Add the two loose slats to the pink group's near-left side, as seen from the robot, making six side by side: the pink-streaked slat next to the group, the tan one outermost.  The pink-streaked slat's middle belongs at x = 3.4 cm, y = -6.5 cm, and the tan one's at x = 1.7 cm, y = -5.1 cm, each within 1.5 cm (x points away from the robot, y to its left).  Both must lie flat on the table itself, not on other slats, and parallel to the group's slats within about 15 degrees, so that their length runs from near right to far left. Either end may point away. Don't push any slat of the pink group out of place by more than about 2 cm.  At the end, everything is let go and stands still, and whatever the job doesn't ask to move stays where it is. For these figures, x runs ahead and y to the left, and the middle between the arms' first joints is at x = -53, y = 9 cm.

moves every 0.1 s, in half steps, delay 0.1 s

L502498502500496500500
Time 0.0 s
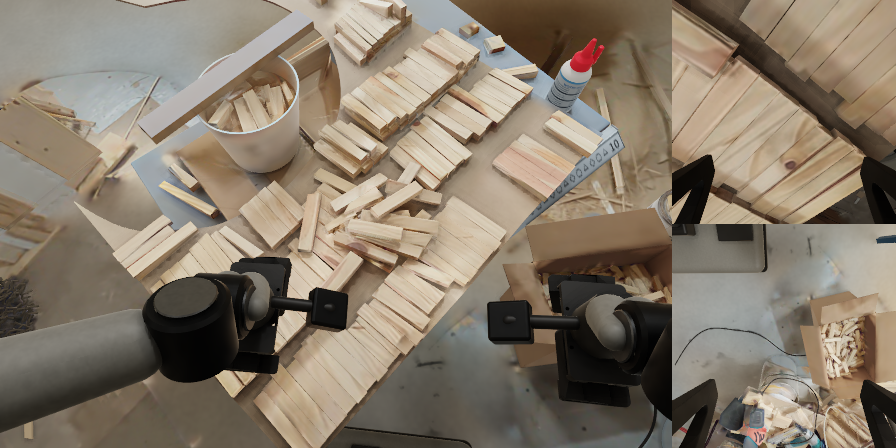C564 R559646275501600500511500599089e608558217 L467649283499600498492498400090e409560238

R504502500 L506498501498492500500
L517496508500482500490
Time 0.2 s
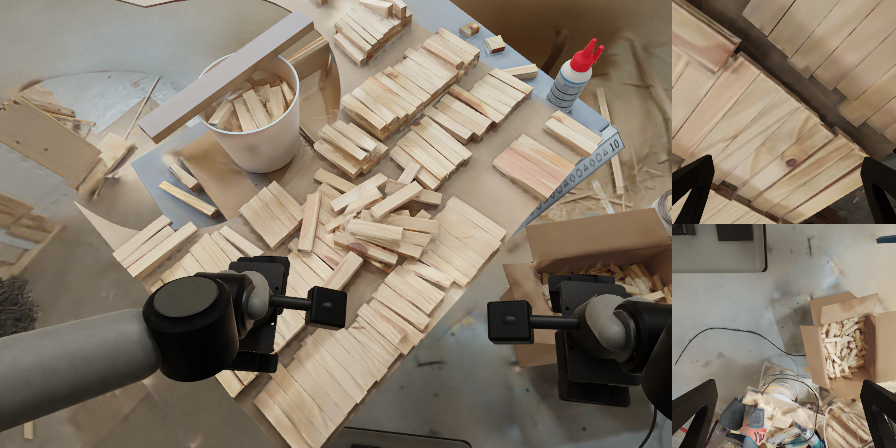C564 R559646275501600500511500599089e608558217 L467648284498600499494499400090e409560238

L525496509500472498490
L531496511498468498488e522526540
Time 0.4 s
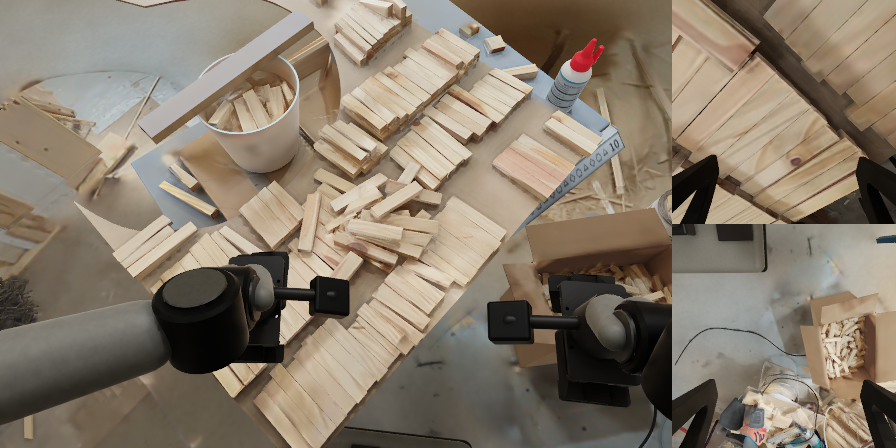C564 R559646275501600500511500599089e608558217 L468647286498600500502500400081e410562241

L533498513498466498494e527532544
L534496519500466498490
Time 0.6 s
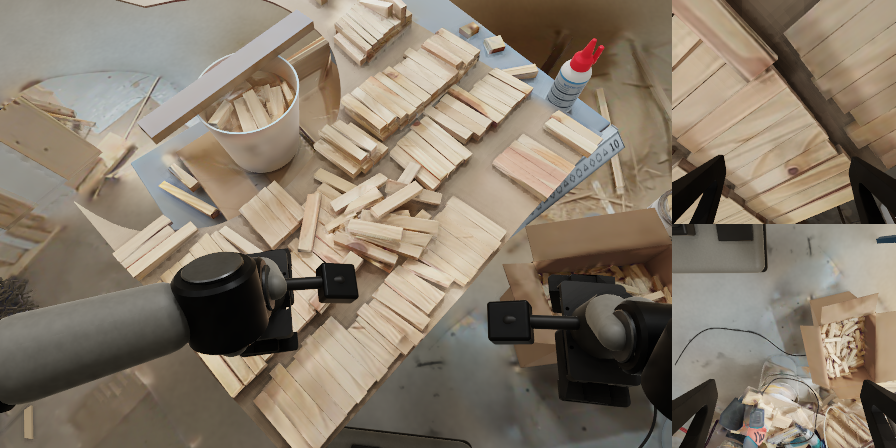C564 R559646275501600500511500599089e608558217 L471648286498600498515498401073e412566245

L537492524502466498493
L537506506496464498490
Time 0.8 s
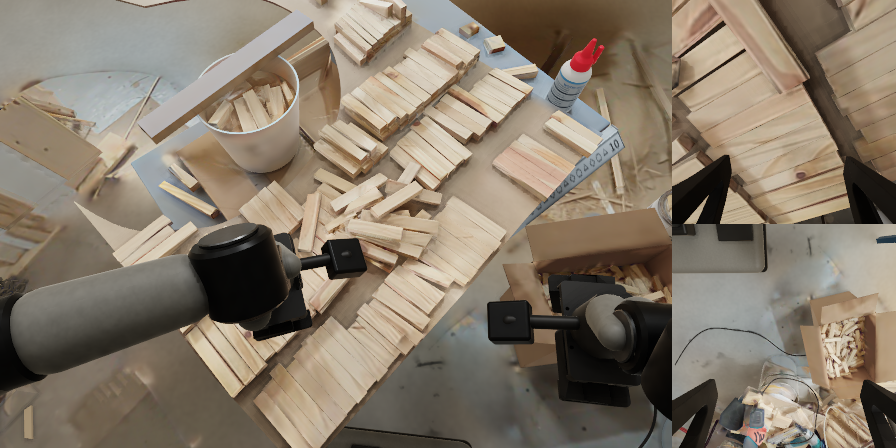C564 R559646275501600500511500599089e608558217 L474644291499600502528502404066e414571249

L539508504494466497494
L538496520500460498491
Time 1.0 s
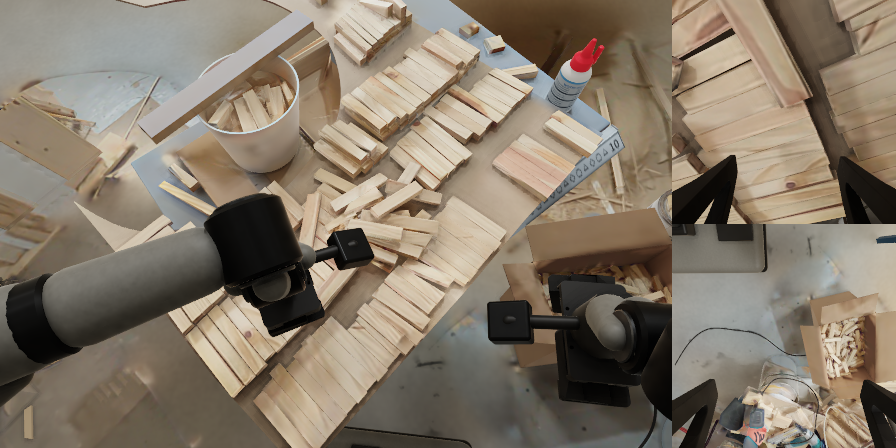C564 R559646275501600500511500599089e608558217 L476646291498600499539500408060e417575252

L542490534502456498494e571368541
L536484537504458502491e590338533
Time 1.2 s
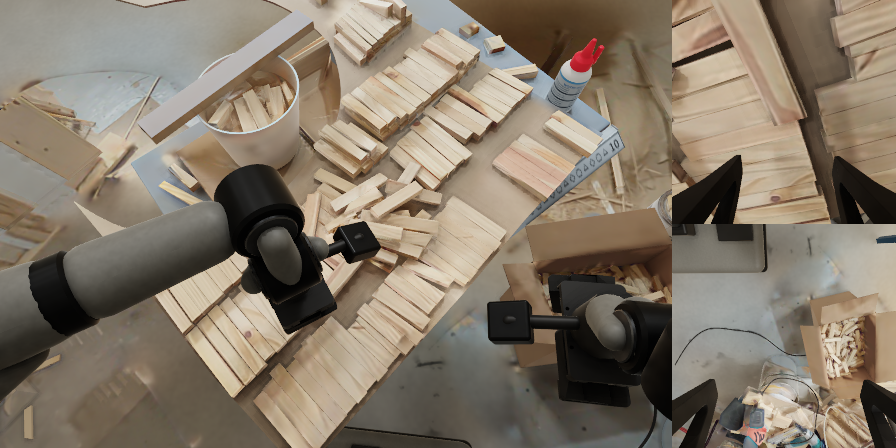C564 R559646275501600500511500599089e608558217 L480648290500600496549496413053e422571256

L526470554513462505494e591358521
L523468548512474503500
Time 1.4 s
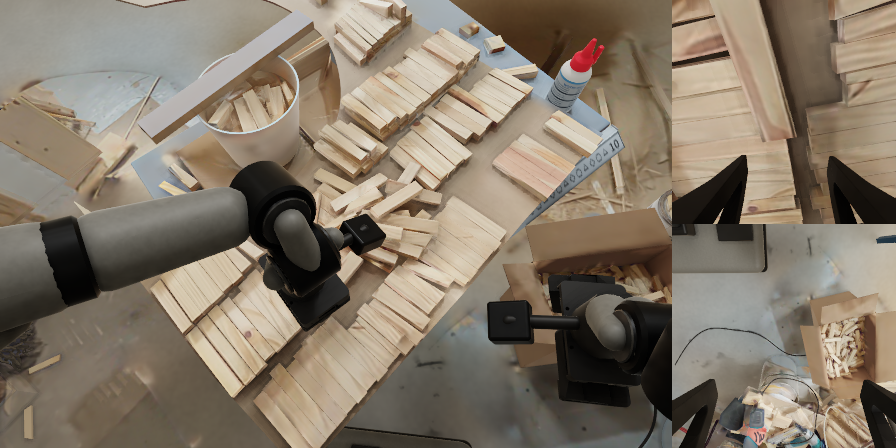C564 R559646275501600500511500599089e608558217 L482648292500600495562496421047e429558259

L525480530508484499500
L515498511500486500500
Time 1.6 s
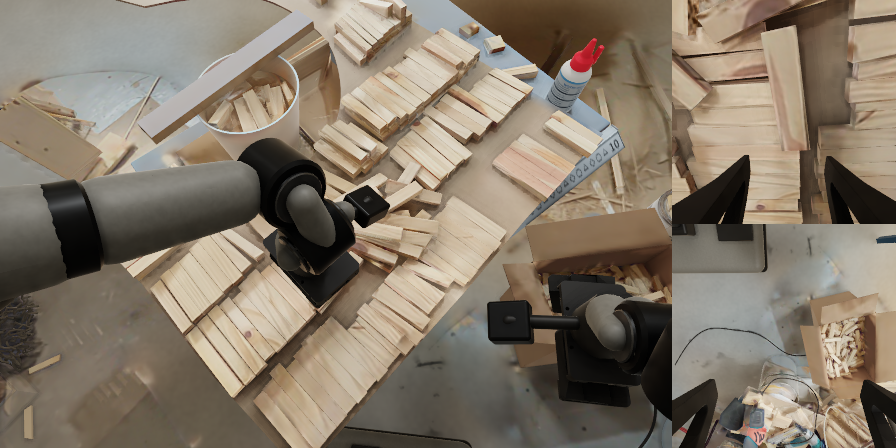C564 R559646275501600500511500599089e608558217 L485644298500600500568500426045e436549260

L509502507500488502500e541470504
L513498511502490500500e536472502
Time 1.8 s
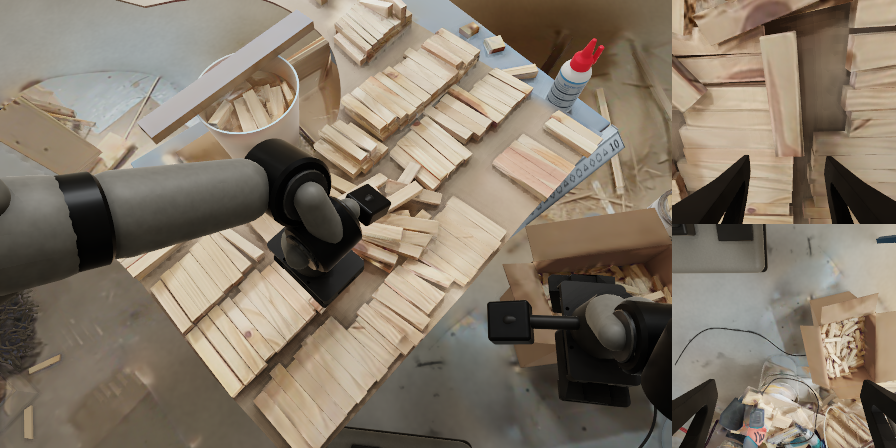C564 R559646275501600500511500599089e608558217 L486646297500600499571500430045e439547260

L515494509502490498500
L512498503500492498500
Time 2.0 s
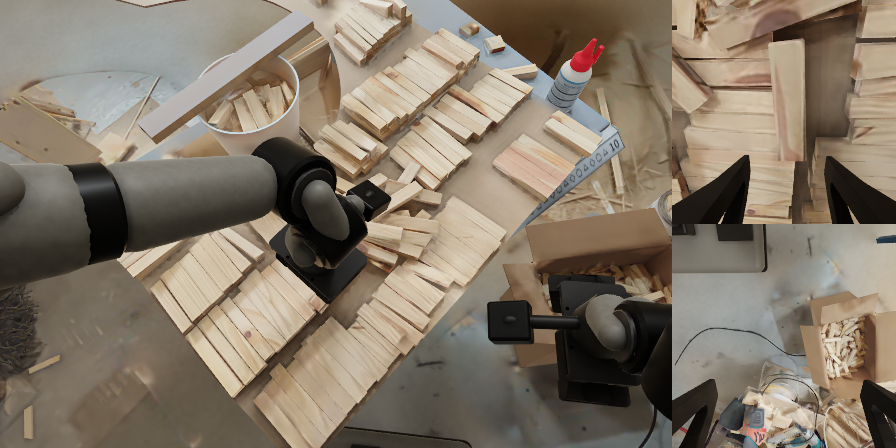C564 R559646275501600500511500599089e608558217 L487645299499600500574500432045e442545261

L504502502498492500494e526482499
L505500506500490500494e532478499
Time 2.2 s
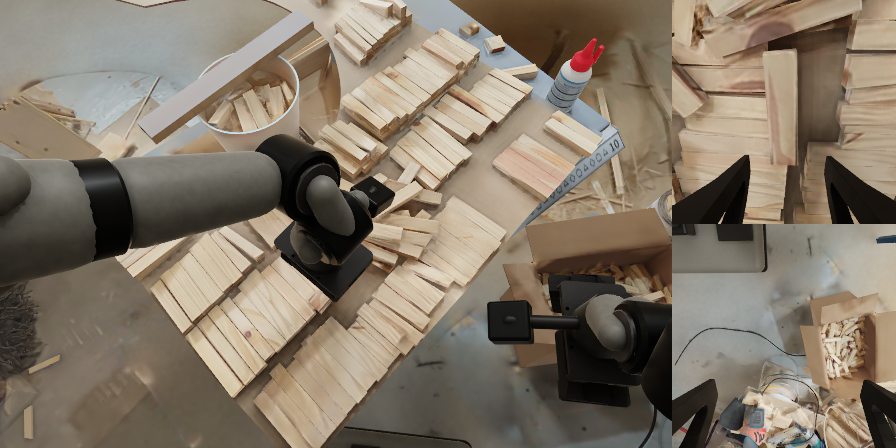C564 R559646275501600500511500599089e608558217 L488645299500600500575500434044e444544261

L511496507502494498500
L508498501
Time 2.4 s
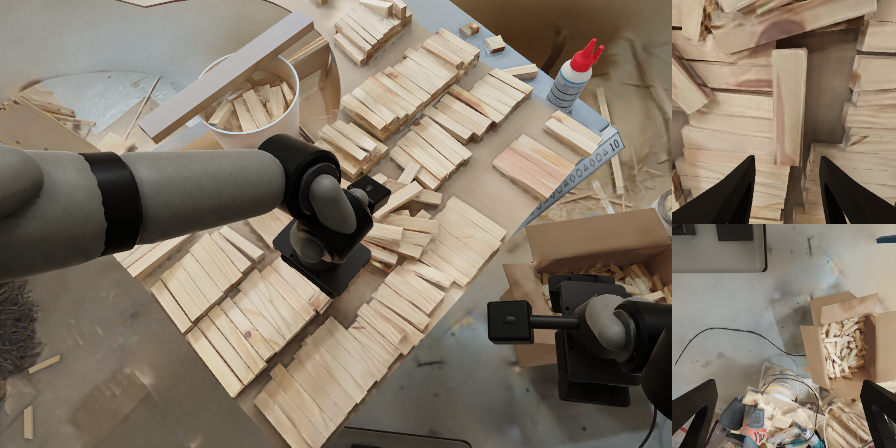C564 R559646275501600500511500599089e608558217 L488645299499600500577501436039e446542261

Le510494499
Le510494499
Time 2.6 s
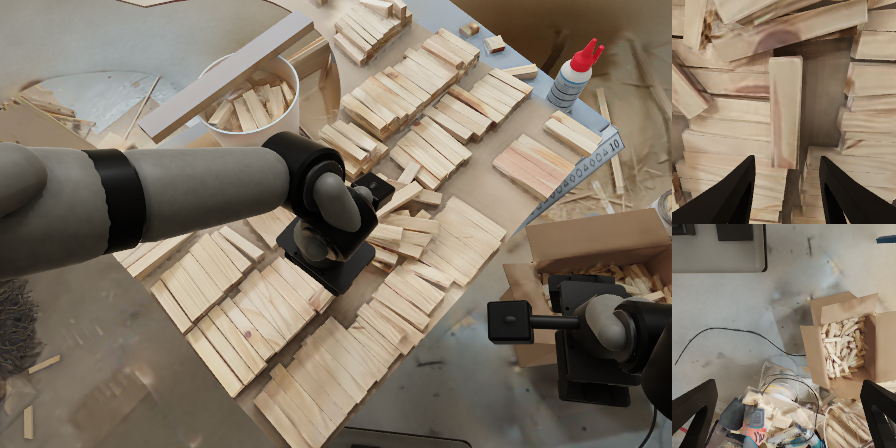C564 R559646275501600500511500599089e608558217 L489645300499600501577501436039e447541261

hold
L506500499
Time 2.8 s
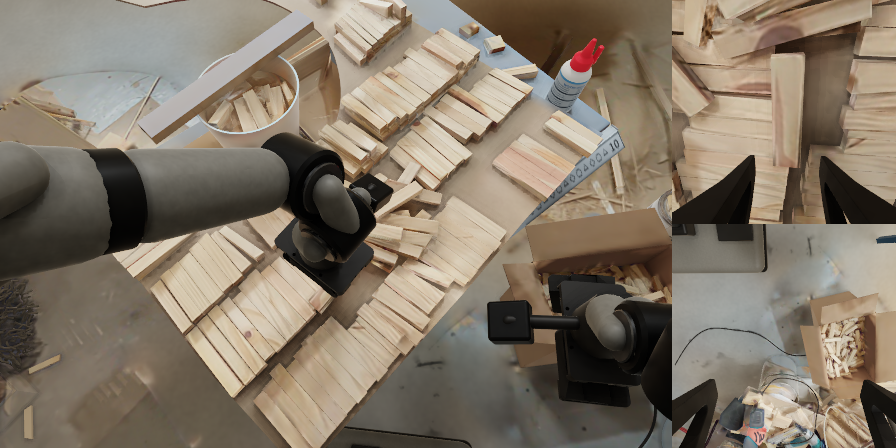C564 R559646275501600500511500599089e608558217 L488645300499600500577501436039e448541260

hold
hold
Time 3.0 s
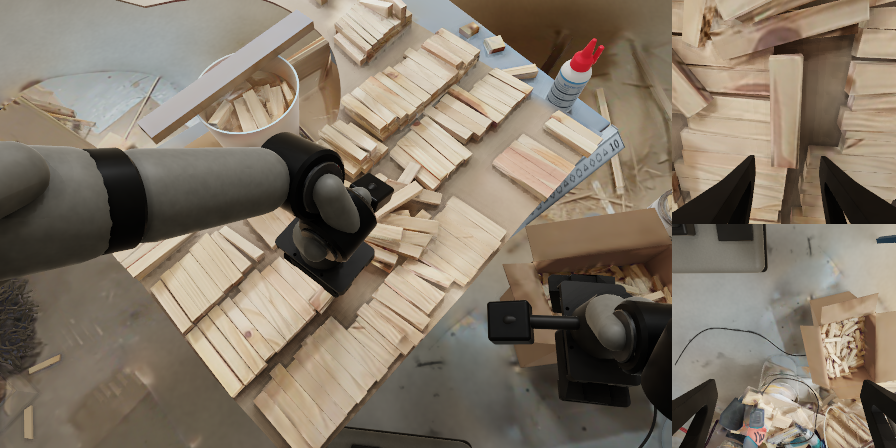C564 R559646275501600500511500599089e608558217 L489645300500600500577500437039e448541260

hold
hold
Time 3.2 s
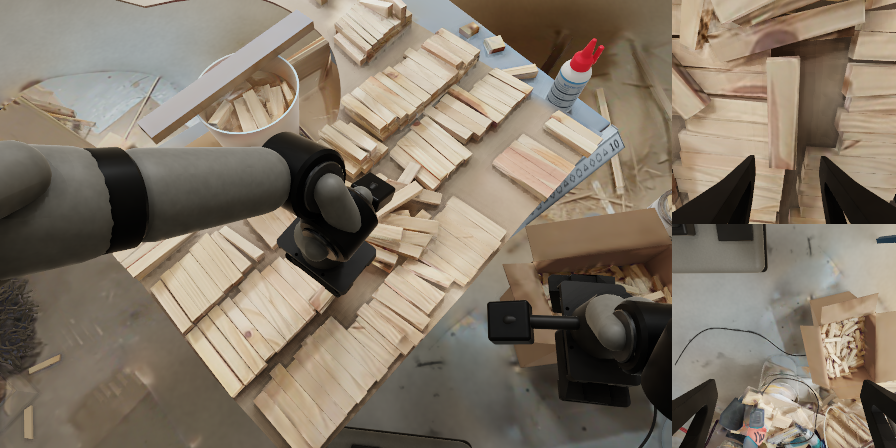C564 R559646275501600500511500599089e608558217 L489645300500600500578500437039e448541260

hold
hold
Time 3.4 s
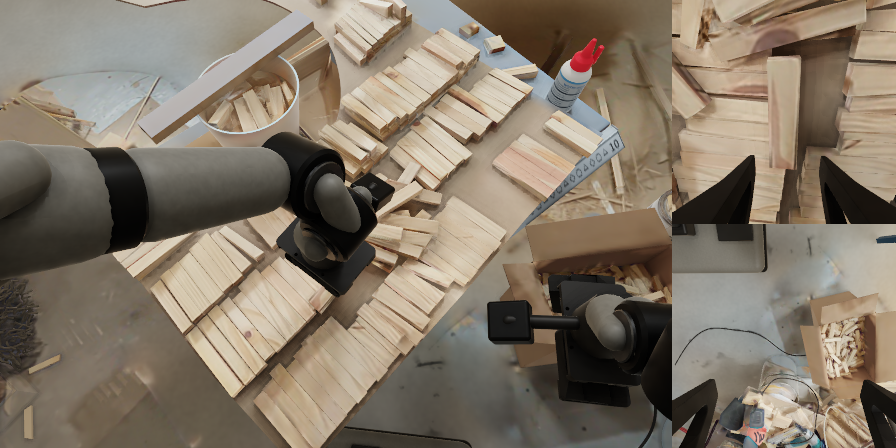C564 R559646275501600500511500599089e608558217 L489645299500600500578500437039e448540260

hold
L498510502
L500518504
L500534504e527506511
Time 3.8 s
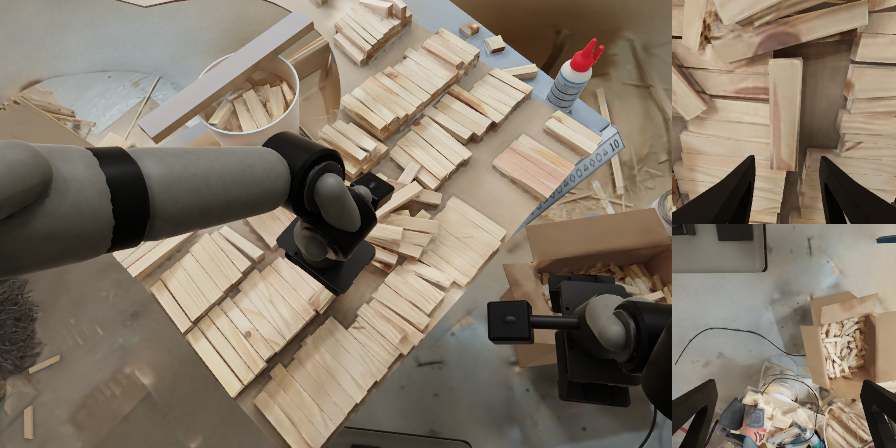C564 R559646275501600500511500599089e608558217 L489645300500600501578500437039e449541261

L500548502e536512514
L502544500
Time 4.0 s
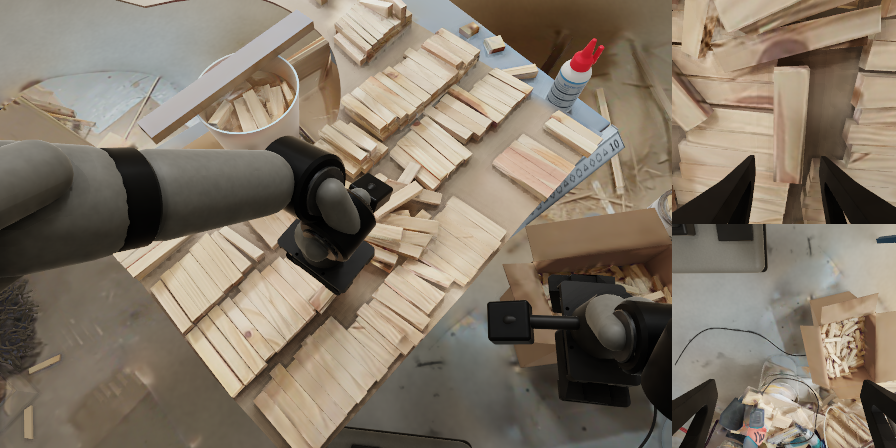C564 R559646275501600500511500599089e608558217 L488649301500600501578501437039e451541261

L510534503
L504530498
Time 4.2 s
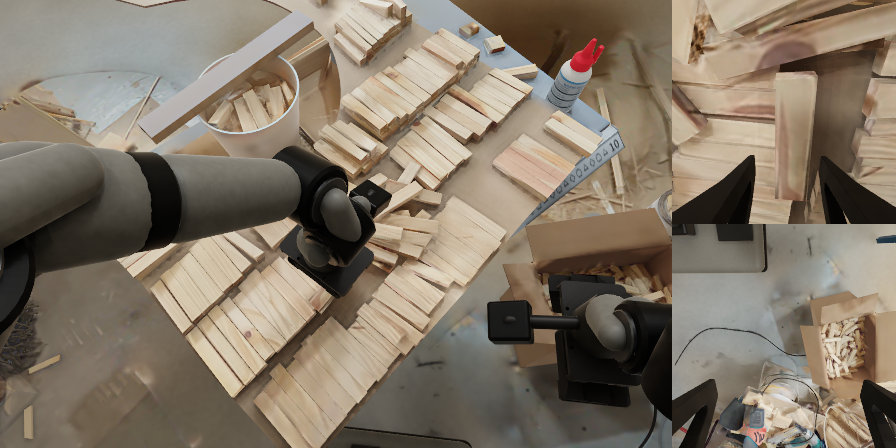C564 R559646275501600500511500599089e608558217 L489653301500600501578501437039e453543263

L502524498e515510507
L498512500500500502474e514502503
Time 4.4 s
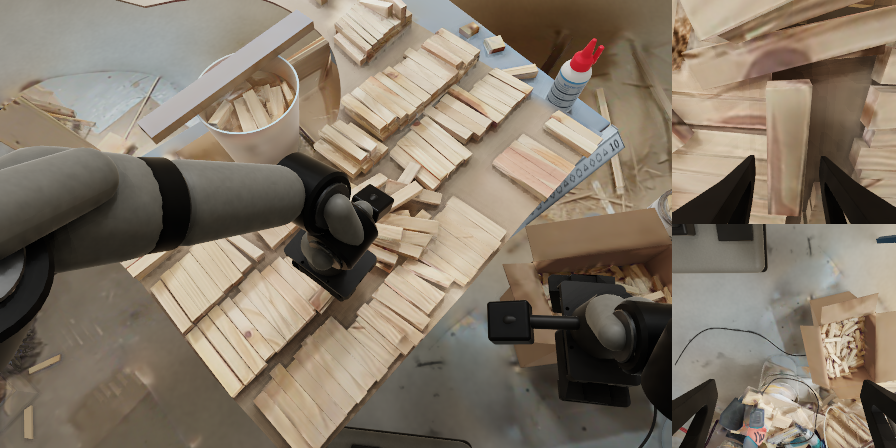C564 R559646275501600500511500599089e608558217 L489656301500600501578500437039e454544264

L500504498498500502474
L504500500500500500487
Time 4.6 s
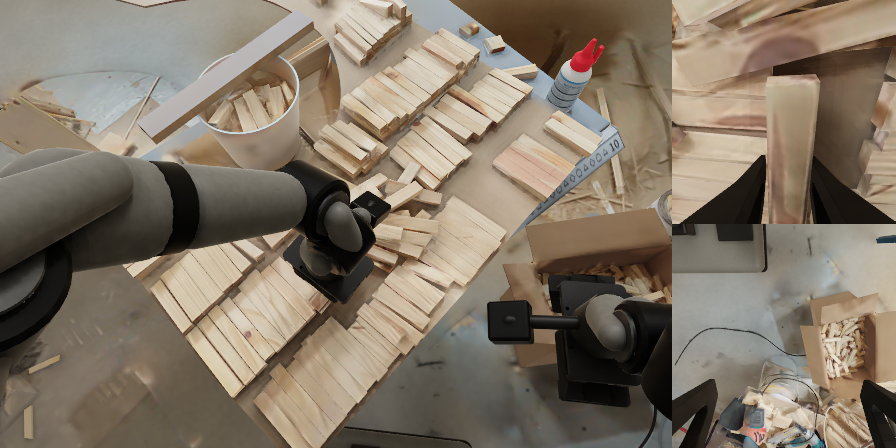C564 R559646275501600500511500599089e608558217 L488658300499600500578500437024e455545264

L504500500500500500490
L502500498500500500490
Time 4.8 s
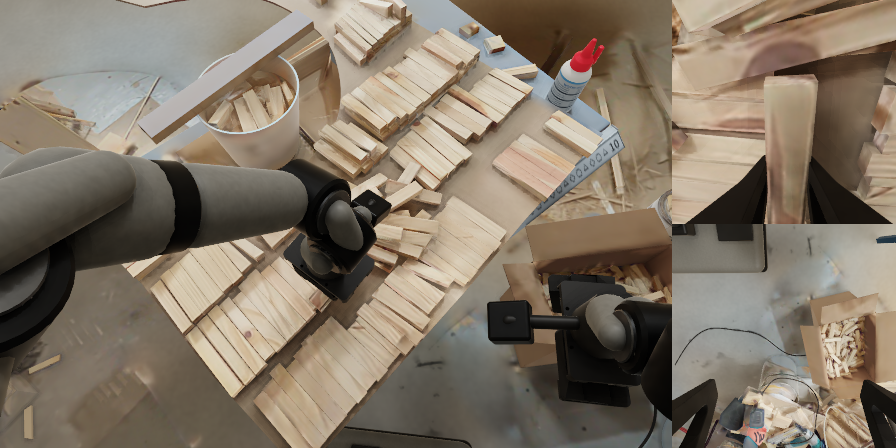C564 R559646275501600500511500599089e608558217 L489658301499600500578500438023e455545264

L502500498500502500490
L502490500
L502482500
L502460502
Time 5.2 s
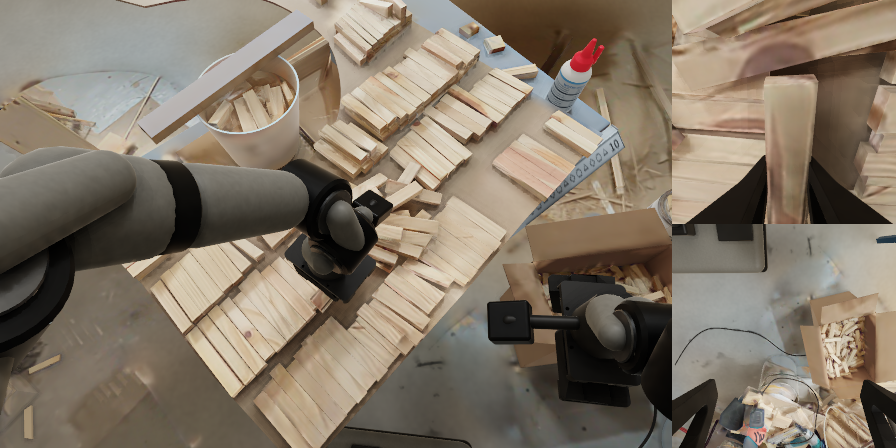C564 R559646275501600500511500599089e608558217 L489657300500600500578500437023e455544264

L500444504500504500490
L507440509502512500490
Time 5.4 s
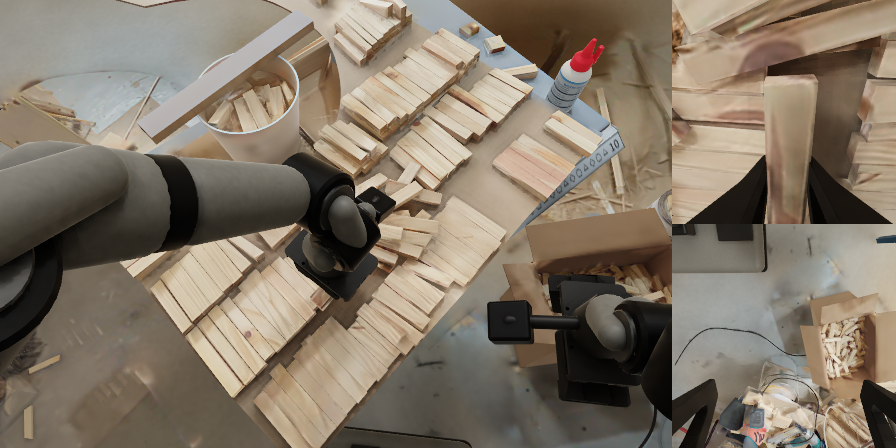C564 R559646275501600500511500599089e608558217 L490653300499600500577500436023e455542263

L511446511502518502490
L509464507502516502490
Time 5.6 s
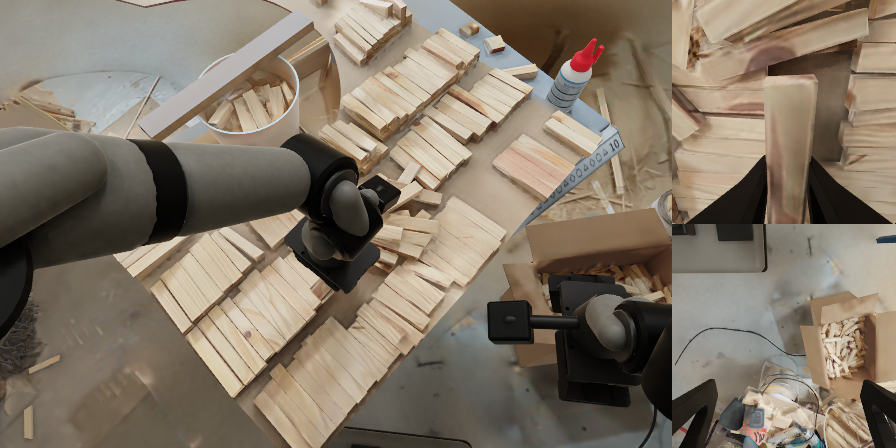C564 R559646275501600500511500599089e608558217 L491647301499600500574500433023e455538261

L507478505502510502490
L502490500e514488495
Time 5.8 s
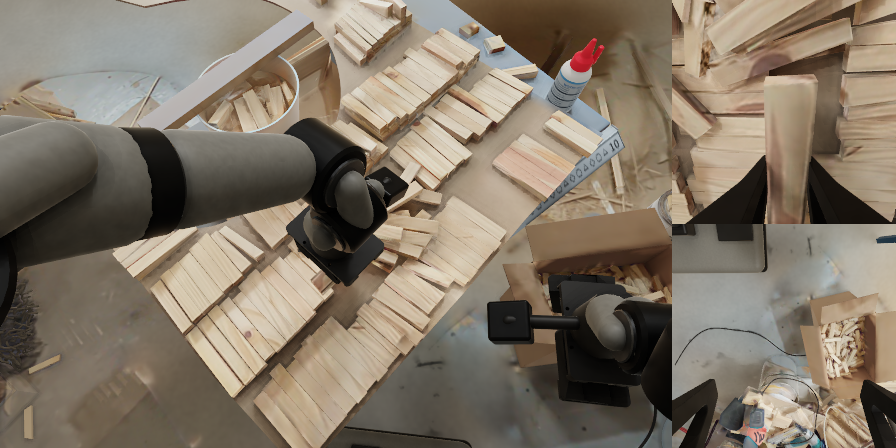C564 R559646275501600500511500599089e608558217 L492644302499600501571501430023e456536260

L500496500e512490495
hold
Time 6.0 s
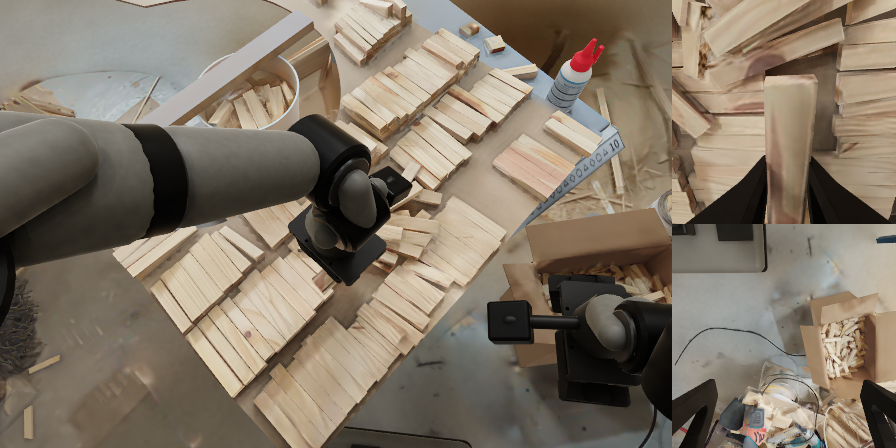C564 R559646275501600500511500599089e608558217 L492643302499600501570501429023e457535260

hold
hold
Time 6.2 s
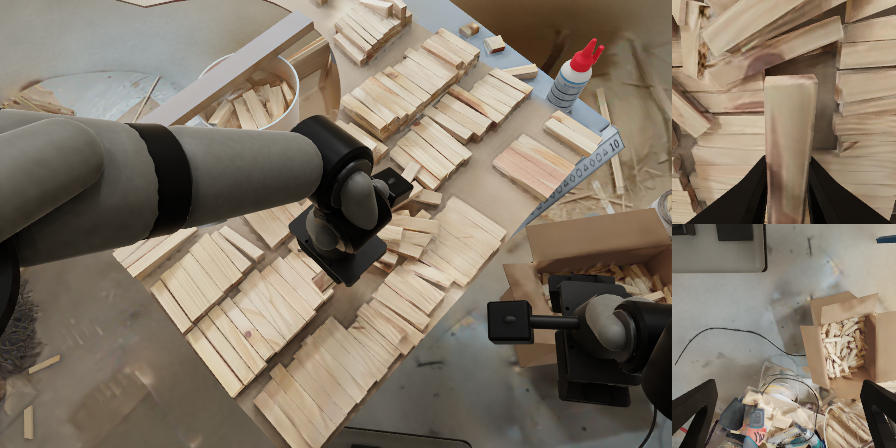C564 R559646275501600500511500599089e608558217 L492643302498600501570502428023e457535259

hold
hold
hold
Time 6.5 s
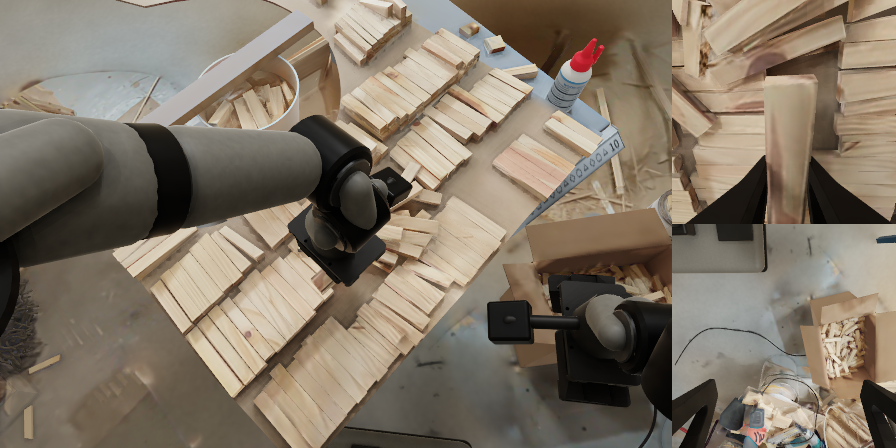C564 R559646275501600500511500599089e608558217 L492643302498600501570502428023e457535259

hold
L508500503500506500490
L515500509502510500490
L532500521506522501490
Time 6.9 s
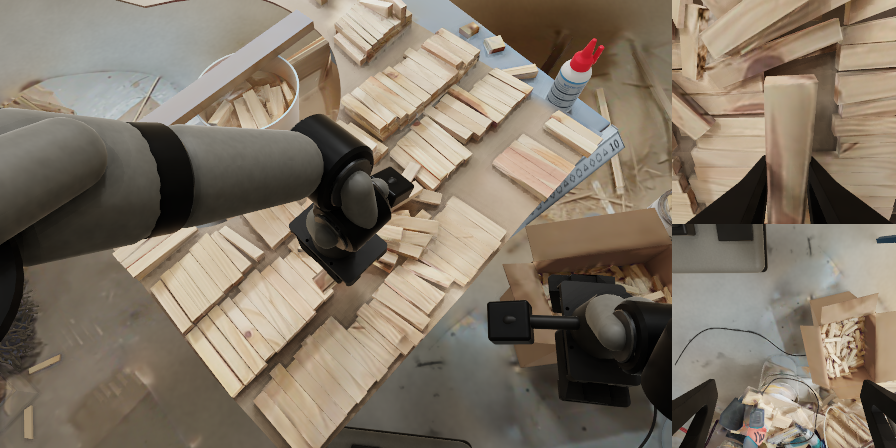C564 R559646275501600500511500599089e608558217 L493643302499600501569501427023e458535260

L549500529508532501490
L566500531508538499490
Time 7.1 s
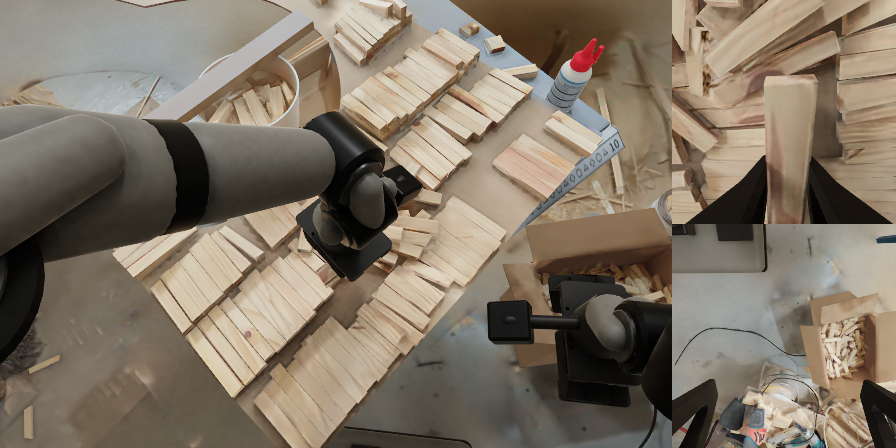C564 R559646275501600500511500599089e608558217 L495643305498600504562504422023e460535260

L566504531508540501490
L564504534508538501490
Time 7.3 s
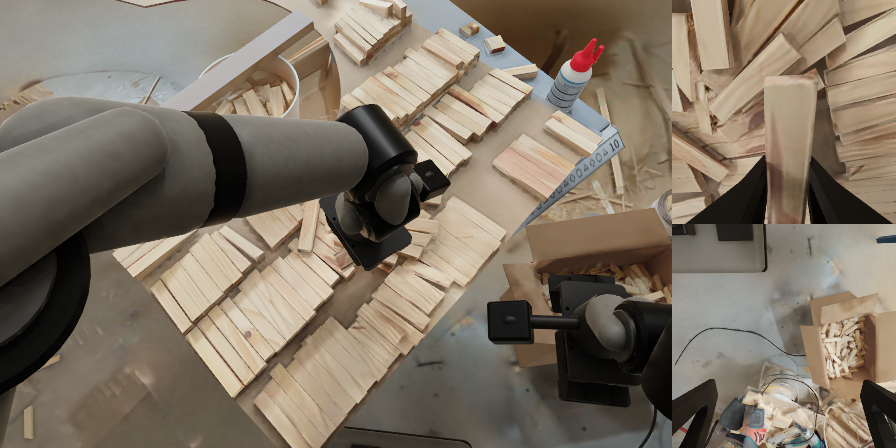C564 R559646275501600500511500599089e608558217 L502642309499600508551507414023e465536261

L570504533508540499490
L570504533508540499490
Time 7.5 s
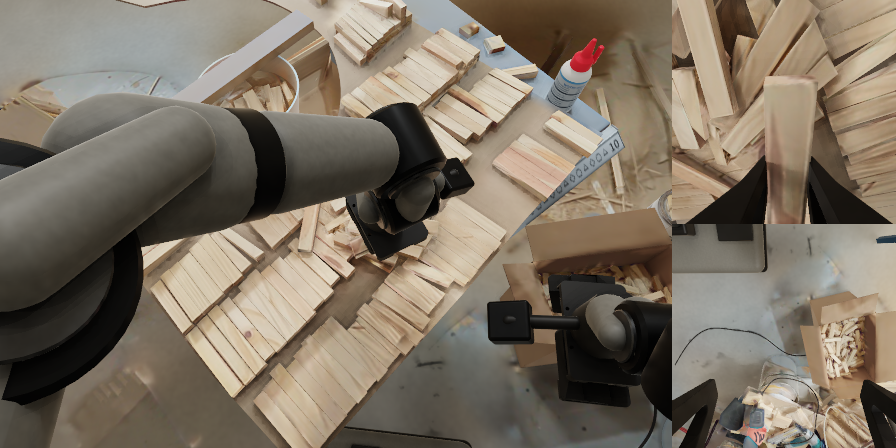C564 R559646275501600500511500599089e608558217 L508642313499599511539510408023e469537262

L568504533510540501490
L570504531510540501490
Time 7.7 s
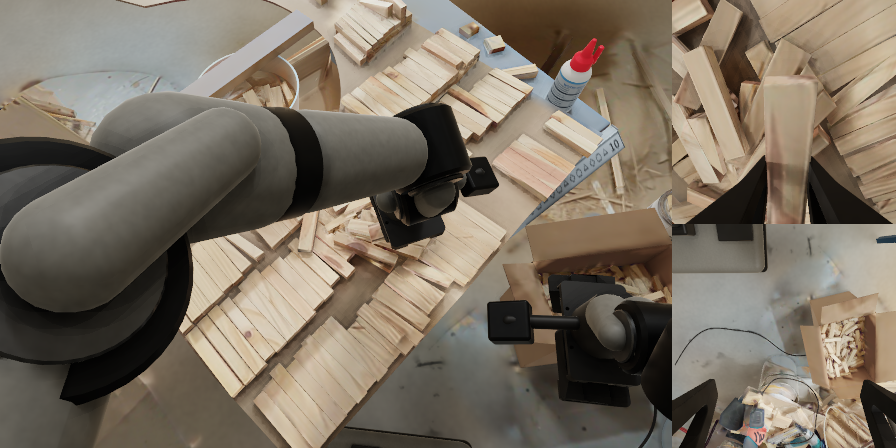C564 R560646275501600500511500599089e608558217 L514642317501599514526513404023e473538262

L570506531508540501490
L566506531508540501490
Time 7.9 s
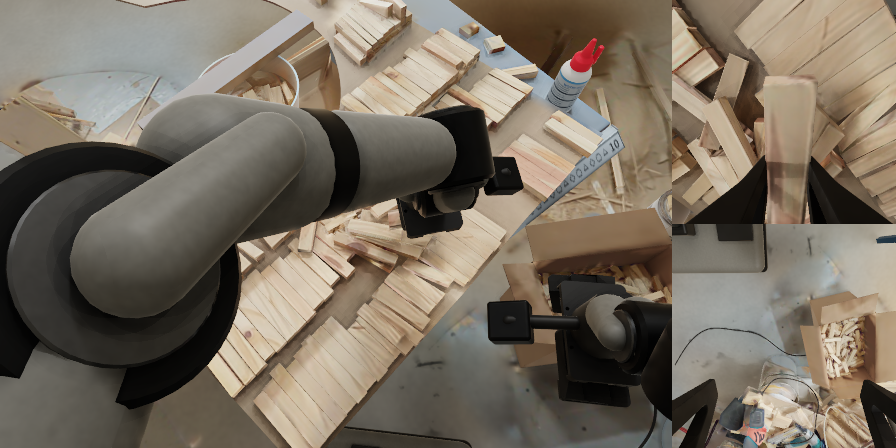C564 R559646275501600500511500599089e608558217 L521642321503598517512517402023e478539262

L562506532508540501490
L559508530508538501490
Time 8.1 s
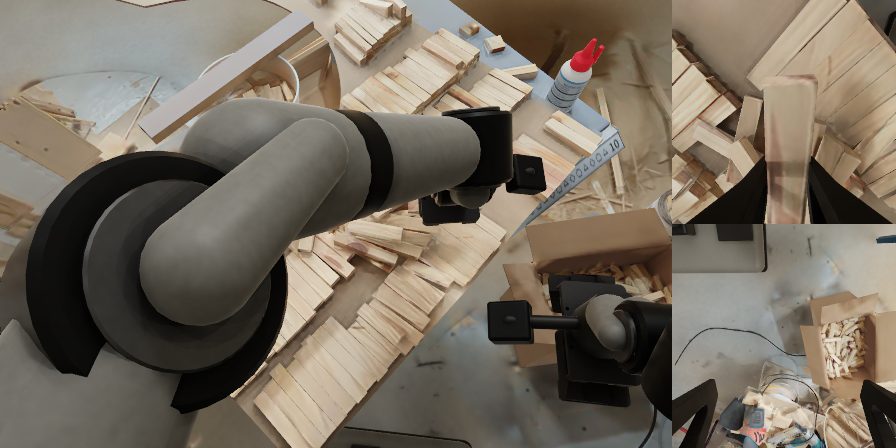C564 R559646275501600500511500599089e608558217 L528642324506598520498520402023e482541263

L562508532508538501490e527532507
L563510530508540501490e527534507
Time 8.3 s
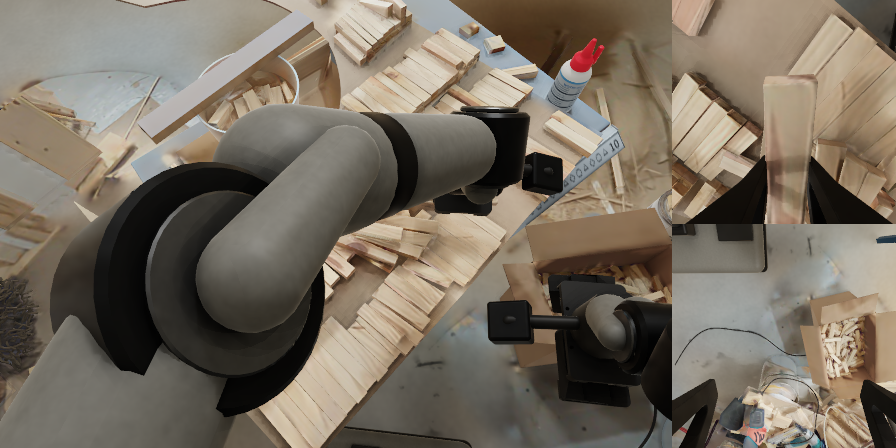C564 R559646275501600500511500599089e608558217 L534642328508597522485523404023e485543263

L567508529508540499490
L565510527508540501490
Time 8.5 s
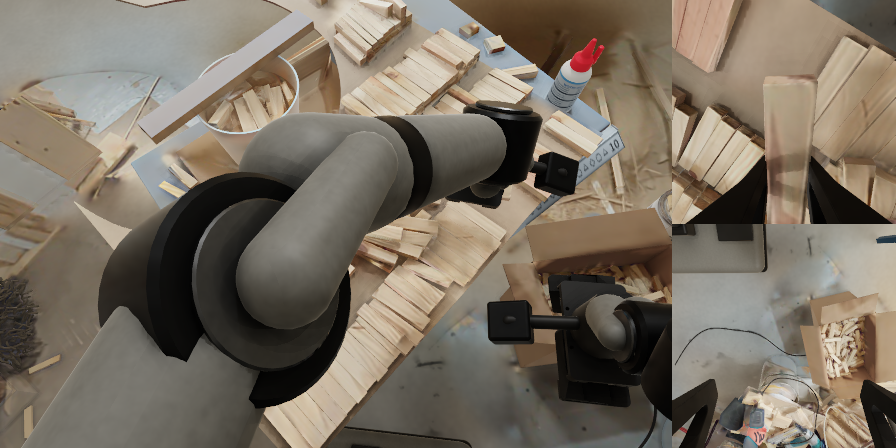C564 R559646275501600500511500599089e608558217 L540643332511596524471526408023e488547263

L561514528508538503490
L555526525506538501490
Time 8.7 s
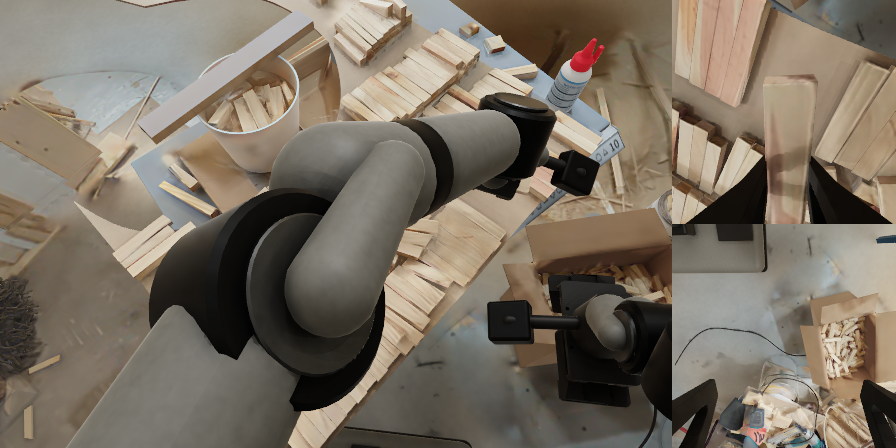C564 R559646275501600500511500599089e608558217 L547643336515596525459529414023e492550263

L554534521506538499490
L529530507502522500490
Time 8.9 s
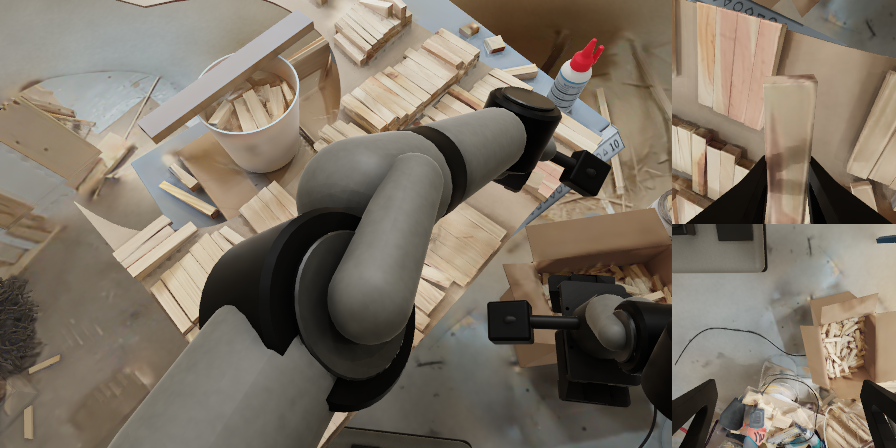C564 R559646275501600500511500599089e608558217 L553644339518595526447532421023e495555264

L514536497502516500490
L510542497502518500490
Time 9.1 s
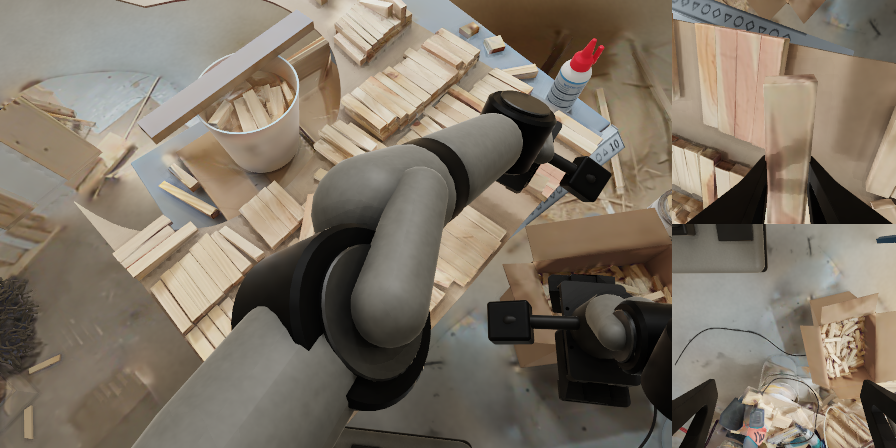C564 R559646275501600500511500599089e608558217 L555647340520595525442532425023e497560264

L508542503504516498490
L506534501502510498490
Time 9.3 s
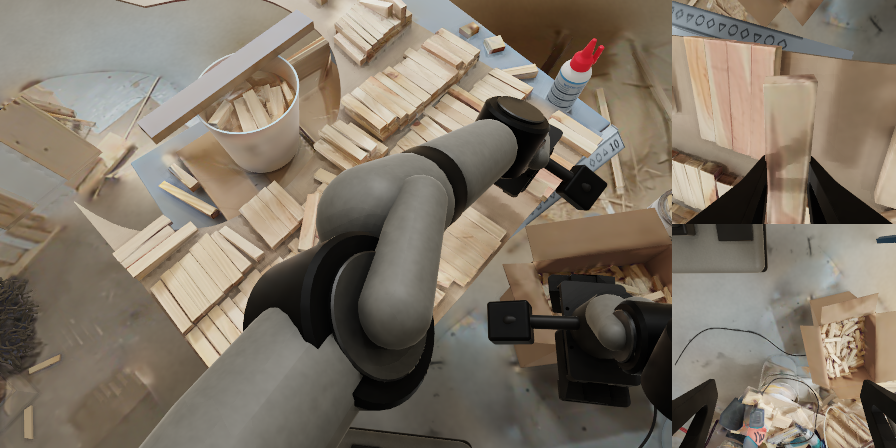C564 R559646275501600500511500599089e608558217 L556651340522594525437533429023e498563264

L508526499502506498490
L506522499
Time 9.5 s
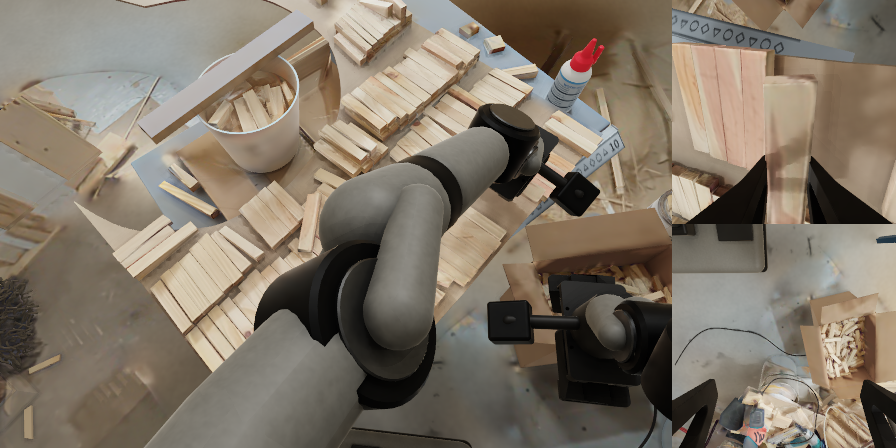C564 R559646275501600500511500599089e608558217 L556654340523594524436533431023e498566264

L506522499502504500490
L504518502
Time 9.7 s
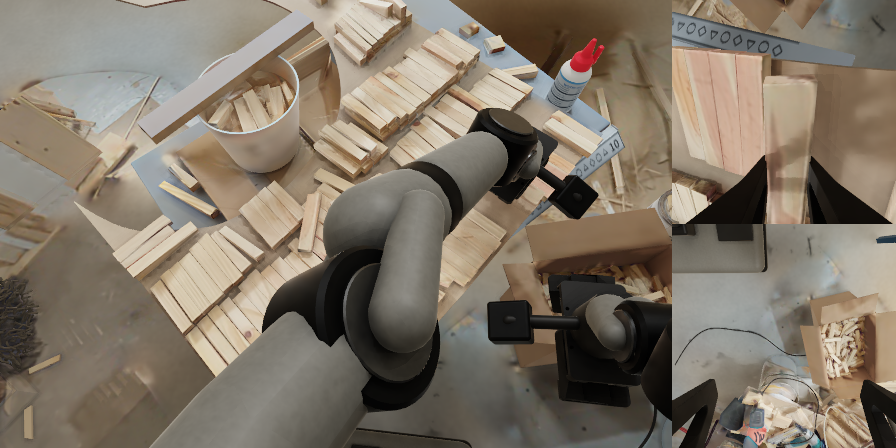C564 R559646275501600500511500599089e608558217 L557655340523594524435533432023e499567263

L504514500502504498490
L504514500
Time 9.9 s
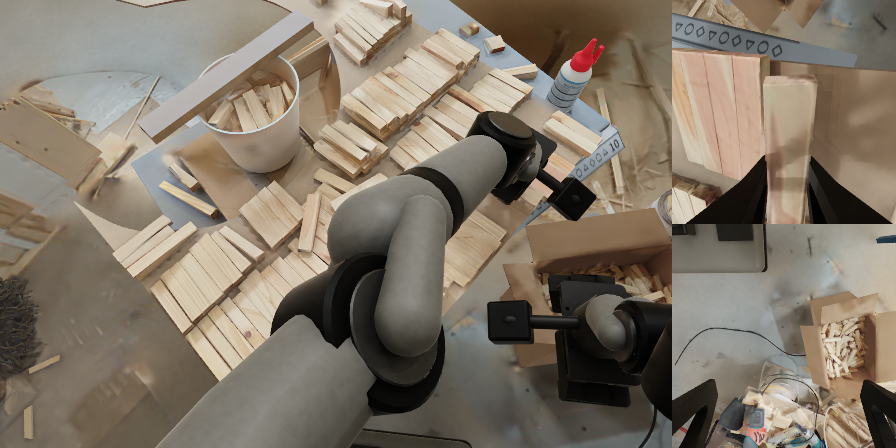C564 R559646275501600500511500599089e608558217 L557657340523594524434534433023e500569263

L500514502
L500514502e498508504
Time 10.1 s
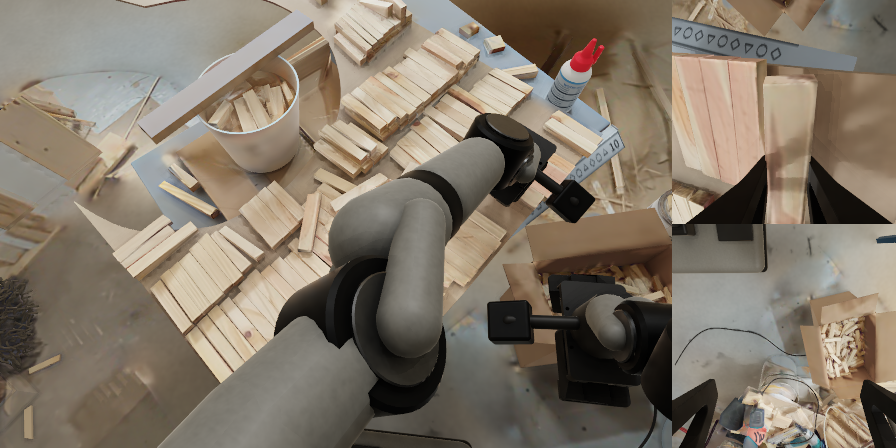C564 R559646275501600500511500599089e608558217 L557658340524594524434534433023e500570263

L504514500
L500510500500500500514
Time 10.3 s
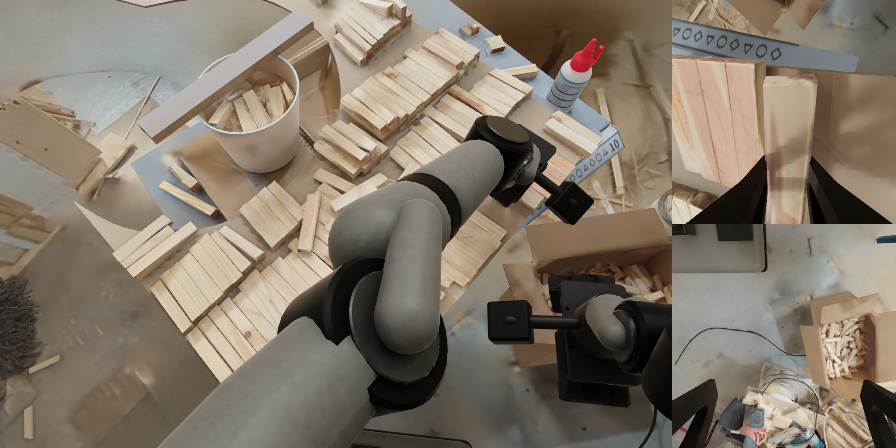C564 R559646275501600500511500599089e608558217 L558658340524594525433535434023e500571263

L496510500500498500509
L498502502502498500505
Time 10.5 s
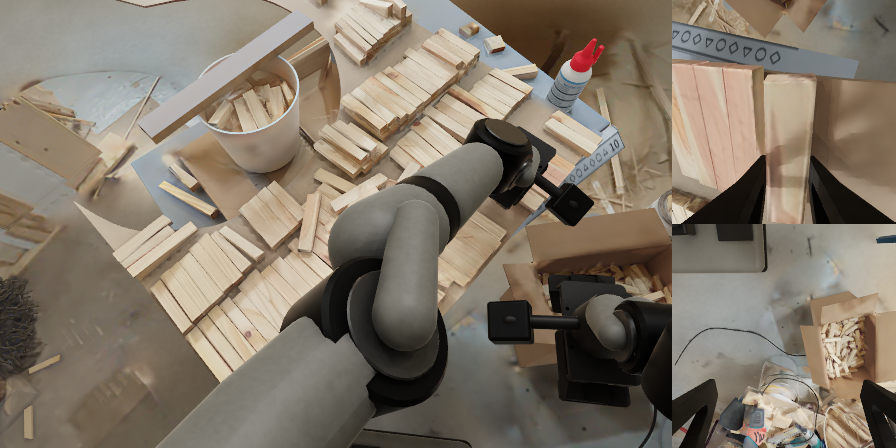C564 R559646275501600500511500599089e608558217 L558659340525594524434535434029e500571263

hold
hold
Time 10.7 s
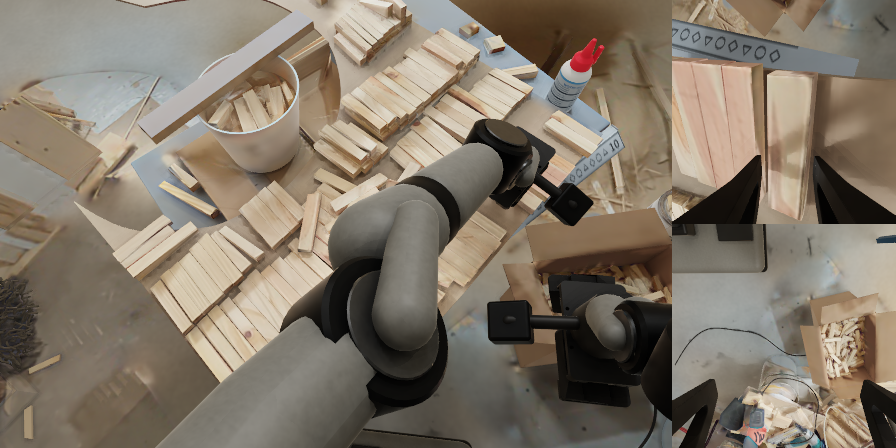C564 R559646275501600500511500599089e608558217 L558660340524594524434534434031e500571263

L496504502
L496502504
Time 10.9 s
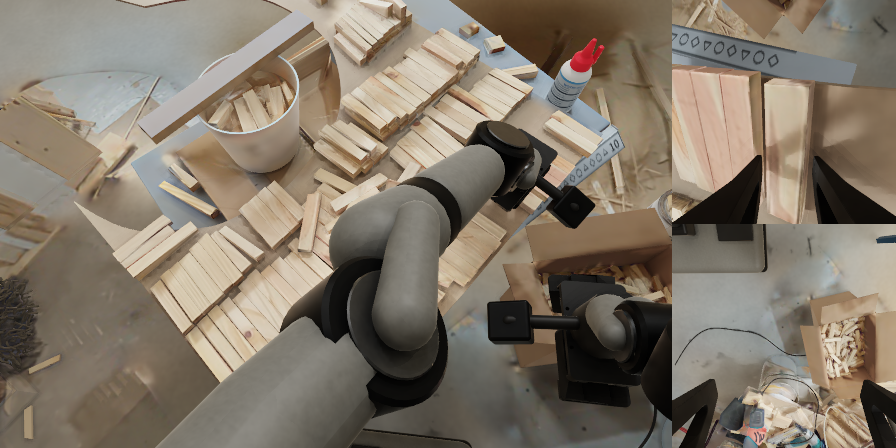C564 R559646275501600500511500599089e608558217 L558660340524594524433534434030e500571263

L498500502
L498500502
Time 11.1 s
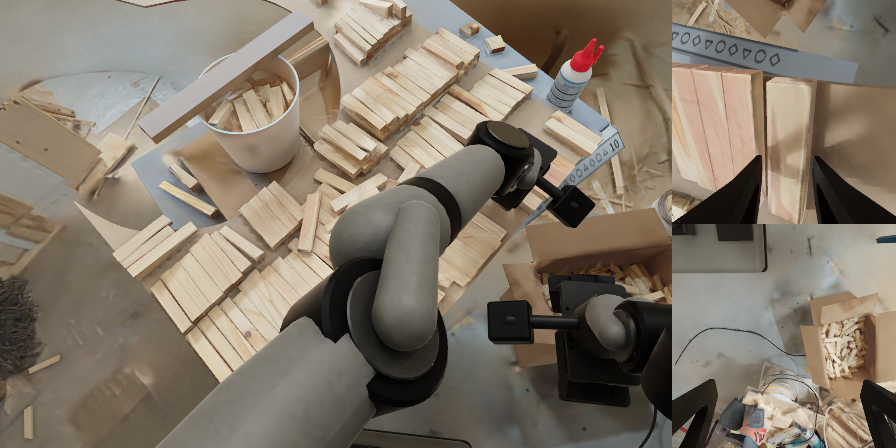C564 R559646275501600500511500599089e608558217 L558660340525594525434535434030e500571263

hold
hold
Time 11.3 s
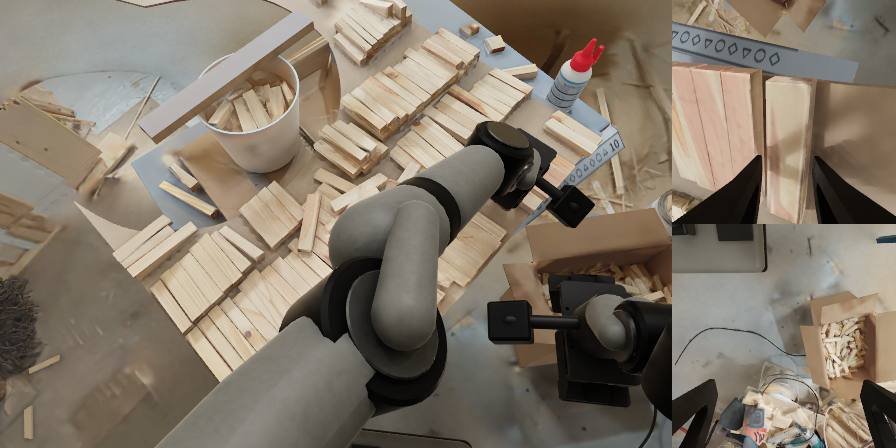C564 R559646275501600500511500599089e608558217 L558660340525594525434535434030e500571263

hold
L500488502
L502478502
L496458500498506502500
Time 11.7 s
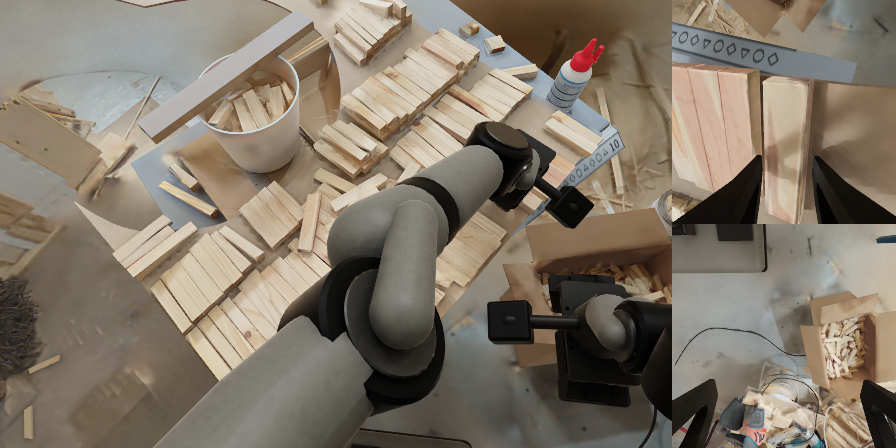C564 R559646275501600500511500599089e608558217 L558659340525594524434535434030e500570264

L490442501498510504500
L457438494497520510500
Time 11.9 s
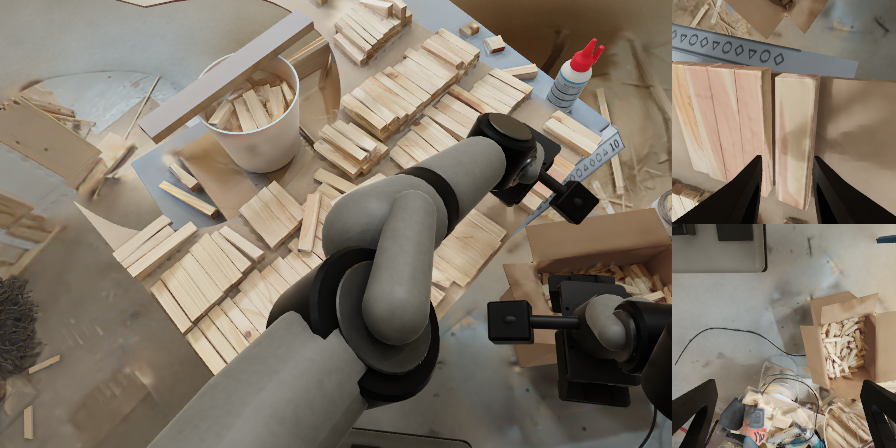C564 R559646275501600500511500599089e608558217 L558655340525594524432535435030e498567264

L430440487495530515500
L413460493495526515504
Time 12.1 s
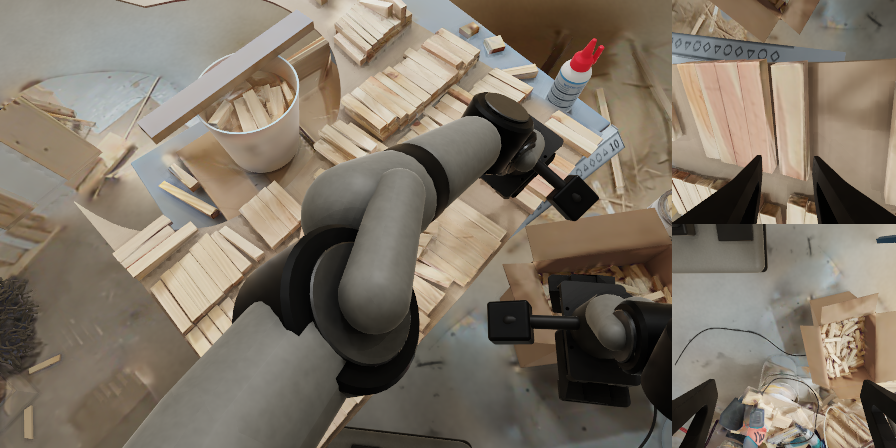C564 R559646275501600500511500599089e608558217 L555649338524595520425532442030e494561265

L413478499497520510500
L420494488497520510500
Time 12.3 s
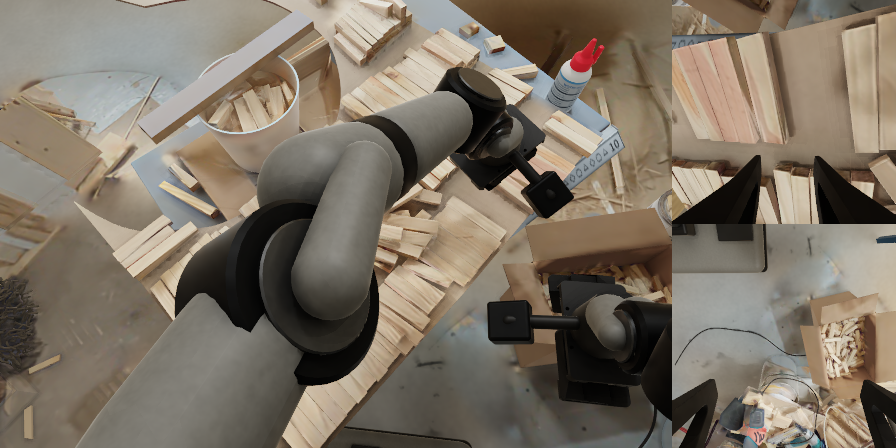C564 R559646275501600500511500599089e608558217 L546645338522596518419528448033e489556266

L455498489499514506500
L455498491499514506500e468488505
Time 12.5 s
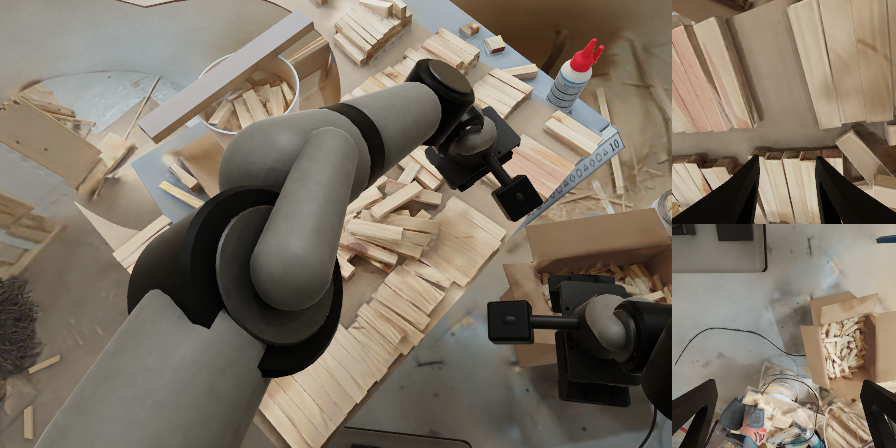C564 R559646275501600500511500599089e608558217 L539646336520597515415524453034e485553266

L443494490499520506500
L427496489497522506500
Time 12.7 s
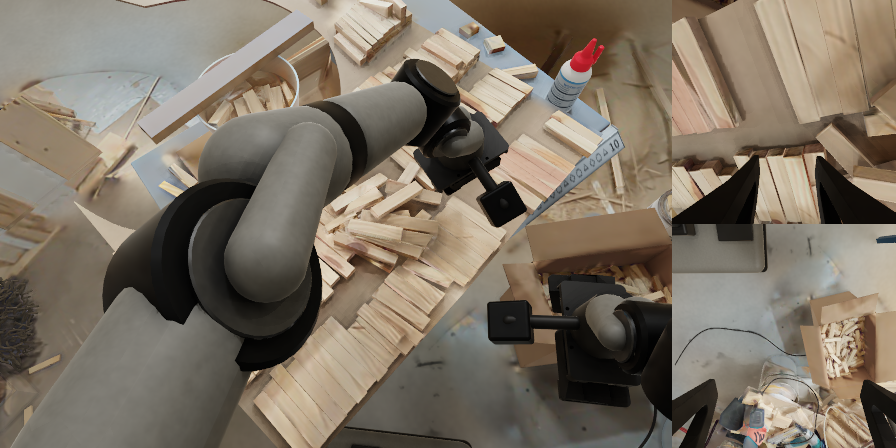C564 R559646275501600500511500599089e608558217 L535646335519597513412522458034e482552267

L446496500499512506500
L451498495499512506500
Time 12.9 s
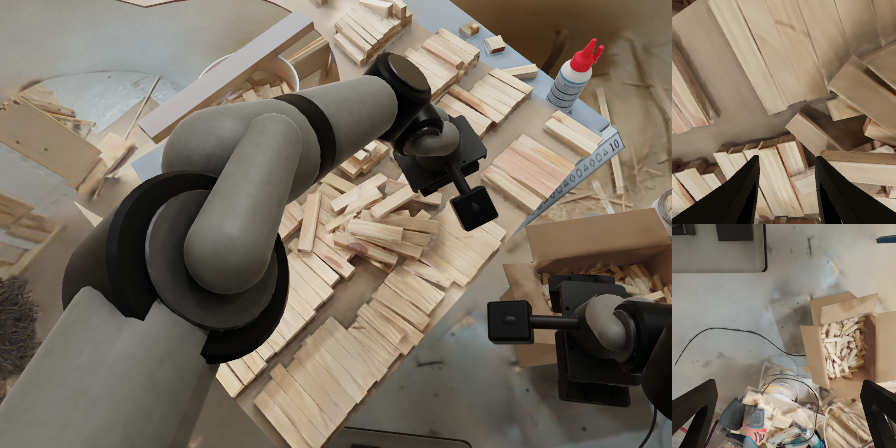C564 R559646275501600500511500599089e608558217 L527645334517598511409520463034e479551267

L446500483497522508500
L428500483497524508500
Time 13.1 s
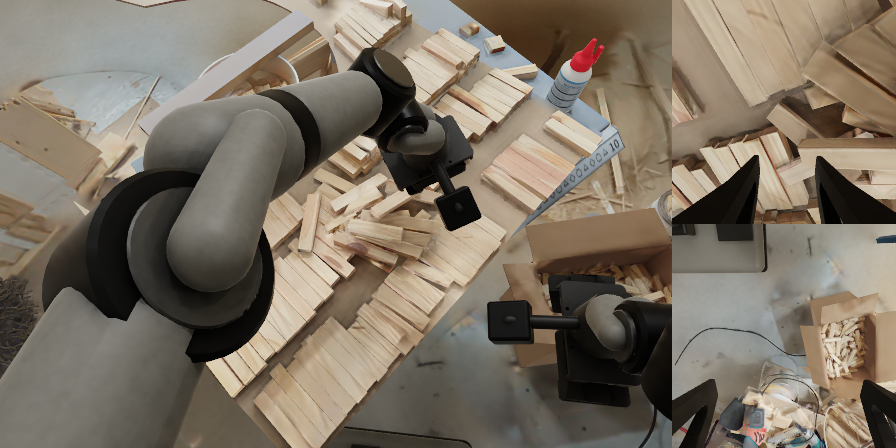C564 R559646275501600500511500599089e608558217 L523645333516598509407518469034e477550267

L447496495501512506500e468492501
L451496493499512506500e468492501
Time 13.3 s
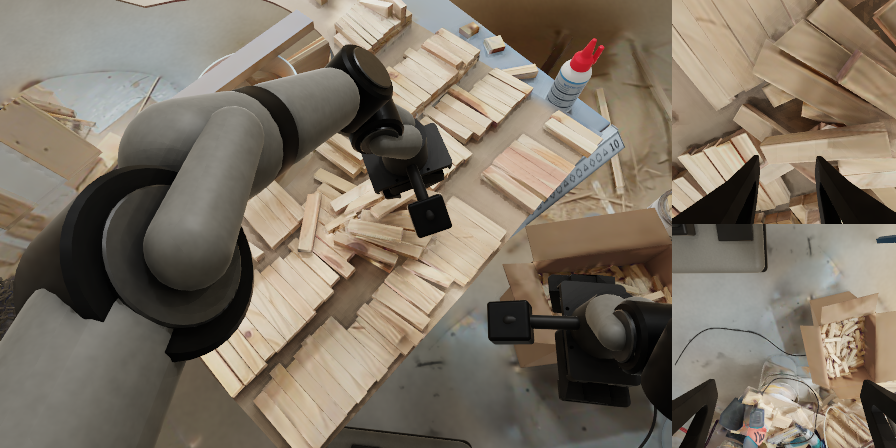C564 R559646275501600500511500599089e608558217 L516646332514599508404515475034e474549267

L444498486497518506500
L428500483497522508500
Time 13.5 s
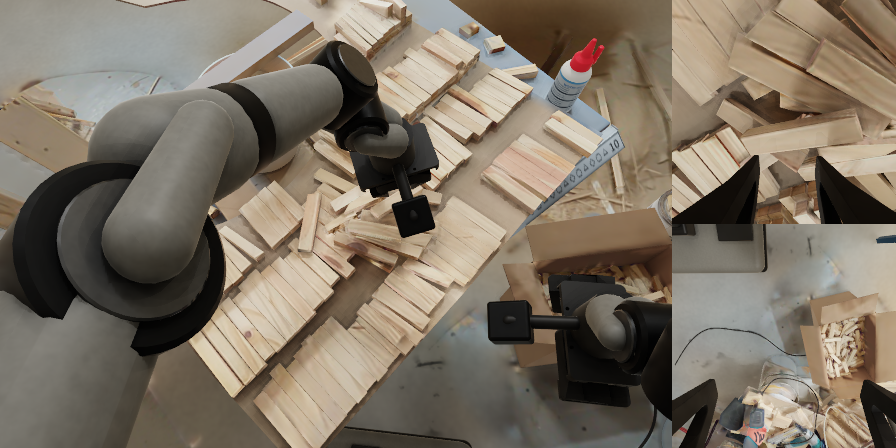C564 R559646275501600500511500599089e608558217 L512645331513599507403514480034e471548267

L447498493499512506500
L455496493499514506505
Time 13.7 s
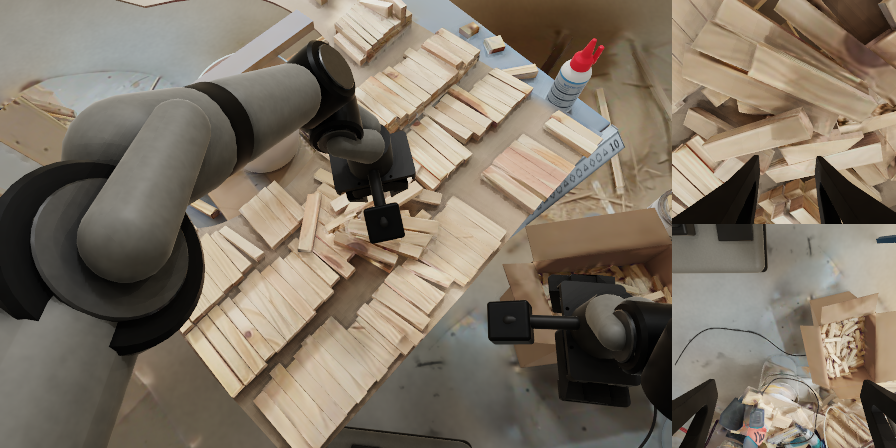C564 R559646275501600500511500599089e608558217 L504645330510599505402511486034e469548267

L444498488497520508505
L430500487497522510500e468498499
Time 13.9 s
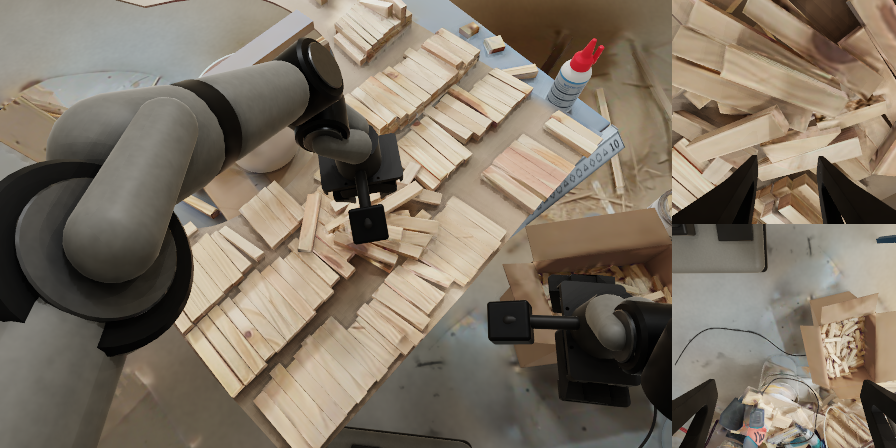C564 R559646275501600500511500599089e608558217 L501645329509600503401509492037e467547266

L447496497499512506500e468498499
L461498494498508502500
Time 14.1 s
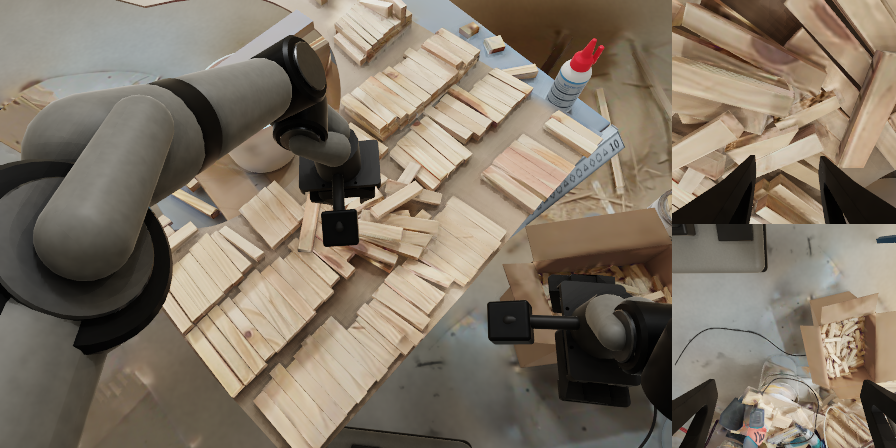C564 R559646275501600500511500599089e608558217 L493645329505600503400505499038e465547266

L465502488496512504500
L469502487496514504500
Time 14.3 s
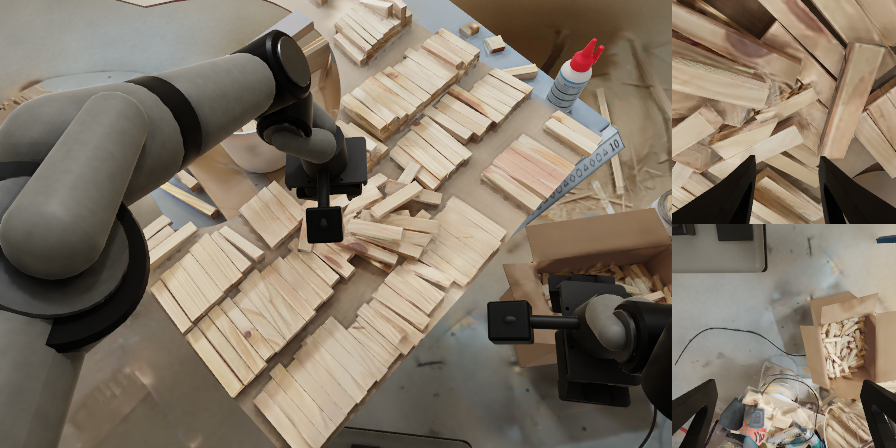C564 R559646275501600500511500599089e608558217 L490644328505600503400505502038e463546266

L465500494498510504500
L471500493498508504500
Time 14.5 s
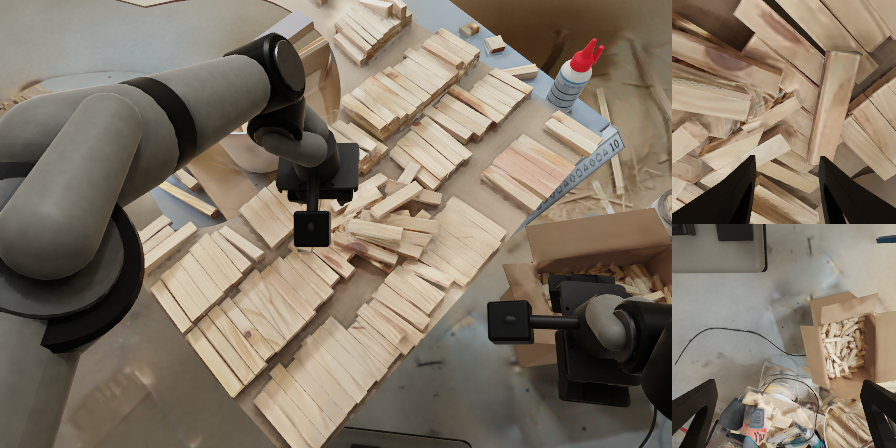C564 R559646275501600500511500599089e608558217 L487644327504600502400503506038e462546266

L477500494498506504500
L489502493
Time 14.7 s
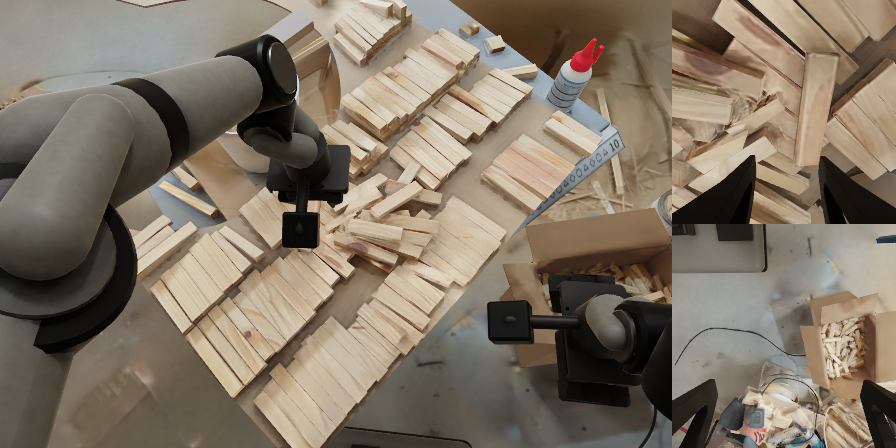C564 R559646275501600500511500599089e608558217 L484645327502600501400502508038e462546266

L491502495498504500500e486502499
L489502493e484502500
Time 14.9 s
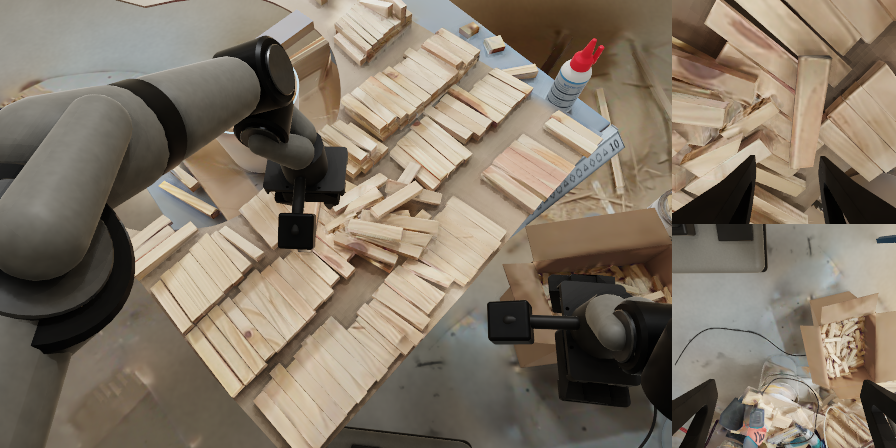C564 R559646275501600500511500599089e608558217 L483645326502600501400502509038e461546266

L486498497500502502500
L487502495498504504500
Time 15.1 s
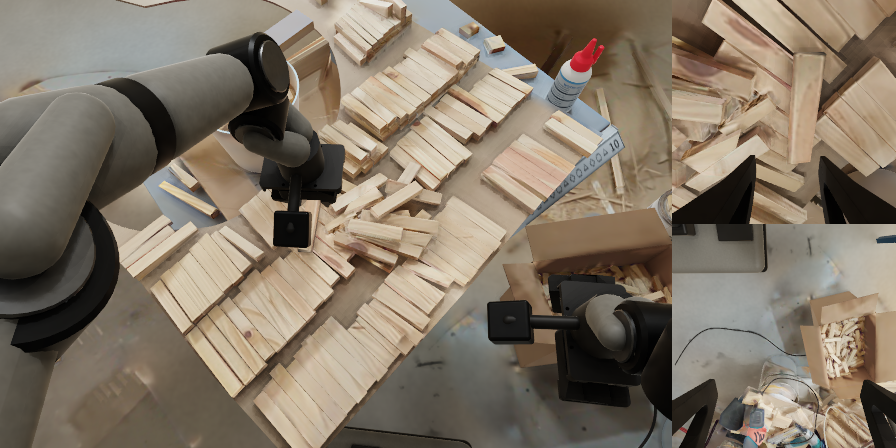C564 R559646275501600500511500599089e608558217 L482644327503600501401502510038e460546265

L488502497498506504500
L492502497
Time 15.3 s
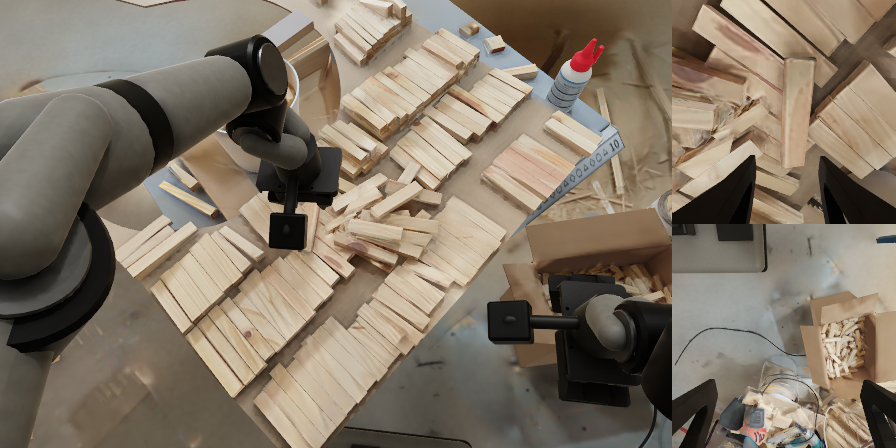C564 R559646275501600500511500599089e608558217 L481644326501600501401501512038e459546265

L494500499
L496500496
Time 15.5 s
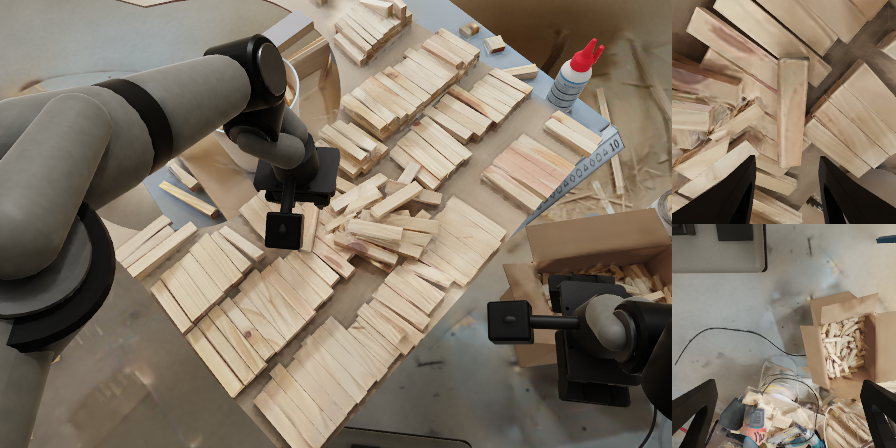C564 R559646275501600500511500599089e608558217 L480644326501600501401501513038e459546265

L496500496
L498502498
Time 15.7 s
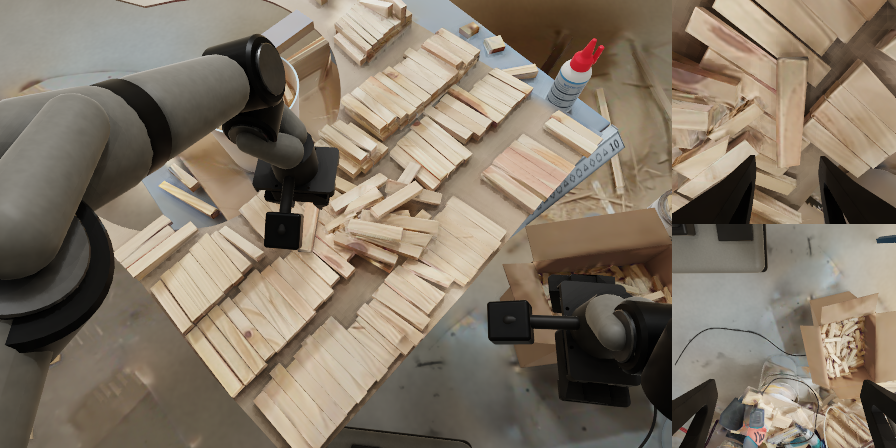C564 R559646275501600500511500599089e608558217 L480644326501600501401501512038e459546265

hold
hold
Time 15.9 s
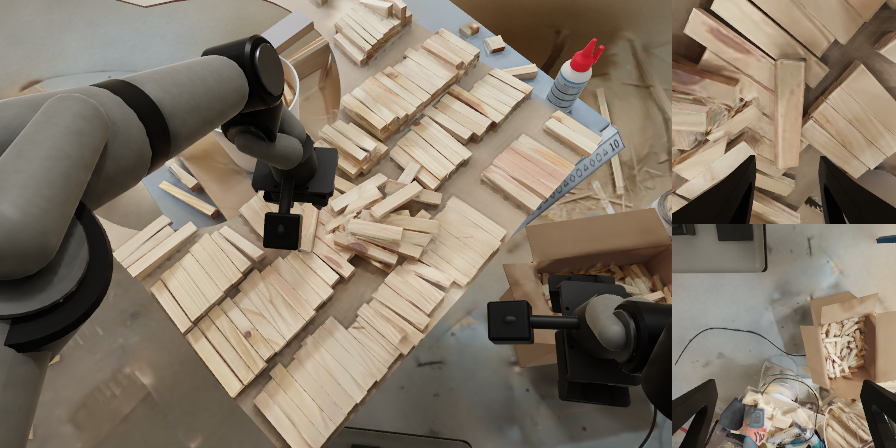C564 R559646275501600500511500599089e608558217 L480644326501600501401501512038e459546265

L500510500
L500518502500502500500
L500536504
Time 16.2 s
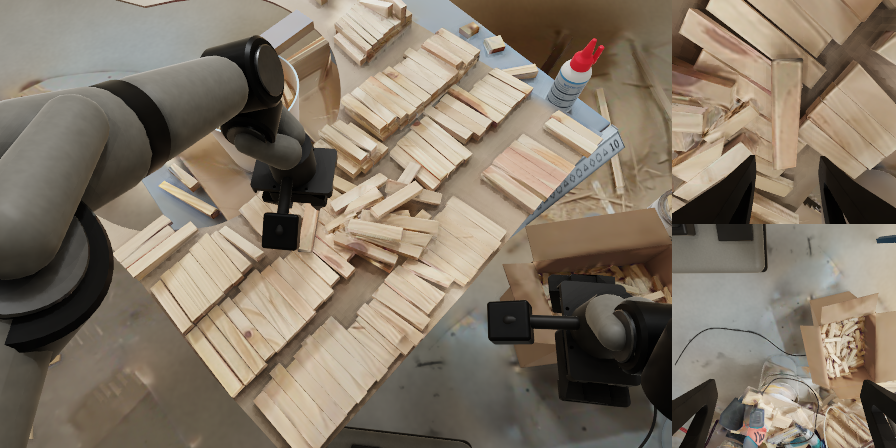C564 R559646275501600500511500599089e608558217 L479645326500600501401500513038e459546265

L505548506500504500500
L506550503
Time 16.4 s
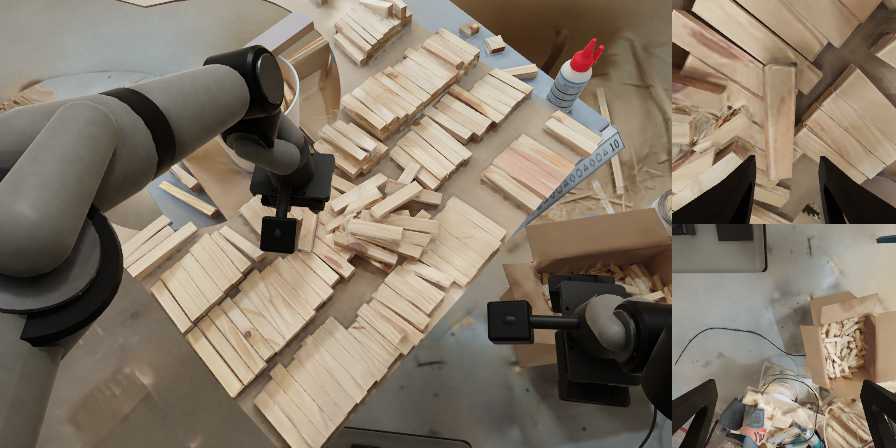C564 R559646275501600500511500599089e608558217 L478649326500600500401500514038e459549266

L510542501
L510528503
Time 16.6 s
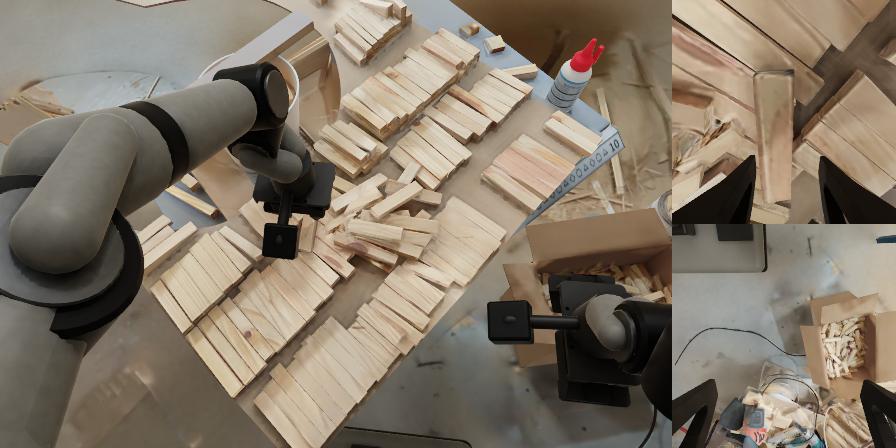C564 R559646275501600500511500599089e608558217 L478653326499600500401499515038e460552267

L509520505
L509510505502500498474
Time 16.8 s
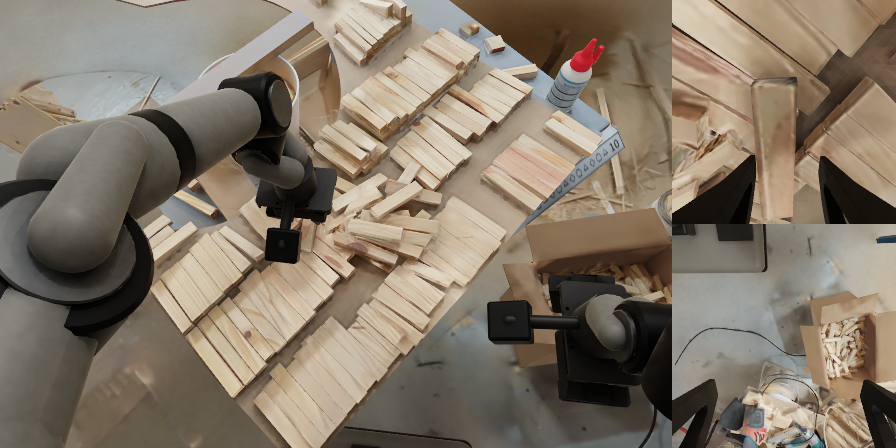C564 R559646275501600500511500599089e608558217 L478656326499600500401499515038e460553268

L508504503502500498474
L507500505502500498487
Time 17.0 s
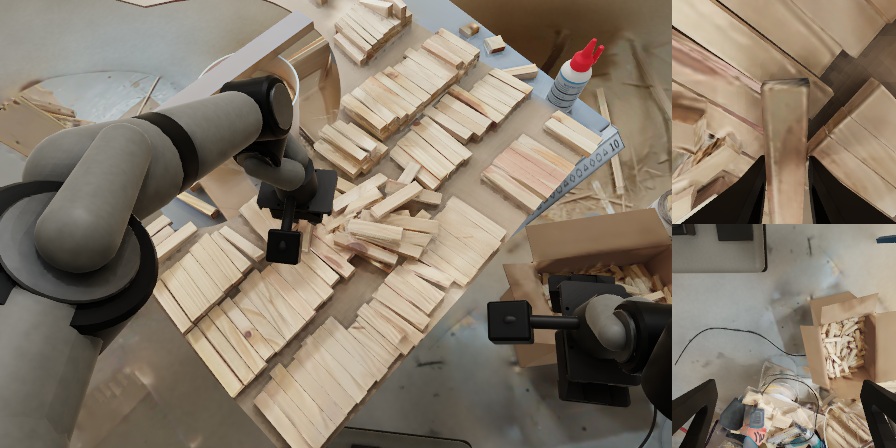C564 R559646275501600500511500599089e608558217 L478657326500600500401500515023e460554268

L507500505502500500493
L506500503502500500493
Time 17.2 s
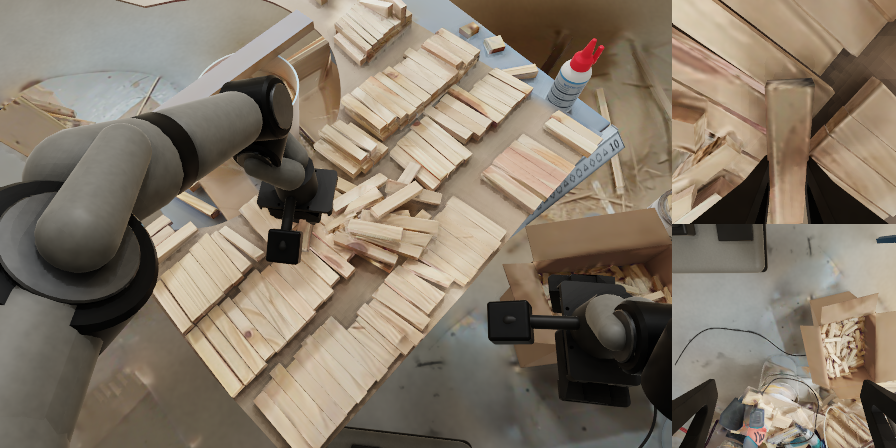C564 R559646275501600500511500599089e608558217 L478657326500600500401500515020e460554268

L506500503502500500493
L506492503
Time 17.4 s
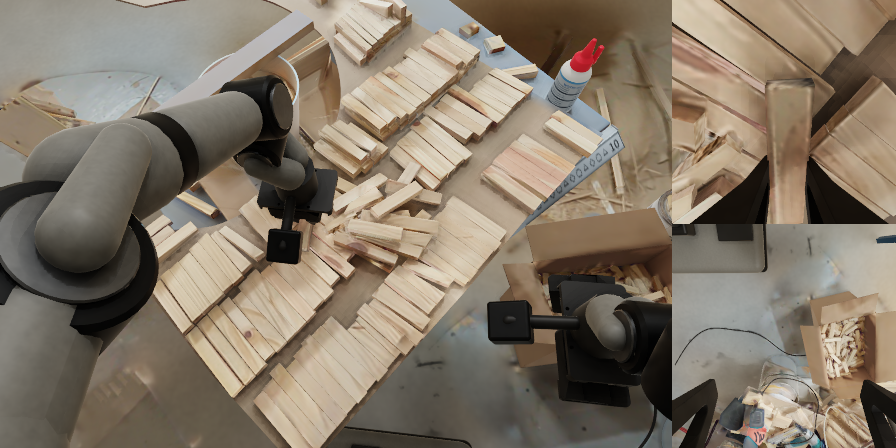C564 R559646275501600500511500599089e608558217 L478657327500600500401500515020e460554268

L504484502
L506464499498496500490
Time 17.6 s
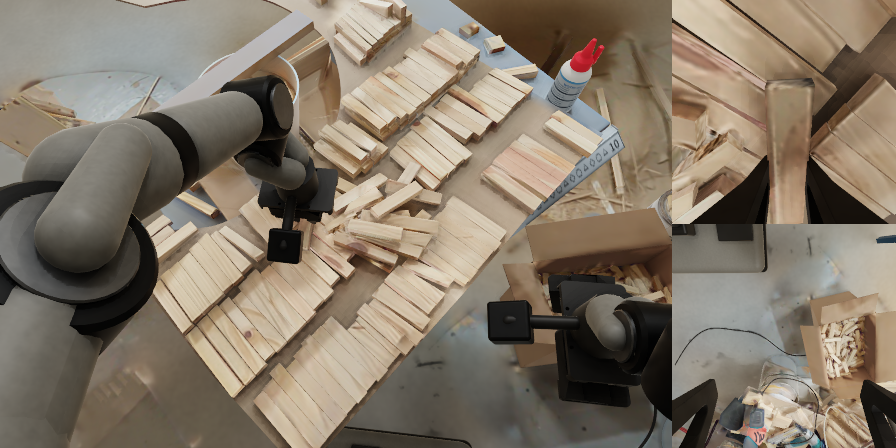C564 R559646275501600500511500599089e608558217 L479657326500600500401500515020e460554268

L504444500498494498490
L509438505502488498490
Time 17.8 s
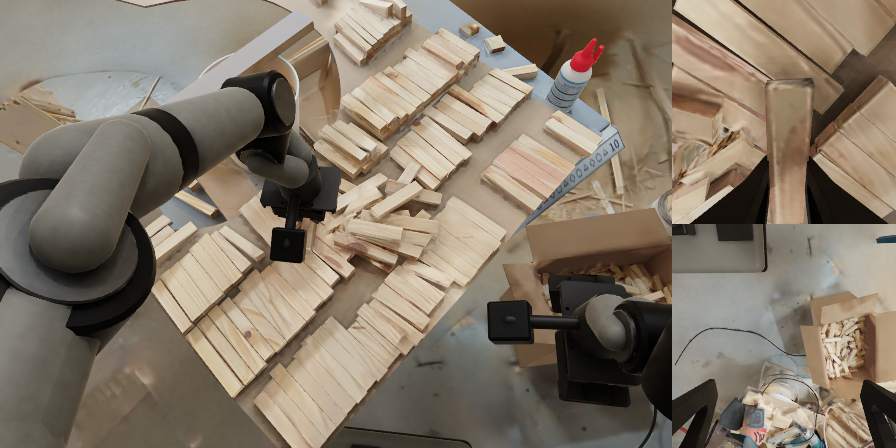C564 R559646275501600500511500599089e608558217 L480654326501600500401501514020e460552268

L506446503502480500490
L506464501500484500490
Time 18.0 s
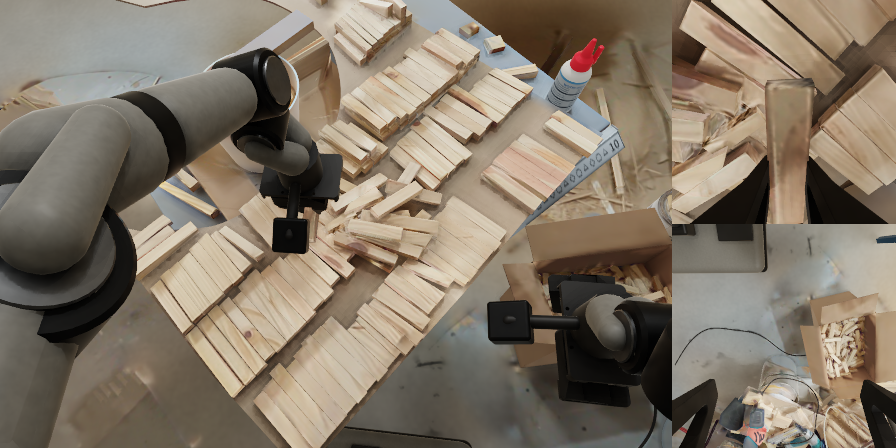C564 R559646275501600500511500599089e608558217 L482648326502600500400502509020e460549266

L500476504500490500490
L494490501
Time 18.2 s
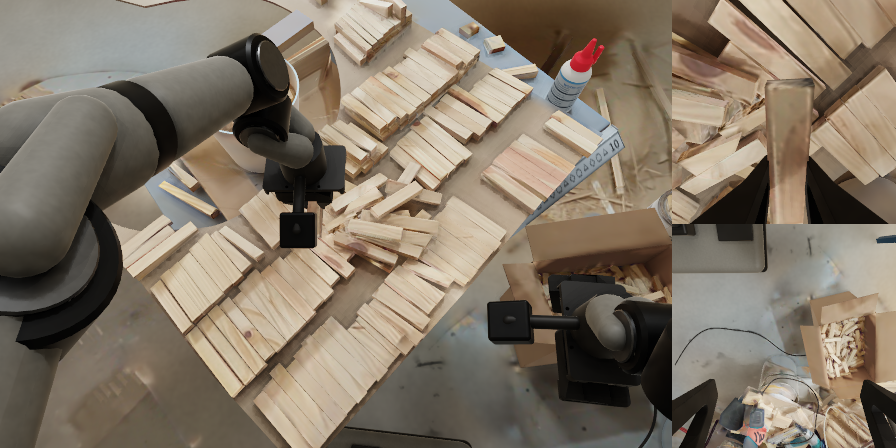C564 R559646275501600500511500599089e608558217 L483645326502600500400502504020e460547266

L494494501
L494496501
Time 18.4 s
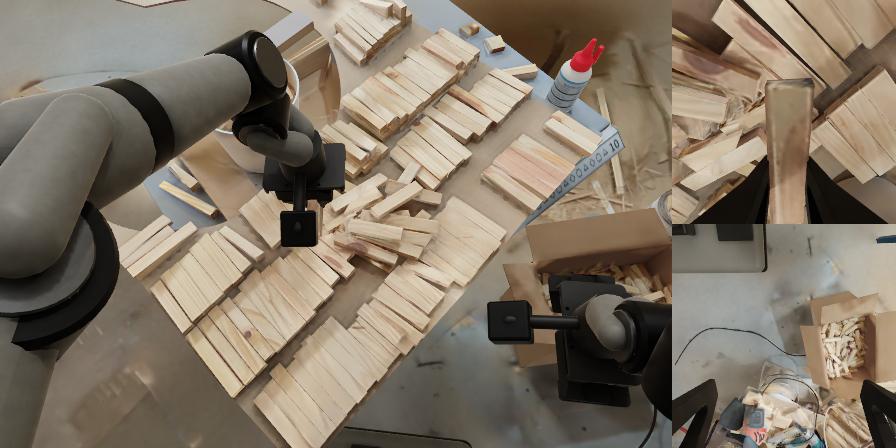C564 R559646275501600500511500599089e608558217 L483644327502600500400502503020e460546266

L494498501
L496498500
L496498498
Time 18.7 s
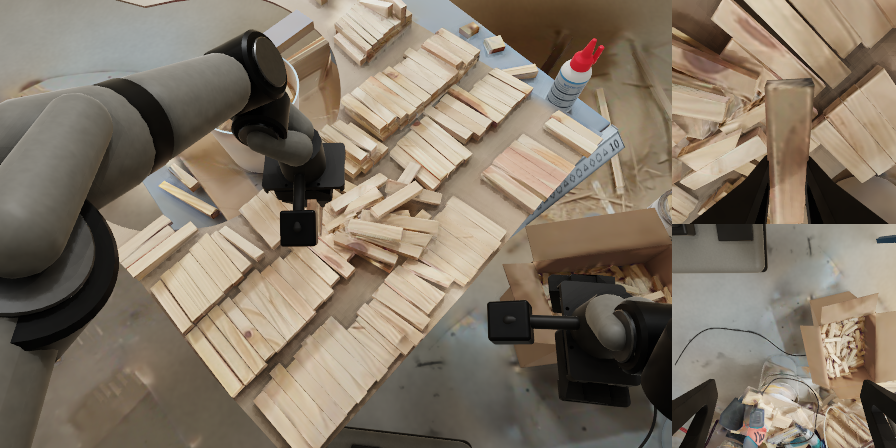C564 R559646275501600500511500599089e608558217 L483644327502600500400502503020e459546266

L496498498
L496498500
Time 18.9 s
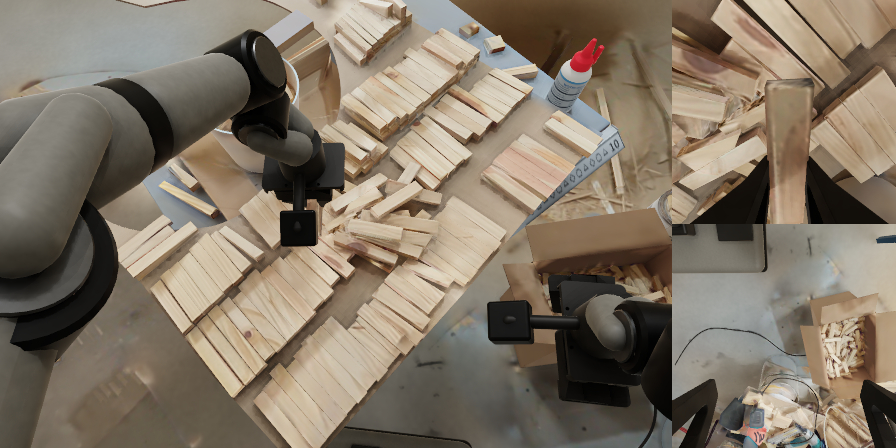C564 R559646275501600500511500599089e608558217 L483644327502600500400502503020e459546265

hold
hold
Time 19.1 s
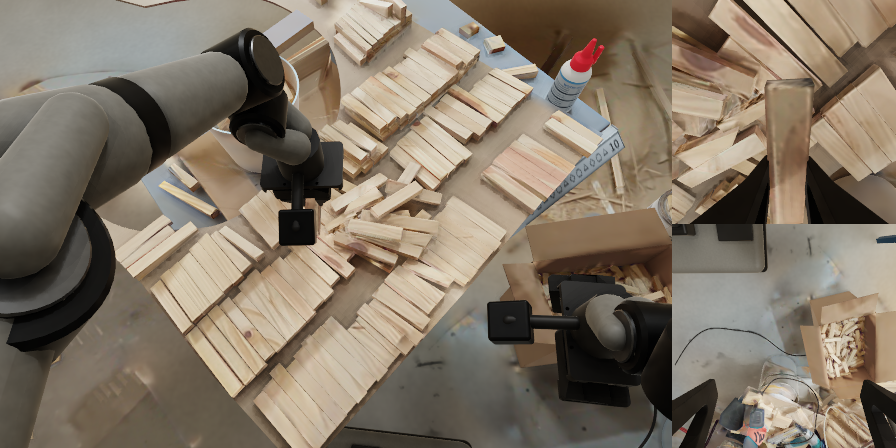C564 R559646275501600500511500599089e608558217 L482643327502600500400502502020e459546265

hold
L514500501500496498490
L528502501500492498490
L553502505502486496490
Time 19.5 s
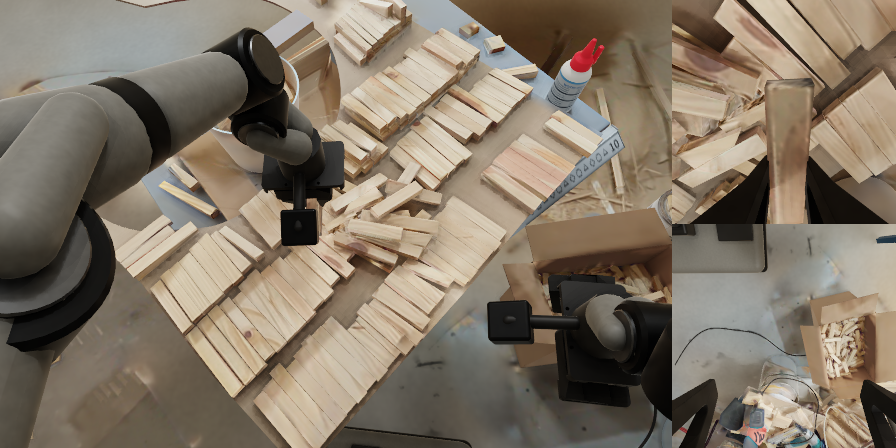C564 R559646275501600500511500599089e608558217 L483643327502600500400502500020e459546265

L575504504503482494490
L577502502503484494490
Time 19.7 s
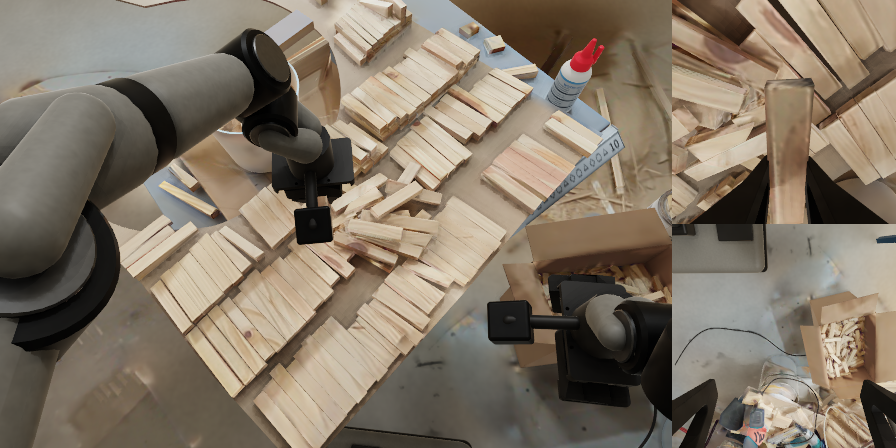C564 R559646275501600500511500599089e608558217 L488644328504600501400504493020e460546266

L573500503501484494490
L573500507503480494490
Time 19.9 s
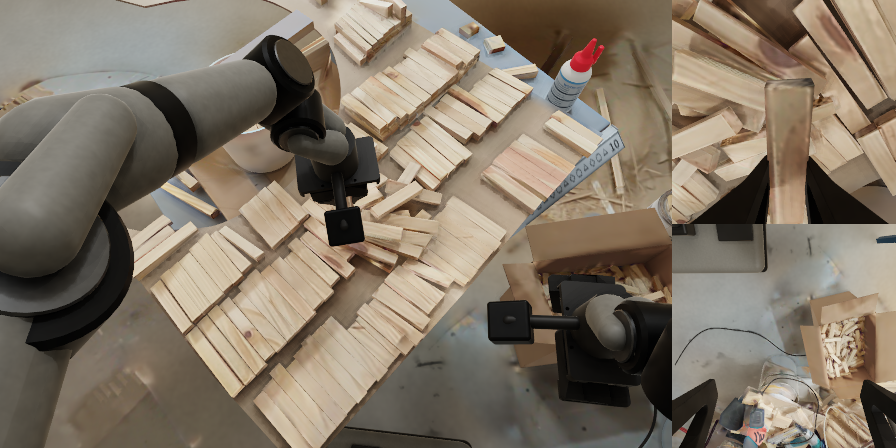C564 R559646275501600500511500599089e608558217 L495644328506600502401506487020e462546266

L581502506503480494490
L558504498500490496490
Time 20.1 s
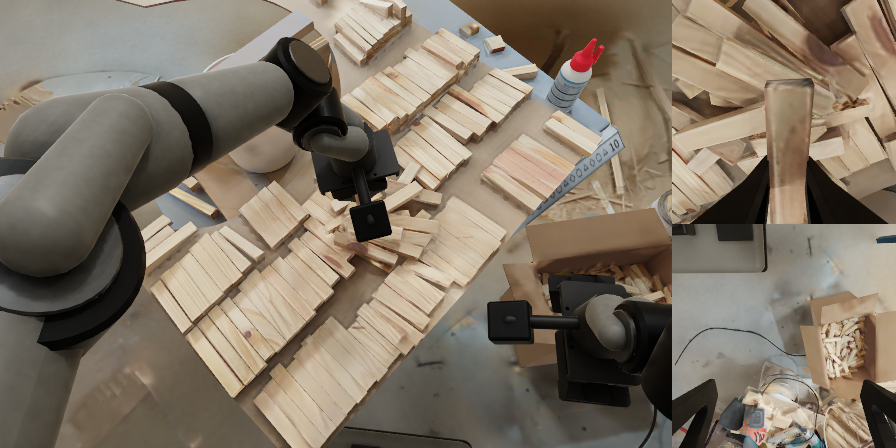C564 R559646275501600500511500599089e608558217 L502644329508600504403508478020e464546266

L559502502501490494490
L563504506503482494490
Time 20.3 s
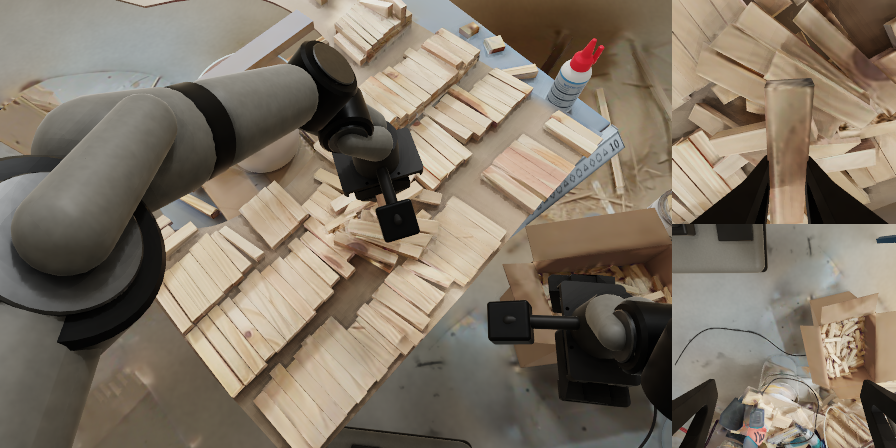C564 R559646275501600500511500599089e608558217 L508643329509599505404510475020e466546266

L577502504503480494490
L564504493500490496490
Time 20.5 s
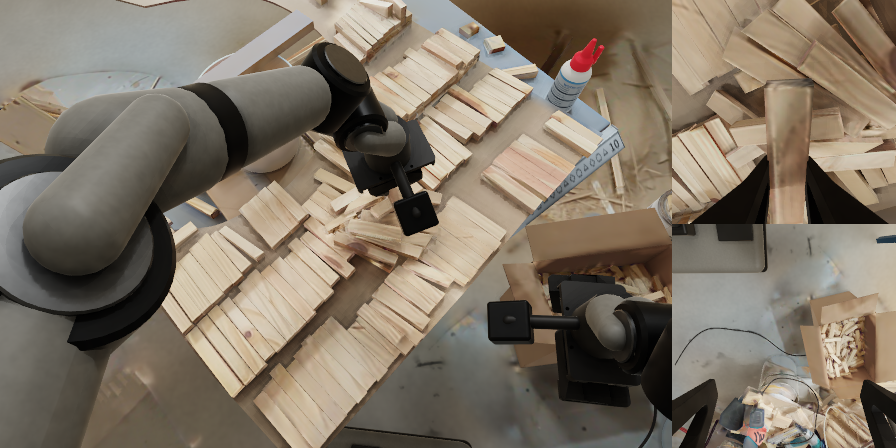C564 R559646275501600500511500599089e608558217 L513643331511599508406513467020e467546266

L560506496499488494490e511514507
L564508501501482494490e513518509
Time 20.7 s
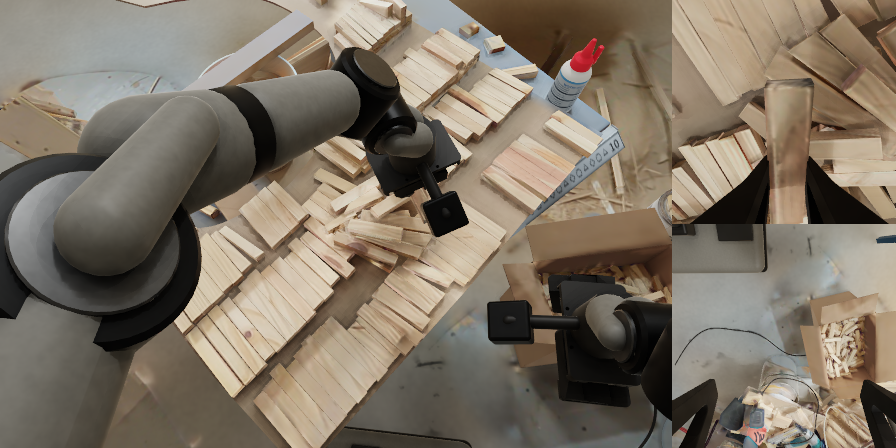C564 R559646275501600500511500599089e608558217 L520643331512599508408514464020e470547267

L574508500501480494490
L552508497500488496490
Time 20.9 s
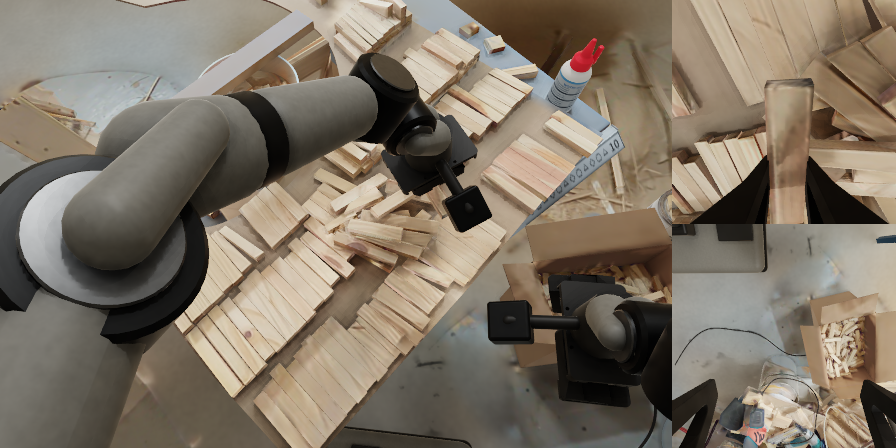C564 R559646275501600500511500599089e608558217 L525643332513599511411517457020e471548268

L562504496499488494490
L565506505501480494490
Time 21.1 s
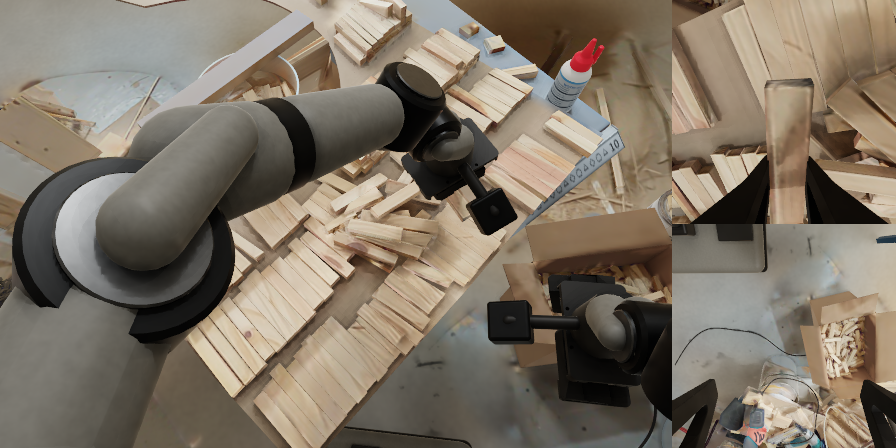C564 R559646275501600500511500599089e608558217 L532644331515598511414518453020e473550268

L575506506503478494490
L560508494499490494490
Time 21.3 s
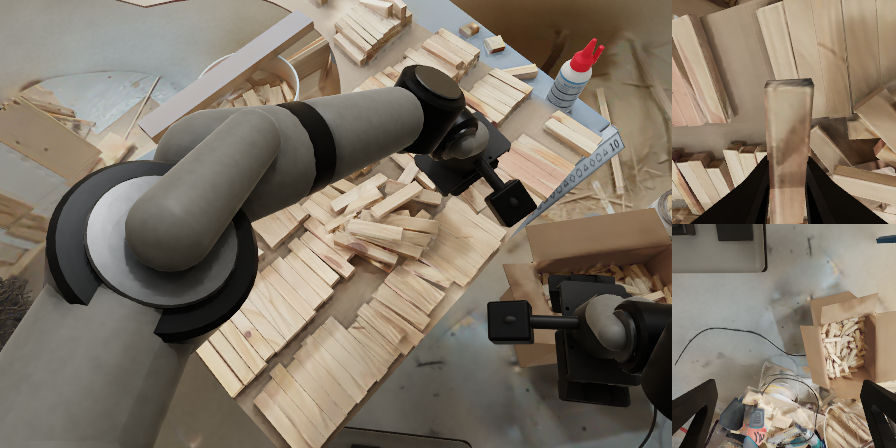C564 R559646275501600500511500599089e608558217 L537644333515598513418520446020e476551268

L554518496499488494490
L555530506501478494490
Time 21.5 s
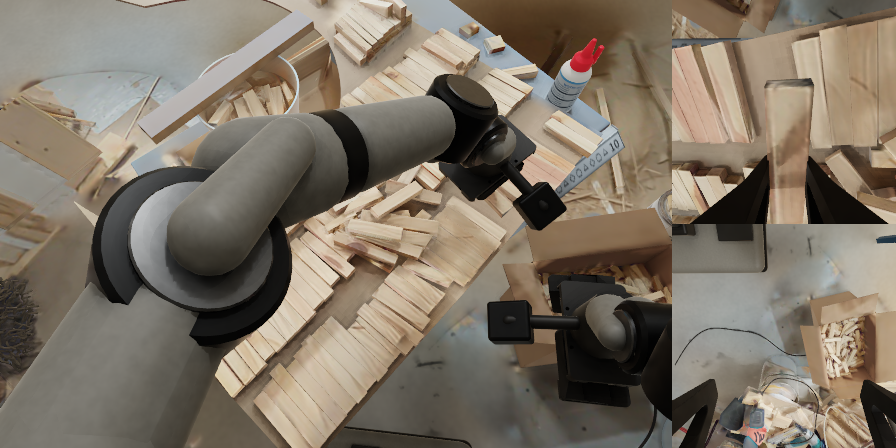C564 R559646275501600500511500599089e608558217 L543644332517598514421522443020e480553268

L555528502504482496490
L549544491501490494490
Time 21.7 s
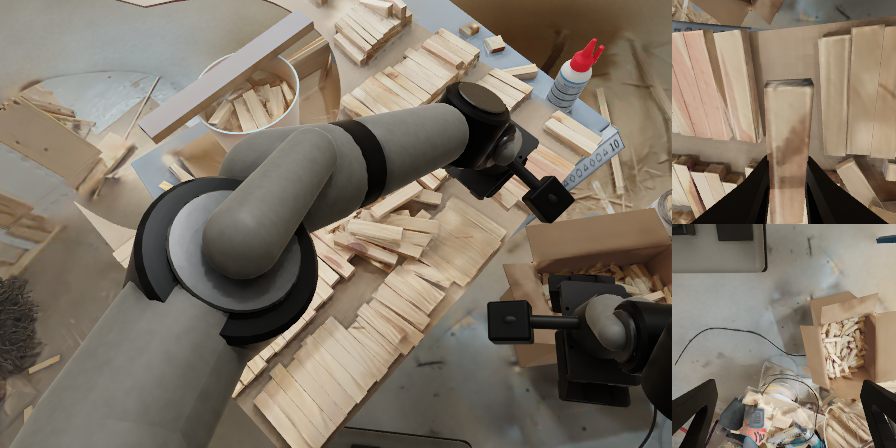C564 R559646275501600500511500599089e608558217 L546647334516597516426523437020e483556268

L532558501503488494490
L513558505504490496490
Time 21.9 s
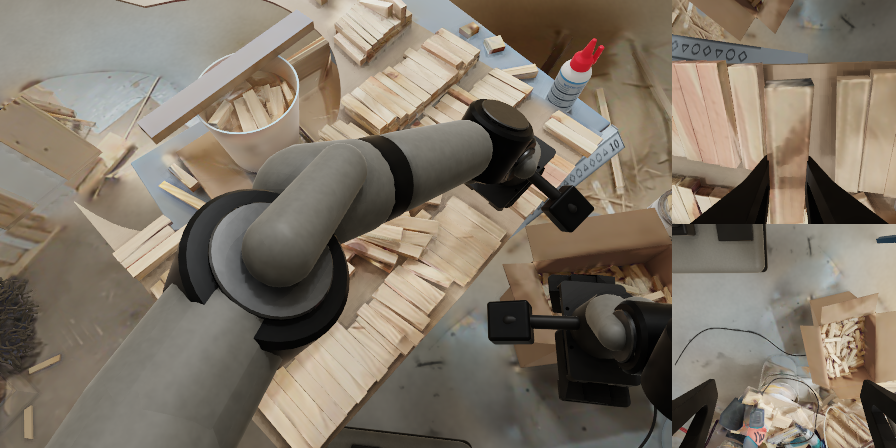C564 R559646275501600500511500599089e608558217 L551652333518597517429524434020e486560268

L506542503e506538503
L513526505
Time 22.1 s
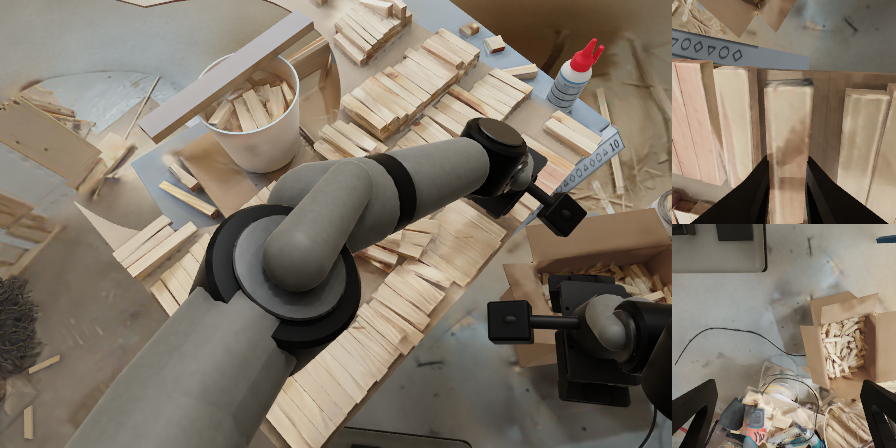C564 R559646275501600500511500599089e608558217 L551657333518597518431525432020e488564269

L515518511
L515510511
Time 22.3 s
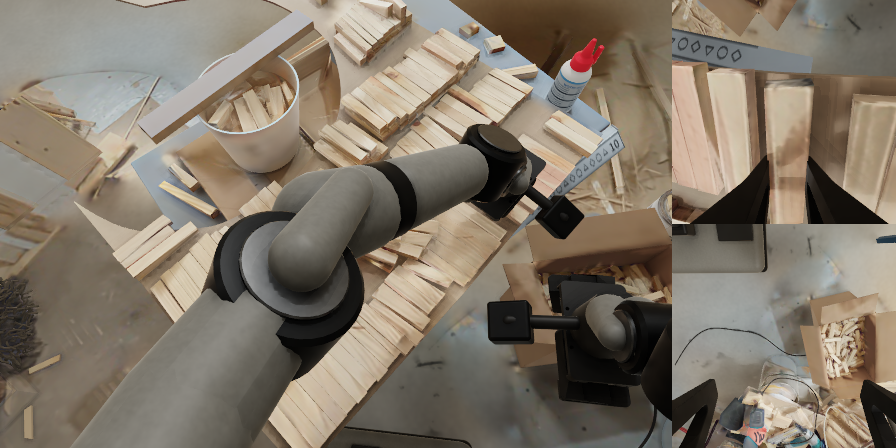C564 R559646275501600500511500599089e608558217 L552659334518597519432526432020e488566269

L519506506
L516502500500502500514
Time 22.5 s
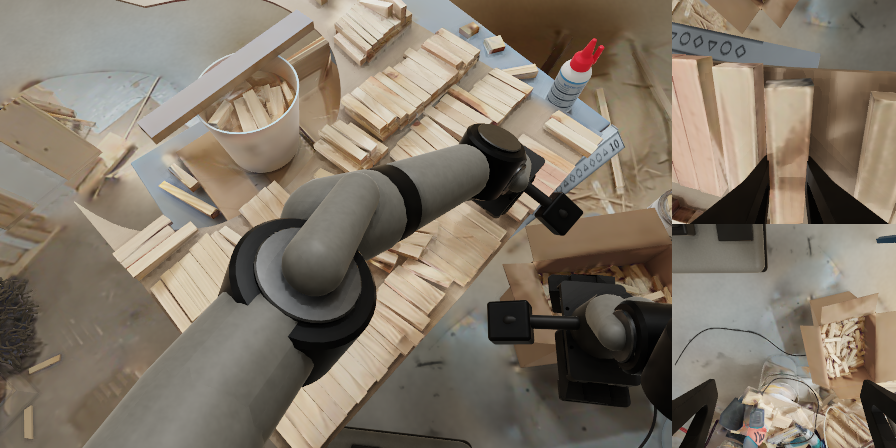C564 R559646275501600500511500599089e608558217 L553660336518596520432527431020e490568268

L510502497500502500510
L506500497500502500507
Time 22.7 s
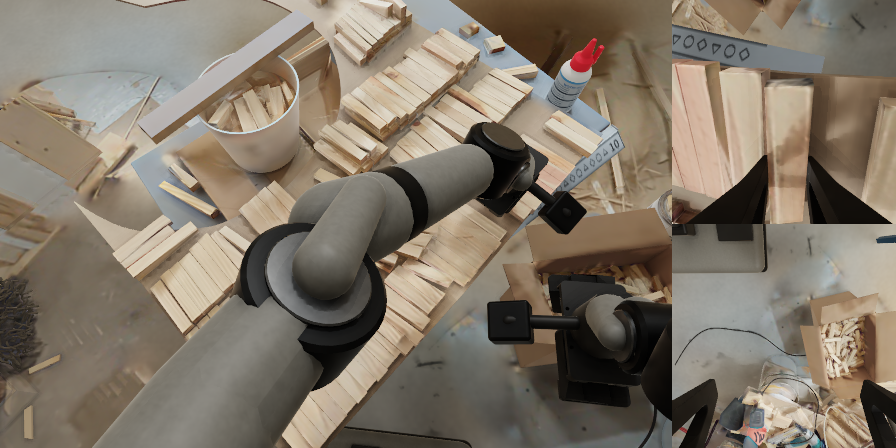C564 R559646275501600500511500599089e608558217 L554660336518596519432526432026e491569268

hold
L504498500502500498500
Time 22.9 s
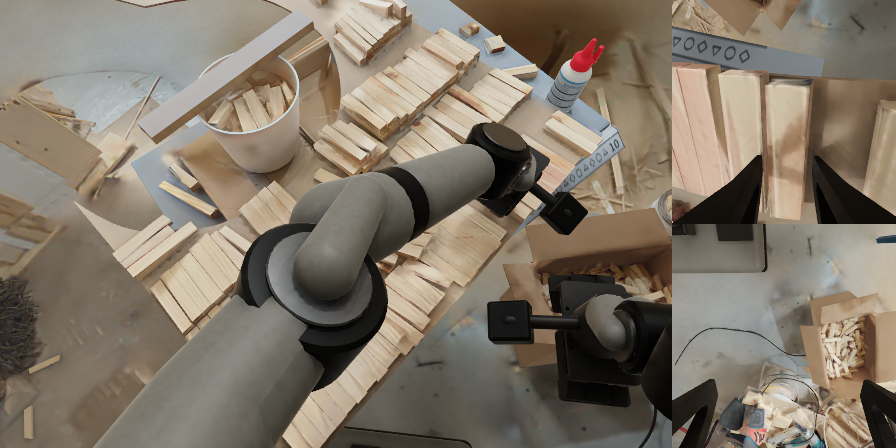C564 R559646275501600500511500599089e608558217 L554660336518596519432526432030e491569268

L504496502506500495500
L506492501511502489507
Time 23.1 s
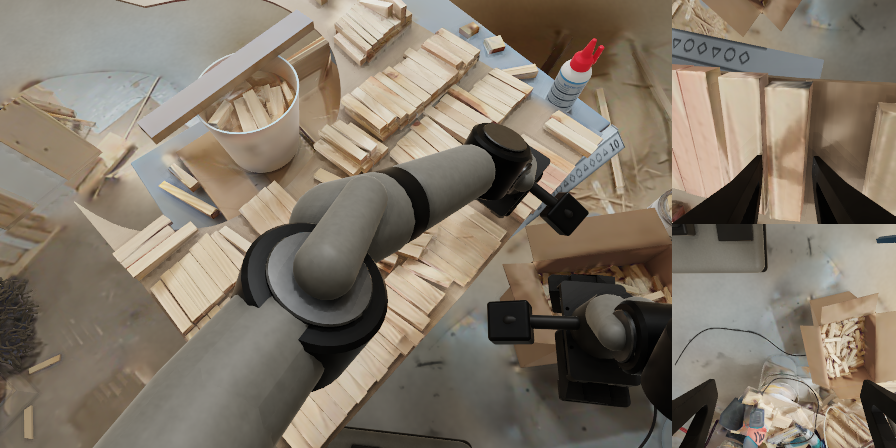C564 R559646275501600500511500599089e608558217 L555660335519596519432527432030e491568268

L501490508513500487507
L498492518511498491510
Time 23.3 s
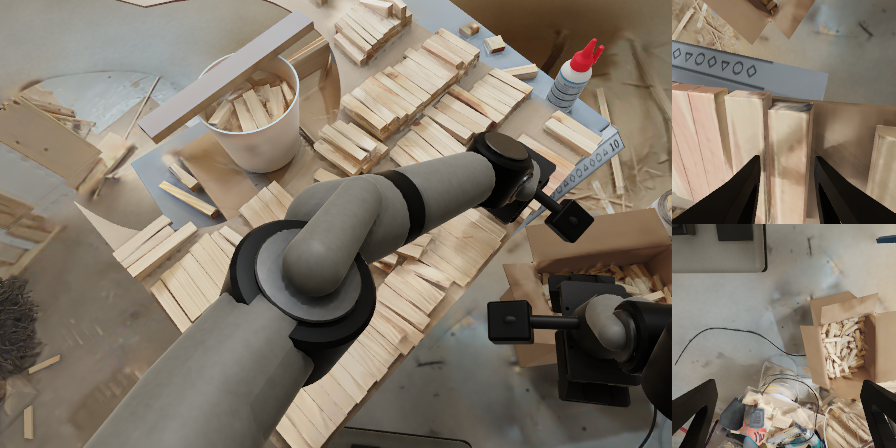C564 R559646275501600500511500599089e608558217 L556660334524595521432532434034e489568269

L502494522510496495506
L508498517506498497500
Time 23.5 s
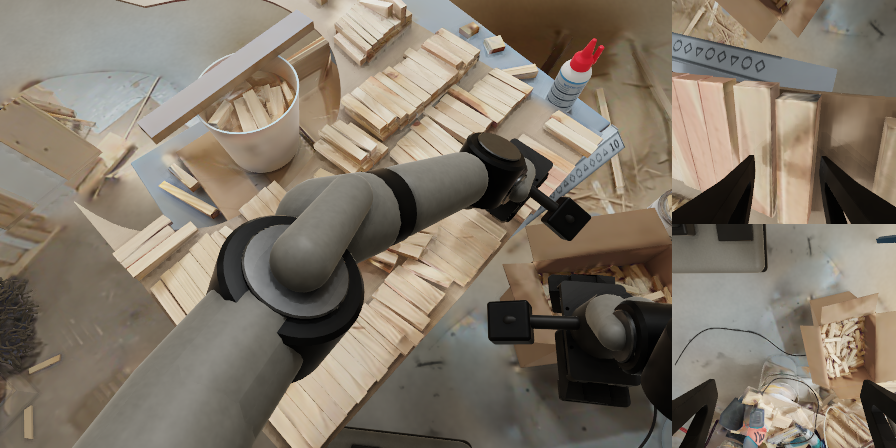C564 R559646275501600500511500599089e608558217 L556659336526594524434535434040e488568269

L512498515
L510490503
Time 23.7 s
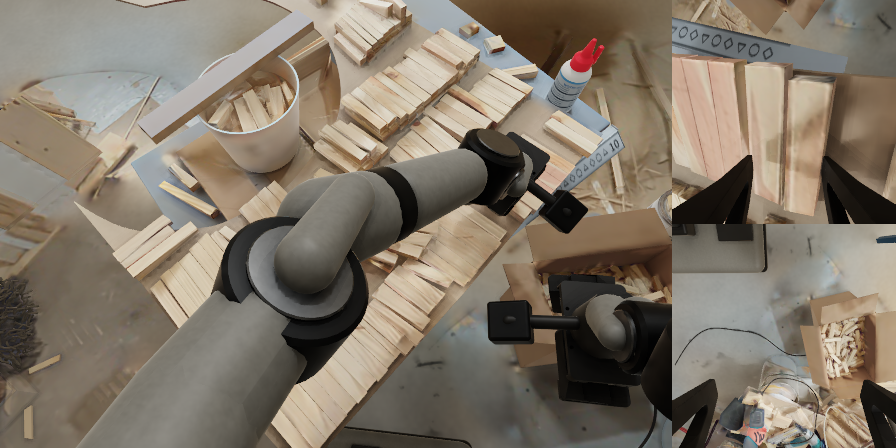C564 R559646275501600500511500599089e608558217 L555658338525593527435537434042e489568269

L505482491
L495456486496502502512
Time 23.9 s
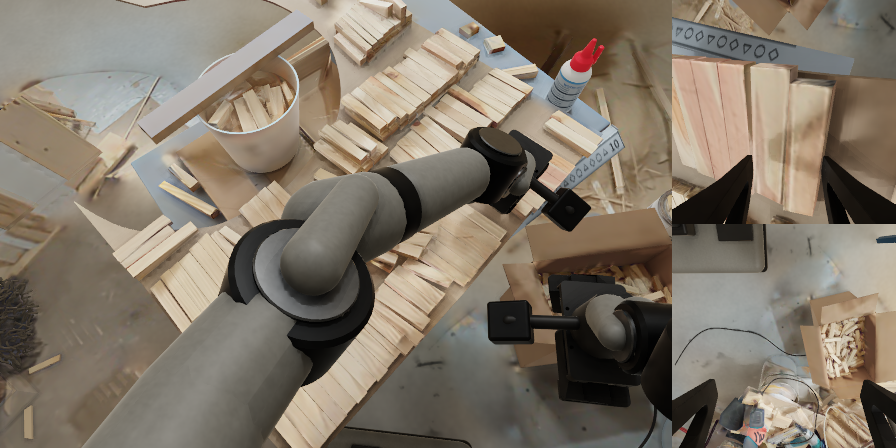C564 R559646275501600500511500599089e608558217 L557658337527593526434537434042e489568269

L479432496495498509512
L472422501495496511519
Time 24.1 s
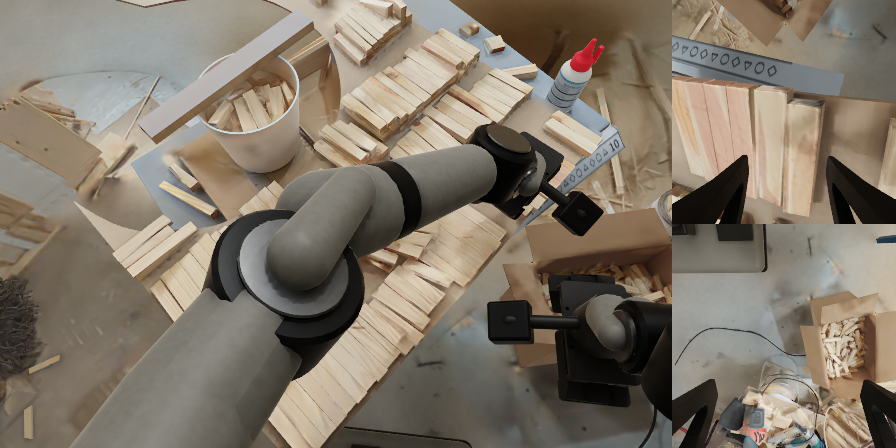C564 R559646275501600500511500599089e608558217 L558653335526594523433535434050e487564269

L478422496493498511513
L483444496493500509511
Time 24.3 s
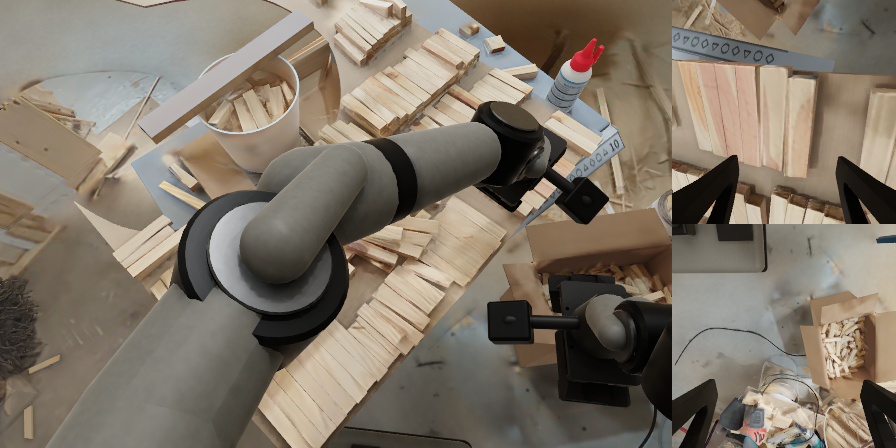C564 R559646275501600500511500599089e608558217 L555646334522595521432530433062e486558268

L492460501496500504505e488480499
L496484498
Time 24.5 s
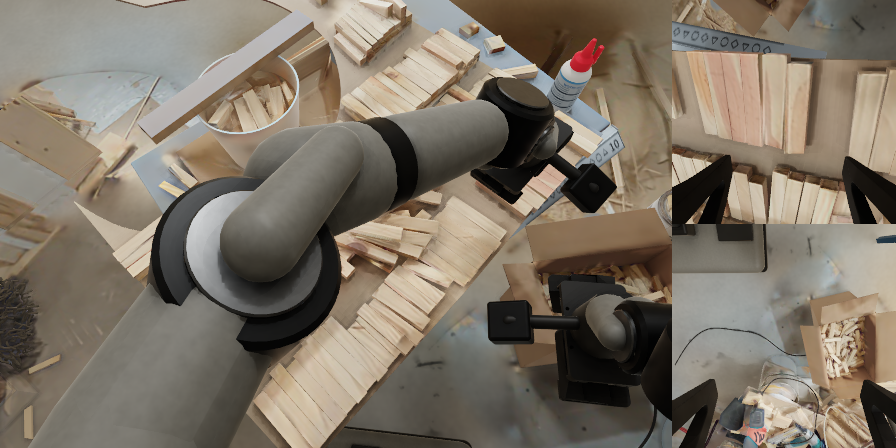C564 R559646275501600500511500599089e608558217 L554640334519596519432527432068e485554268

L496498500
L492502503
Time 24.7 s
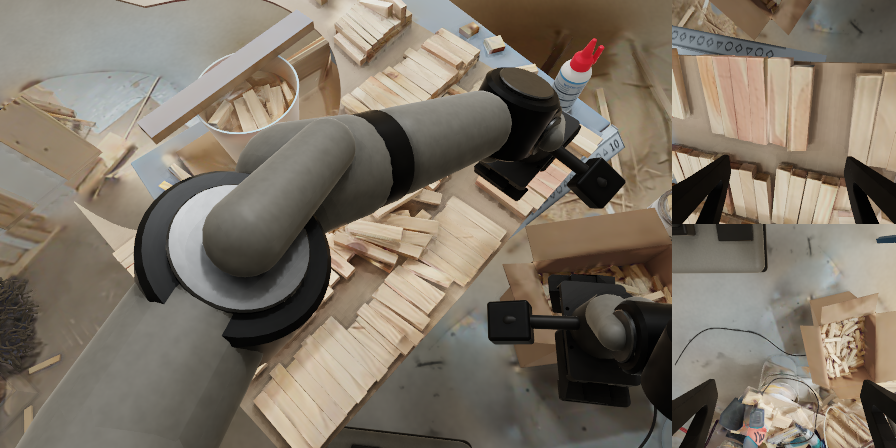C564 R559646275501600500511500599089e608558217 L555638334520596518431527432069e484553268

L492502503
L494502503
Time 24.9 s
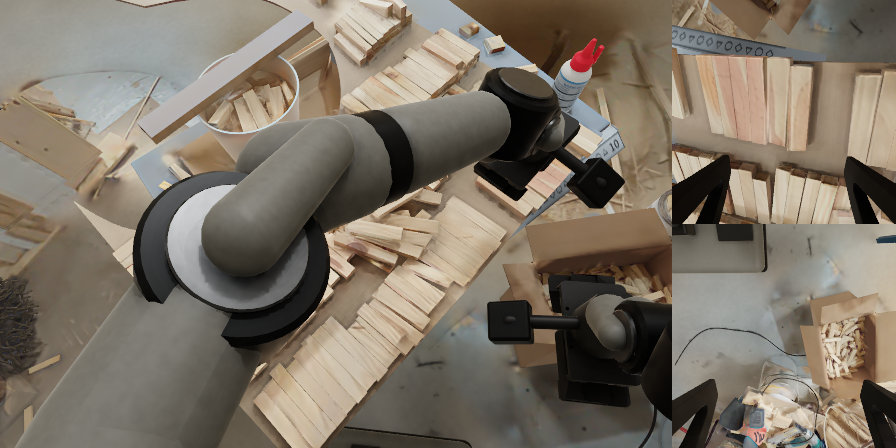C564 R559646275501600500511500599089e608558217 L554638334520596518431527432069e484553268

L496502502
L496502502
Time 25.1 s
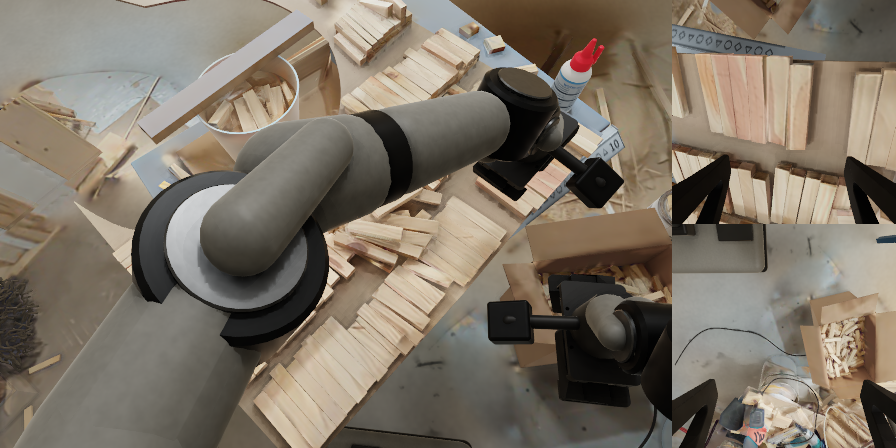C564 R559646275501600500511500599089e608558217 L554638334520596519432527432069e484553268

L496502502
hold
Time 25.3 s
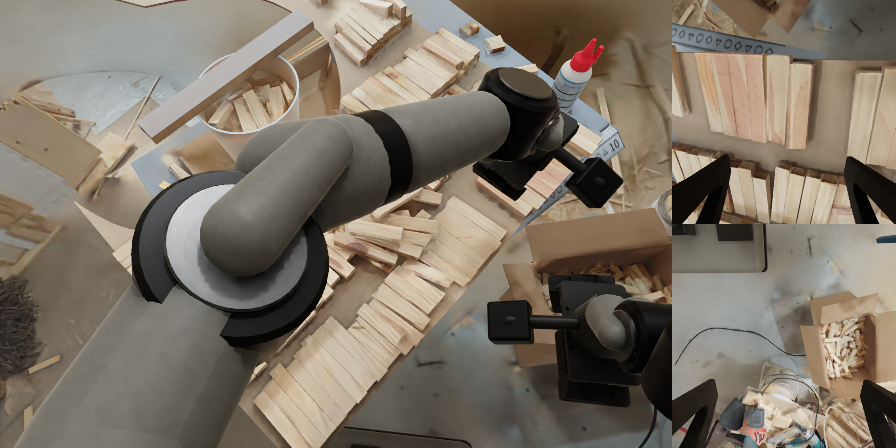C564 R559646275501600500511500599089e608558217 L554638334519596519432527432069e484553268

hold
hold
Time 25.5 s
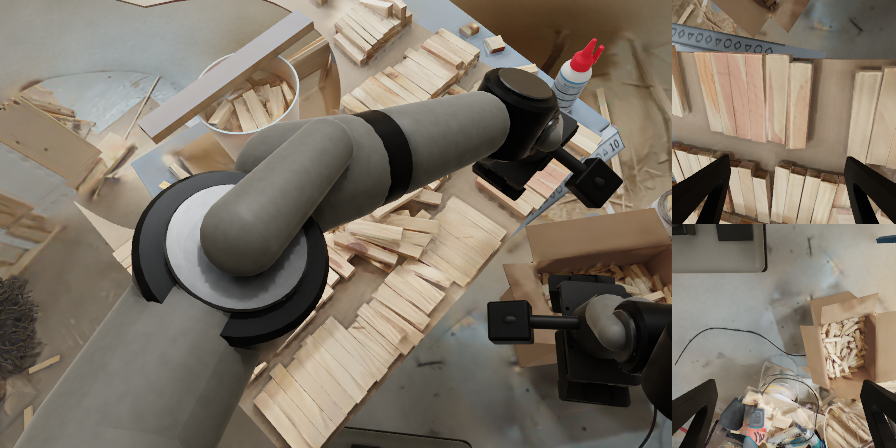C564 R559646275501600500511500599089e608558217 L554638334519596519431527432069e484553268

hold
hold
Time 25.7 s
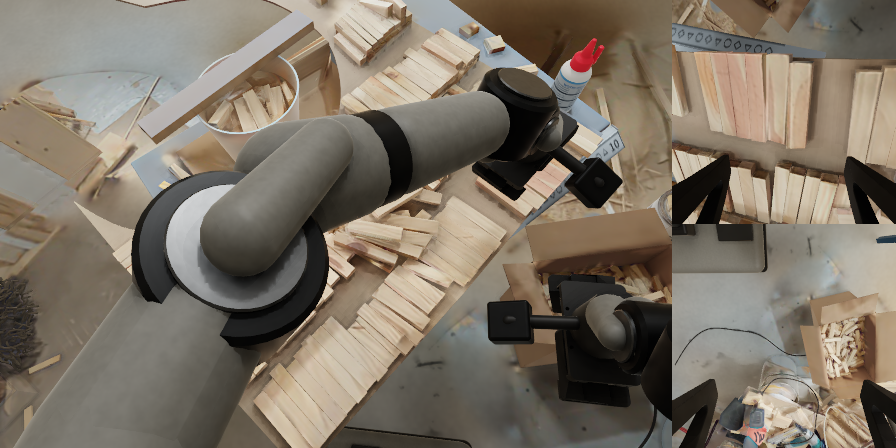C564 R559646275501600500511500599089e608558217 L554638334519596519431527432069e484553268

hold
hold
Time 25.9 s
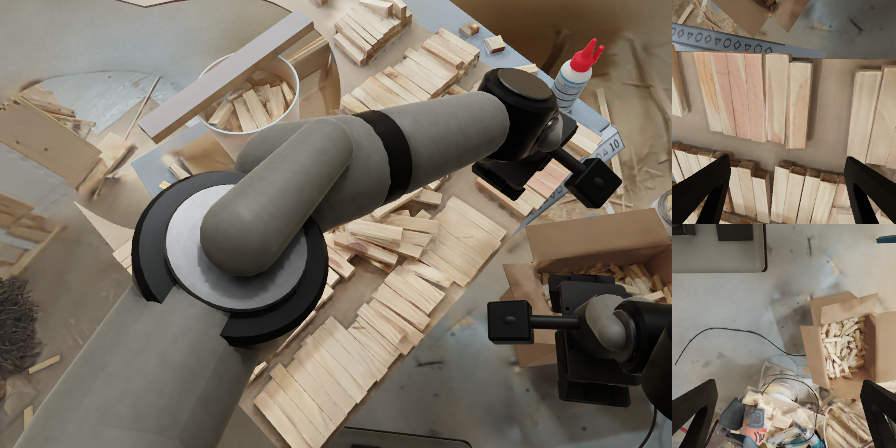C564 R559646275501600500511500599089e608558217 L554638334519596519431527432069e484553268

hold
hold
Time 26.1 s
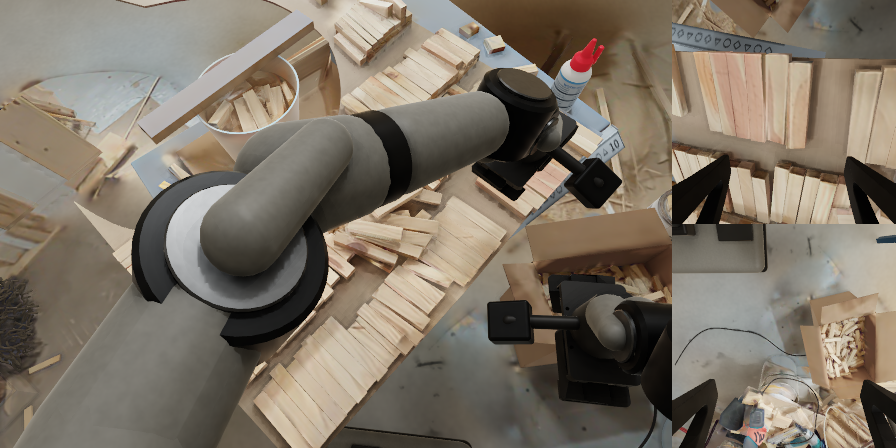C564 R559646275501600500511500599089e608558217 L554638334519596519431527432069e484553268

hold
hold
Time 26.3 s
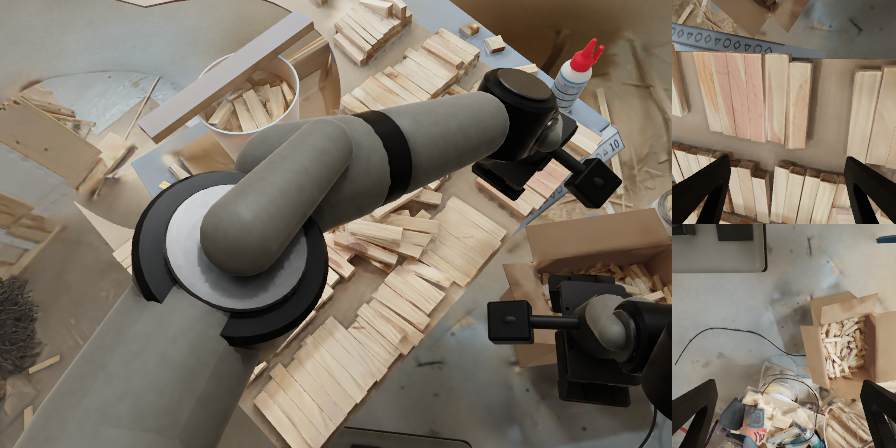C564 R559646275501600500511500599089e608558217 L554638334519596519431527432069e484553268

done
